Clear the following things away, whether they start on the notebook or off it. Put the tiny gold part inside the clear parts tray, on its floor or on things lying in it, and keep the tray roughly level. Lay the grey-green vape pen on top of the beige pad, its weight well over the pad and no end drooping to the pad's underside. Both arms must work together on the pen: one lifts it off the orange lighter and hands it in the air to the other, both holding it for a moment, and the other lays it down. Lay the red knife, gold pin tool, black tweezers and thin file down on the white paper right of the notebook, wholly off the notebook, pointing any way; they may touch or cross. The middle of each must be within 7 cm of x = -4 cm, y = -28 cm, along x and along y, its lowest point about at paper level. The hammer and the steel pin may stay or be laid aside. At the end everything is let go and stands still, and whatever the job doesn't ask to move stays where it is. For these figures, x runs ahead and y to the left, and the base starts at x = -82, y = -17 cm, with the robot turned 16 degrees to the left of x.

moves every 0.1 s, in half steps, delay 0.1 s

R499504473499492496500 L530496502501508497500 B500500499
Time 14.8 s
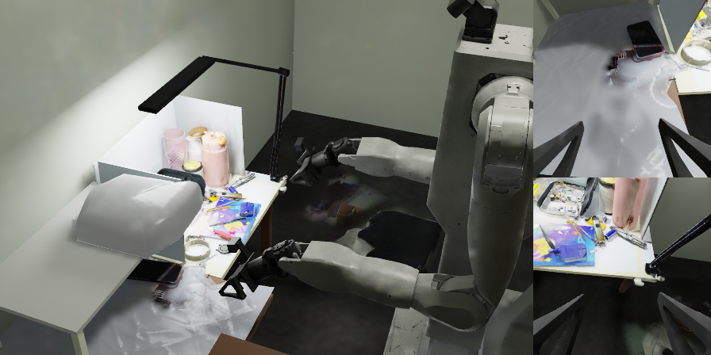C534 R521795693429561535532484593089e661763635 L471796559425563519535514593089e615764515 E500551

R498508441497484492500 L560494502503516497500
R498512424494478489500 L580494498502520495500
R503508456497486492500 L557510486498510494500
R506510464499488492500 L553506487498510494500
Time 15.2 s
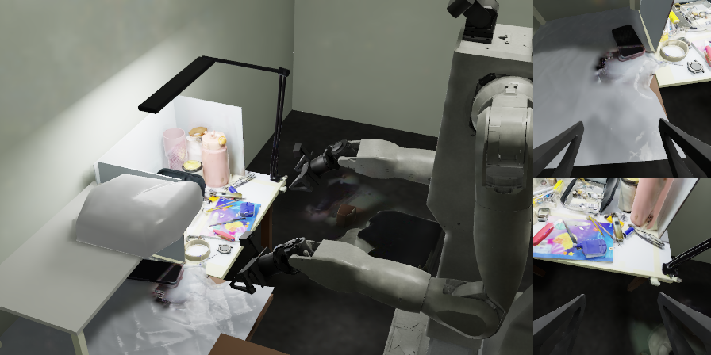C534 R520795684428564527523486596089e662763636 L479792562427563529544510589090e620763509 E500551

R505510449499484492500 L563498496501516496500
R503510431497480491500 L575488502503522497500
R503508454497488492500 L551504488499512496500
R503508463499488492500 L553508487499510496500
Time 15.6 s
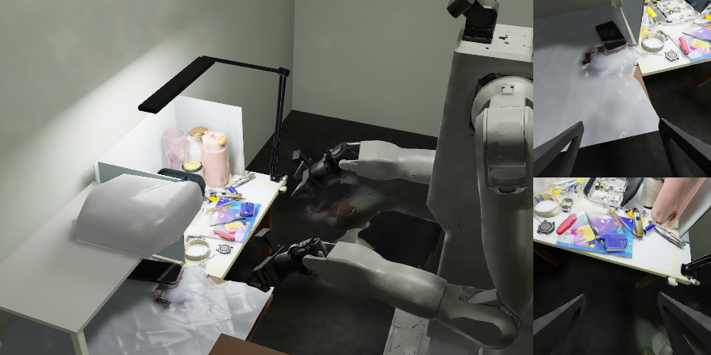C534 R520797674429568517512488598089e664763638 L491790563433564537554508584090e627761500 E500551

R502510448497484492500 L565498498501516496500
R501510432497478491500 L578488504503520497500
R499506458498486494500 L552502490499512496500
R499504462500488494500 L550504490499512496500
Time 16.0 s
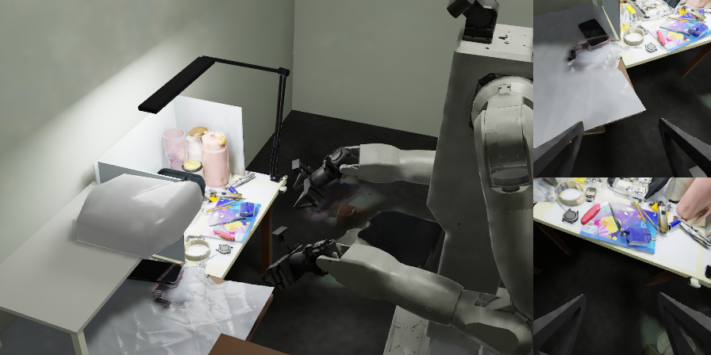C534 R521800661432573506500491600089e665763640 L504789564440565546564505577090e633758490 E500551

R500506453499486492500 L561498497501516496500
R499508434498480490500 L574488499503520497500
R497504456498486494500 L553502493501512496500
R498502465498488494500 L553504493499512496500
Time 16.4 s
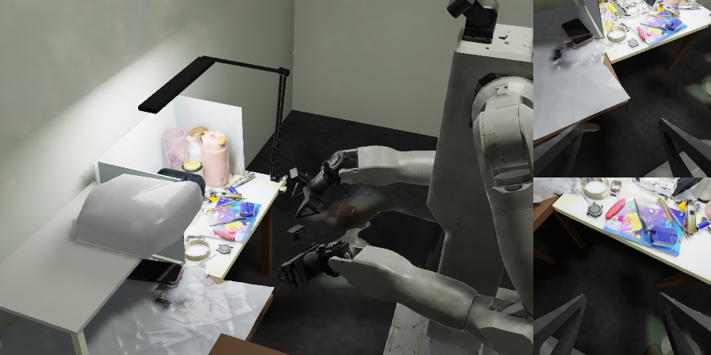C534 R520801650435576498489494599089e664762642 L515787564447566553572502569090e638754481 E500551

R499506456497484492500 L563498496501516496500
R500508442497482492500 L568490499501518497500
R499506458500486494500 L552502492499512498500
R501506468500490494500 L524506491
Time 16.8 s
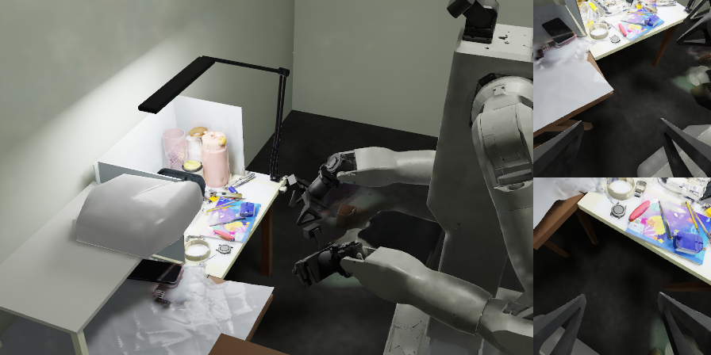C534 R520801640438578489479497598089e662762645 L526785565454566559579500562090e642750474 E500551

R501506474500490494500 L506506494
R501506474501490496500 L498504494
R500506477501492496500 L496504495e492496490
R501506485501494496500 L497504497e492496490
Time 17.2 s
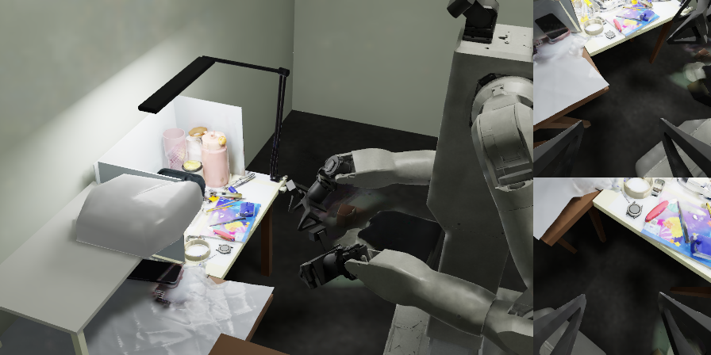C534 R519801635441579485473499596089e660762646 L529786564455567559580499560090e644748472 E500551

R502506487501494497500 L496502495
R502504487501494497500 L494500496
R502506489
R502506489501496497500
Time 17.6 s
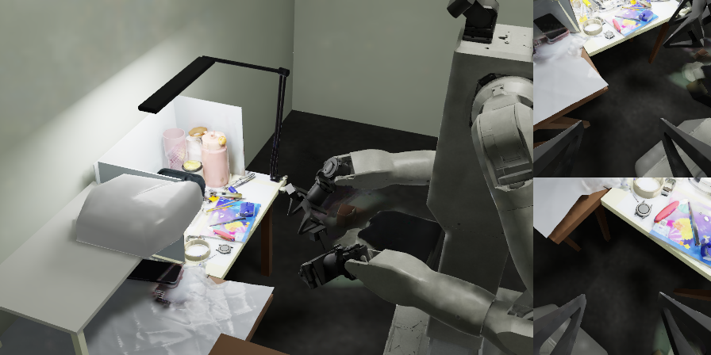C534 R519802631443580482469500595089e659762647 L529786564456567560580499560090e643748471 E500551

R500504489501496497500
R502504493
hold
R503504503
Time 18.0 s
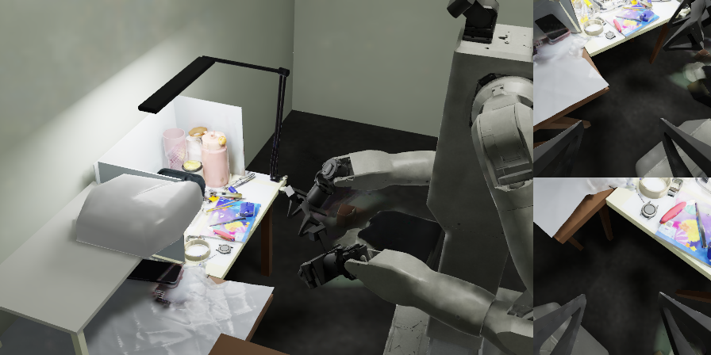C534 R519802629444581480467500595089e658761648 L529786564455567560580499560090e643748471 E500551

R503504503
R503504501
hold
hold
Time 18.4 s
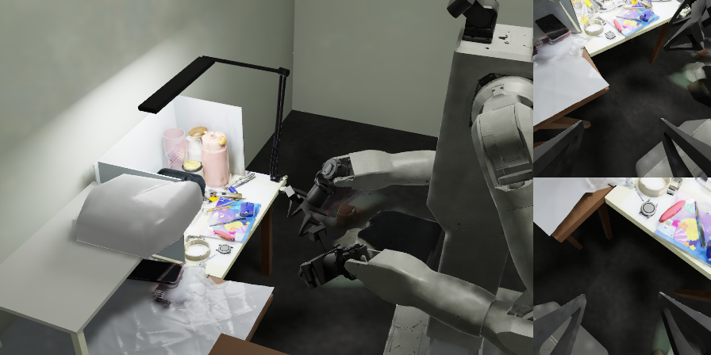C534 R519803629445581481467500594089e658761648 L529786564455567559580500560090e643748471 E500551

hold
B505499499
B509498500
B514498500
B518497500
B519496500
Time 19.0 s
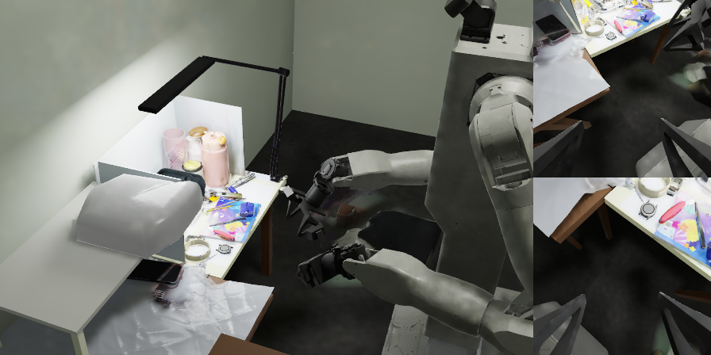C534 R518803630445581481467500594089e656761649 L527786565455567559580500560090e641748471 E500551

B520496500
B520495500
B519496500
B519496500
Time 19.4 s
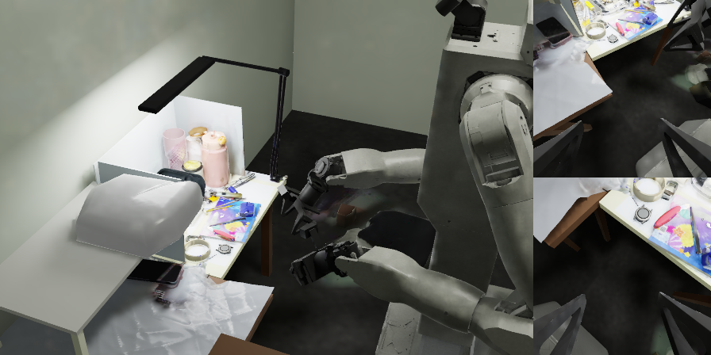C534 R514803632445581481467500594089e652761650 L523786567455567559580500560090e637748473 E500551

B519496500
B519495500
B520495500
B520495500
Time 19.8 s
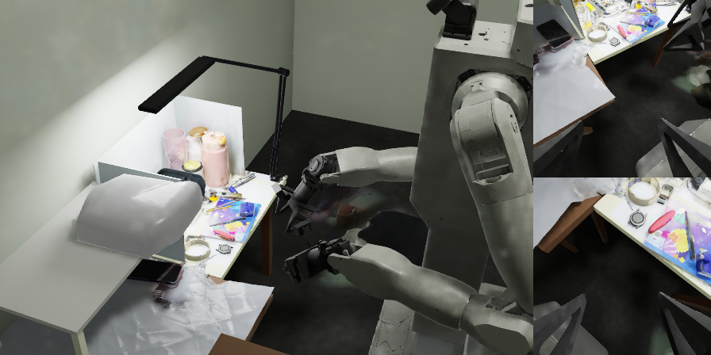C534 R510803634445581481467500594089e648761653 L519786569455567559580500560090e633748475 E500551

B520496500
B520496500
B519496500
B519496500
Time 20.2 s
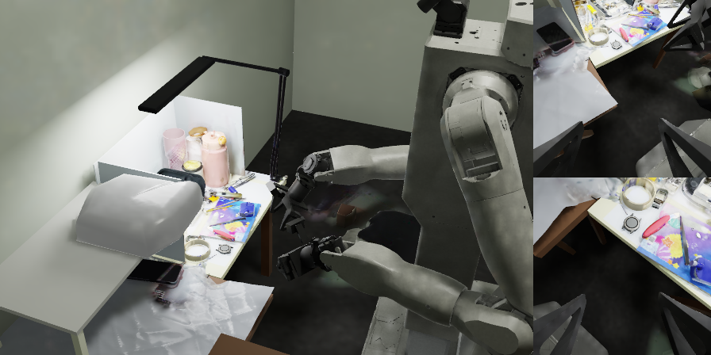C534 R505803637445581481467500594089e643761656 L514786572455567559580500560090e628748478 E500551

B519495500
B519495500
B520495500
B520496500
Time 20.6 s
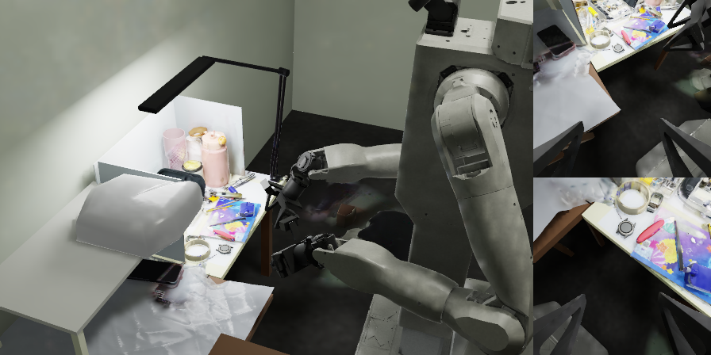C534 R501803639445581481467500594089e639761658 L510786574455567559580500560090e624748480 E500551

B520496500
B519496500
B519496501
B519495501
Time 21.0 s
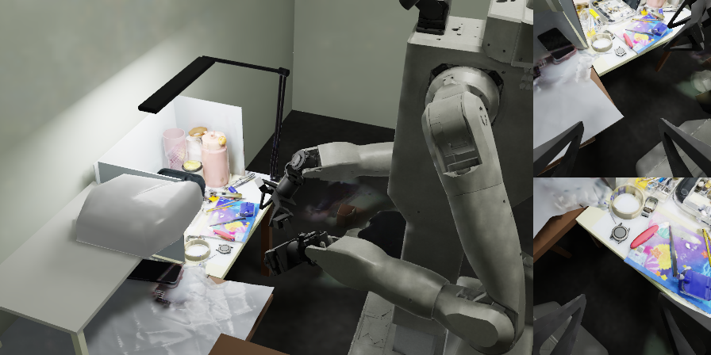C534 R496803641445581481467500594089e634761660 L505786577455567559580500560090e619748483 E500551

B519495500
B520495500
B520496500
B520496500
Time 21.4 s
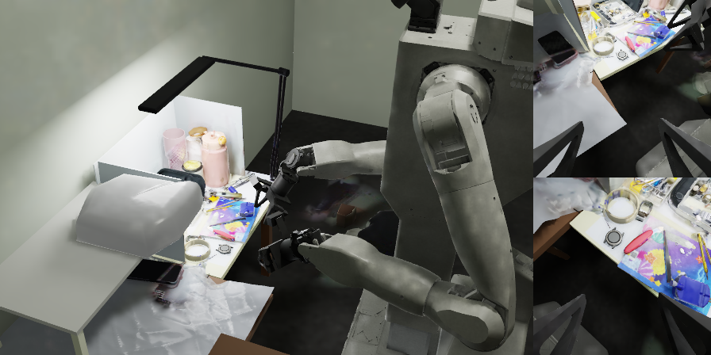C534 R493803644445581481467500594089e631761662 L502786579455567559580500560090e616748485 E500551

B520496500
B519496500
B519495500
B519495500
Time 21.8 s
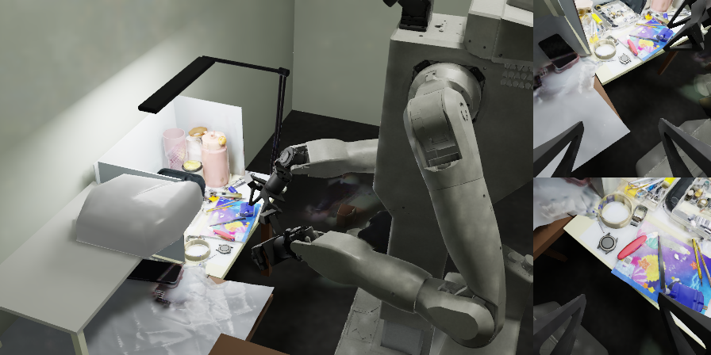C534 R488803646445581481467500594089e626761665 L497786581455567559580500560090e611748488 E500551

B519495500
B520496500
B520496500
B520496500
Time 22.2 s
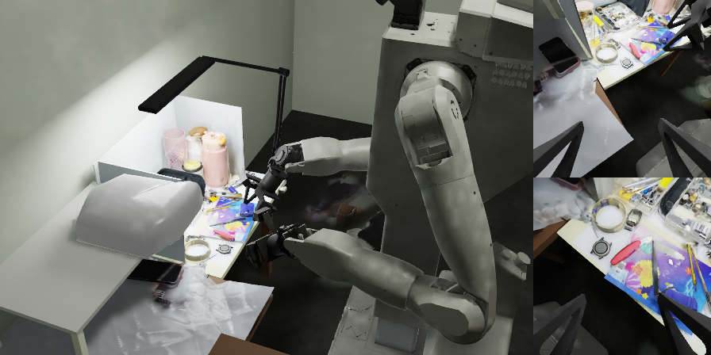C534 R484803648445581481467500594089e622761667 L493786584455567559580500560090e607748490 E500551

B519496500
B519495501
B519495501
B519495500
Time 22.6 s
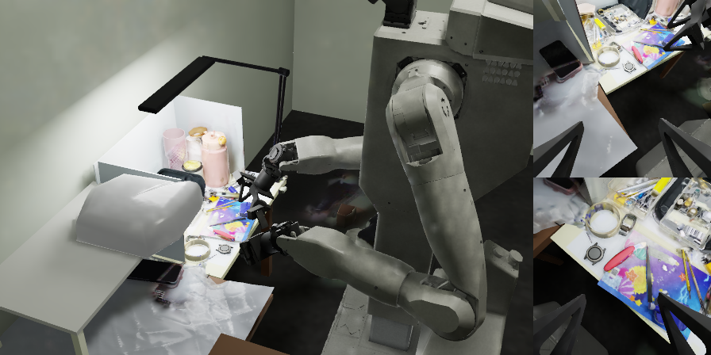C534 R479803651445581481467500594089e617761670 L488786586455567559580500560090e602748493 E500551

B520496500
B520496500
B520496500
B520496500
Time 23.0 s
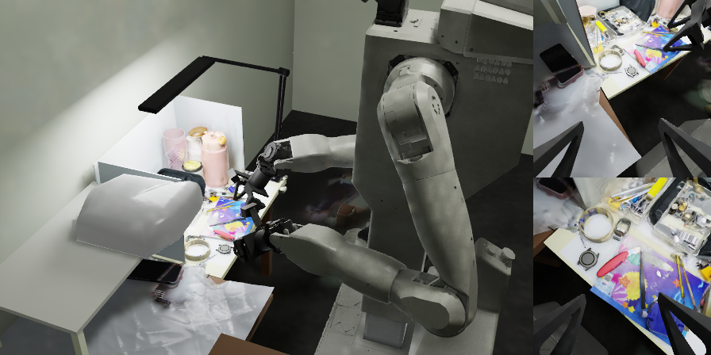C534 R475803653445581481467500594089e613761672 L484786589455567559580500560090e598748495 E500551

B519495500
B519495500
B519495500
B519496500
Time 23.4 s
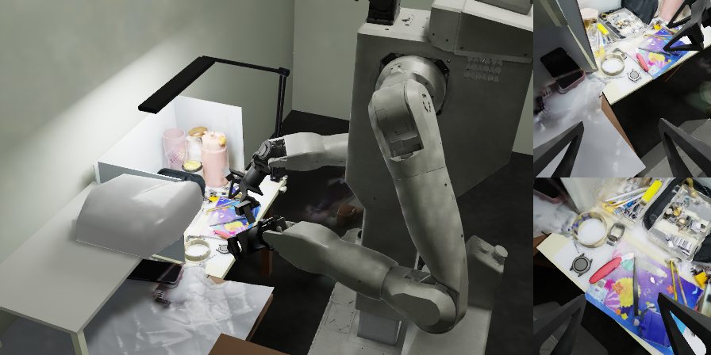C534 R470803656445581481467500594089e609761675 L480786591455567559580500560090e594748497 E500551

B519496500
B520496500
B520496500
B515496501
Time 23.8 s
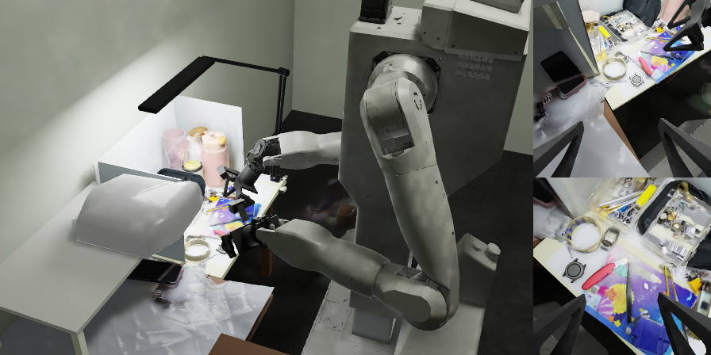C534 R466803658445581481467500594089e604761677 L475786593455567559580500560090e590748500 E500551

B510497500
B505498500
hold
hold
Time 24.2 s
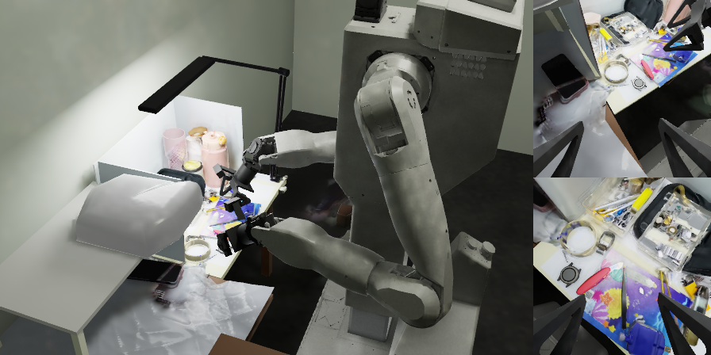C534 R464803659445581481467500594089e602761678 L473786595455567559580500560090e587748501 E500551

hold
R504528505501502491460
R506548506504504482460
R506556506505506479460e477470461 Le502464506
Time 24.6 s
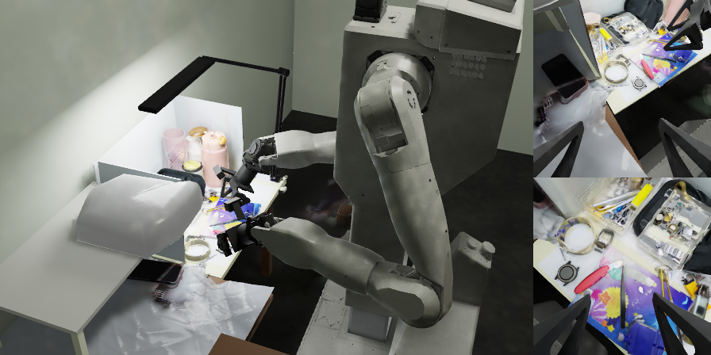C534 R464806661447583482467499594066e601761676 L473786595455567559580500560090e587747501 E500551

R505550492503508480470e471478381 Le502464506
R510546475499504479486e474476399 Le502468506
R508536476496502489500 L500488500
R502520487 L501494502
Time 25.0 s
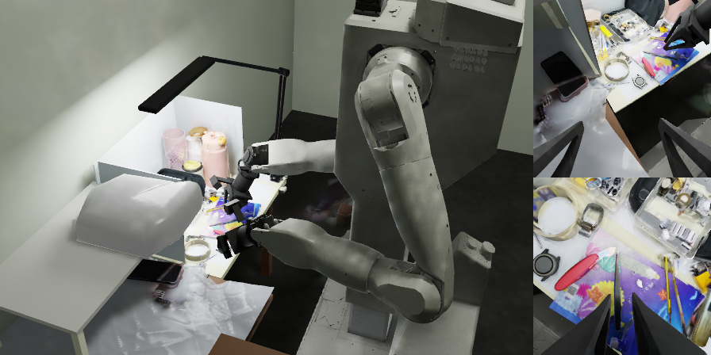C534 R465815662456589486469500595026e597760661 L473787594455567559580500560090e587744501 E500551

R499514498 L501506502
R501514504 L500508500
R502510499e495498474
R502510499e495498470
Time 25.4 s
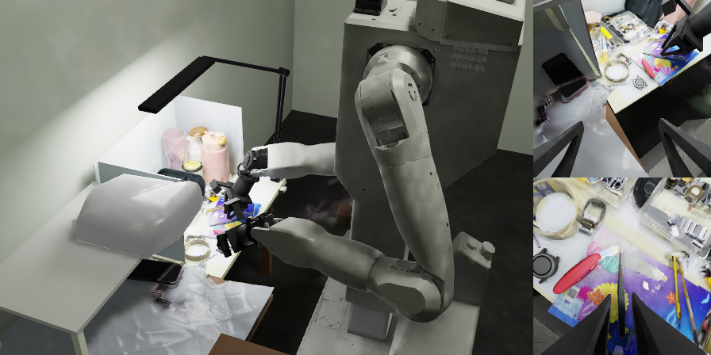C534 R465817662456589486470500595026e596760658 L473786594455567559580500560090e587744501 E500551

R499512492
R501512485
R502506493
R501500496
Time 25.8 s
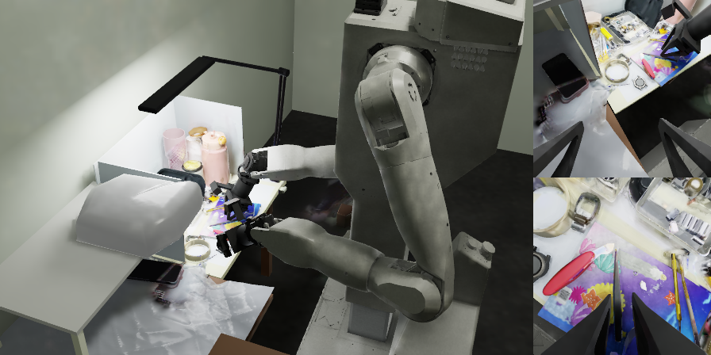C534 R465820663456589487470499596026e595760654 L472787594455567559580500561090e587744501 E500551

R501498496
R501498496
R501498496
hold
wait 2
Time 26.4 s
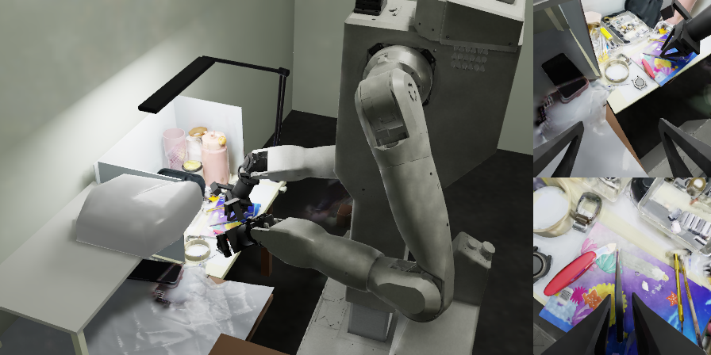C534 R465820662456589487470500595026e595760654 L472787594455567559580500560090e587744501 E500551

L500496500
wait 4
R499502496
R499508492
R499512492
R499512498
R500510500e493496481
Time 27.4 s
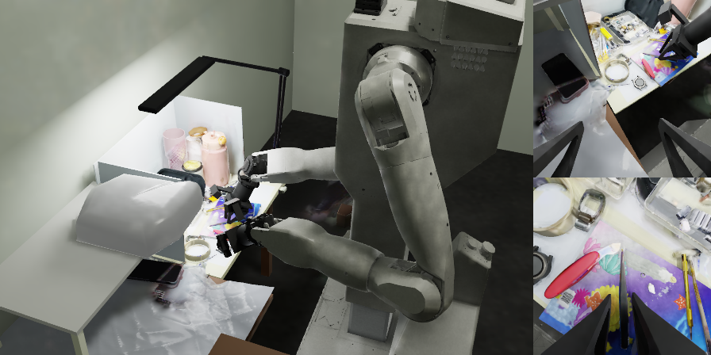C534 R465822660456589486470501595026e595760653 L472787594455567559580500560090e587744501 E500551

R501506502e494496479
R499502498
hold
R500500500499500498474
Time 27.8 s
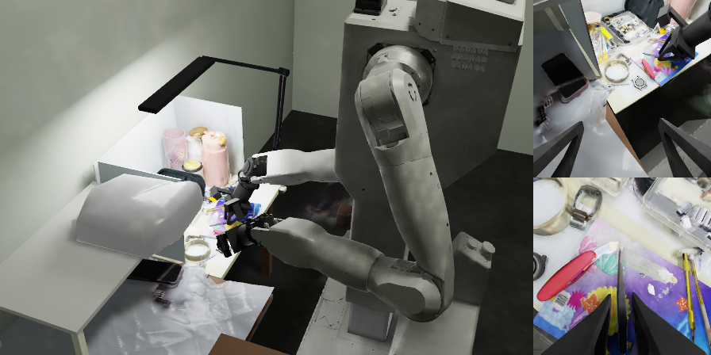C534 R465823661456589486471500596026e594760650 L472787594455567559580500560090e587744501 E500551

R499500498499500498474
R499500503502500499487
R502502506502500499489
R502502506502500499489
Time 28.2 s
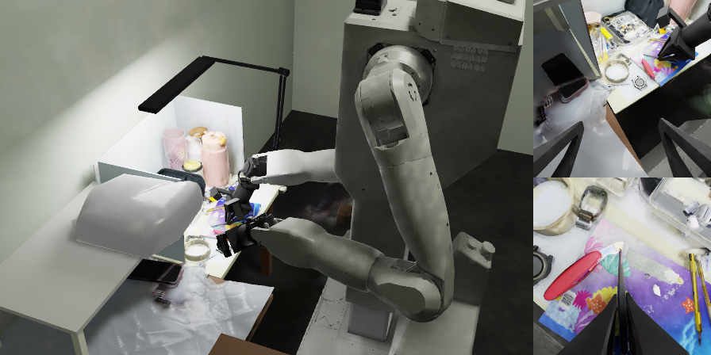C534 R465824660456589484470502595011e594760650 L472787594455567559580500560090e587744501 E500551

R499500504502500499489
R500494506
R502488506
R492482503
R478476499e481496488
R470466498e472494489
R462450495
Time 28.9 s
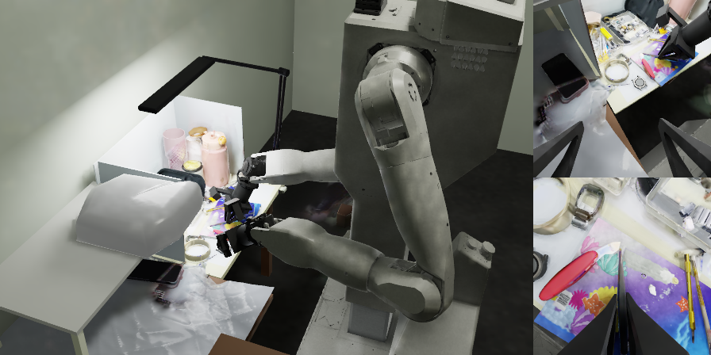C534 R464823661457589487470500595011e593759650 L472787594455567559580500560090e587744501 E500551

R468438499
R477430506
R484448510
R493474509
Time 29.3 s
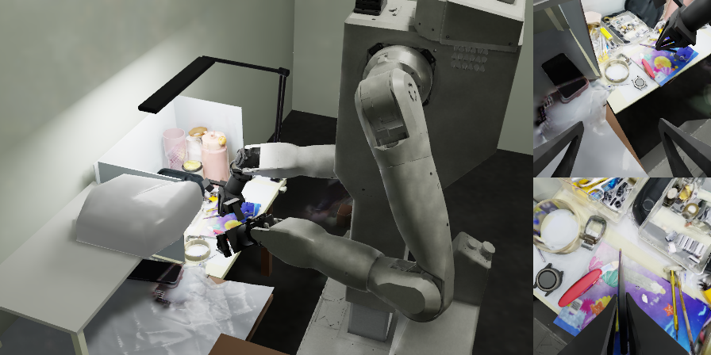C534 R459815660457589485470502595011e589759650 L472787594455567559580500560090e587744501 E500551

R499490504e501496496
R503494501
R502494499
R501494496
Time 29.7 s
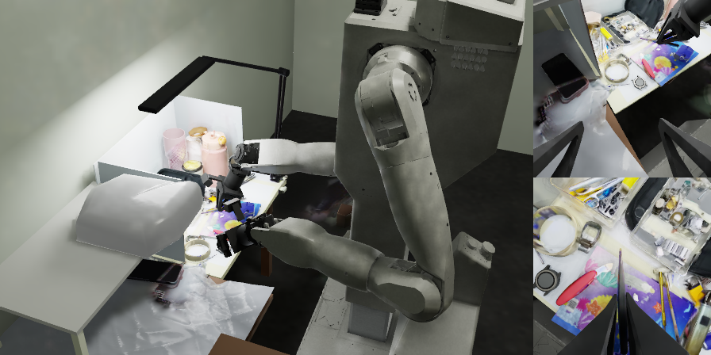C534 R458811662456589486470500595011e589759651 L472787594455567559580500560090e587744501 E500551

R499494498
R499496498
hold
R499496498
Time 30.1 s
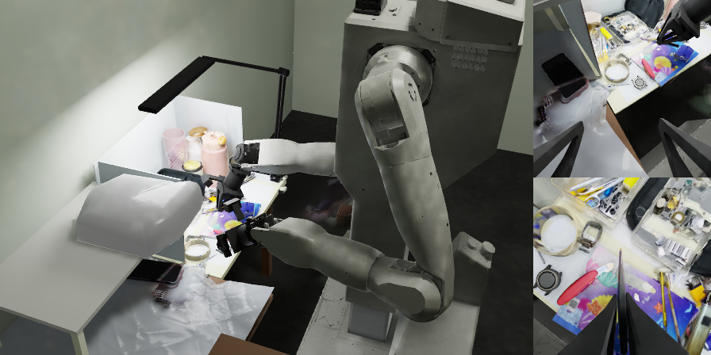C534 R458811662456589486470500595011e589759651 L472787594455567559580500560090e587744501 E500551

hold
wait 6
R521498522504498501490
R540498545507494502490
R557502562510492503490
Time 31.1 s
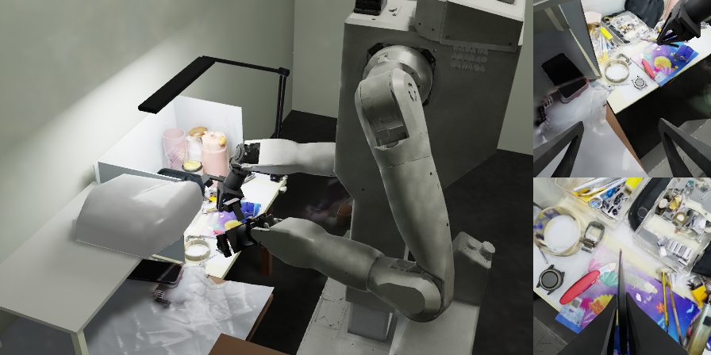C534 R458811661456589485469501595011e589759650 L472787594455567559580500560090e587744501 E500551

R543506554509496501490e537500514
R542506551506494500490e534498505
R542500540505492502490
R547494542506490504490
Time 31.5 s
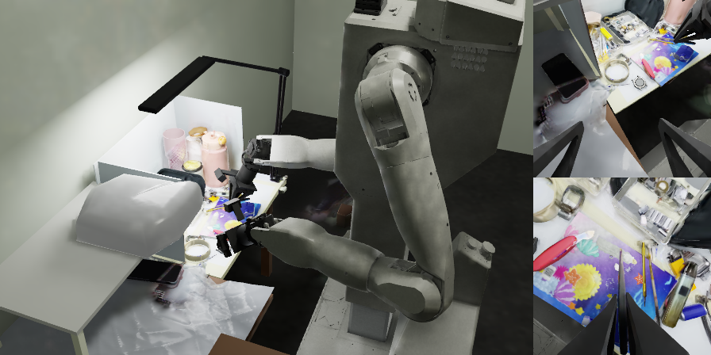C534 R468812673456589488465495593011e598760656 L472787594455567559580500560090e587744502 E500551

R538500539507494502490
R543504553508496499490e533496509
R544502552507492502490e536496506
R549498552508492504490
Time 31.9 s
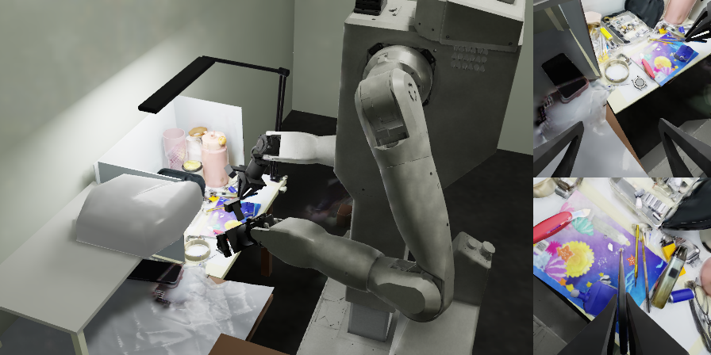C534 R476812681455589490460490591011e605760659 L472787594455567559580500560090e587744502 E500551

R537502531504494501490
R540502541506494500490
R544500550507492502490e538492518
R553496564510490503490e545490524
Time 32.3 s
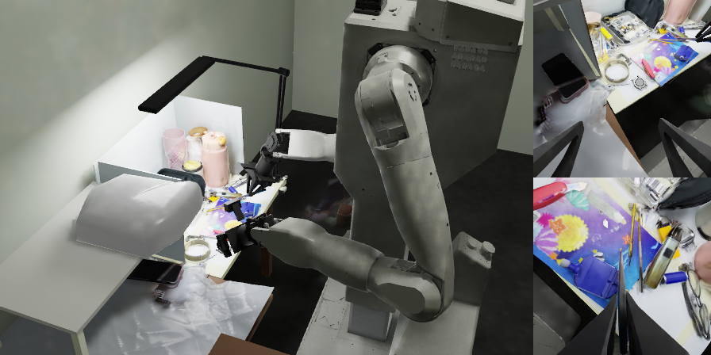C534 R483813687454588490456487589011e612759661 L472787594455567559580500561090e587744502 E500551

R539502543506496500490
R539512537506494500490
R540514541505492502490
R542514546507492502490
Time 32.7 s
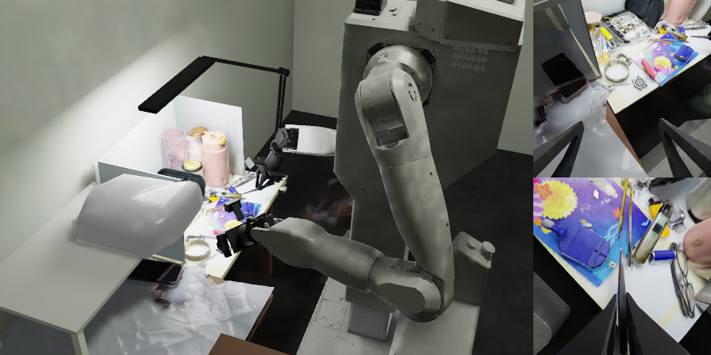C534 R490814696453588491452483586011e618758664 L472787594455567559580500561090e587744502 E500551

R534512541506498498490
R515520518
R502526506
R498528501
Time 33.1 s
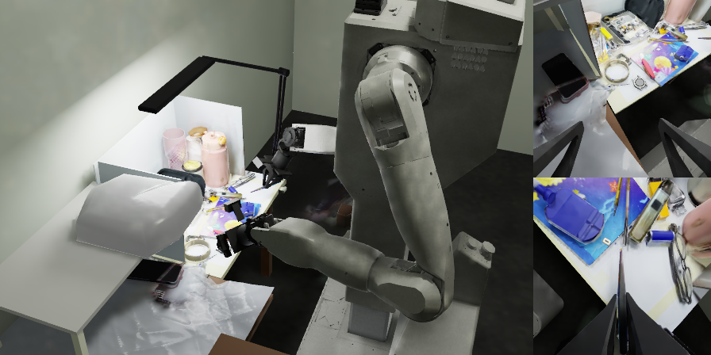C534 R496816702454588493450480584011e622757667 L472787594455567559580500561090e587744502 E500551

R498522501
R496516499
R496512501
R494506500
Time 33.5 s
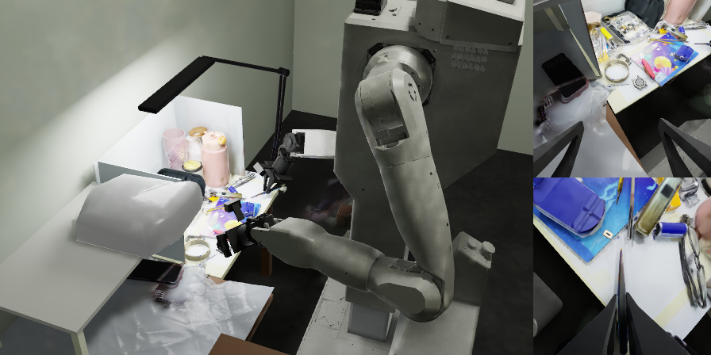C534 R497822702454588493450481584011e621757666 L472787594455567559580500561090e587744502 E500551

R494506500
R494508500
R496508499
R496506499
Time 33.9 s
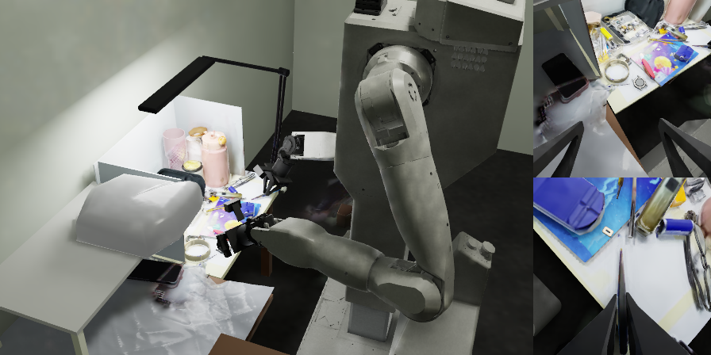C534 R497825702454588493450481584011e620757666 L472787594455567559580500561090e587744502 E500551

R494500500501500502514
R494496502501500502509
R494496500501500502508
R497498499
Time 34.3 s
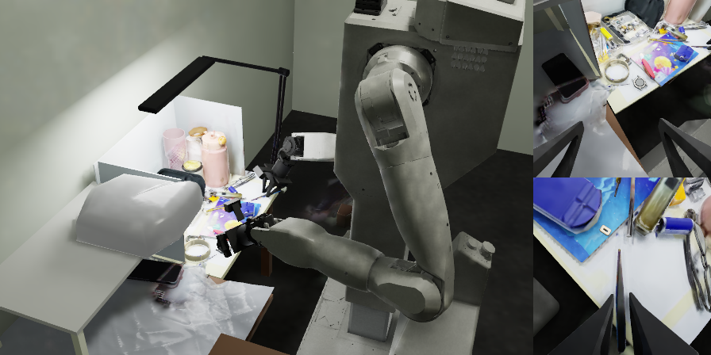C534 R496825703453588494450480584019e620757666 L472787594455567559580500561090e587744502 E500551

R497498499
R497498497
R497498497
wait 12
R501460497
R499422496
R484396485503500501517
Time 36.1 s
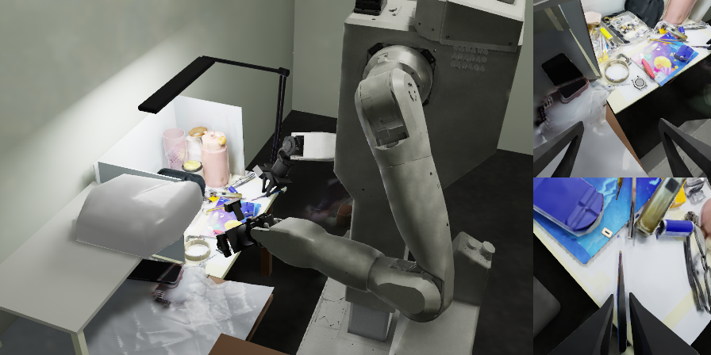C534 R496823701453588492450481584019e620757666 L472787594455567559580500560090e587744502 E500551

R470398475505500502517
R480440486503500501511
R490472502
R504492516
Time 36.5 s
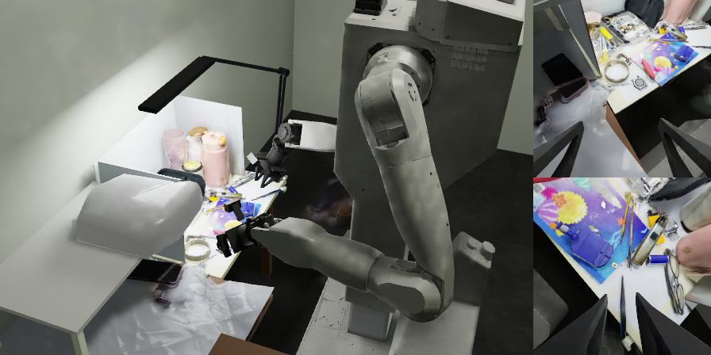C534 R490808695452587491449480584034e620757666 L472787594455567559580500560090e587744502 E500551

R507494514
R507496512
R507496512
R505496509
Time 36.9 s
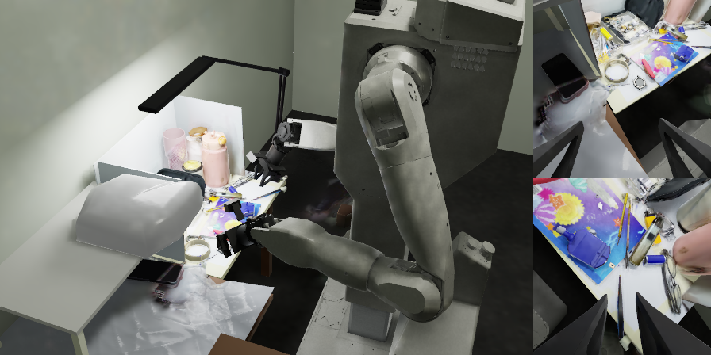C534 R490807696451587492450480584034e620757666 L472787594455567559580500560090e587744502 E500551

R505496507
R503496503
R501496502
hold
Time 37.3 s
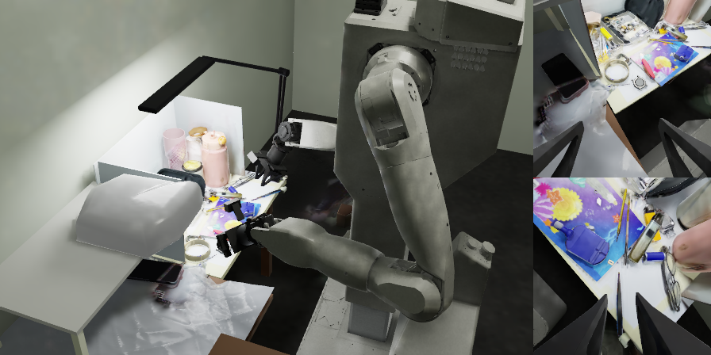C534 R491808697452587492450480584034e620757667 L472787594455567559580500560090e587744502 E500551

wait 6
R497496497e498498501
R488496491499500504500e496498501
R475494484497502510500e493498498
R461490474494504513500e490500497
R448486462492506518500e483500495
R438482459490508521500e481502494
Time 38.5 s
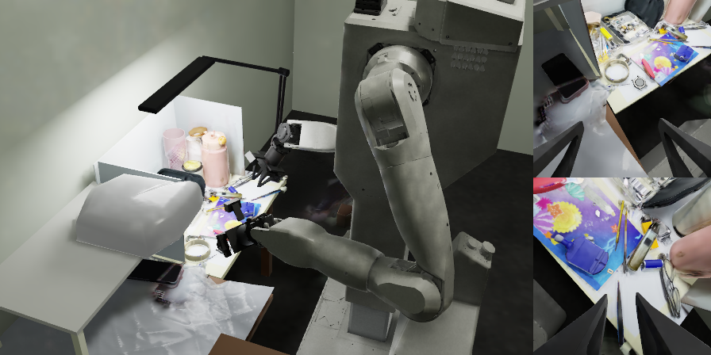C534 R487807694446584492453479586034e619757667 L472787594455567559580500560090e587744502 E500551

R432480454489510523500e478502493
R428478449485512524500e476502492
R426474444484514525500e472502489
R426474444481518524500e472502489
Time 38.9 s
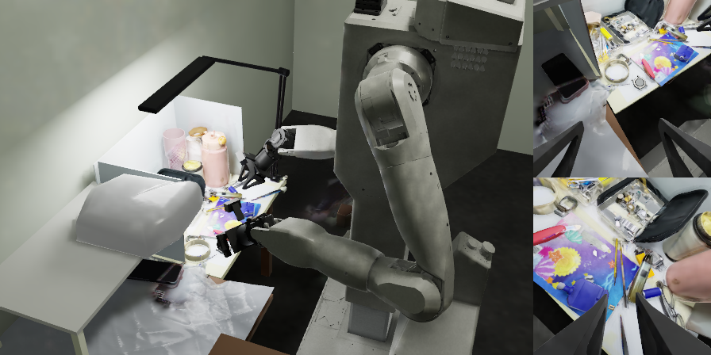C534 R474803686433574491464479591034e616758666 L472787594455567559580500560090e587744502 E500551

R427474446481522524500e471502489
R430476447480524520500e468502488
R437480449478526516500e468502488
R442484451478530515500e465502487
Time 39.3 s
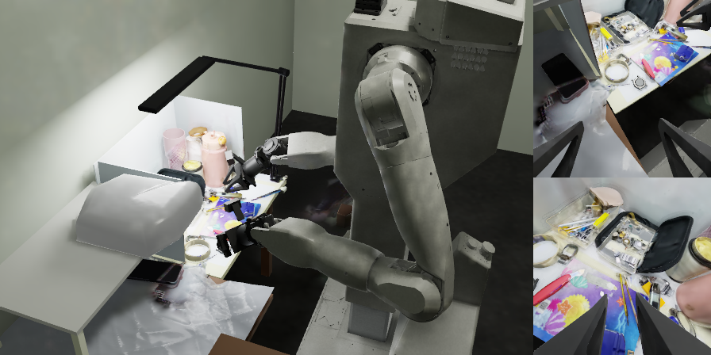C534 R463800677423563493480486597034e612759665 L472787594455567559580500560090e587744502 E500551

R451492452478532510500e468500488
R459502453478532504500e468500488
R468508454478530497500e466500489
R476510458479530495500e466500489
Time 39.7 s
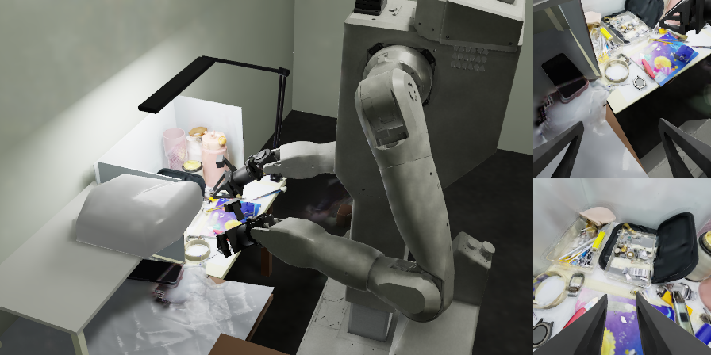C534 R453800668419558503506503600034e605759663 L472787594455567559580500560090e587744501 E500551

R484518457481530490500e468498488
R494526453483530487500e468498488
R501528451483526483500e471498489
R507528450485524482500e473498491
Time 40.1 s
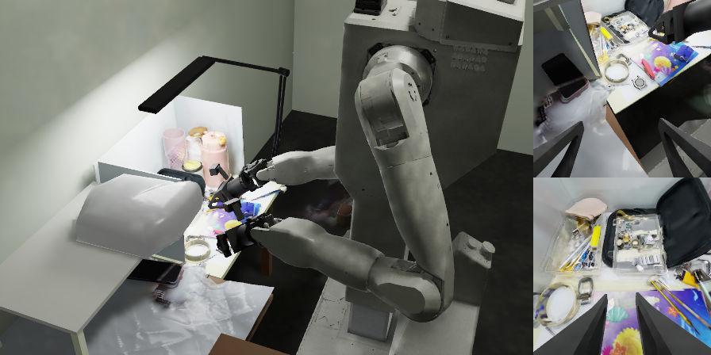C534 R452805661425565511525513596034e601760662 L472787594455567559580500560090e587744501 E500551

R513528455489522481500e473498491
R517528453490518478500e476496492
R520526456491516480500e478496491
R518520462491512482500e480496492
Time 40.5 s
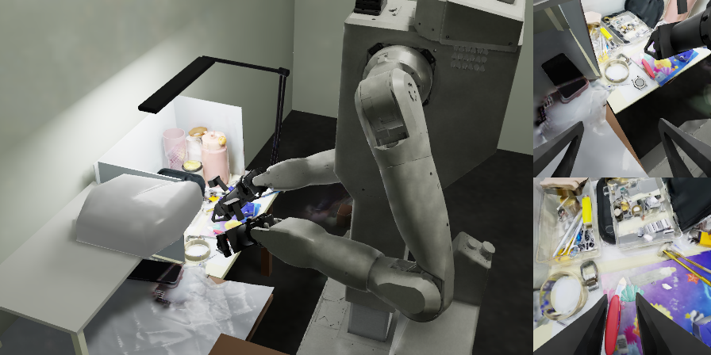C534 R456813652439578516544515589034e596759660 L472787594455567559580500560090e587744501 E500551

R517516466494510483500e483496494
R515512471497508486500e485496493
R510504475497506491500e487496494
R504500482498504494500e492496495
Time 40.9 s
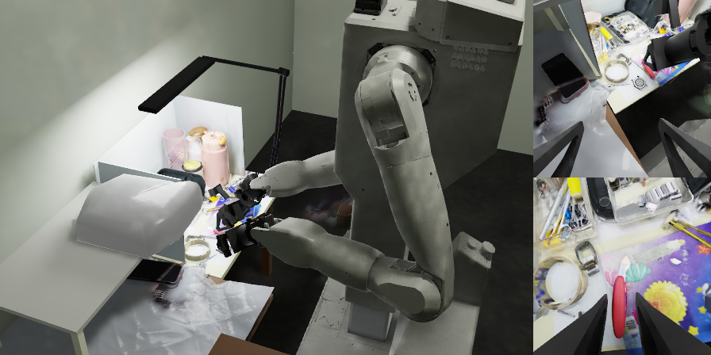C534 R460818647450585517551513585034e593759660 L472787594455567559580500560090e587744501 E500551

R498496490e494496496
R495494493
R497494492
R497494492
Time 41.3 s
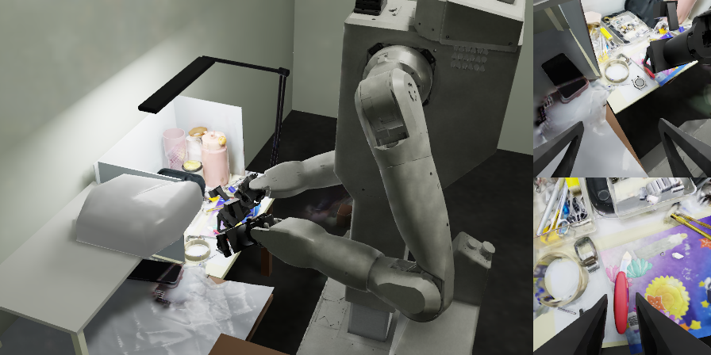C534 R461818646451586518552512585034e592759660 L472787594455567559580500560090e587744501 E500551

R498496494
R499496496
hold
hold
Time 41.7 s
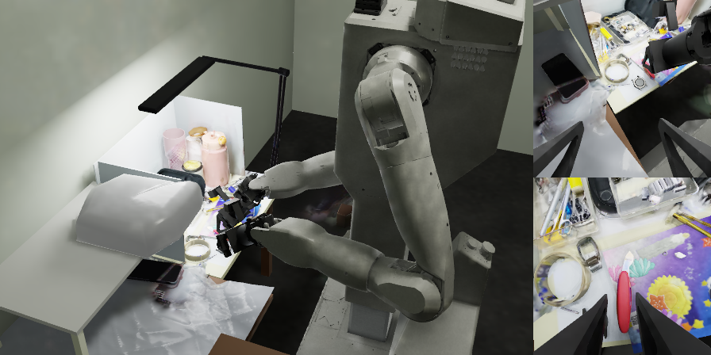C534 R461818645451586518552513584034e592759659 L472787594455567559580500560090e587744501 E500551

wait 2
R501510502
R501524504
R503526503
R503518501e507498466
R501510502e510498456
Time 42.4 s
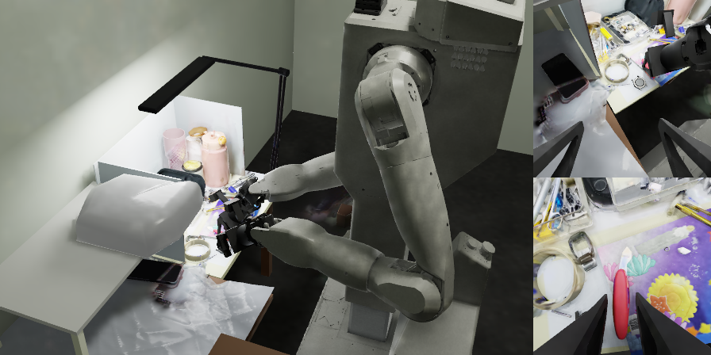C534 R461822646452586518553512584034e592759659 L472787594455567559580500560090e587744501 E500551

R504508492
R508510482
R505506496
R503502501499498498465e505498479
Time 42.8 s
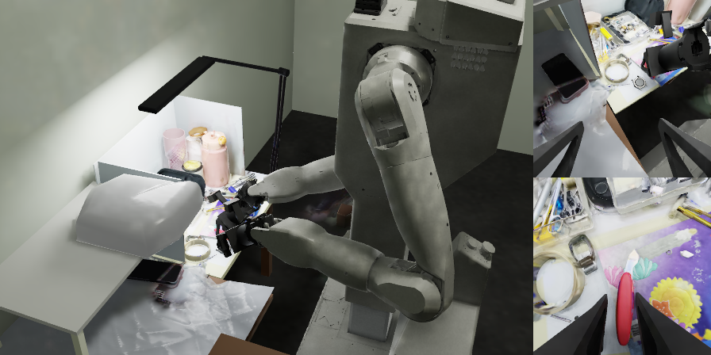C534 R460822645451585519553512584035e592759654 L472787594455567559580500560090e587744501 E500551

R503500501500498500465e506498481
R505500496498500501478
R506502494497500499479
R503502503499500498479
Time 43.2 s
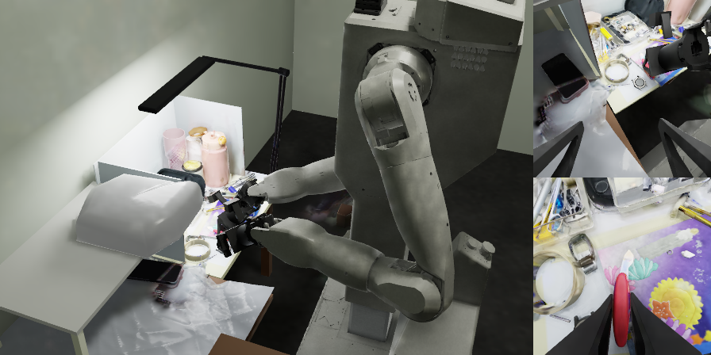C534 R460823645451585518552512584021e593759652 L472787594455567559580500560090e587744501 E500551

hold
R501492504
R503486503
R503468503
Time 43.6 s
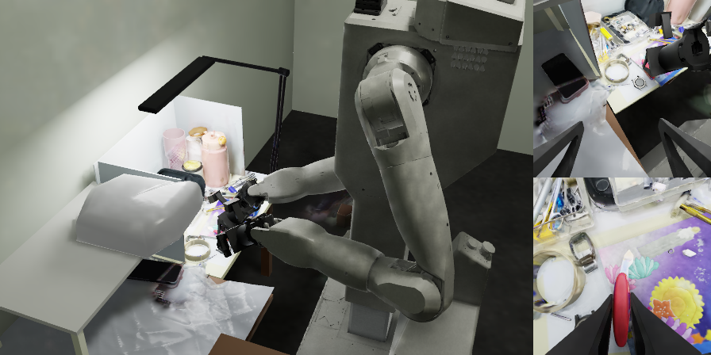C534 R460823645451585517552513584021e593759651 L472787594455567559580500560090e587744501 E500551

R504454505e514496474
R501432515e515496471
R502420518
R501446508
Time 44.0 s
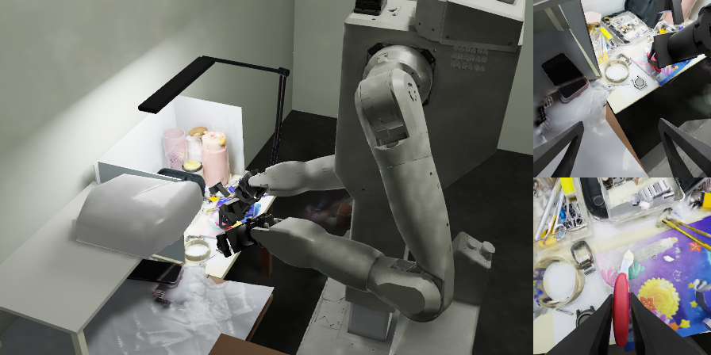C534 R461816648452586518553512584021e595759649 L472787594455567559580500560090e587744501 E500551

R498476501
hold
hold
R500496500
R500496500
R500496500
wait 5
R499498503e501498502
R497498514504498505490e504498505
R494496530507496508490e509498512
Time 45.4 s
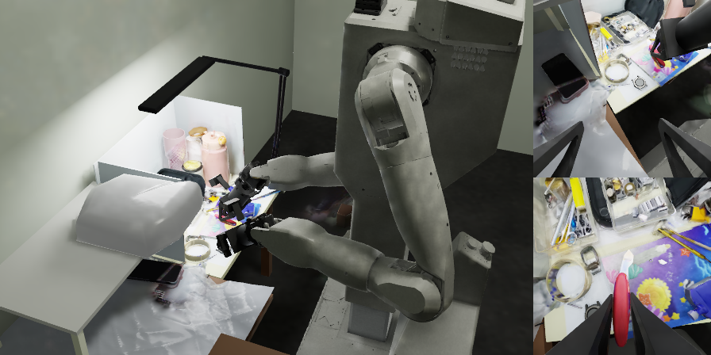C534 R461809649451585517552513585021e596759648 L472787594455567559580500560090e587744501 E500551

R494498547510494511490e515498518
R494498560514490514490e520498525
R496498576518488515490e525498533
R500500581523484515490e527498539
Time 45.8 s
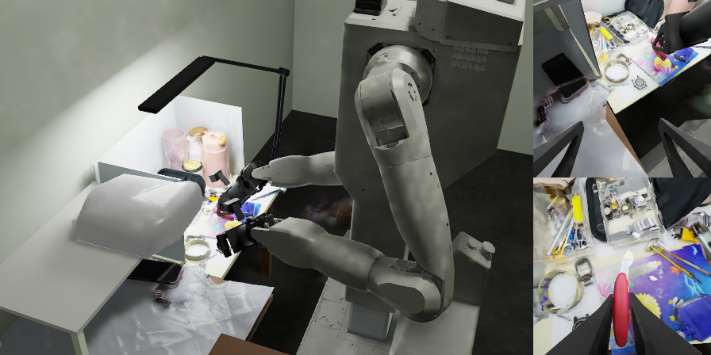C534 R459809657443580520546511588021e598760650 L472787594455567559580500560090e587744501 E500551

R500496583524480515490e530498540
R505496583526476512490e532496542
R511496583527472509490e535494545
R517496581530468506490e536494546
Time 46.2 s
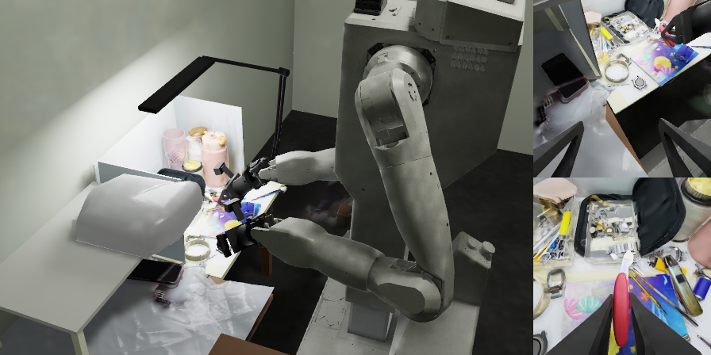C534 R458808672432570523531500595021e604760657 L472787594455567559580500560090e587744501 E500551

R524500578531466504490e539492548
R531506574531464497490e539490548
R541512570529462492490e537488548
R546516568529462487490e537488548
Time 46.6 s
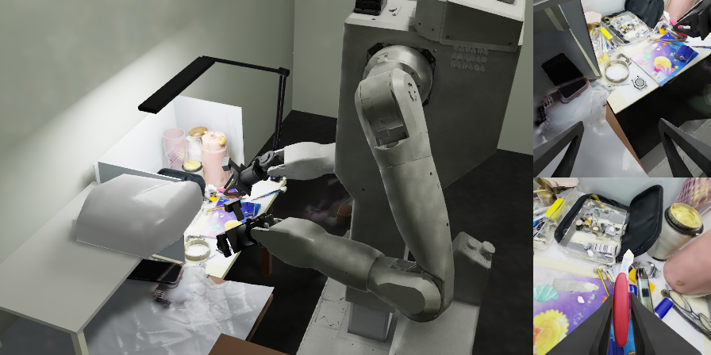C534 R463809686426565518507480598021e610759665 L472787594455567559580500560090e587744502 E500551

R552518568528464483490e534486547
R557522564527466480490e531486544
R559522564525470476490e530486540
R561522561523472475490e527484539
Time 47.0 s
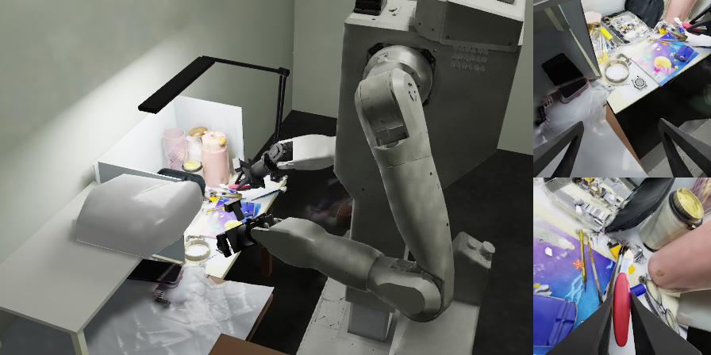C534 R473813698430571513479463591021e616757673 L472787594455567559580500560090e587744502 E500551

R557518556519476476490e523486534
R553514553518482479490e522486530
R546510545515486482490e518488525
R535506532510490486490e513490519
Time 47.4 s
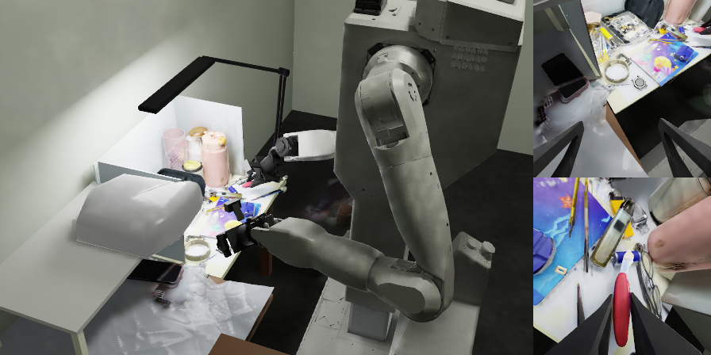C534 R483818708441579513460457581021e620755679 L472787594455567559580500560090e587744502 E500551

R520502520505494492490e509492512
R508498510e505494507
R503496503
R501496502
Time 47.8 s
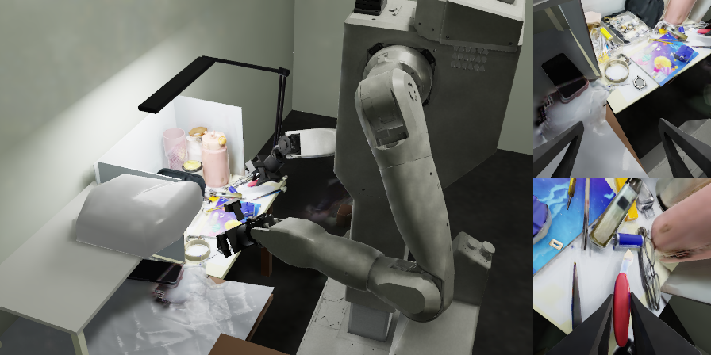C534 R487819711444582513455457578021e621754680 L472787594455567559580500560090e587744502 E500551

R501496504
R501496504
R501496504
R501496502
R501496502
R500496500
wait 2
R500508500
R500516500
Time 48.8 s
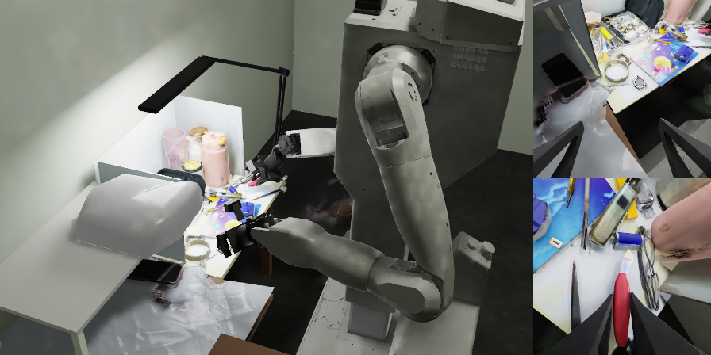C534 R487819712444582513455457578021e621754681 L472787594455567559580500560089e587744502 E500551

R499518498
R499514498
R497510499
R497512497
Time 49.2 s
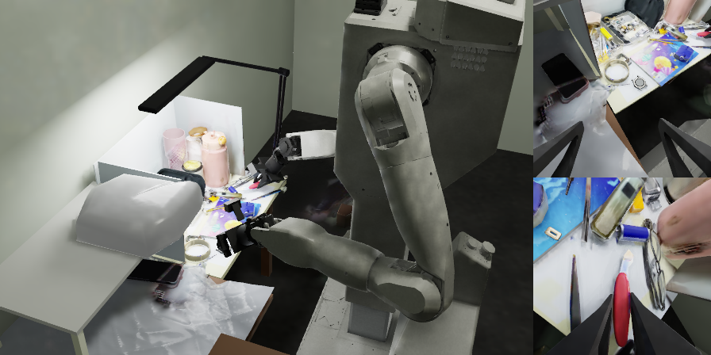C534 R488822713445583513454457578021e621754681 L472787594455567559580500560089e587744502 E500551

R494510496
R496510495
R494506496
R496504495500500500514
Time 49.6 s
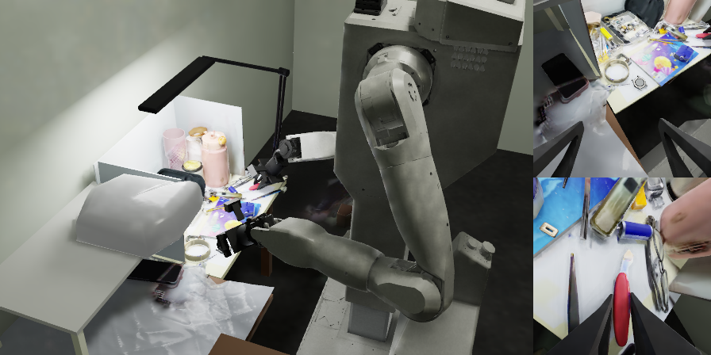C534 R488824713445582513454456577021e621755680 L472787594455567559580500560089e587744502 E500551

R498504494500500500509
R498504494498500501508
R497500492
R498500494
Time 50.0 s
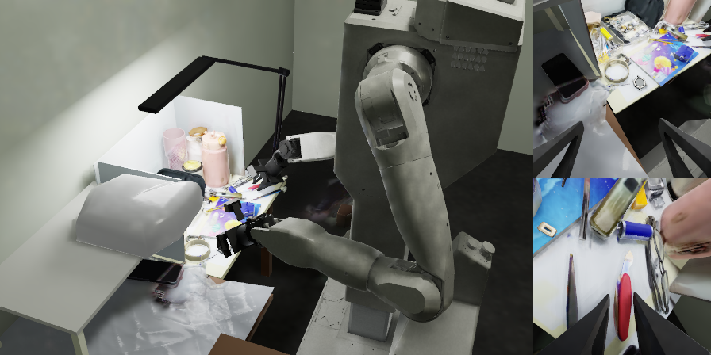C534 R488824713444582513454456577029e621755680 L472787594455567559580500560089e587744502 E500551

R498502494
R498500494
R498500494
R499500496
R499500496
R499500496
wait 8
R497464492
R494428489497502499500
R475432471490506495500
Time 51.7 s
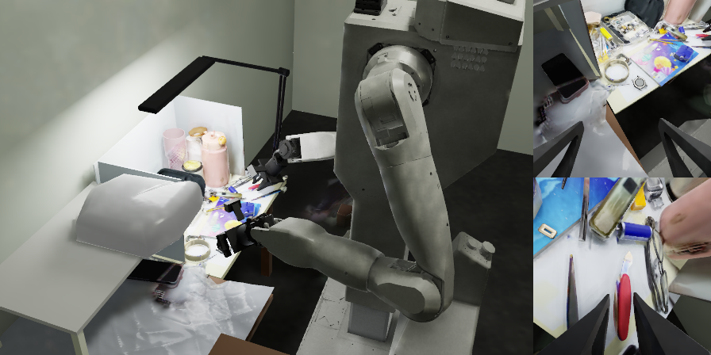C534 R487822712445582513454457578029e620755680 L472787594455567559580500560089e587744502 E500551

R459456457483508494500
R458478460485508493500
R454484449483508494491
R454490444478510491491
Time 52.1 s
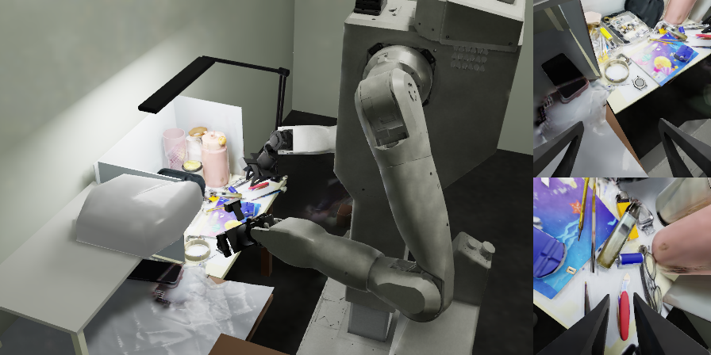C534 R481814704449586508456466583028e614756678 L472787594455567559580500560089e587744502 E500551

R459494451480510492494e442512457
R450486450481510494500e437510451
R449490442478510491500
R456492448480508492500
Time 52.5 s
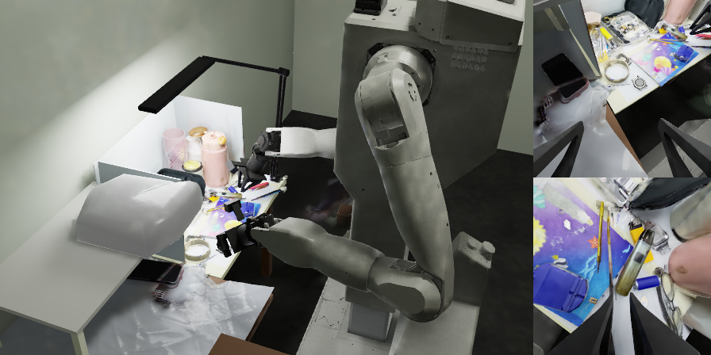C534 R474815694455589498460481590020e604758671 L472787594455567559580500560089e587744502 E500551

R455486457483508494500e442502457
R462490461485510493500e445500450
R465492457485510495500
R470492460486506497500
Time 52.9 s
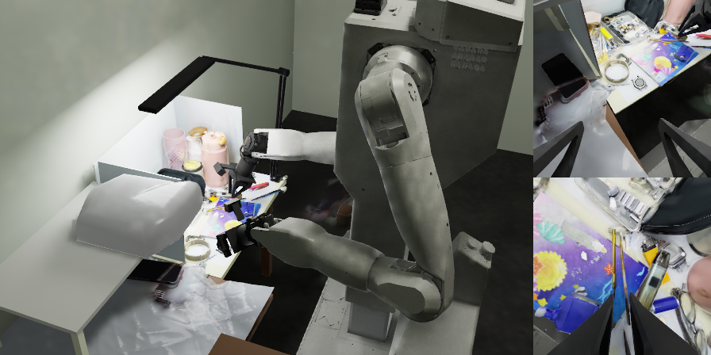C534 R467815686460591491465494593020e594759664 L472787594455567559580500560089e587744502 E500551

R482492481490502497500
R492502495e479496467
R497510503e484498461
R497514497
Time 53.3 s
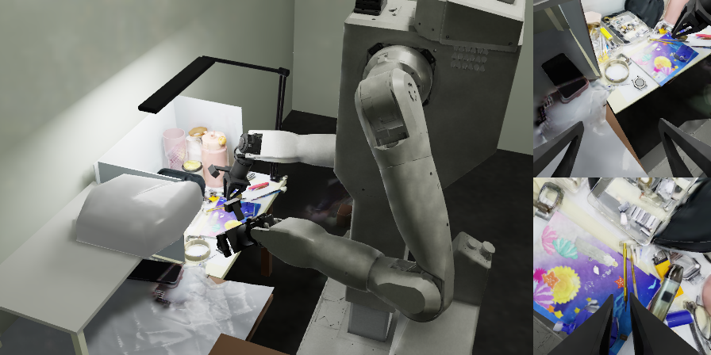C534 R464815683461591487466499594020e589759660 L472787594455567559580500560089e587744502 E500551

R498512484
R501508497
R501508504
R501508504e492496479
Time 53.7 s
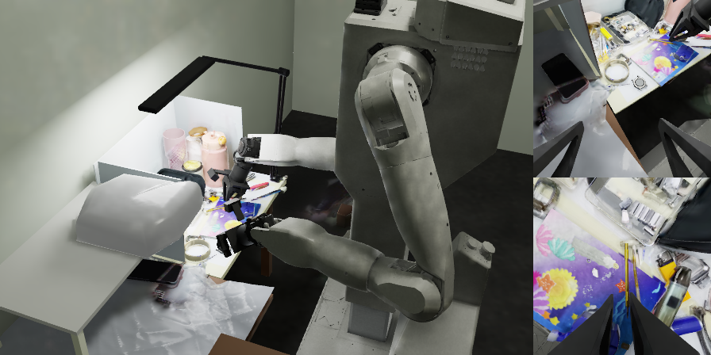C534 R463818681461591486466500594020e587759656 L472787594455567559580500560089e587744502 E500551

R499508503e491496476
hold
R499498492
R500494500
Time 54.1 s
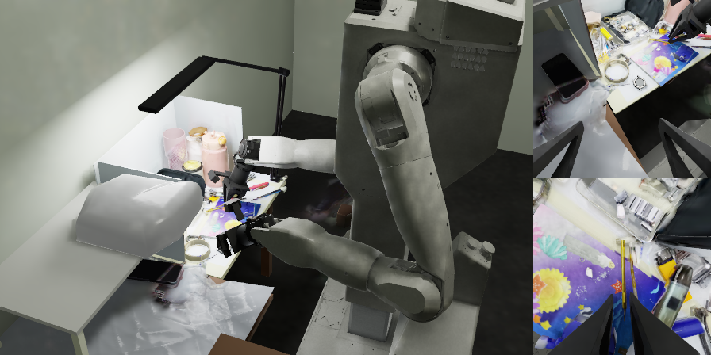C534 R463820682461591487467500594020e586759653 L472787594455567559580500560089e587744502 E500551

R501494504
R501494502
R501496502
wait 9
R500502500
R499506503
R499510503
R500512500
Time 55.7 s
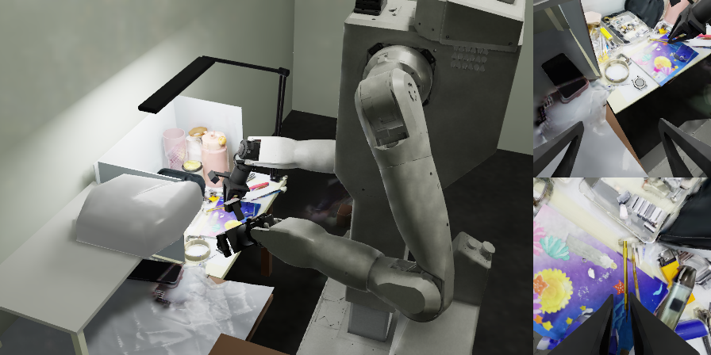C534 R463821681461591486466500594020e586759653 L472787594455567559580500560089e587744502 E500551

R500510500
R498506501
R497504499
hold
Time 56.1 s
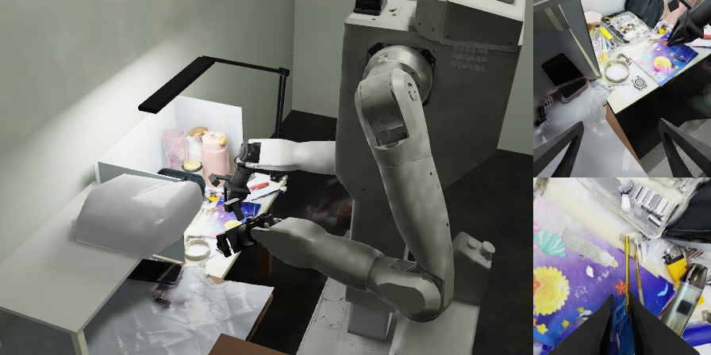C534 R464824681462591485466501594020e586759653 L472787594455567559580500560089e587744502 E500551

R498498501503502501495
R497498499503500501495
R497498499500500500493
R499498498500500500494
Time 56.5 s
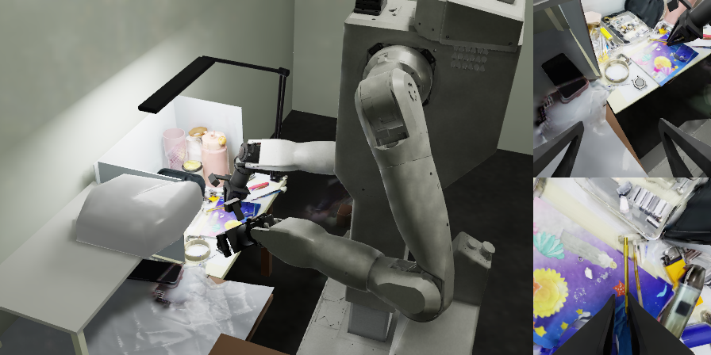C534 R463824681461591486466500594015e585759652 L472787594455567559580500560089e587744502 E500551

R501498502502500499494
R500498500500500500495
R500498500500500500495
R501498502500500500495
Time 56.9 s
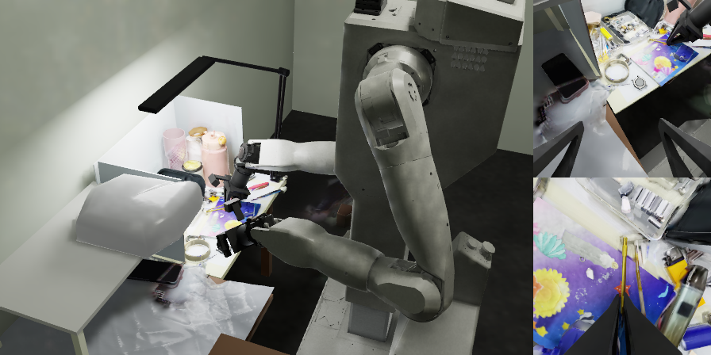C534 R463824681461591486466501594006e585759652 L472787594455567559580500560089e587744502 E500551

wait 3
R501492502500500500506
R500484500
R500468500
R500458500
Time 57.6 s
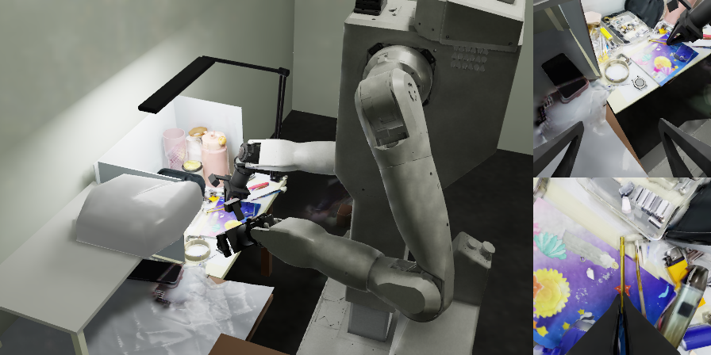C534 R463823681461591486467501594004e585759652 L472787594455567559580500560089e587744502 E500551

R498448501e502498495
R501448504e502498495
R500466500
R500484494
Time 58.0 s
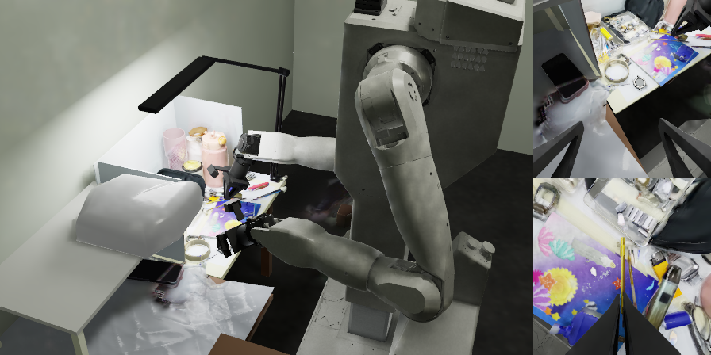C534 R463815682461591487466499594004e586759653 L472787594455567559580500560089e587744502 E500551

R502494495
R502498495
R502498495
R502496495
R501496496
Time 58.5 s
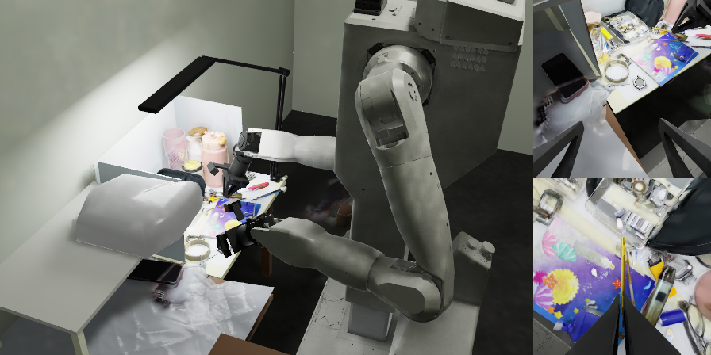C534 R463813682460591487466499594004e586759653 L472787594455567559580500560089e587744502 E500551

hold
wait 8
R523498522510496503500
R545498543520494508500
R559502551522492509500
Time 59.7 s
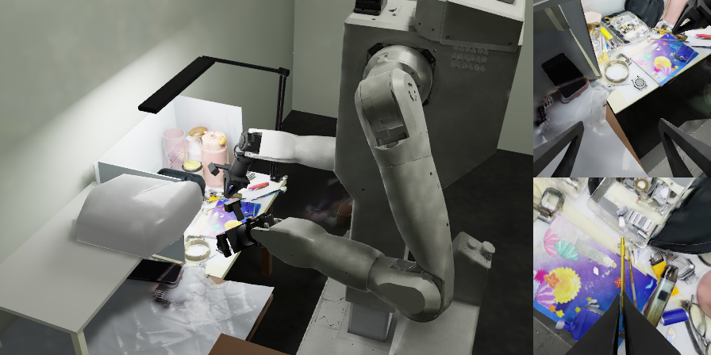C534 R464812682460591488465497594004e588759653 L472787594455567559580500560089e587744502 E500551

R569508560524492506500
R564502564524492506500
R560500561524492506500e564496506
R560498561524492508500e565494502
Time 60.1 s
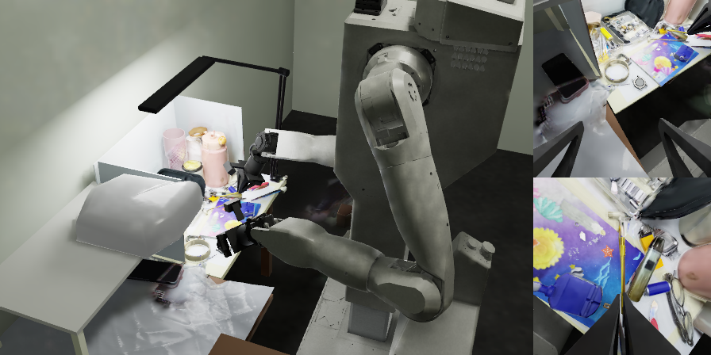C534 R474814690456590497461483590004e600760655 L472787594455567559580500561089e587744502 E500551

R561500557524490508500
R561502550522490507500
R562506554522492507500
R558506555522492507500
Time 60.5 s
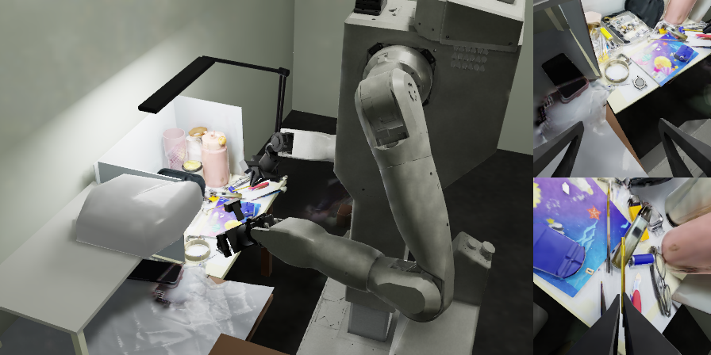C534 R485814702449586510457465583004e613759656 L472787594455567559580500561089e587744502 E500551

R552508549519492506500
R535506532511496502500
R517516517507498502500
R505522507
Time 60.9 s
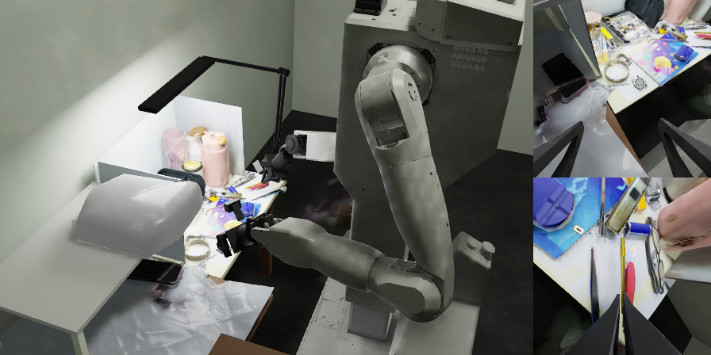C534 R494817709447583516455456578004e622757658 L472787594455567559580500560089e587744502 E500551

R500524506
R502524506
R499516504
R498510505
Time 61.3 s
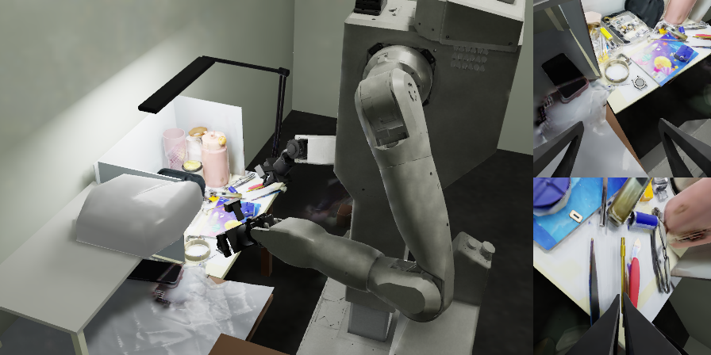C534 R495821711446583518455454576004e622757658 L472787594455567559580500560089e587744502 E500551

R497504503
R495504504
R495508504
R495506504
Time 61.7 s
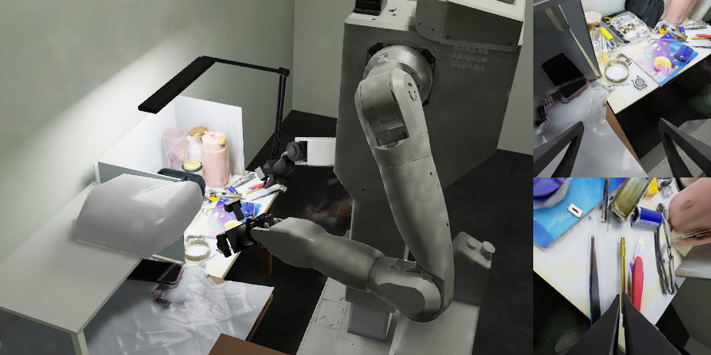C534 R495823711446583518454454576004e622758658 L472787594455567559580500560089e587744502 E500551

R496504501
R496498501501500502514
R496496501501500502509
R497496503501500502506
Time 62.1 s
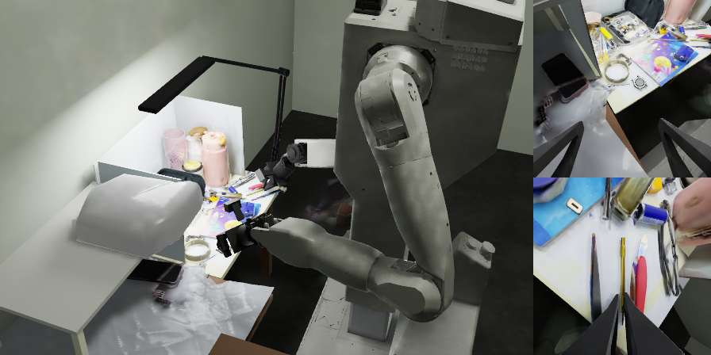C534 R495825711446582518455454576010e621758657 L472787594455567559580500560089e587744502 E500551

R496496501
R496496501
R497496503
R499496503
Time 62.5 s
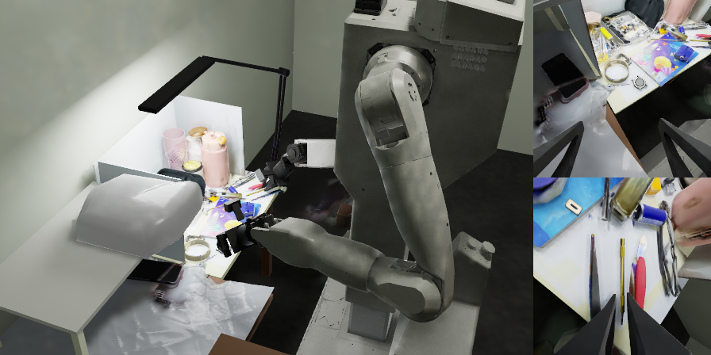C534 R495825711446582518455453576013e621758657 L472787594455567559580500560089e587744502 E500551

R498496501
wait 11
R501466497
R502438495
R494424489501500502520
R488434485503500501520
R496466489501498497513
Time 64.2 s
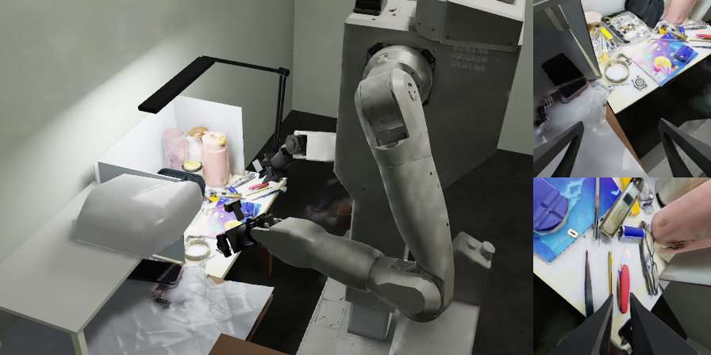C534 R492814709444581518456453576025e622757657 L472787594455567559580500560089e587744502 E500551

R502490495
R506500504
R506498504
R505498502
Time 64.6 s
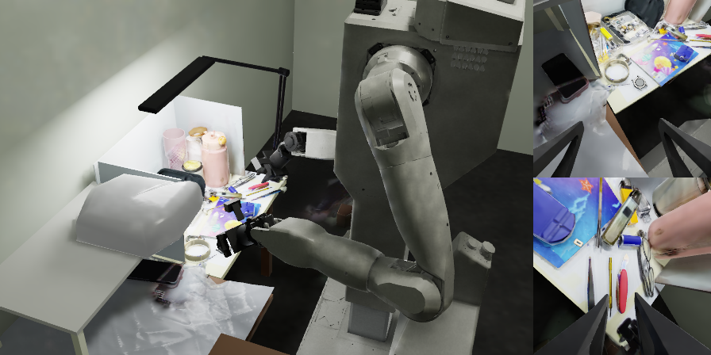C534 R492811707444581517455453576032e622757658 L472787594455567559580500560089e587744502 E500551

hold
hold
R497498499499502503500e499498498
R489498493494506506500e496498499
R477500485487510511500e492498501
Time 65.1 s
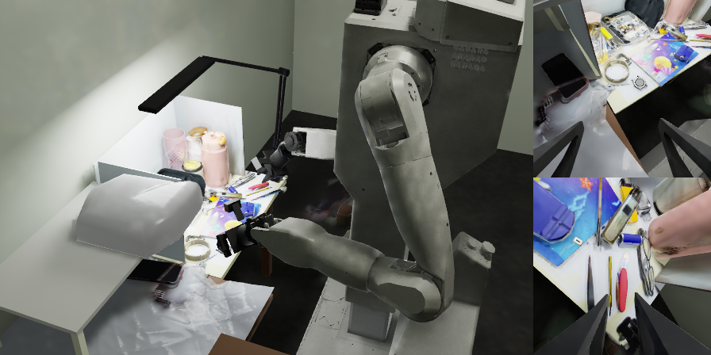C534 R492811708444581517456453576032e622757658 L472787594455567559580500560089e587744502 E500551

R465500481479514514500e486500503
R459502475476516515500e481500505
R449498478475522518500e477502506
R449498478470526517500e475502507
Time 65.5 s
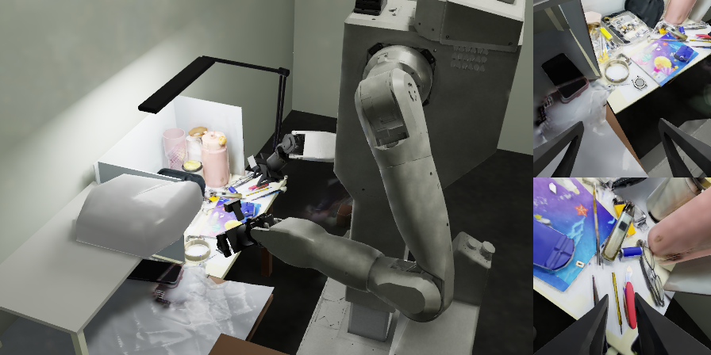C534 R487813704439578512466460585032e621758658 L472787594455567559580500560089e587744502 E500551

R455504480469526515500e475502507
R460506483470526511500e476500509
R464510483469526509500e476500509
R469512486472526506500e476500509
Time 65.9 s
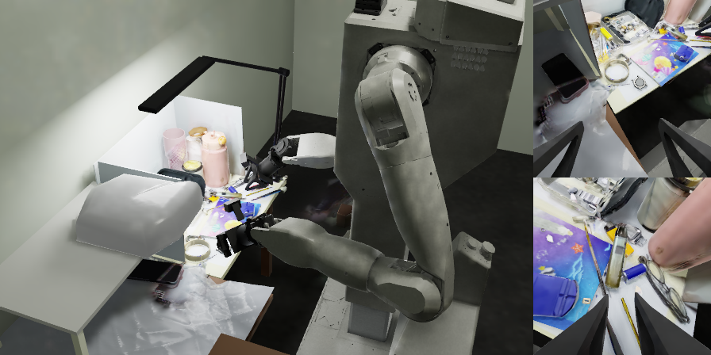C534 R479814700433574508487478597032e617758660 L472787594455567559580500560089e587744502 E500551

R476512487475522503500e479500508
R483510487478518499500e481500507
R485506493485514499500e485498505
R490502497491508499500e489498504
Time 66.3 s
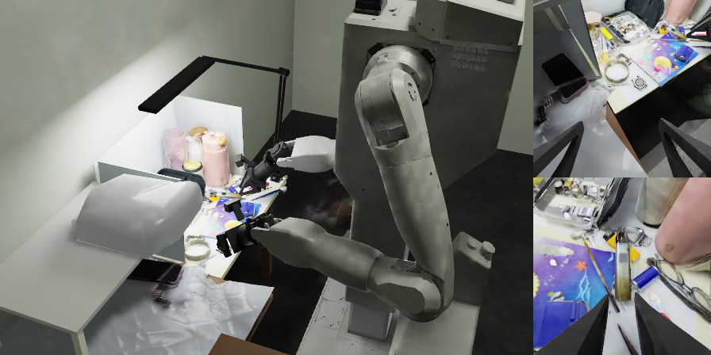C534 R474817696432573505505498600032e613759661 L472787594455567559580500560089e587744502 E500551

R494498500e494498502
R496496501
R496494501
R496494501
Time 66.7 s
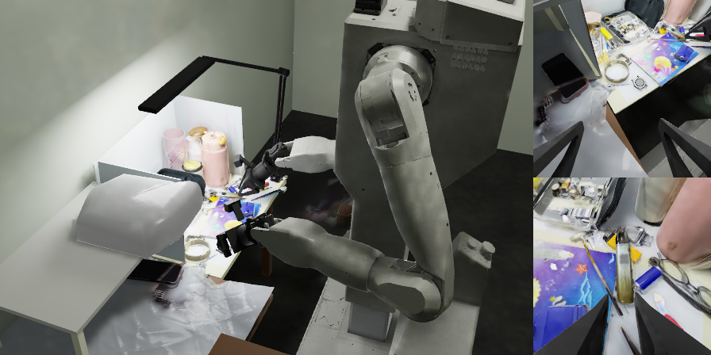C534 R473818696433574504507501600032e612759661 L472787594455567559580500560089e587744502 E500551

R498496501
R497496499
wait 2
R497498503500502500500
R493500509500504500500
R492508507
R496512501
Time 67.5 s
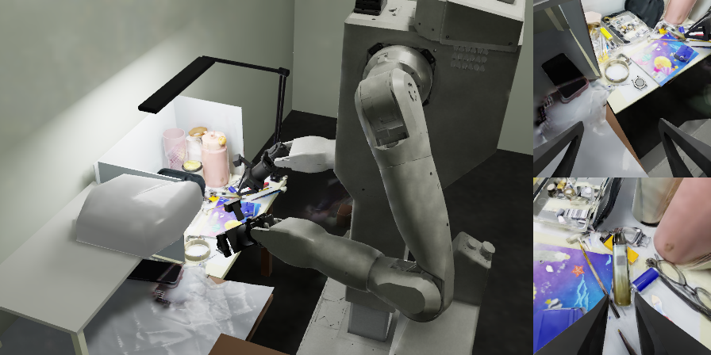C534 R473818697433574505508500600032e611759661 L472787594455567559580500560089e587744502 E500551

R499514498
R499514496
R499512496
R497508497
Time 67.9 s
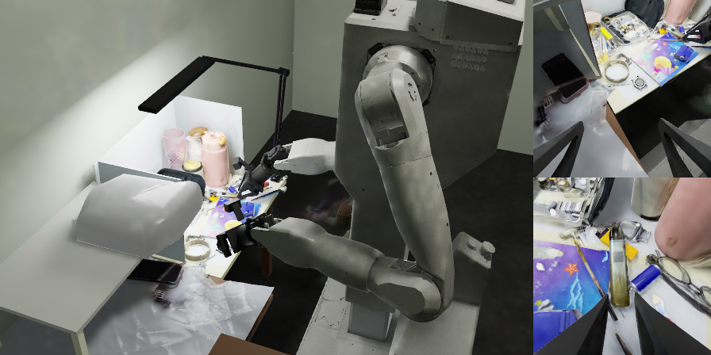C534 R473821698434575506508500600032e610759662 L472787594455567559580500560089e587744502 E500551

R497506499
R499508498
R501506497
R502504495
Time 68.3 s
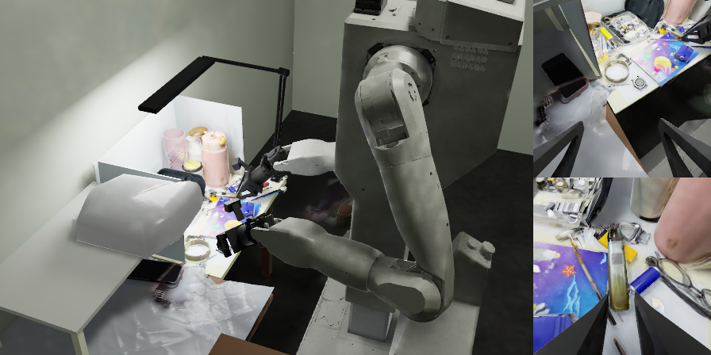C534 R472822698432573506508500600032e609759662 L472787594455567559580500560089e587744502 E500551

R502504495498500501468
R502504495498500501468
R502502495499500498475
R503504497499500498475
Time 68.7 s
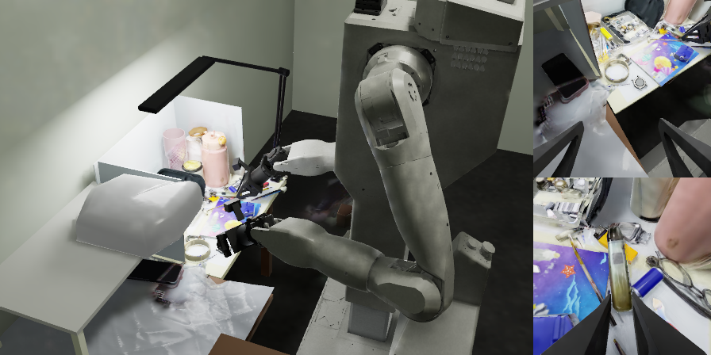C534 R472822698432573506508500600025e609759662 L472787594455567559580500560089e587744502 E500551

R501502497500500500475
hold
hold
hold
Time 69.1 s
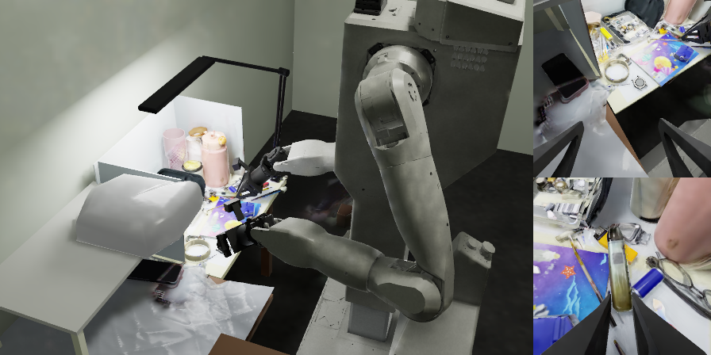C534 R471822698432573506509500600025e609759661 L472787594455567559580500560089e587744502 E500551

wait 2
R502470499 L502502523499510504461
R501440497 L504506547500520511461
R507436495506484504490 L504508564499528515475
R502438493513470512490 L497506556498526518500
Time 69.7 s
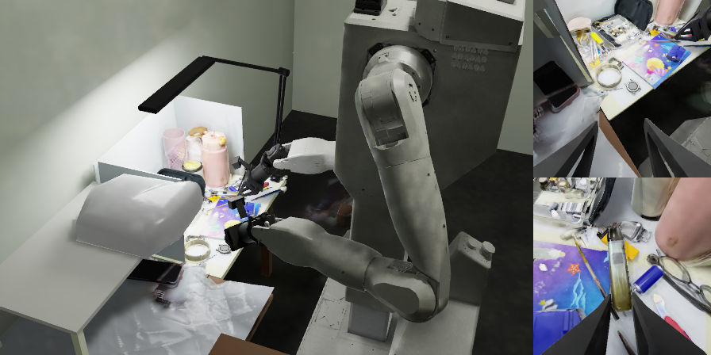C534 R473821697435575506509501600025e610759661 L474788600457565563583501555055e585744502 E500551

R510458503519464510490 L495504555498526518500
R515472512520466510490 L495504555497526516500
R510476505519464510490 L498508558497526516500
R509476497517462511490 L495506557498526518500
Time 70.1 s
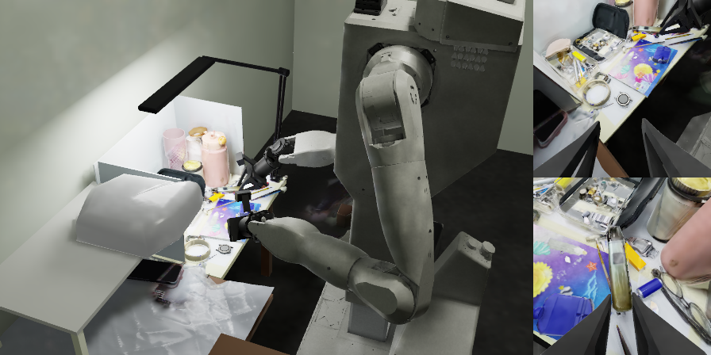C534 R474813694429570496485491598025e617757674 L475790613463561570592513537050e575746501 E500551

R509478497517464513490 L497506556498526518500
R509478501517464513490 L498506558497526516500
R508478499517464511490 L495506557499526515500
R509480497519464510490 L493504558500526517500
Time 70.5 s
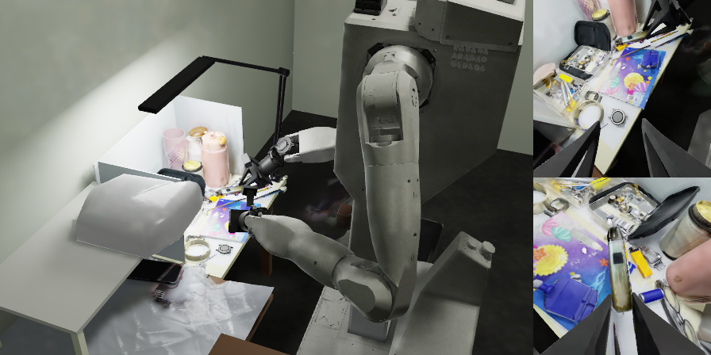C534 R476811692426566484462479590025e621753685 L476793625470558576595524520050e565748503 E500551

R508478497519464510490 L495506557498524518500
R504474499517464511490 L497506556498524518500
R504474499517462513490 L498504560499526515500
R504476499517464513490 L494504560499526515500
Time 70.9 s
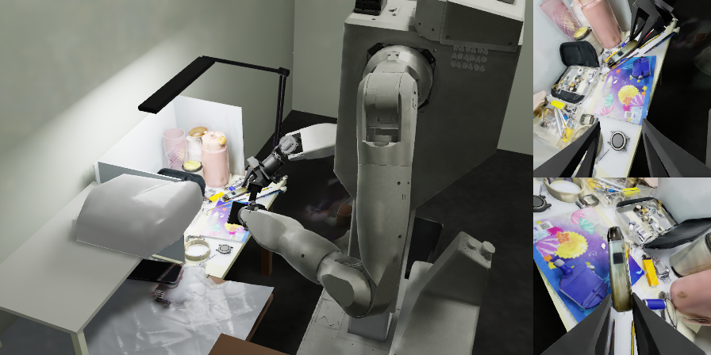C534 R478810689428563473443467576025e623749695 L477795636477556580594535502050e556749508 E500551

R505478496517464511490 L493504564500526517500
R505478496517464511490 L496502565500526517500
R503476497515466512490 L498504558499524515500
R503478501512472510490 L497500550500520513500
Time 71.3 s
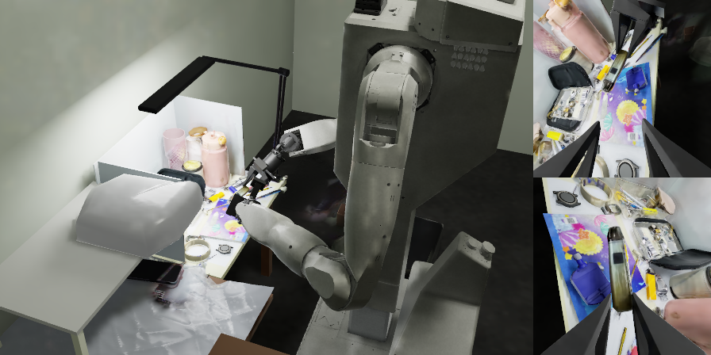C534 R480808686431562462430456556025e622745704 L478798648486555583588544485050e547751514 E500551

R502480499511476507490 L495500540500516511500
R500484500506486504490 L498498524500508506500
R498484501506488504490 L499498520499506504500
R499486498506486506490 L502500518499508504500
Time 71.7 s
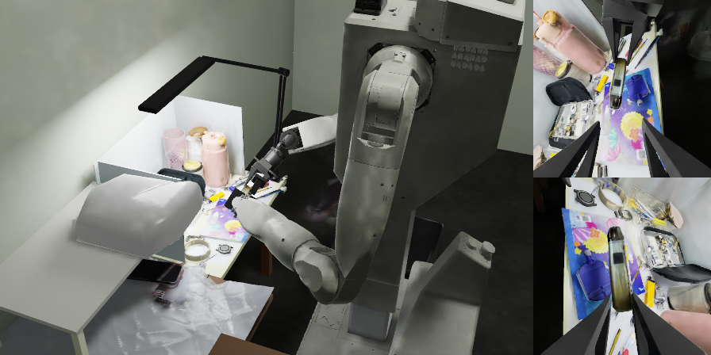C534 R481807686435562456425451543025e621743708 L477798654490554583584550478050e542752519 E500551

R499484498506486506490 L503502520499510504500
R498484501504490505490 L499498522499508504500
R500484500504490505490 L498498518499506504500
R501486497506490504490 L502498518499508504500
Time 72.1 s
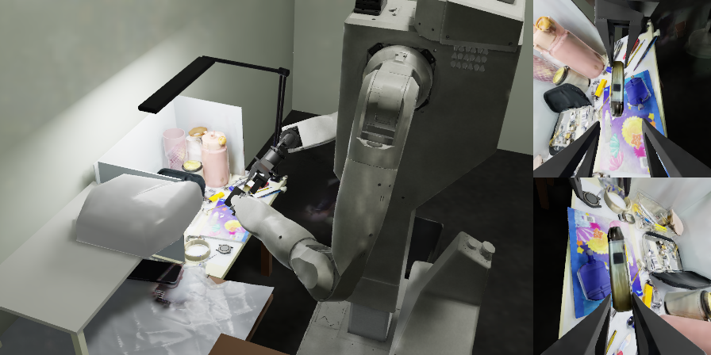C534 R481806685436561454423447537025e620742710 L478799657493554584581552473050e540752521 E500551

R501486497505490502490 L504500518499508504500
R497486499503492503490 L500498513
R494484502501494504490 L498496507
R496486501
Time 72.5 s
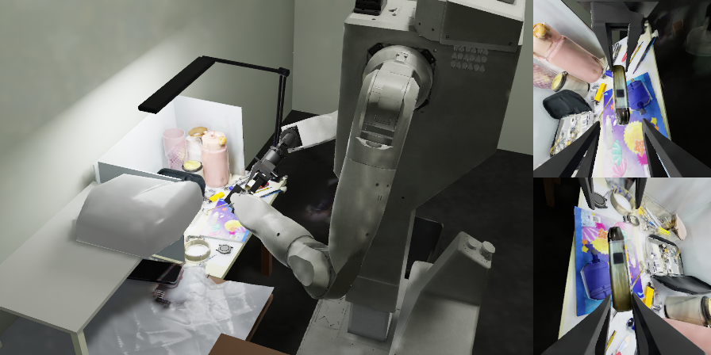C534 R482806685438562452422446532025e620741711 L478799660494555584579554470050e538752523 E500551

R498488501
R498490501
R499488498 L501496502
R498490501 L500496500
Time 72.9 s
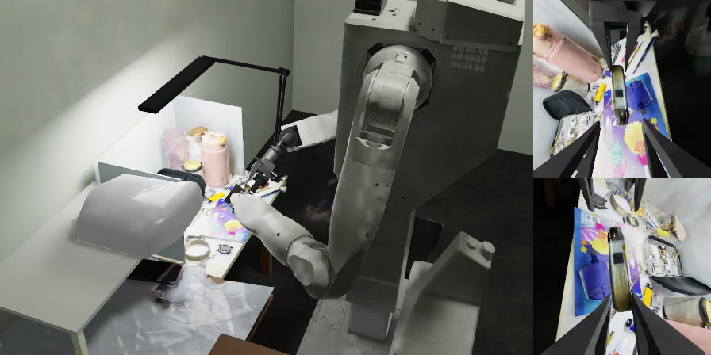C534 R482806685438562452422446531025e620741712 L478799660495555584579554470050e538752523 E500551

R499494503
R498494501
R500496500
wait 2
L497508516504498499500
L494518530506496498500
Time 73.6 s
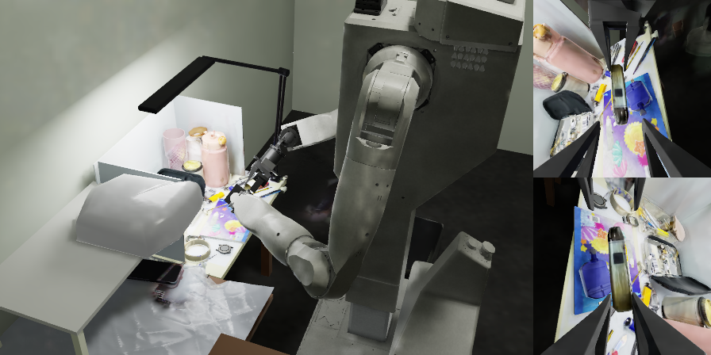C534 R481805685438562452422445531025e620741712 L478799660495554584579554470050e538752523 E500551

L495520538507494495500
L500514534507496495500
L498508524506496498500
L497504520
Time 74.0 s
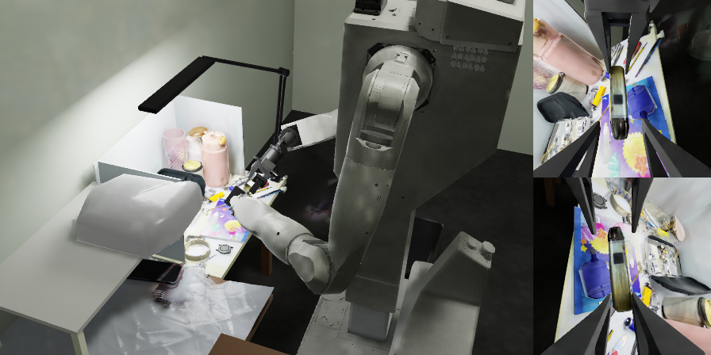C534 R481805685438562452422445531025e620741712 L477804665494552585580553473050e539754529 E500551

L497506516
L498504518
L497502516
L498500511
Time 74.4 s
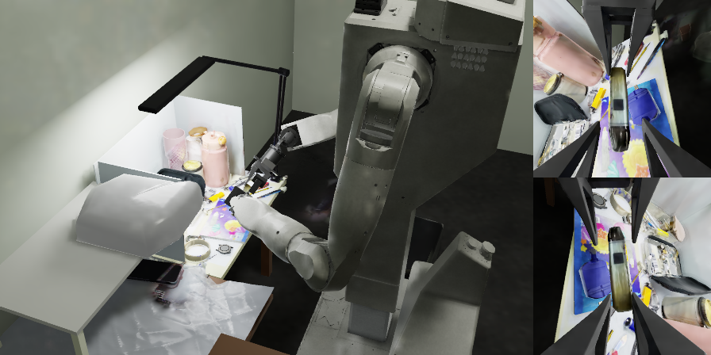C534 R482805685438562452422445531025e620741712 L477806668493551586581553475050e539755532 E500551

L498500511
L498502511
L499500509500500500460
L500496506500500500460
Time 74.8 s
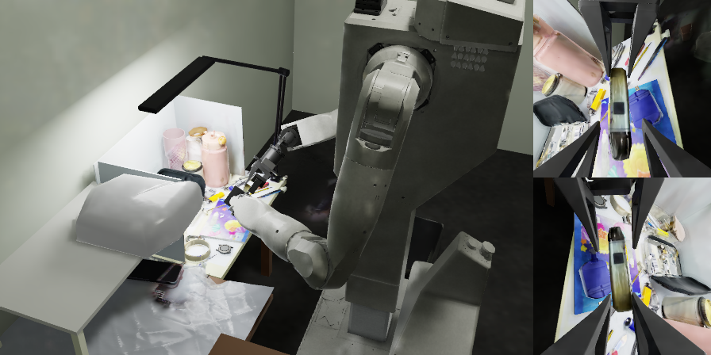C534 R482805685438562452422445531025e620741712 L477807670493551586581553475043e538755534 E500551

L499496503500500500464
L499496503500500500476
L499496503501500502476
L498496501501498502476
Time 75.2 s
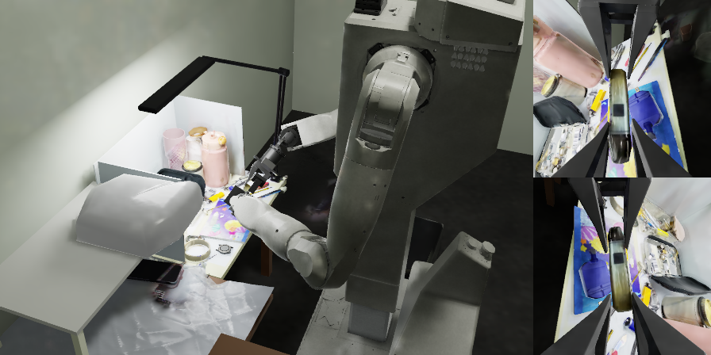C534 R481805686438562452422445531025e620741712 L477807670493551586581553475025e538755534 E500551

L498496501
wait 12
R500496500500500500521
R499496498500500500521
R500496500500500500520
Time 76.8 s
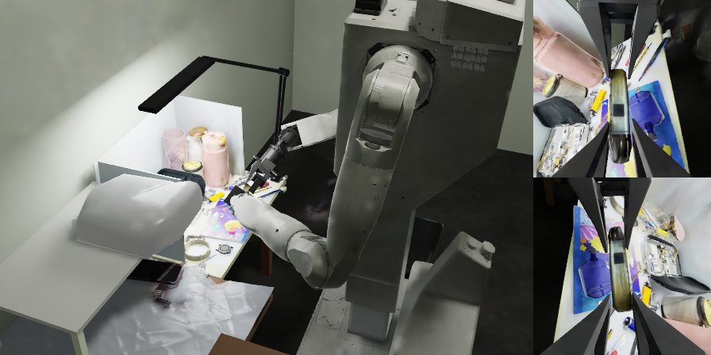C534 R481805686438562452422445530033e620741712 L477807671493551586581554475025e538755535 E500551

R498496501500502500505
hold
R497496499
hold
R519486506
R538478510
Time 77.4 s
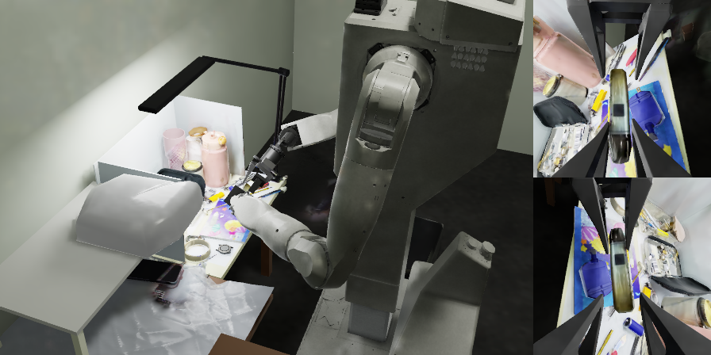C534 R481805685438562452422445530044e620741712 L476806671493551586581554475025e538755535 E500551

R546478511
R534492511
R526494508
R521488505
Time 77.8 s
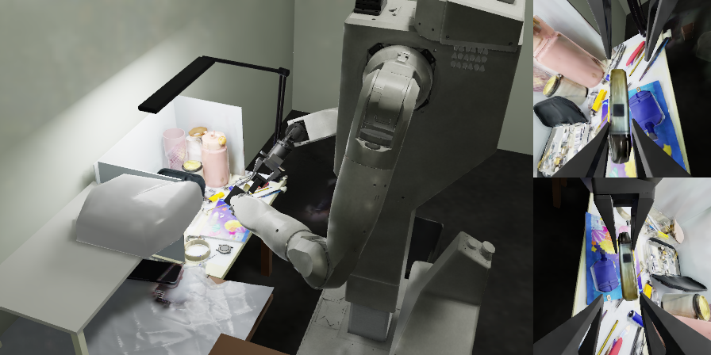C534 R488801686439562451421446530044e626737715 L476806671492551586581554475025e538755535 E500551

R522486507
R520492510
R517492507
R515492505
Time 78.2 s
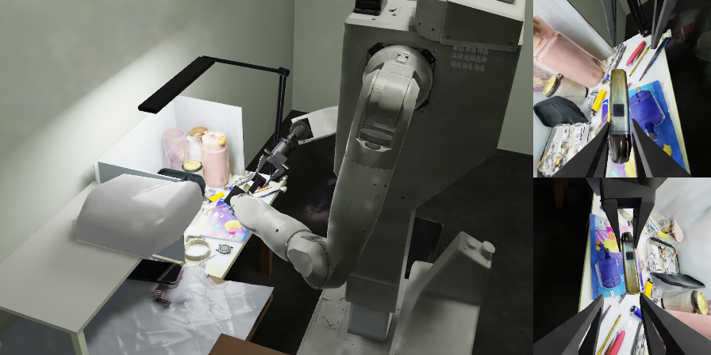C534 R491800687438562451422445530044e629735716 L476806671492551586581554475025e538755535 E500551

R515490505
R515492507
R510494505
R505496502
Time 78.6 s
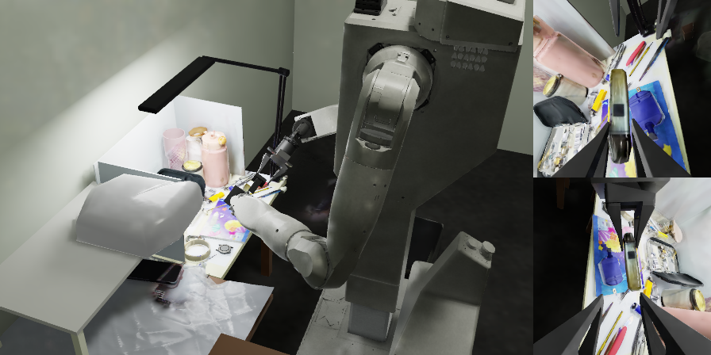C534 R494798688438562451422445530044e631733718 L476807671492551586581554475025e538755535 E500551

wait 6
L495494504501498497490e499498503
L481484511507492495490e495498508
L462470524517480494490e493498515
L433454533523468492490e487498524
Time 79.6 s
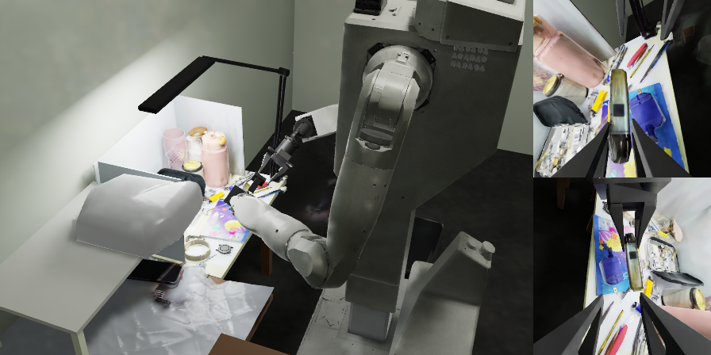C534 R494798688438562452422446530044e632733718 L475806672491548587583552480025e538755536 E500551

L413444536528460488490e482496532
L395436534531452485490e478496540
L380436526532446484490e476496545
L371442515529440481490e473494548
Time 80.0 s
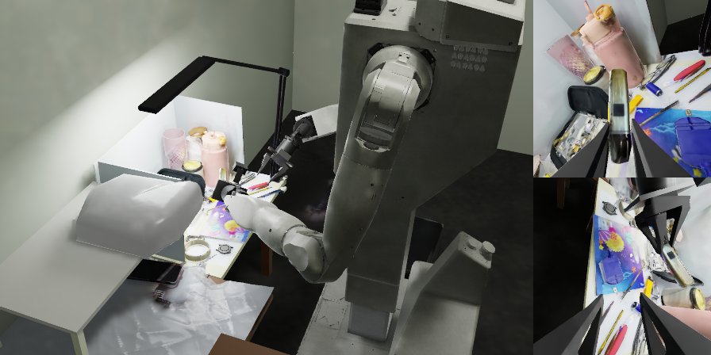C534 R494798688438562452422446530044e632733718 L458797677467533588588544516025e535755541 E500551

L369452503528436477490e472492551
L373466489525434474490e472490553
L381480477520434472490e471490555
L395494468514434469490e471488555
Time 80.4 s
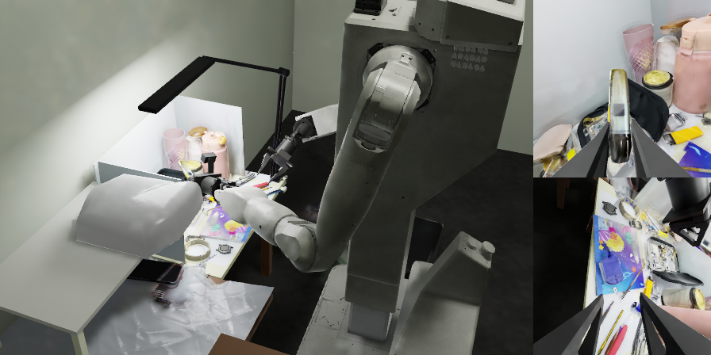C534 R494798688438562452422446530044e632733718 L435790677438526574579526556025e531755549 E500551

L413506466512436468490e473486554
L431516463507440468490e473484554
L452520466503448467490e475484549
L469522469499454468490e478484546
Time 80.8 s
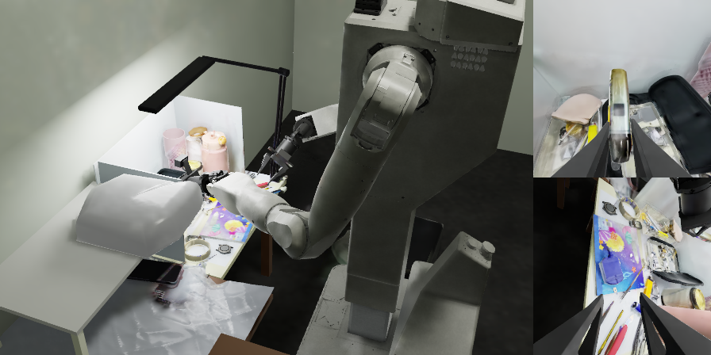C534 R494798688438562452422446530044e632733718 L417794667417542538543503590025e526752560 E500551

L483520472497460469490e481484541
L493518479496466472490e481484537
L499512485496474478490e486486531
L501506491496482484490e489488523
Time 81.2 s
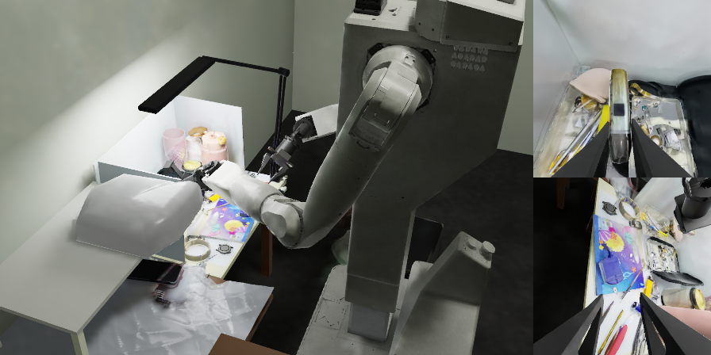C534 R494798688438562452422446530044e632733718 L414800660421560515517499598025e522750567 E500551

L501502496497490491490e494492513
Le496494506
L496492501
L497494499
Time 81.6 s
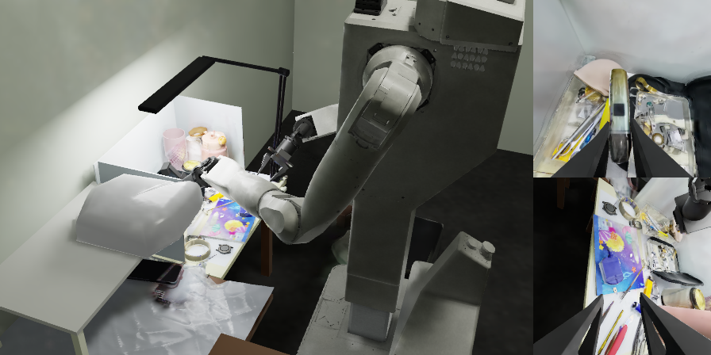C534 R494798688438562452422446530044e632733718 L415802660424565509511500599025e521749570 E500551

L497494499
L497494499
L497496499
L497496499
L500496500
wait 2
L471506491500488506490
L441510485500476513490
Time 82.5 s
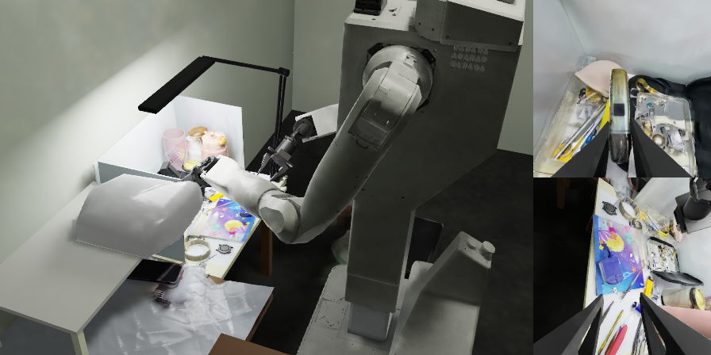C534 R494798688438562452422446530044e632733718 L414802659424564508510500600025e521749571 E500551

L449506489500478511490
L451496499502480510490e487474564
L449498499502478512490e485468569
L456508501501480508490
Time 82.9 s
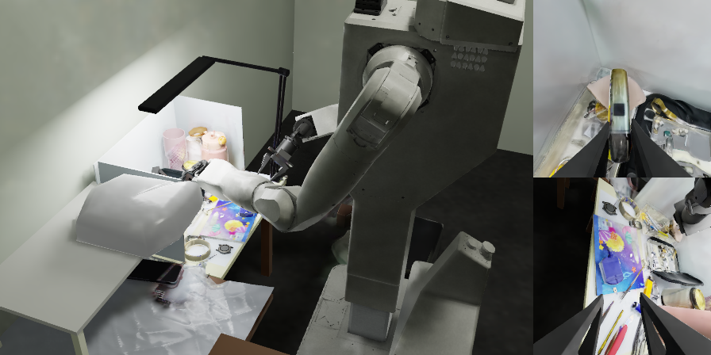C534 R494798688438562452422446530044e632733718 L402804655419558494493501600025e517745580 E500551

L468508505500488506490
L474508505500492506490
L477508502501494504490
L482508502501496504490
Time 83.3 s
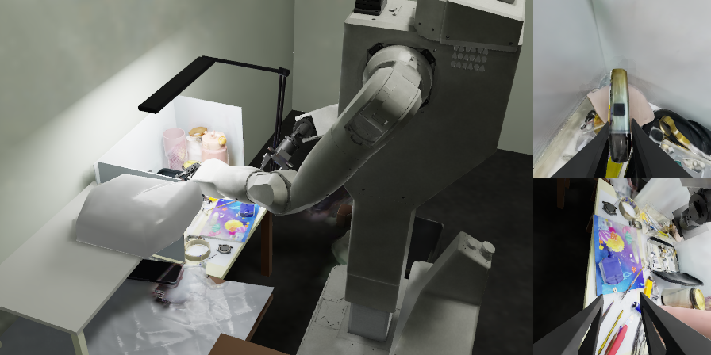C534 R494798688438562452422446530044e632733718 L396807654417555486484501599025e514740590 E500551

L485506501501496504490
L489502504
L494504506
L496508506
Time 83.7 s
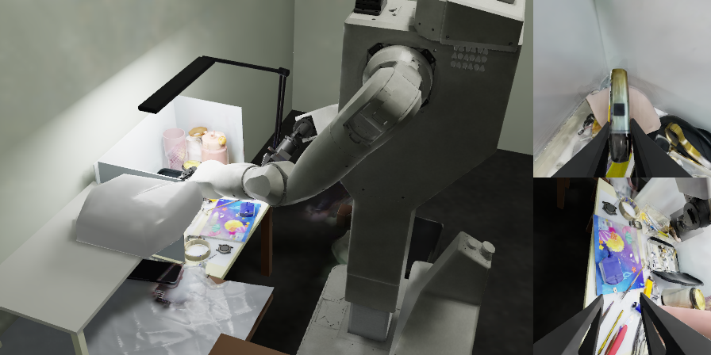C534 R494798688438562452422446530044e632733718 L394810653417554484482501598024e511736594 E500551

L498502507
L499500504
L501504502
L501502504500500500521
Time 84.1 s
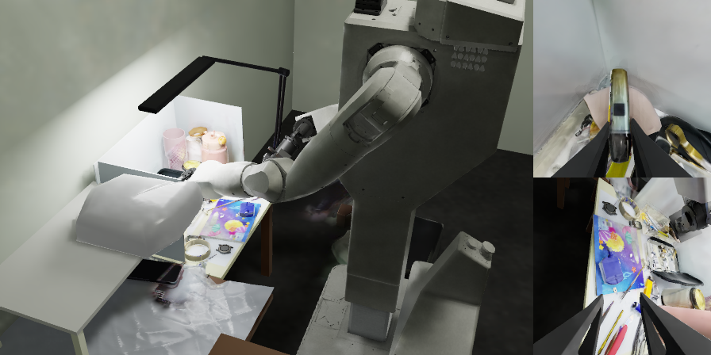C534 R494798688438562452422446530044e632733718 L393811653417553484482500598024e511735596 E500551

L502500506500500500521
L501498504502500499519
hold
hold
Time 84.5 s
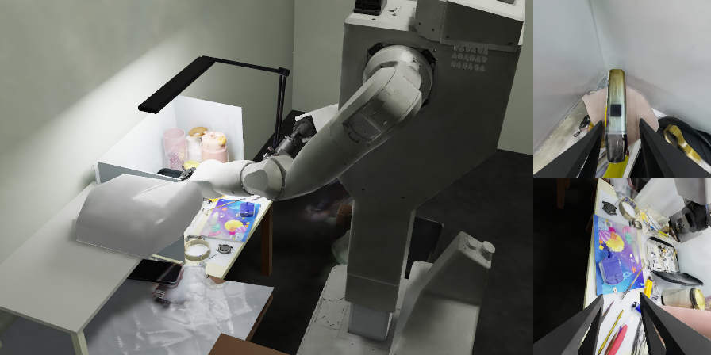C534 R494798688438562452422446530044e632733718 L393811654417553484482500598044e510734597 E500551

hold
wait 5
R492508501509498488474 L521478511
R484520502516498475474 L544460520
R475516501518496472484 L563460515500508500500
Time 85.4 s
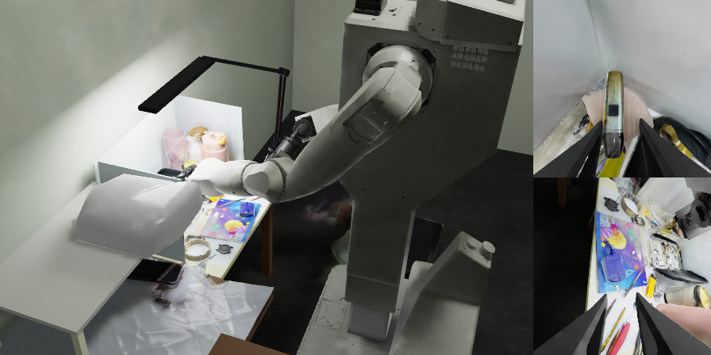C534 R495799689440565453420448530035e632733718 L394809655417553484481499598044e511735596 E500551

R463502505516498479500 L574474499497514499500
R469502503513498483500 L568486477497512497500
R476508498511498483500 L567494469497516497500
R478510497513498483500 L571490474497522499500
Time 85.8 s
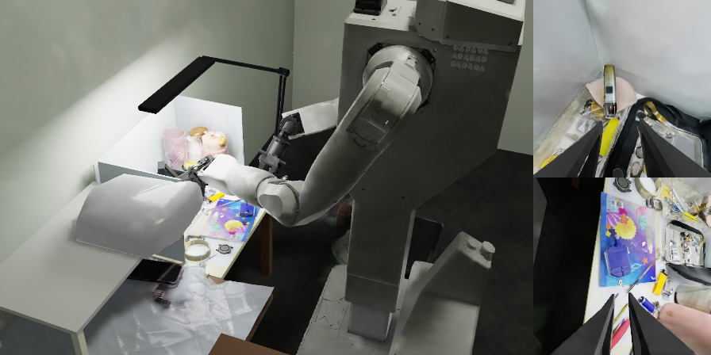C534 R491803689455580461411461522017e621735720 L408801659416554492490498599044e522746582 E500551

R480512499512498481500 L574484475497526499500e573542420
R480502497507498489500 L552496479497516499500e565528457
R477500500509498488500 L558500477499516496500
R481508501511498483500 L575496490500524494500
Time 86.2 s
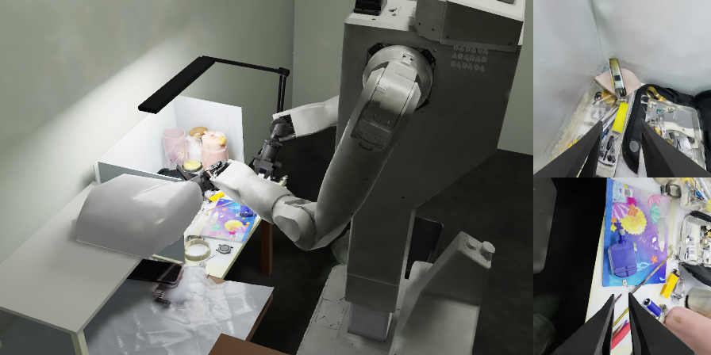C534 R489806689466588466406470518017e613737719 L418798654416554503503500600044e532754569 E500551

R478510497512498481500 L577478489499526498500e565522434
R477500496507500491500 L546492475497514499500e557514464
R478500497509500488500 L554502474497514497500
R484508497511498483500 L572496487499522496500
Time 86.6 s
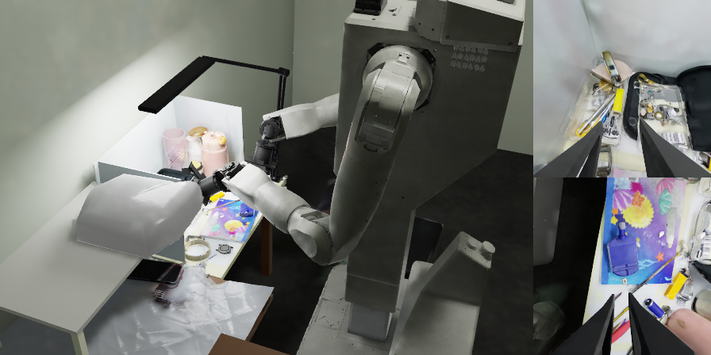C534 R487809689476593473403480515017e605738719 L430795652418555514517500599044e542757559 E500551

R482512496512498479500 L576480481499524498500
R475500494507498489500 L549494476497514499500e545504460
R475498496509498488500 L545500467497508497500e556504467
R483506500511498483500 L557498463499506496500
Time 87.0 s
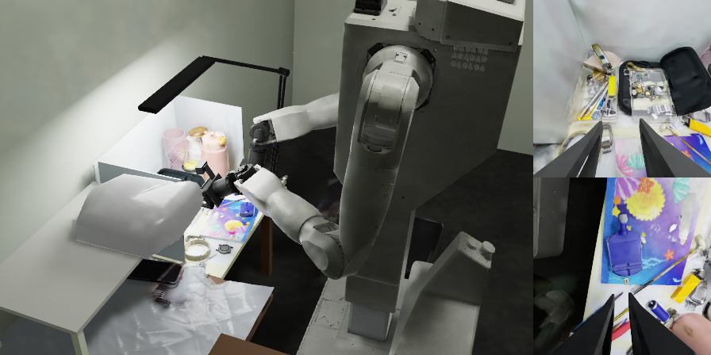C534 R485811689488597479401490513017e596739717 L441793649421556525530500595044e549759548 E500551

R482514498512498481500 L578492468501510496500
R476502494507498491500 L555502470499506496500
R481504494 L542508453e553496470
R493514498 L544504446497496497500e566496472
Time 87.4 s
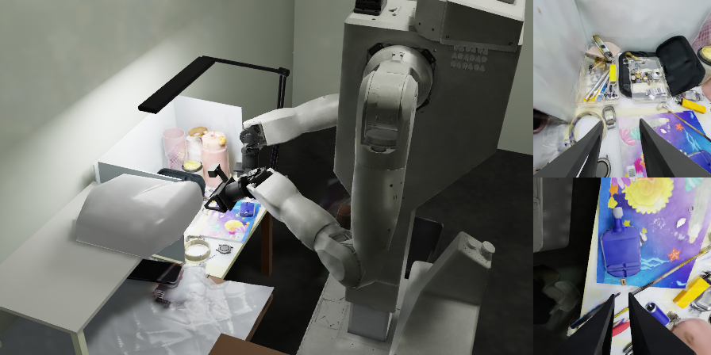C534 R482814689497599485401499512017e589740716 L452792644424558529534499594044e559759541 E500551

R499522498 L550496439497492499500
R501518496 L553508464
R500514489 L549508459499496496500
R499512492 L545504443497494497500e567488474
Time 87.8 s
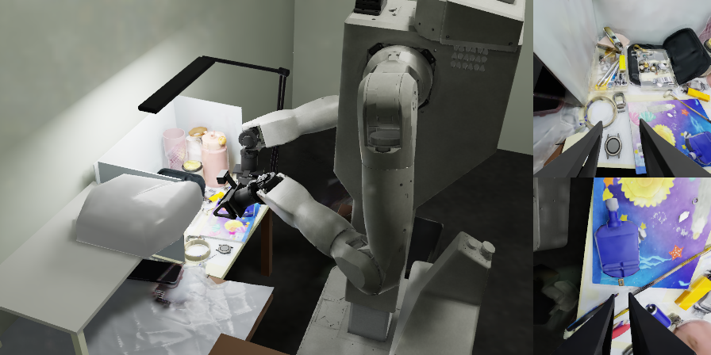C534 R482817690498599486401499513017e588740715 L459791636423559526531498595044e568758536 E500551

R500512494 L549498436497492499500e580484473
R500508494 L545506454499494496500
R500504494 L548512463500496494500
R499500492 L538508446499494496500
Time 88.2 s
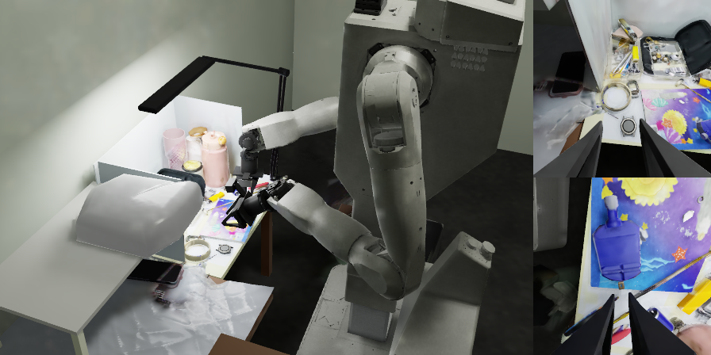C534 R482819690498599486401499513017e588740714 L466792624423560521527500596044e579756531 E500551

R498500494 L534502430499492498500e566476470
R500500494 L526506442497494499500e558480485
R500500494 L523518445499494496500
R500498494 L518520449501494496500
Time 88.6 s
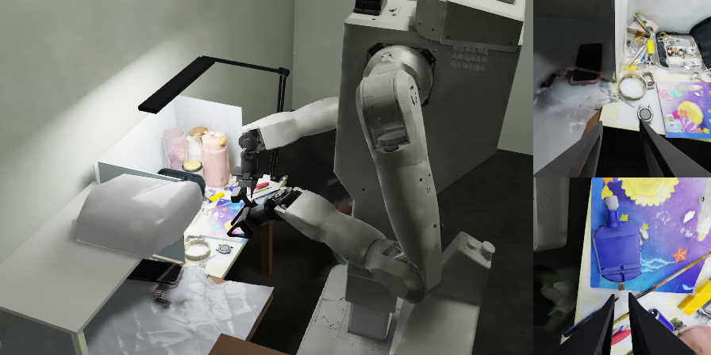C534 R482819690498599486401499512017e587741714 L472793612423561517522500597044e589753525 E500551

R499498496 L502516429499490498500
L499510443498492501500
L497514446499494498500e521486488
L494520443499494498500e521488488
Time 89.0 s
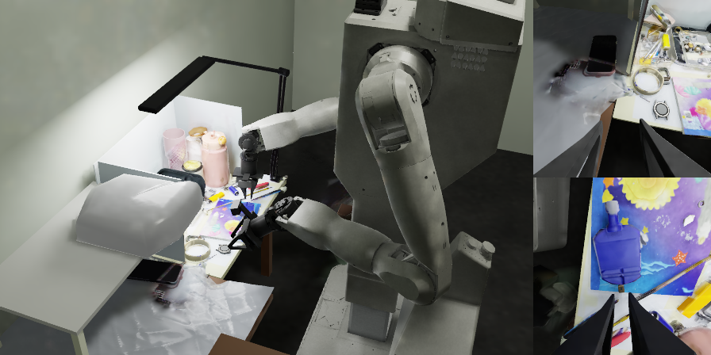C534 R482819689498599486401499512017e587741714 L471796602423562514517500599044e593751522 E500551

L488524426499490498500
L492516450499492498500
L493520451499494498500
L486520439497492499500
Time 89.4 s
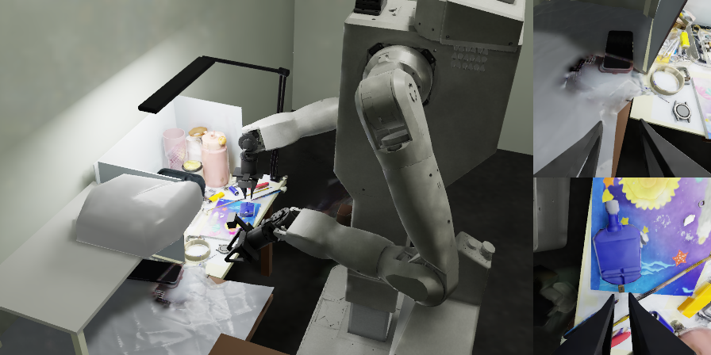C534 R482819689498599486401499512017e587741714 L469799591423563510512498599044e596749519 E500551

L487524428497492499500
L490518442497494499500
L495516457499496498500
L496514465499496498500
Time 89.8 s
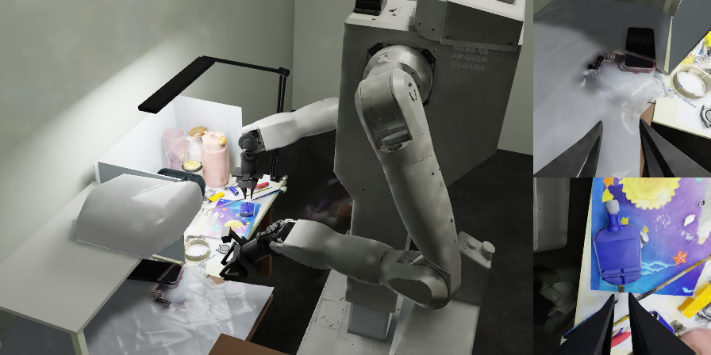C534 R482819689498599486401499512017e587741714 L466803579423563506507499600044e596748516 E500551

L496514465
L494510466499496498500
L495508474
L497506480500496500500
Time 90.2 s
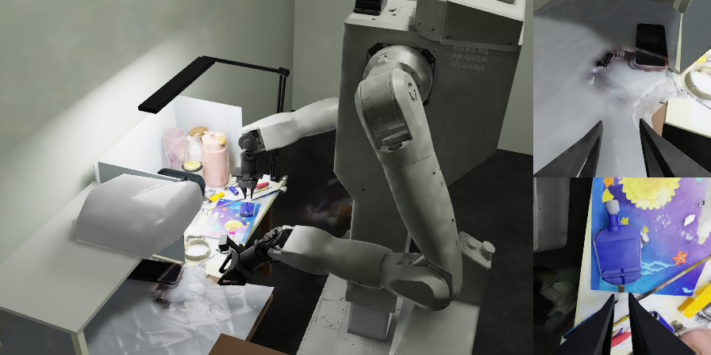C534 R482819689498599486401499512017e587741714 L464805574423564504505499600044e596747515 E500551

L498506484
L500506483
L498506484
L498506484497498499500
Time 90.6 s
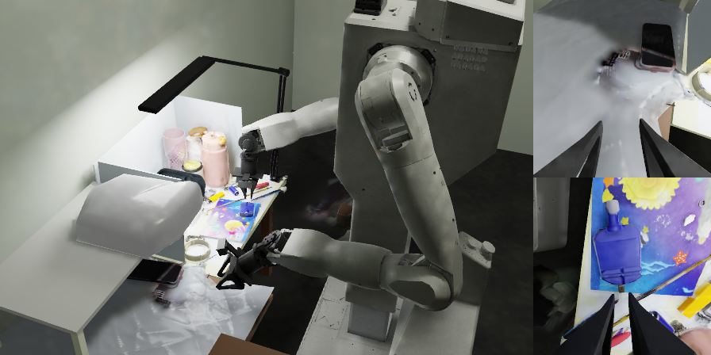C534 R482819689498599486401499512017e587741714 L464806571423564504503498600044e596747514 E500551

L499504485
L502502493
L501500496
hold
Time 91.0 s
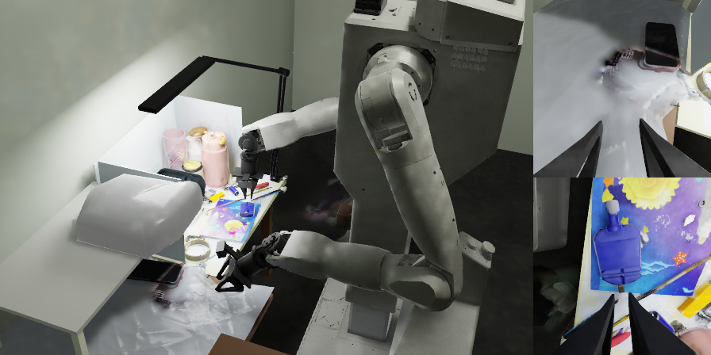C534 R482819689498599486401499512017e587741713 L463807569423564503503499600044e596747514 E500551

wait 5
R502508499
R501520497
R501522497
R503518497
R501510497
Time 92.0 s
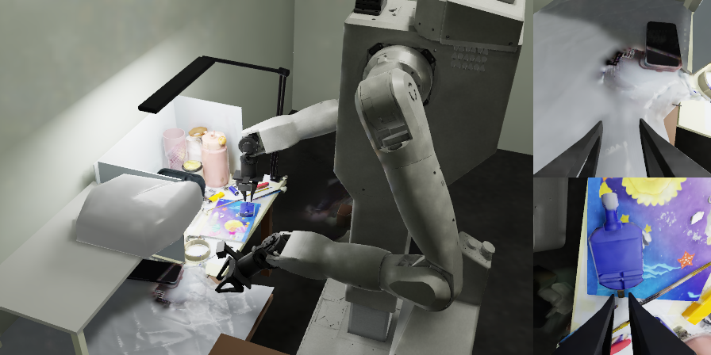C534 R482822689498599486401499512017e587741712 L463807569423564503503499600044e596747514 E500551

R500508500
R502504499
R502502499
R500500500500498500495
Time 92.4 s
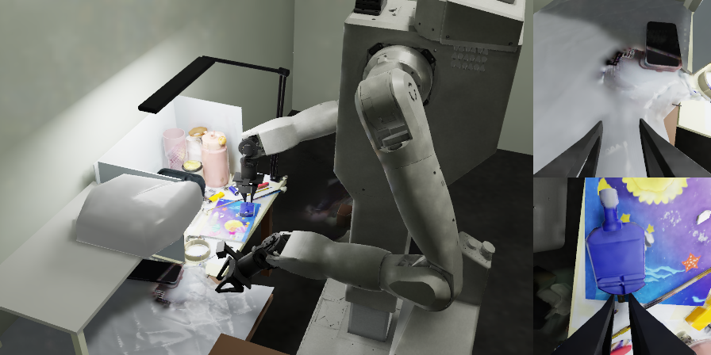C534 R482824689498599486401499512017e587742712 L463807569423564503503499600044e596747514 E500551

R500500500499498498495
R500498500500500500494
R500500500500500500495
R498500501501500502495
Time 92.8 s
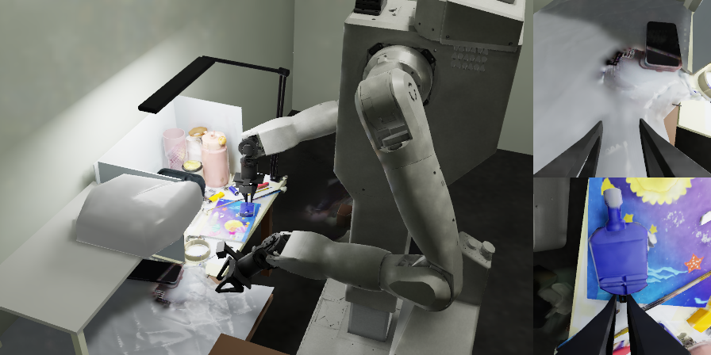C534 R482824689499599485401500511013e586742712 L463807569423564503503499600044e596747513 E500551

R496498501501500502495
R494498502501500502495
R494498502501500502495
R494498502501500502495
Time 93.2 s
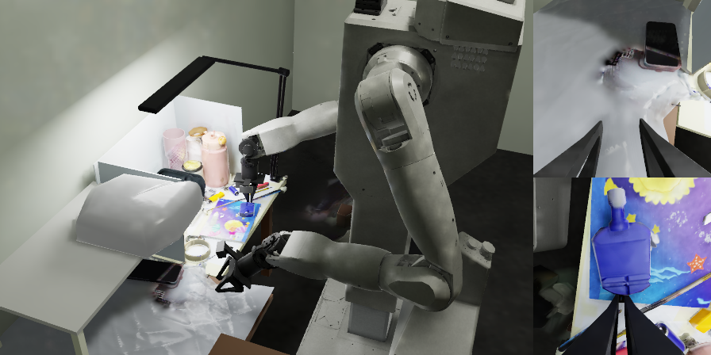C534 R483824689499599485401501511007e587742712 L463807569423564503503499600044e596747513 E500551

R496492501501502502507
R497486503
R494472502
R499462504
R501454504
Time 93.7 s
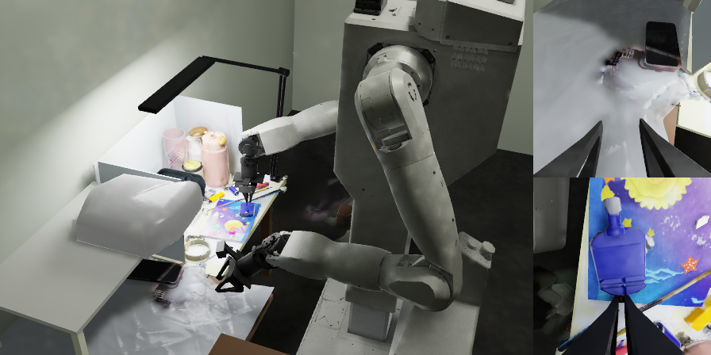C534 R482822687498599485401500511007e587742712 L463807569423564503503499600044e596747513 E500551

R504452511
R501466515
R502482510
R502492506
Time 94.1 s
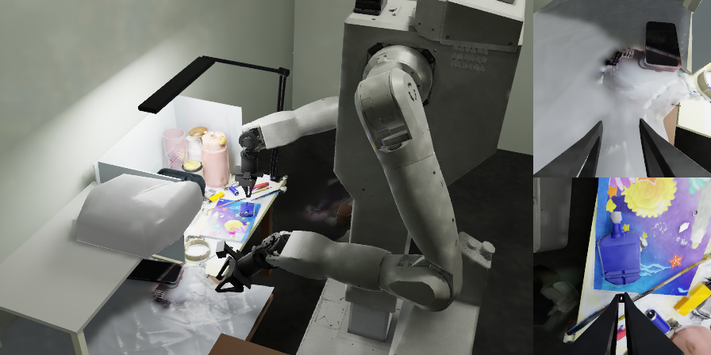C534 R482816688497599486401499511007e588740714 L463807569423564503503499600044e596747513 E500551

R502492506
R502492506
R502494506
R502494506
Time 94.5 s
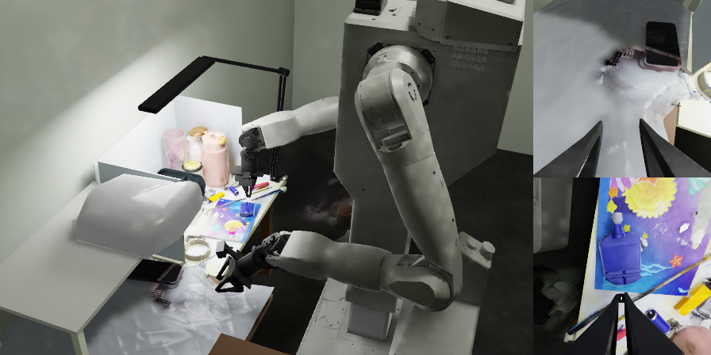C534 R482816688498599485401499511007e588740714 L463807569423564503503499600044e596747513 E500551

R501494504
R501496502
hold
hold
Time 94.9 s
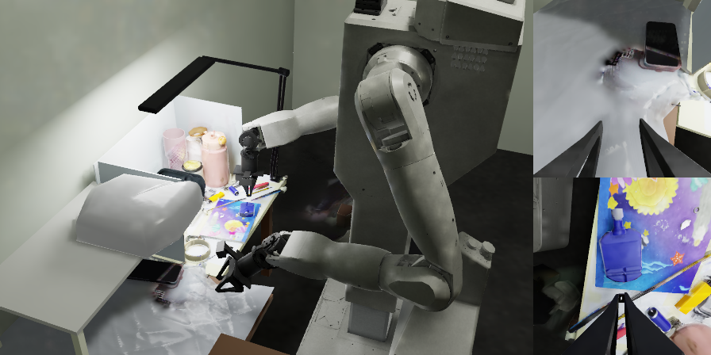C534 R482816688498599486401500511007e587740714 L463807569423564503503499600044e596747513 E500551

hold
R498496501
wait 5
R475486490498506501500
R448476481496516501500
R439472480497516503500
R433480467497516503500
R433494467496518501500
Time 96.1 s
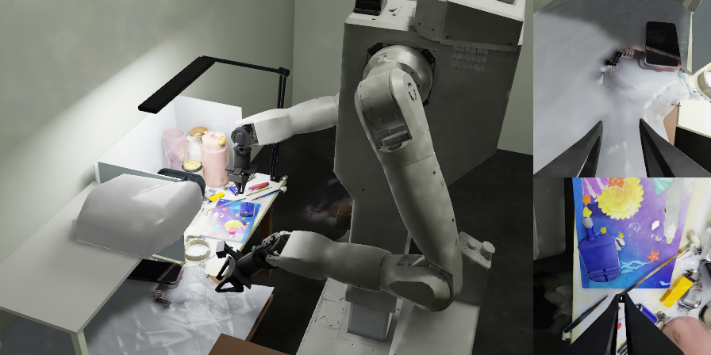C534 R474813687496599485402499520007e582741711 L463807569423564503503499600044e596747513 E500551

R426500465494520502500
R421496465495520504500
R420494467497522503500
R420494467497522503500
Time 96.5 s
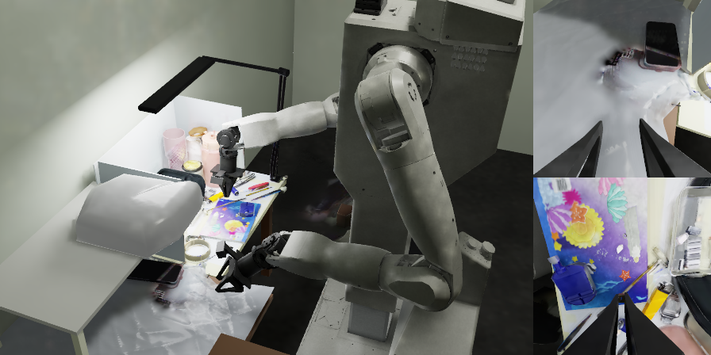C534 R462813682494598483406500534007e572743704 L463807569423564503503499600044e596747513 E500551

R419494466495520504500
R421494465495520504500
R423494464494520502500
R422494462494520502500
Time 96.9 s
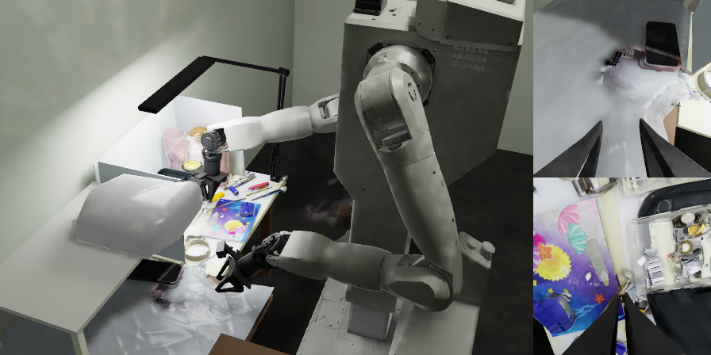C534 R447813678490598482412500547007e560743695 L463807569423564503503499600044e596747513 E500551

R423494464497520503500
R430492466497518503500
R452494473496512501500
R470510481498508501500
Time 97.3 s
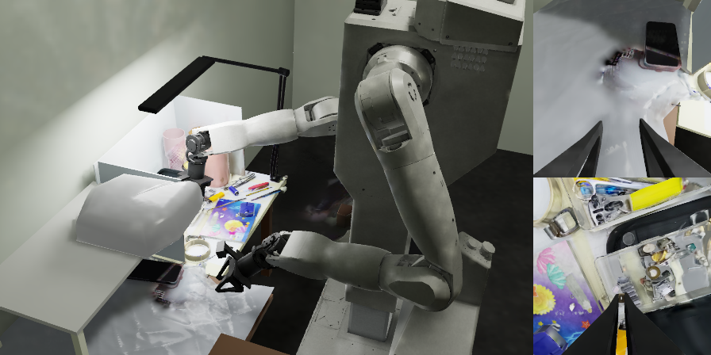C534 R434812672486597481419500558007e549741686 L463807569423564503503499600044e596747513 E500551

R481524490
R489530493500504500500
R491524493
R491516488498502501500
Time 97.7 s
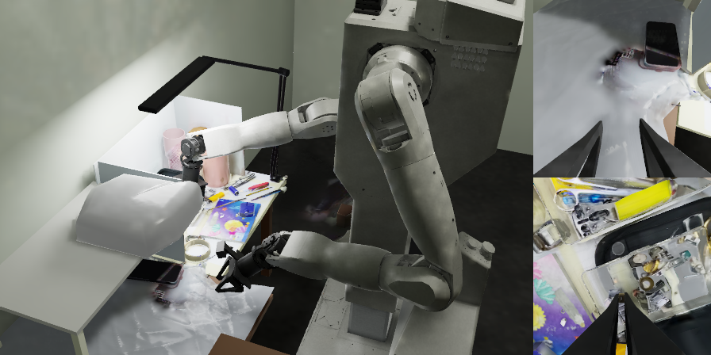C534 R431816672485597482422500562007e544740681 L463807569423564503503499600044e596747513 E500551

R491512488
R491504493
R494504494
R496508495
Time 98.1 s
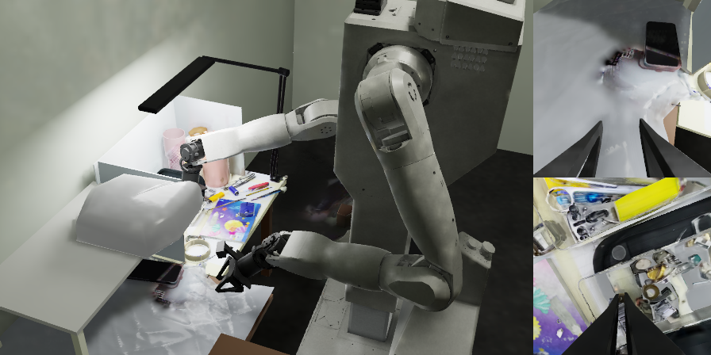C534 R430819671485597481422500563007e543739679 L463807569423564503503499600044e596747513 E500551

R499508496
R499506496
R496504495
R496502495500500500514
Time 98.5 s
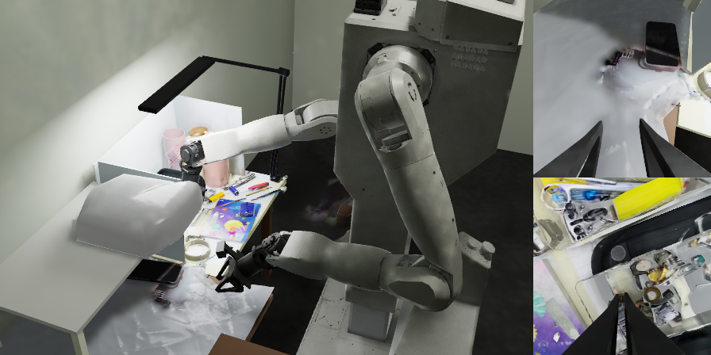C534 R430821671485597481422501563007e542739678 L463807569423564503503499600044e596747513 E500551

R499502496500500500510
R501502496500500500506
hold
hold
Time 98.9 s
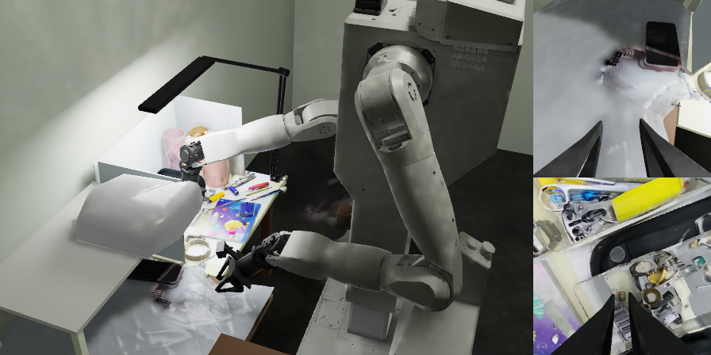C534 R429821671485597481422501563017e542739678 L463807569423564503503499600044e596747513 E500551

hold
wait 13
R504460501
R510424498
R523430477495494504500
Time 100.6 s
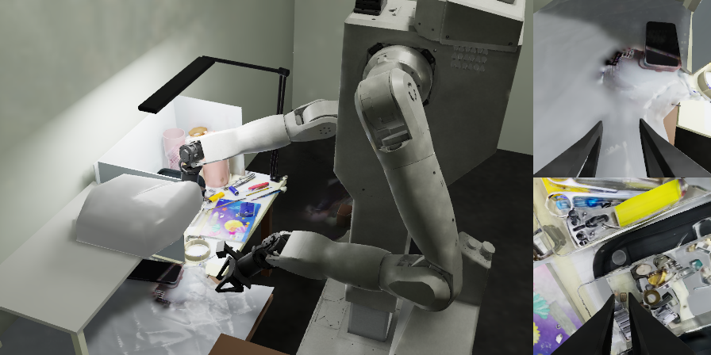C534 R429818668485597480422501563017e543740678 L463807569423564503503499600044e596747513 E500551

R540464470492488507500
R549492465491488505500
R560514455490488502500
R557514447489486504500
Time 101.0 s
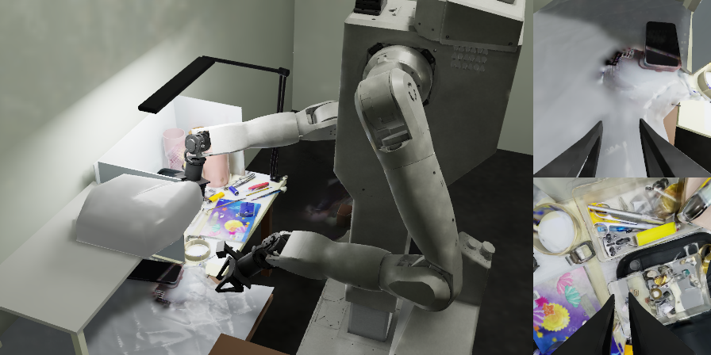C534 R434809662481595474418499557017e552743682 L463807569423564503503499600044e596747513 E500551

R552508445487486505500
R552506443487486505500
R552508445488486507500
R553510447489486506500
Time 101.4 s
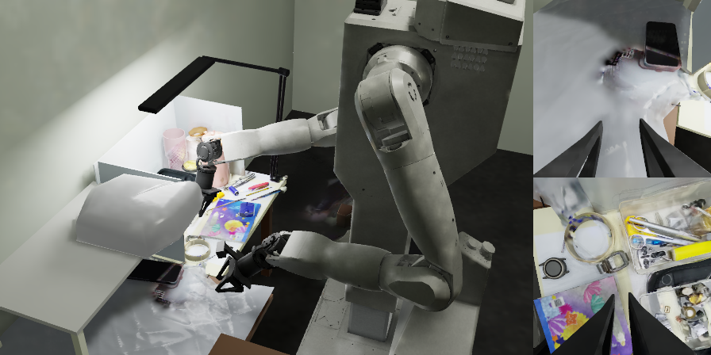C534 R443810650480591464413500549017e561748681 L463807569423564503503499600044e596747513 E500551

R552514443489486504500
R546512441489486504500
R540508441489486504500
R532510435491488503500
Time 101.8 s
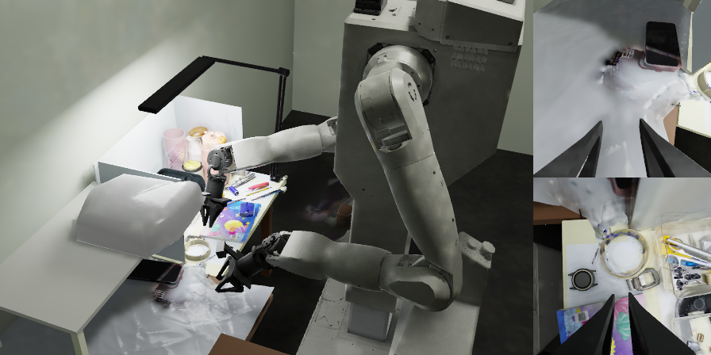C534 R451812639481587455408501540017e568752679 L463807569423564503503499600044e596747513 E500551

R523514430492488503500
R518512427492488503500
R508510418492488503500
R501512421494492502500
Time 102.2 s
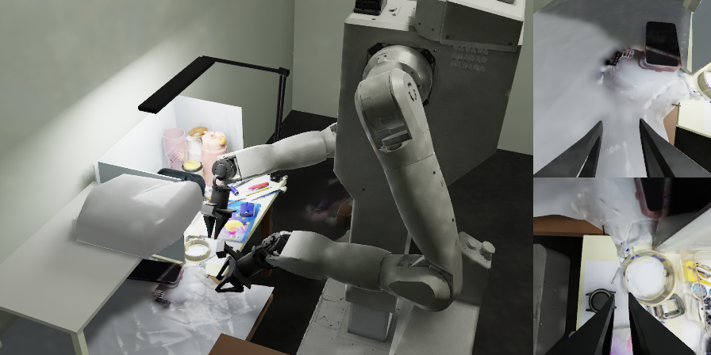C534 R455814629482585450406500533017e570753676 L463807569423564503503499600044e596747513 E500551

R499514426496492501500
R497512429496492501500
R495510440496494499500
R493508451498496501500
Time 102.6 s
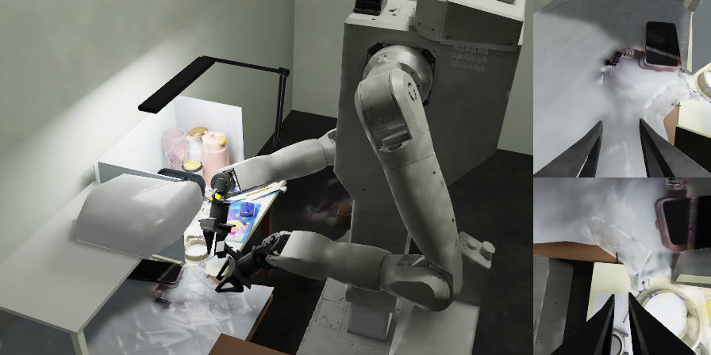C534 R456818612485582445404500528017e568754668 L463807569423564503503499600044e596747513 E500551

R491502463498496501500
R496500476
R496502482
R494502483
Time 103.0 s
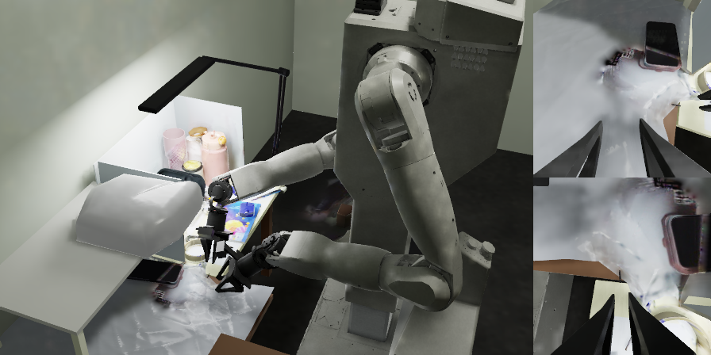C534 R455819606485581444403500526017e566753664 L463807569423564503503499600044e596747513 E500551

R495502481
R495500481
R494500483
R495500487
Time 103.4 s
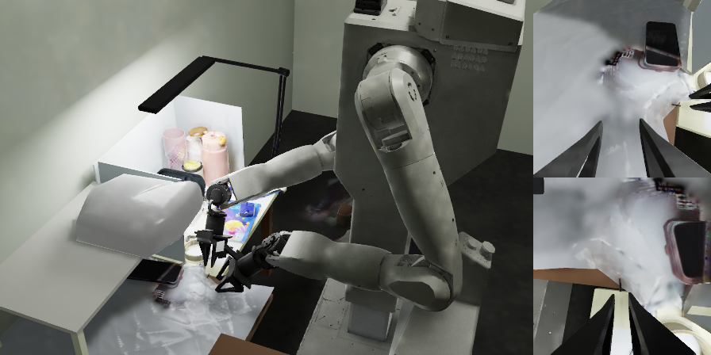C534 R454820602486581443403501526017e564753662 L463807569423564503503499600044e596747513 E500551

R495500485
R496498489
R498498494
hold
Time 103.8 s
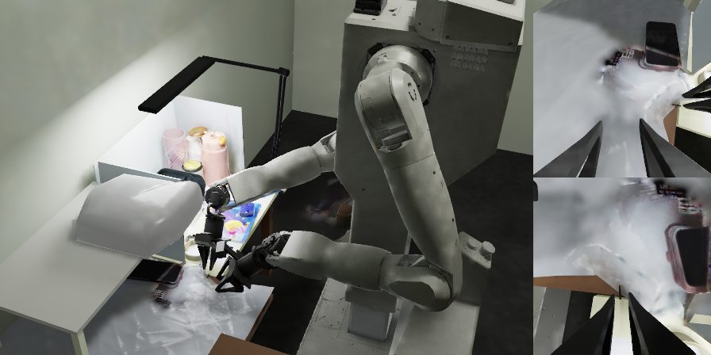C534 R453821600486581444403501526017e563753660 L463807569423564503503499600044e596747513 E500551

hold
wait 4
R503504501500500500495
R506510500500500500495
R507516502
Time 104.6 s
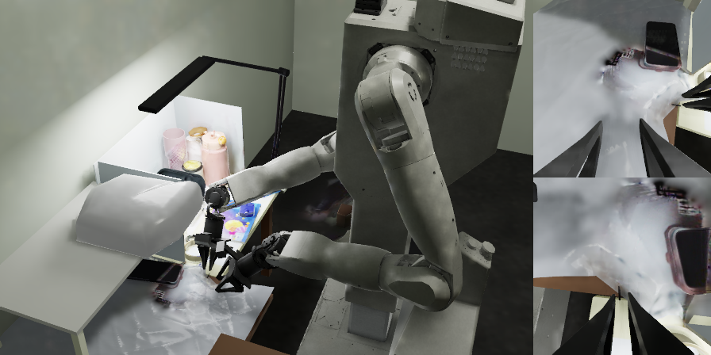C534 R453821600485581444403500525014e563753660 L463807569423564503503499600044e596747513 E500551

R504516501
R504512499
R503510497
R502510493
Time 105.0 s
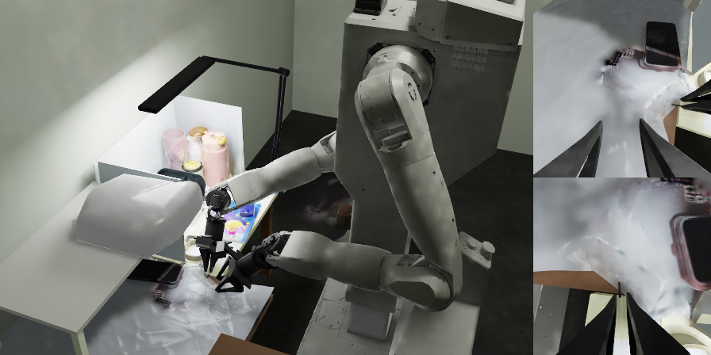C534 R454824601485582444403500526012e563753660 L463807569423564503503499600044e596747513 E500551

R502506493
R502504495e494494506
R502504495e495494508
R502506499
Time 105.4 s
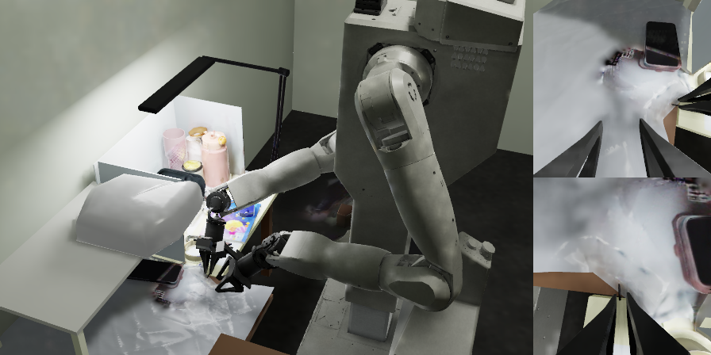C534 R453825600485582444403500525012e562752660 L463807569423564503503499600044e596747513 E500551

hold
hold
hold
R504502501
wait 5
R502498499500500500495
R502500499500500500495
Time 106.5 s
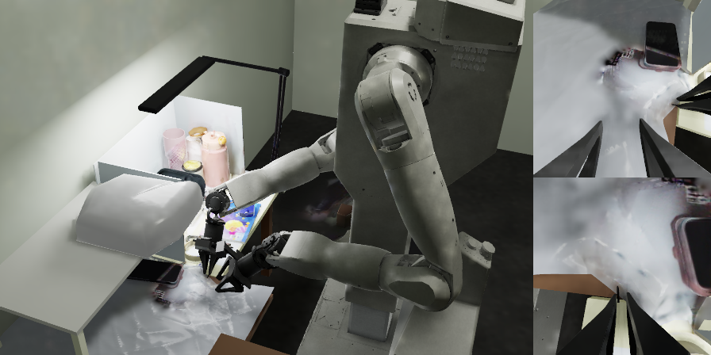C534 R453826600485581444403500525012e561752660 L463807569423564503503499600044e596747513 E500551

R500498500500500500495
R501496497501498502495
R499494498
R498494501
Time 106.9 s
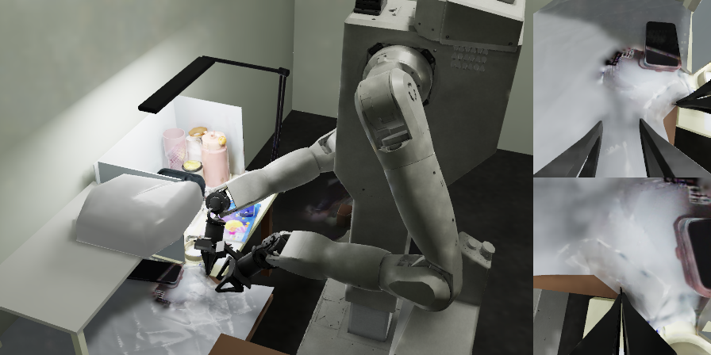C534 R453825600486581443403500525001e562752660 L463807569423564503503499600044e596747513 E500551

R500496500
R500494500
R501494502500500500504
R499490504
R501488508
R503490520
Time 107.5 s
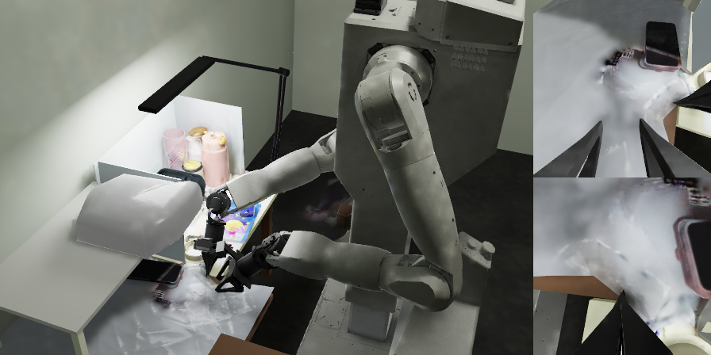C534 R454825600485581443403500525000e562752661 L463807569423564503503499600044e596747513 E500551

R505490530
R508492533
R506492534
R505494530
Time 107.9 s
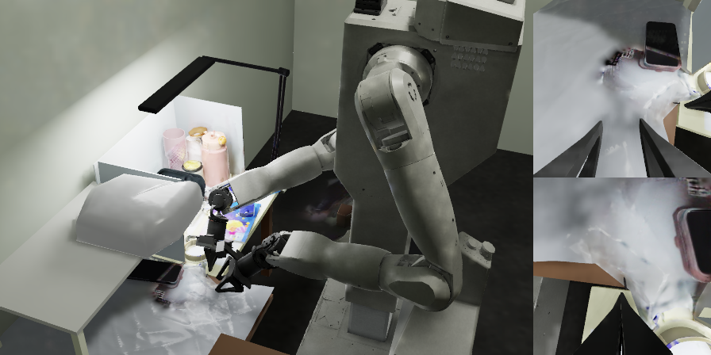C534 R455825604485582444403499525000e564753664 L463807569423564503503499600044e596747513 E500551

R503494520
R502492516
R501490515
R502490516
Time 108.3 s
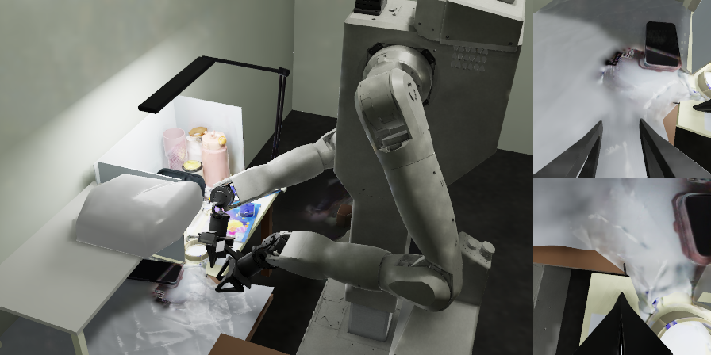C534 R456825608485582445403499525000e565753666 L463807569423564503503499600044e596747513 E500551

R501490519
R501492515
R501494508
R499492503
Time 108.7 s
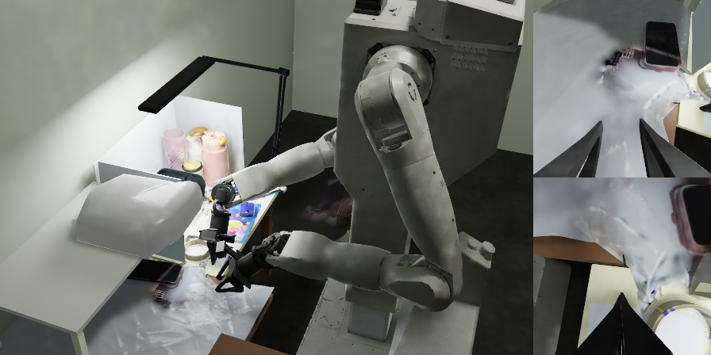C534 R457825611485582445403499525000e566753668 L463807569423564503503499600044e596747513 E500551

R497490499
R497490499
R496490499
R496492501
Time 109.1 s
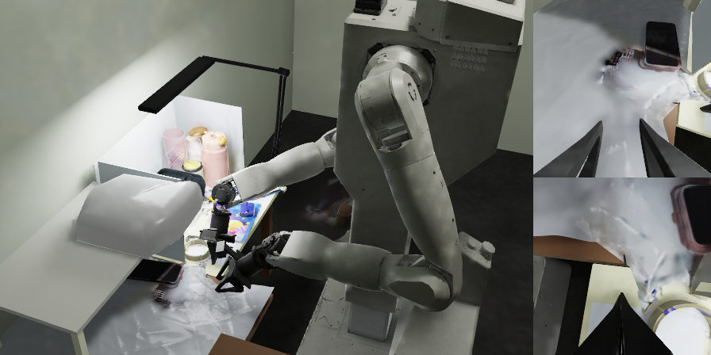C534 R457825611485582445403499525000e566753668 L463807569423564503503499600044e596747513 E500551

R496494501
R498496501
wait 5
R495488487502496499515
R492478473504492499515
R484478461504492501513
R479482454503492501500
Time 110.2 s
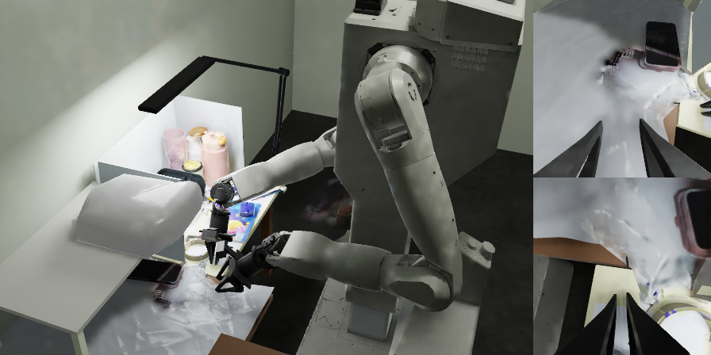C534 R457824610488582445403500522013e565753668 L463807569423564503503499600044e596747513 E500551

R483488453503494501500
R488494462502494499500
R491496476
R491498482
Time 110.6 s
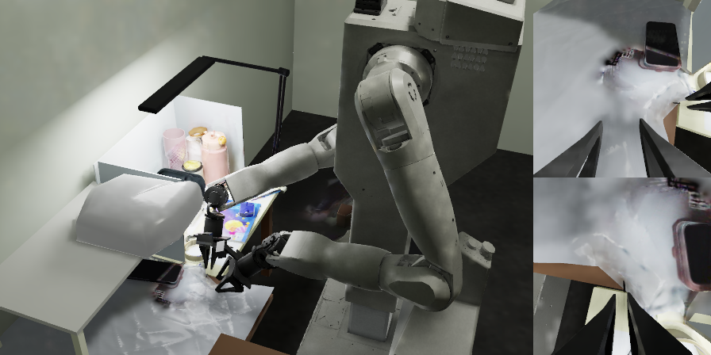C534 R454822602490583445402500518014e560751664 L463807569423564503503499600044e596747513 E500551

R491498482
R492500479
R492502479
R494500483
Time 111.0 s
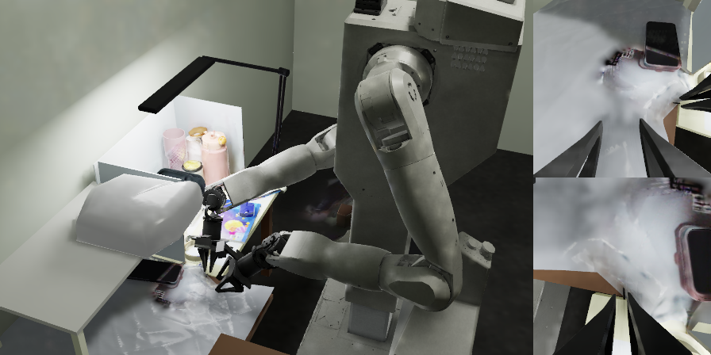C534 R454823600491583445402501518014e559751662 L463807569423564503503499600044e596747513 E500551

R494498489
R495500493
R496500495e492494507
R496498495e494494506
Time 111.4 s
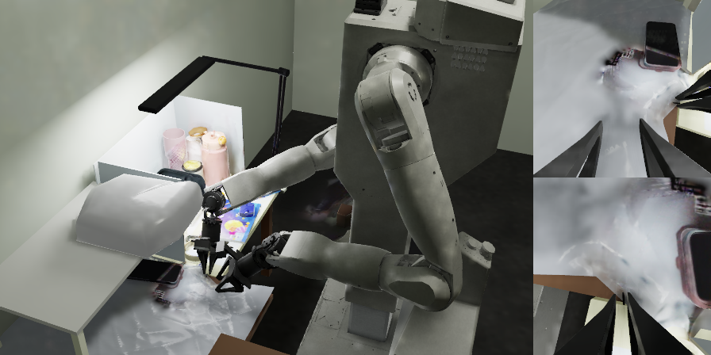C534 R453824598491583445402501518014e558751661 L463807569423564503503499600044e596747513 E500551

R496496499
R495496504
R496496501
R496496501
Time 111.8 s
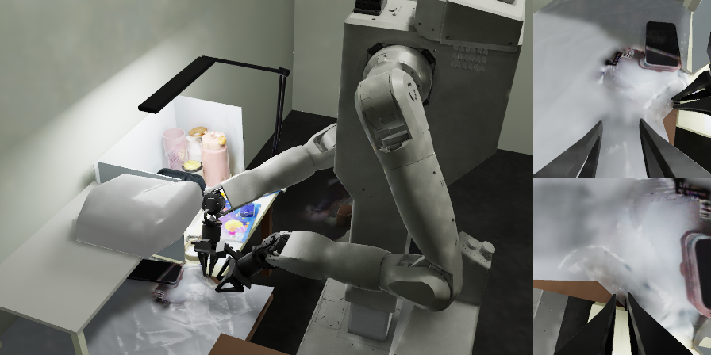C534 R453824597491583445401501517014e557750661 L463807569423564503503499600044e596747513 E500551

R498496501
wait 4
R500500500502498493500
R498504501501498485500
R494502500500498487500
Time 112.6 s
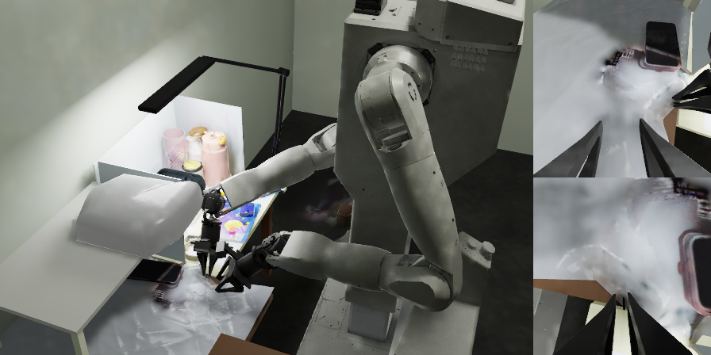C534 R453825598493584446401503517014e556750661 L463807569423564503503499600044e596747513 E500551

R492498495
R499500492
R502500493
R504500492
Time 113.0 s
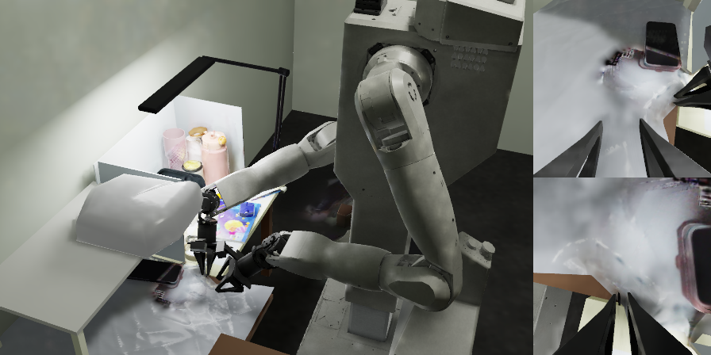C534 R452825599497584446402506516014e553748660 L463807569423564503503499600044e596747513 E500551

R502498493
R502496493
R502496493
R502496493
R501496496
R501496497
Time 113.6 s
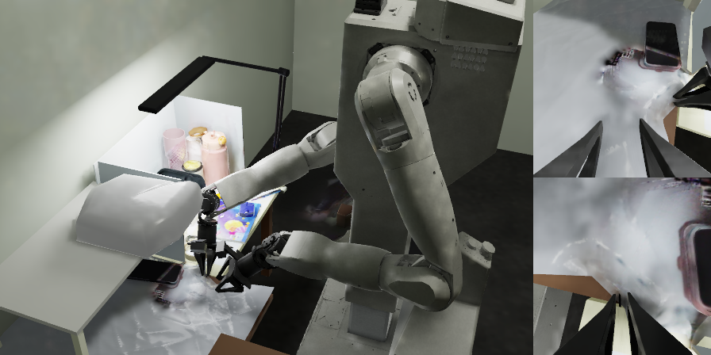C534 R452825599497584446402507516014e552748660 L463807569423564503503499600044e596747513 E500551

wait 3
R500500500
R500502500
R500500500500500500495
R500498500500500500495
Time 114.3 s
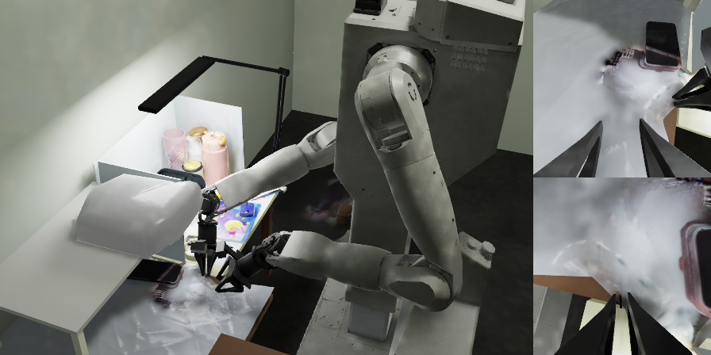C534 R452826598497584446402507516013e552748660 L463807569423564503503499600044e596747513 E500551

R499496498500500500495
R499498498501500502495
R497498499501502502495
hold
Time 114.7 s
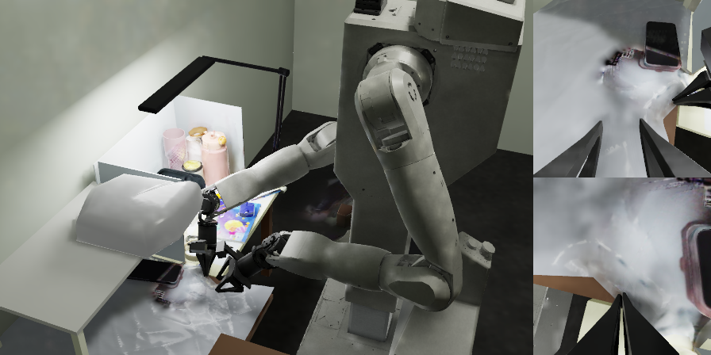C534 R452826598497584446402507516002e552748660 L463807569423564503503499600044e596747513 E500551

hold
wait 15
R503494508
R503490514
R517492534500502500500
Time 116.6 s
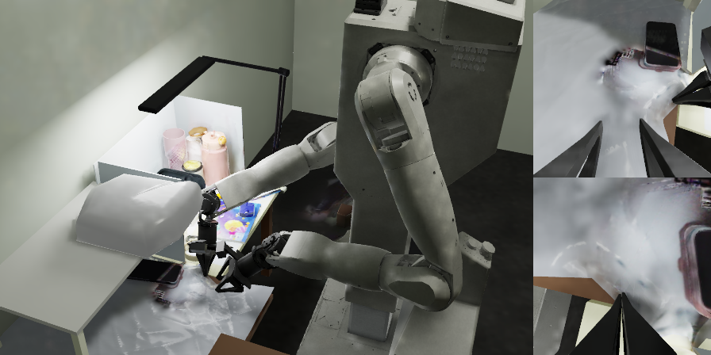C534 R452825598496584445402506517001e554749660 L463807569423564503503499600044e596747513 E500551

R523494551501506502500
R541502570504512505500
R553506574504516505500
R552510556503512503500
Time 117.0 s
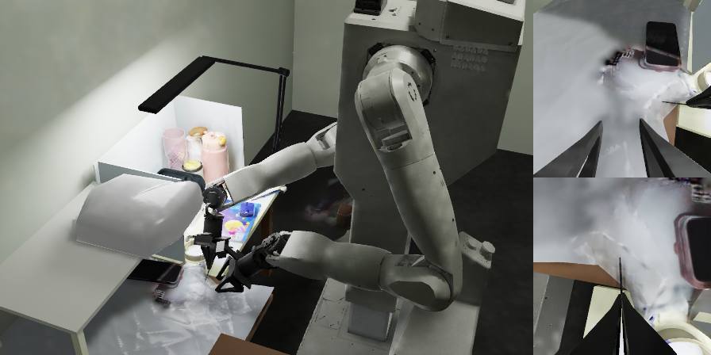C534 R456823605490583446402502521001e561751666 L463807569423564503503499600044e596747513 E500551

R554508549504516505500
R553500551503520509500
R547492540501518508500
R557506545503516503500
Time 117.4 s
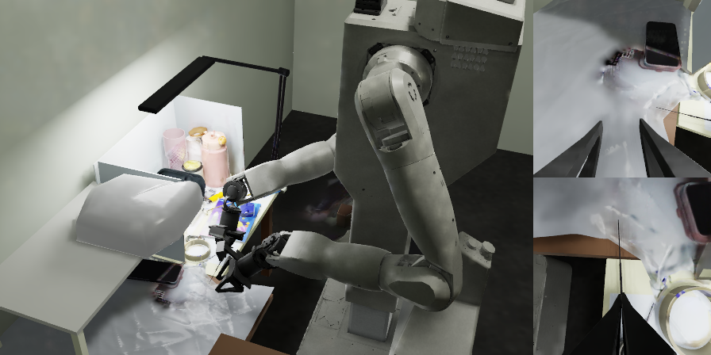C534 R464822613478583448406496533001e577755672 L463807569423564503503499600044e596747513 E500551

R549504546506518504500
R543498542504516505500
R534498530503512503500
R531480533505512507500
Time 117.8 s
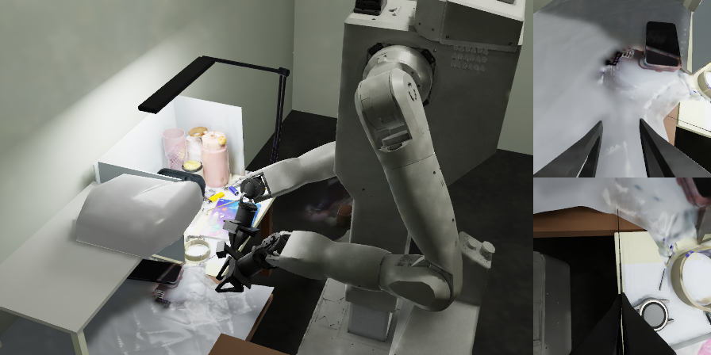C534 R472823620470583453410492544000e591757675 L463807569423564503503499600044e596747513 E500551

R531460538506512511500
R524470530505508507500
R515494518
R505504509
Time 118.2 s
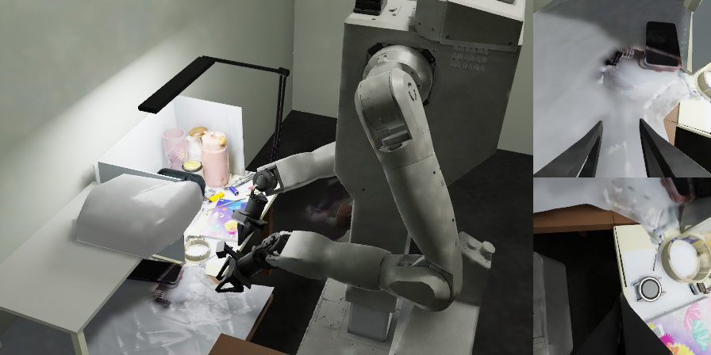C534 R477818625463582458414486549000e600757678 L463807569423564503503499600044e596747513 E500551

R498496505
R498496505
R498496505
R499496503
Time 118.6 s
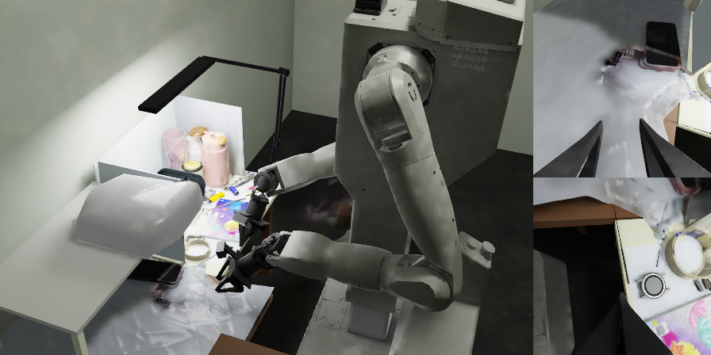C534 R477819625463583458414487550000e600757678 L463807569423564503503499600044e596747513 E500551

R499496503
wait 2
R491498488509496490517
R483500476516492479517
R466490472518488479513
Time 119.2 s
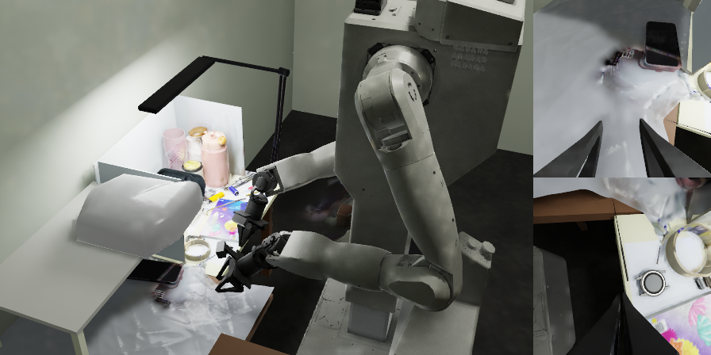C534 R478820625468587462413489548009e597757678 L463807569423564503503499600044e596747513 E500551

R455482470517490481500
R460486472518490479500
R464490471518490479500
R472492482512494487500e443490472
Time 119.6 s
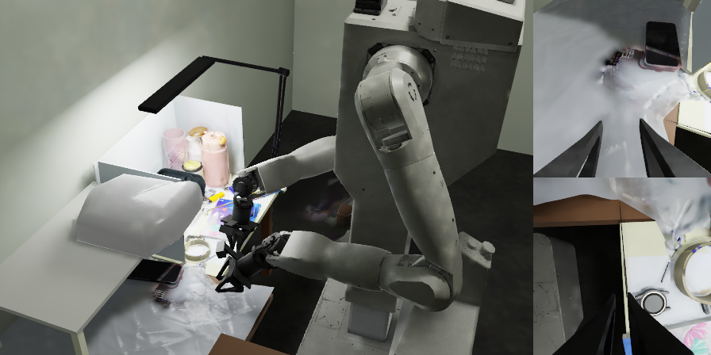C534 R473820619486595471408498540015e580755678 L463807569423564503503499600044e596747513 E500551

R474490486509496490500e454492468
R489500481510494486500
R497504474509492484500
R485492482507496491500
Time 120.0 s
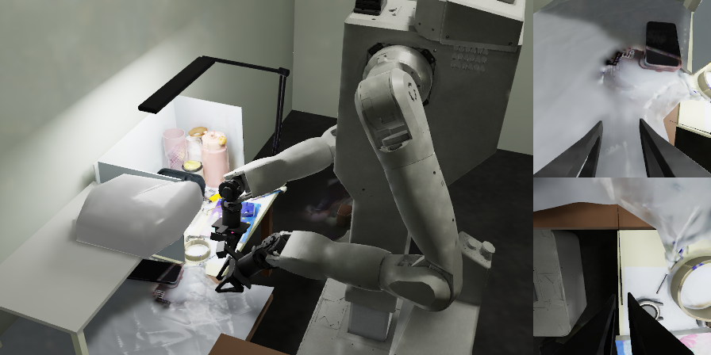C534 R470821617497598479407505536015e569753674 L463807569423564503503499600044e596747513 E500551

R483494493e488500468
R490504497e506506464
R503516486
R520520480
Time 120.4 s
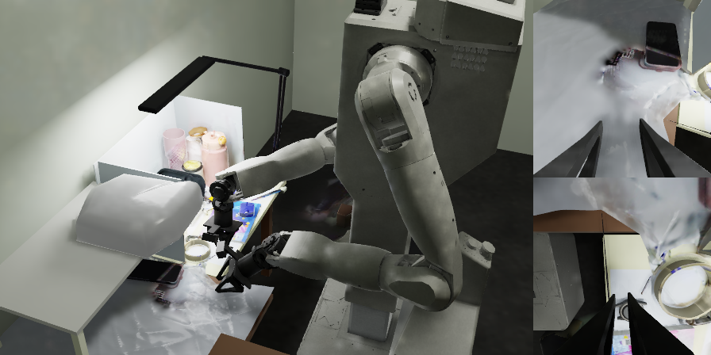C534 R465819617497598483407504536015e565752669 L463807569423564503503499600044e596747513 E500551

R511512490
R502508495e513504476
R502504493e511504477
R504500488
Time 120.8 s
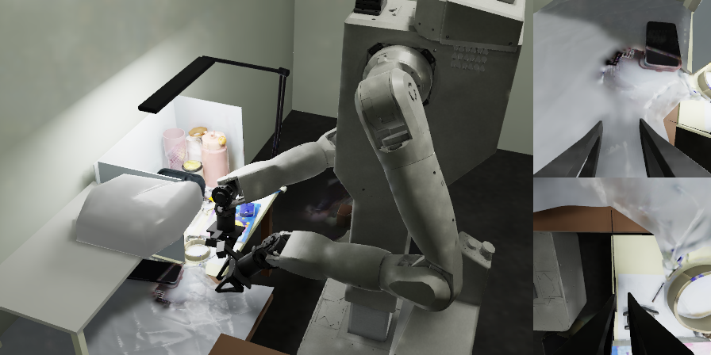C534 R467822616499598482407505535015e566753667 L463807569423564503503499600044e596747513 E500551

R512502487
R508500493
R504498494
R504500494
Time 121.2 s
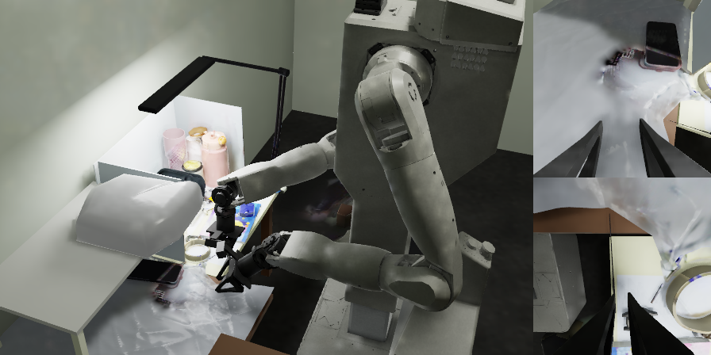C534 R466822616498598483407505536015e567754665 L463807569423564503503499600044e596747513 E500551

R503500497
R503498497
hold
hold
hold
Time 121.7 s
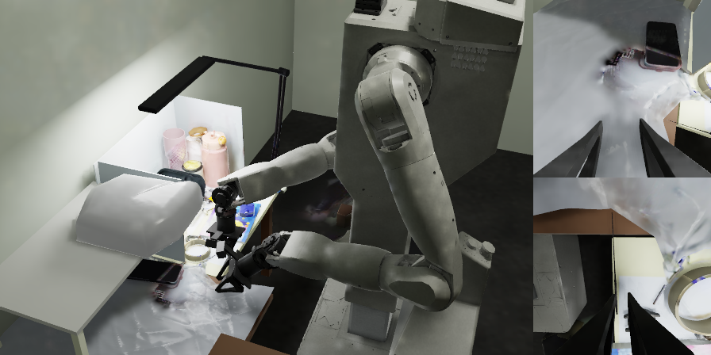C534 R467822615499598482407505536015e567754665 L463807569423564503503499600044e596747513 E500551

hold
R502500495
R505504492
R507504491
R508506493e516504475
R505508496e515504471
R504506492
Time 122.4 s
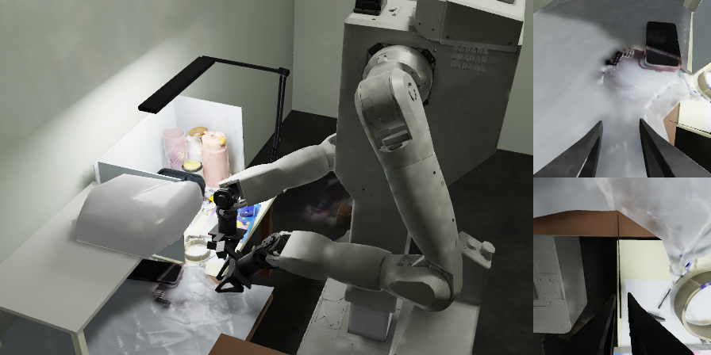C534 R468824614499598482407505535015e568754663 L463807569423564503503499600044e596747513 E500551

R504502492
hold
R497496503
R497496503
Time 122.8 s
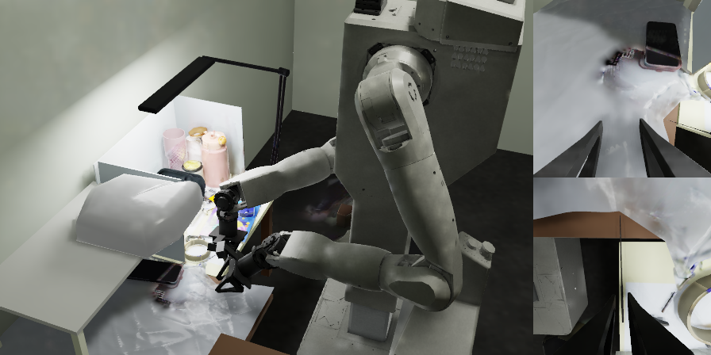C534 R469824613499598482407506536015e569755661 L463807569423564503503499600044e596747513 E500551

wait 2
R498502501
R498508501
R498508501
R497504499
R497500499499500503495e507500485
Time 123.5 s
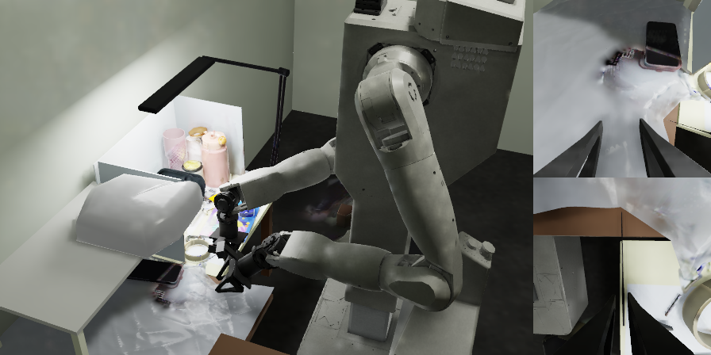C534 R469826613500598482407507535015e569755660 L463807569423564503503499600044e596747513 E500551

R497498499499500503495e507500485
R502498495500500500494
R506500494499500498495
R501496496500500500495
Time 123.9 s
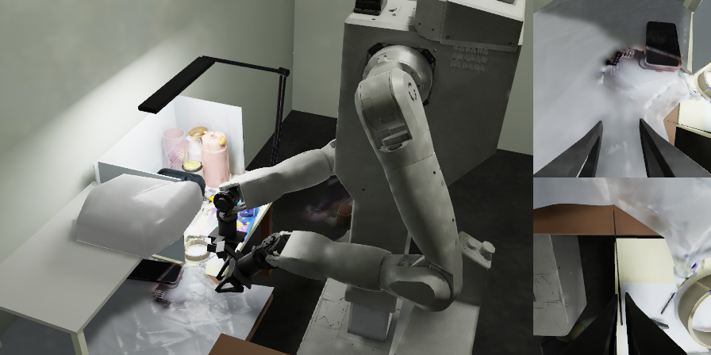C534 R468826614499598482407506535007e570755659 L463807569423564503503499600044e596747513 E500551

R499496498500500500495
hold
hold
hold
R500496500500500500506
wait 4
R500492500
R501484502
R497472514500504506500
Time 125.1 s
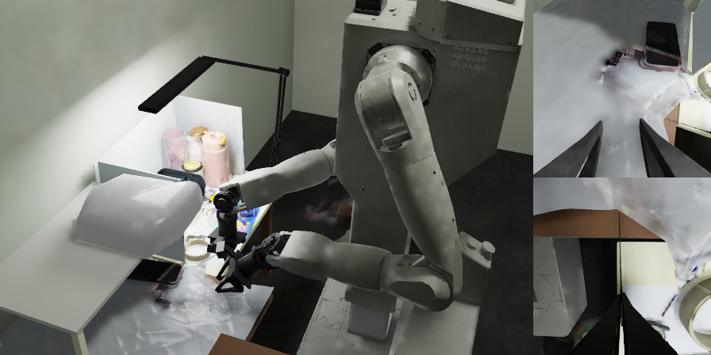C534 R468826614499598481407506535002e570755659 L463807569423564503503499600044e596747513 E500551

R494464525502506512500
R497462546505508513500e540508511
R500464564505510513500e543508512
R505480543503506508500
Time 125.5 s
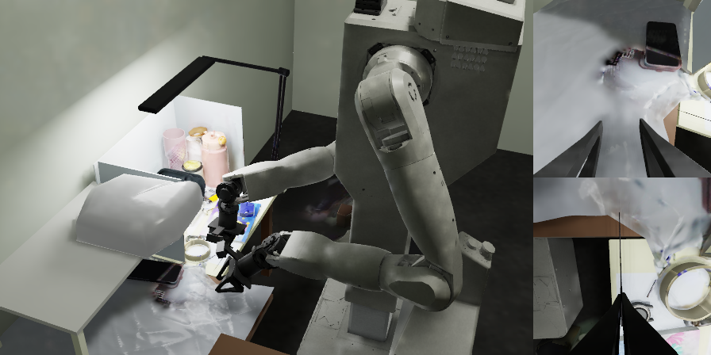C534 R466818618490598483408498539002e573756660 L463807569423564503503499600044e596747513 E500551

R512498515
R503500503
hold
hold
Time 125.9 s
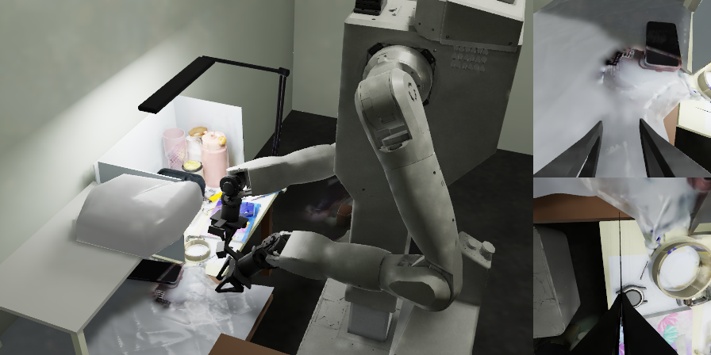C534 R466817622488598484409495541002e578757662 L463807569423564503503499600044e596747513 E500551

hold
R508486527498506505500
R513474555495512510500
R523470570494516513500
R528484583500518511500e571508502
R532492578499518509500e571506489
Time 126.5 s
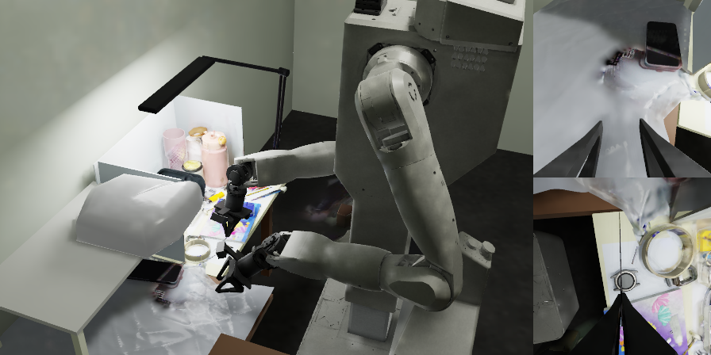C534 R467811628481596481412491546002e583758664 L463807569423564503503499600044e596747513 E500551

R535496566498518507500
R534496554498516507500
R528494566503516508500
R529500581506518506500e551500483
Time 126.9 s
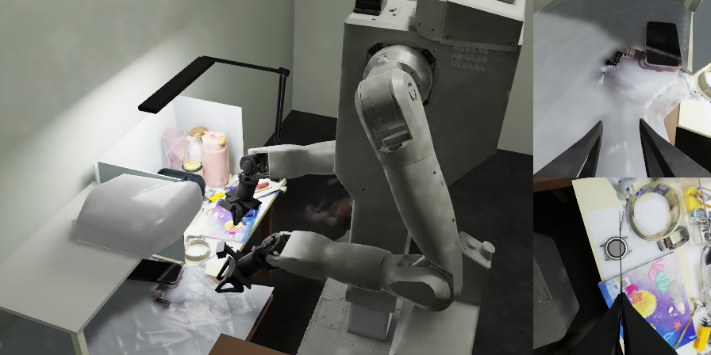C534 R473811642473595483419487557002e595759663 L463807569423564503503499600044e596747513 E500551

R531502580506520506500e551498475
R535504566502518506500
R535502549499516504500
R529500564502518506500e536496476
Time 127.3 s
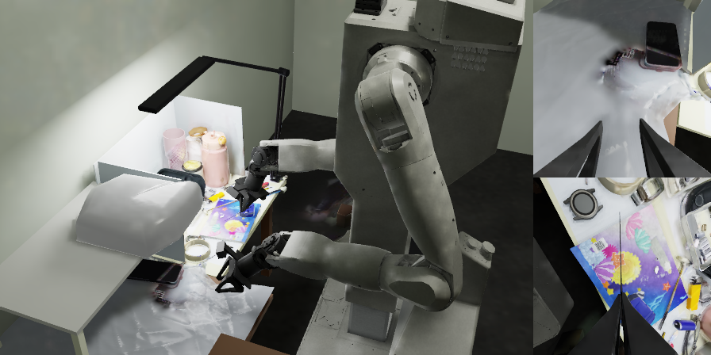C534 R479811660466594492429481568002e605759661 L463807569423564503503499600044e596747513 E500551

R527498575504518505500e530496472
R526500567503518503500
R527502556502516499500
R527504563503518497500
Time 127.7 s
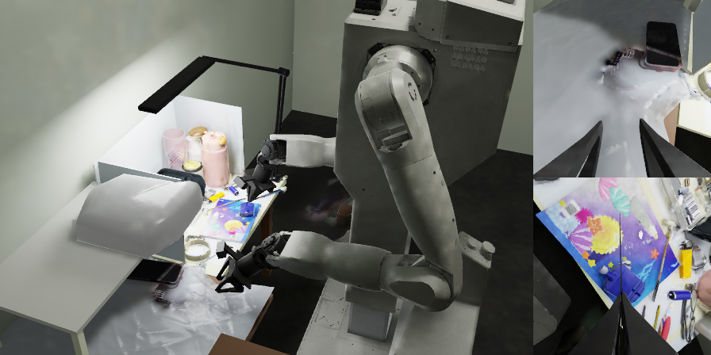C534 R484811675464593499438477575002e610759658 L463807569423564503503499600044e596747513 E500551

R527502573504520494500e502498482
R527502573504520494500e496498478
R524504566502520493500
R524508555501516491500
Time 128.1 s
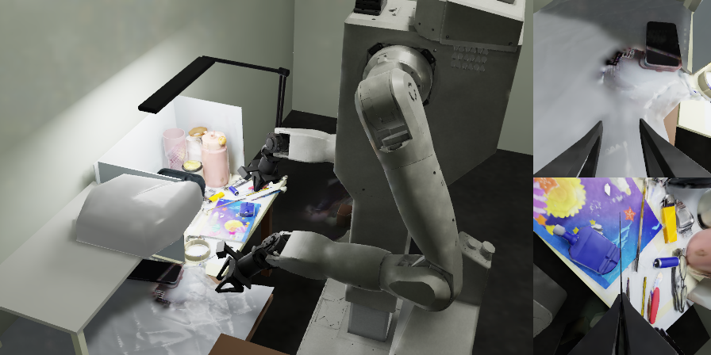C534 R489812690467594507449476582002e611759657 L463807569423564503503499600044e596747514 E500551

R524512566504518492500e486498484
R526518571504518492500e480500475
R519516557502516495500
R502508516499506498500
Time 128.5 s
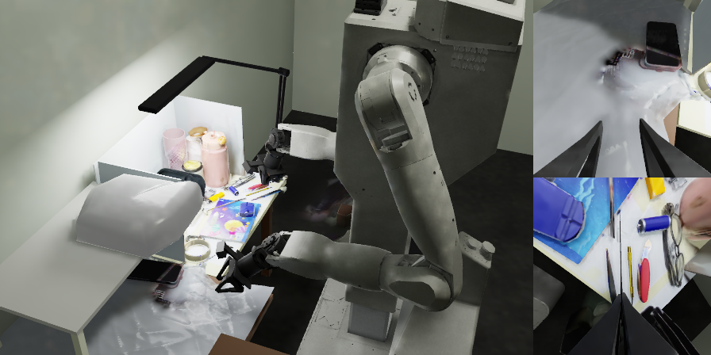C534 R495815704474596513458476588002e609759655 L463807569423564503503499600044e596747514 E500551

R499516509
R498526507e481498471
R502530506e480498467
R499524496
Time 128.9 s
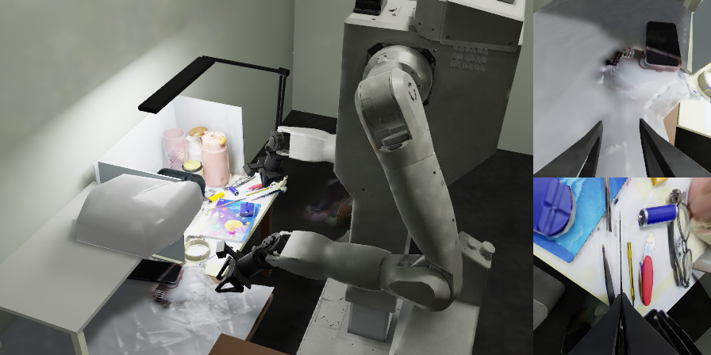C534 R496820706475596513459477588002e608759653 L463807569423564503503499600044e596747514 E500551

R495516493
R497512503
R497508503
R496508501
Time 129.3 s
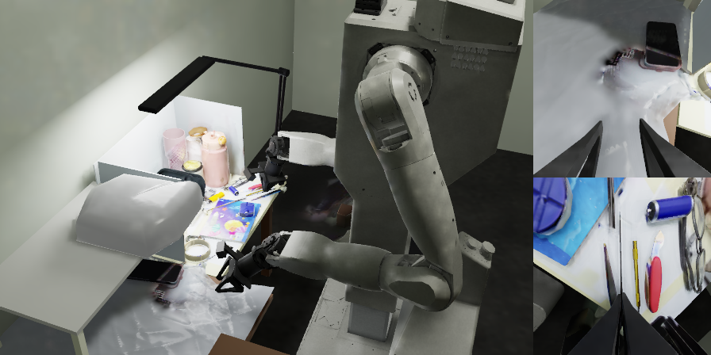C534 R496824705475596513459478588002e606760650 L463807569423564503503499600044e596747514 E500551

R496510501
R496508501
R496506501
R497502499500502500514
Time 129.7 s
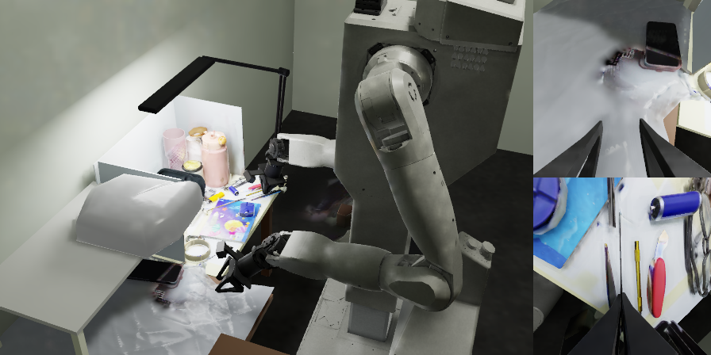C534 R496826706475596513459477588002e606760650 L463807569423564503503499600044e596747514 E500551

R498498501500502500509
R498498501498500501506
hold
hold
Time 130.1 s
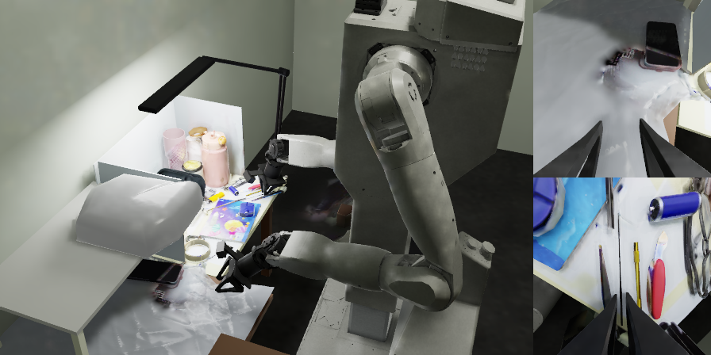C534 R496826706474596513459477588011e605760650 L463807569423564503503499600044e596747514 E500551

hold
hold
hold
hold
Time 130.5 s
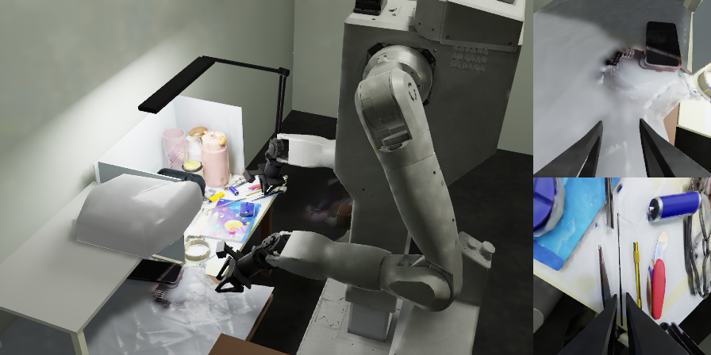C534 R496826706475596513459478589011e605760650 L463807569423564503503499600044e596747514 E500551

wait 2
R502460495
R505422490
R510402479491508512500
R516408473485512523500
R530434459479516525500
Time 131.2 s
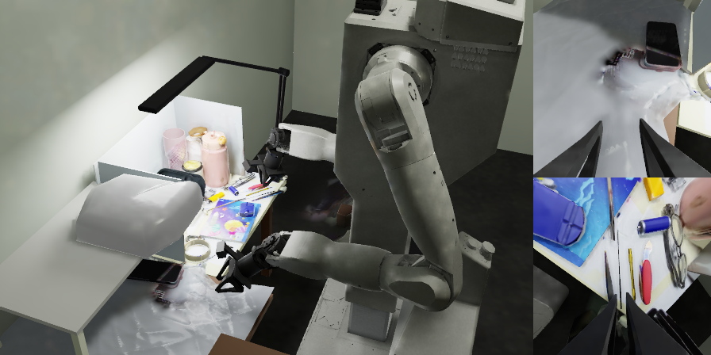C534 R495812704469595510462479590011e608759648 L463807569423564503503499600044e596747514 E500551

R530450442475516524500
R526452437473516525500
R524450442473516527500
R523446453476516528500e551478447
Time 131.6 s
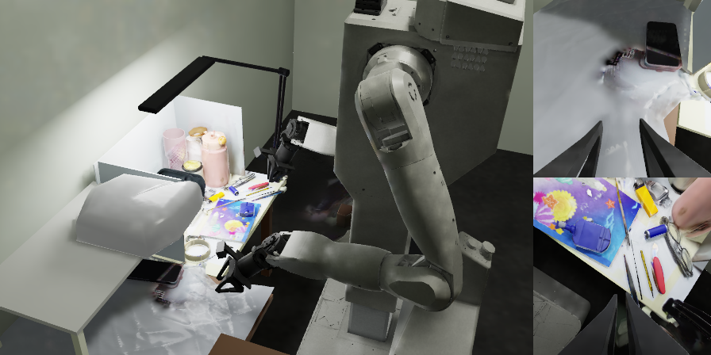C534 R501803694455589497475491596011e615757635 L463807569423564503503499600044e596747514 E500551

R525448451475516526500e560476459
R523470470486508514500
R516488496
R503494501
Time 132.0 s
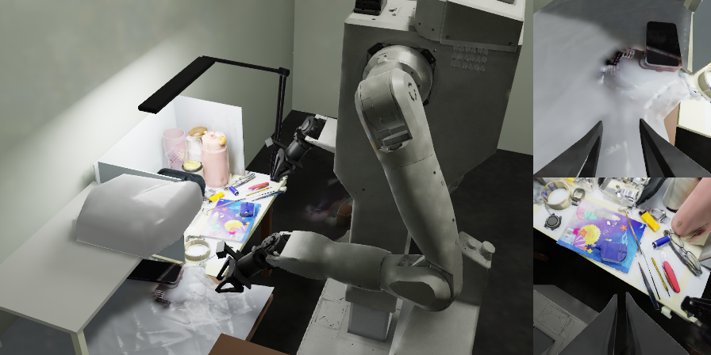C534 R505796687442581490483501599011e623754627 L463807569423564503503499600044e596747514 E500551

R496490501
R498490501
R498492501
R500496500
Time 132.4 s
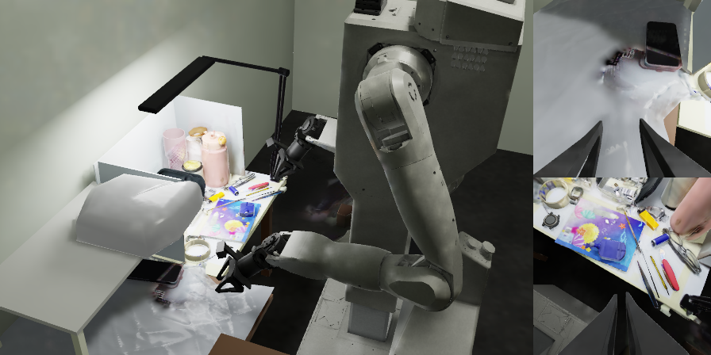C534 R505796687442581490484500599011e623754627 L463807569423564503503499600044e596747514 E500551

hold
hold
hold
hold
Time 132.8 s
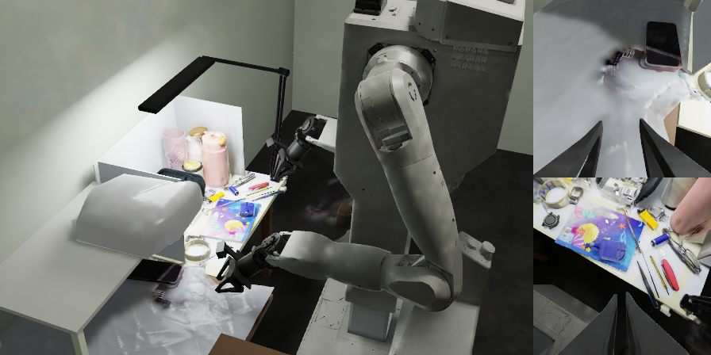C534 R505796687442581490484500599011e623754627 L463807569423564503503499600044e596747514 E500551

hold
hold
hold
hold
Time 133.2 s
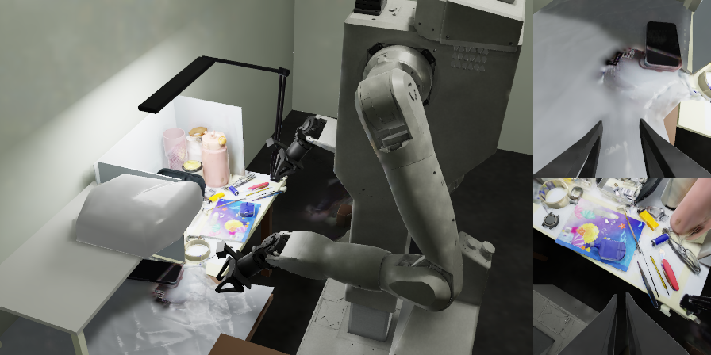C534 R505796687442581490484500599011e623754627 L463807569423564503503499600044e596747514 E500551

done
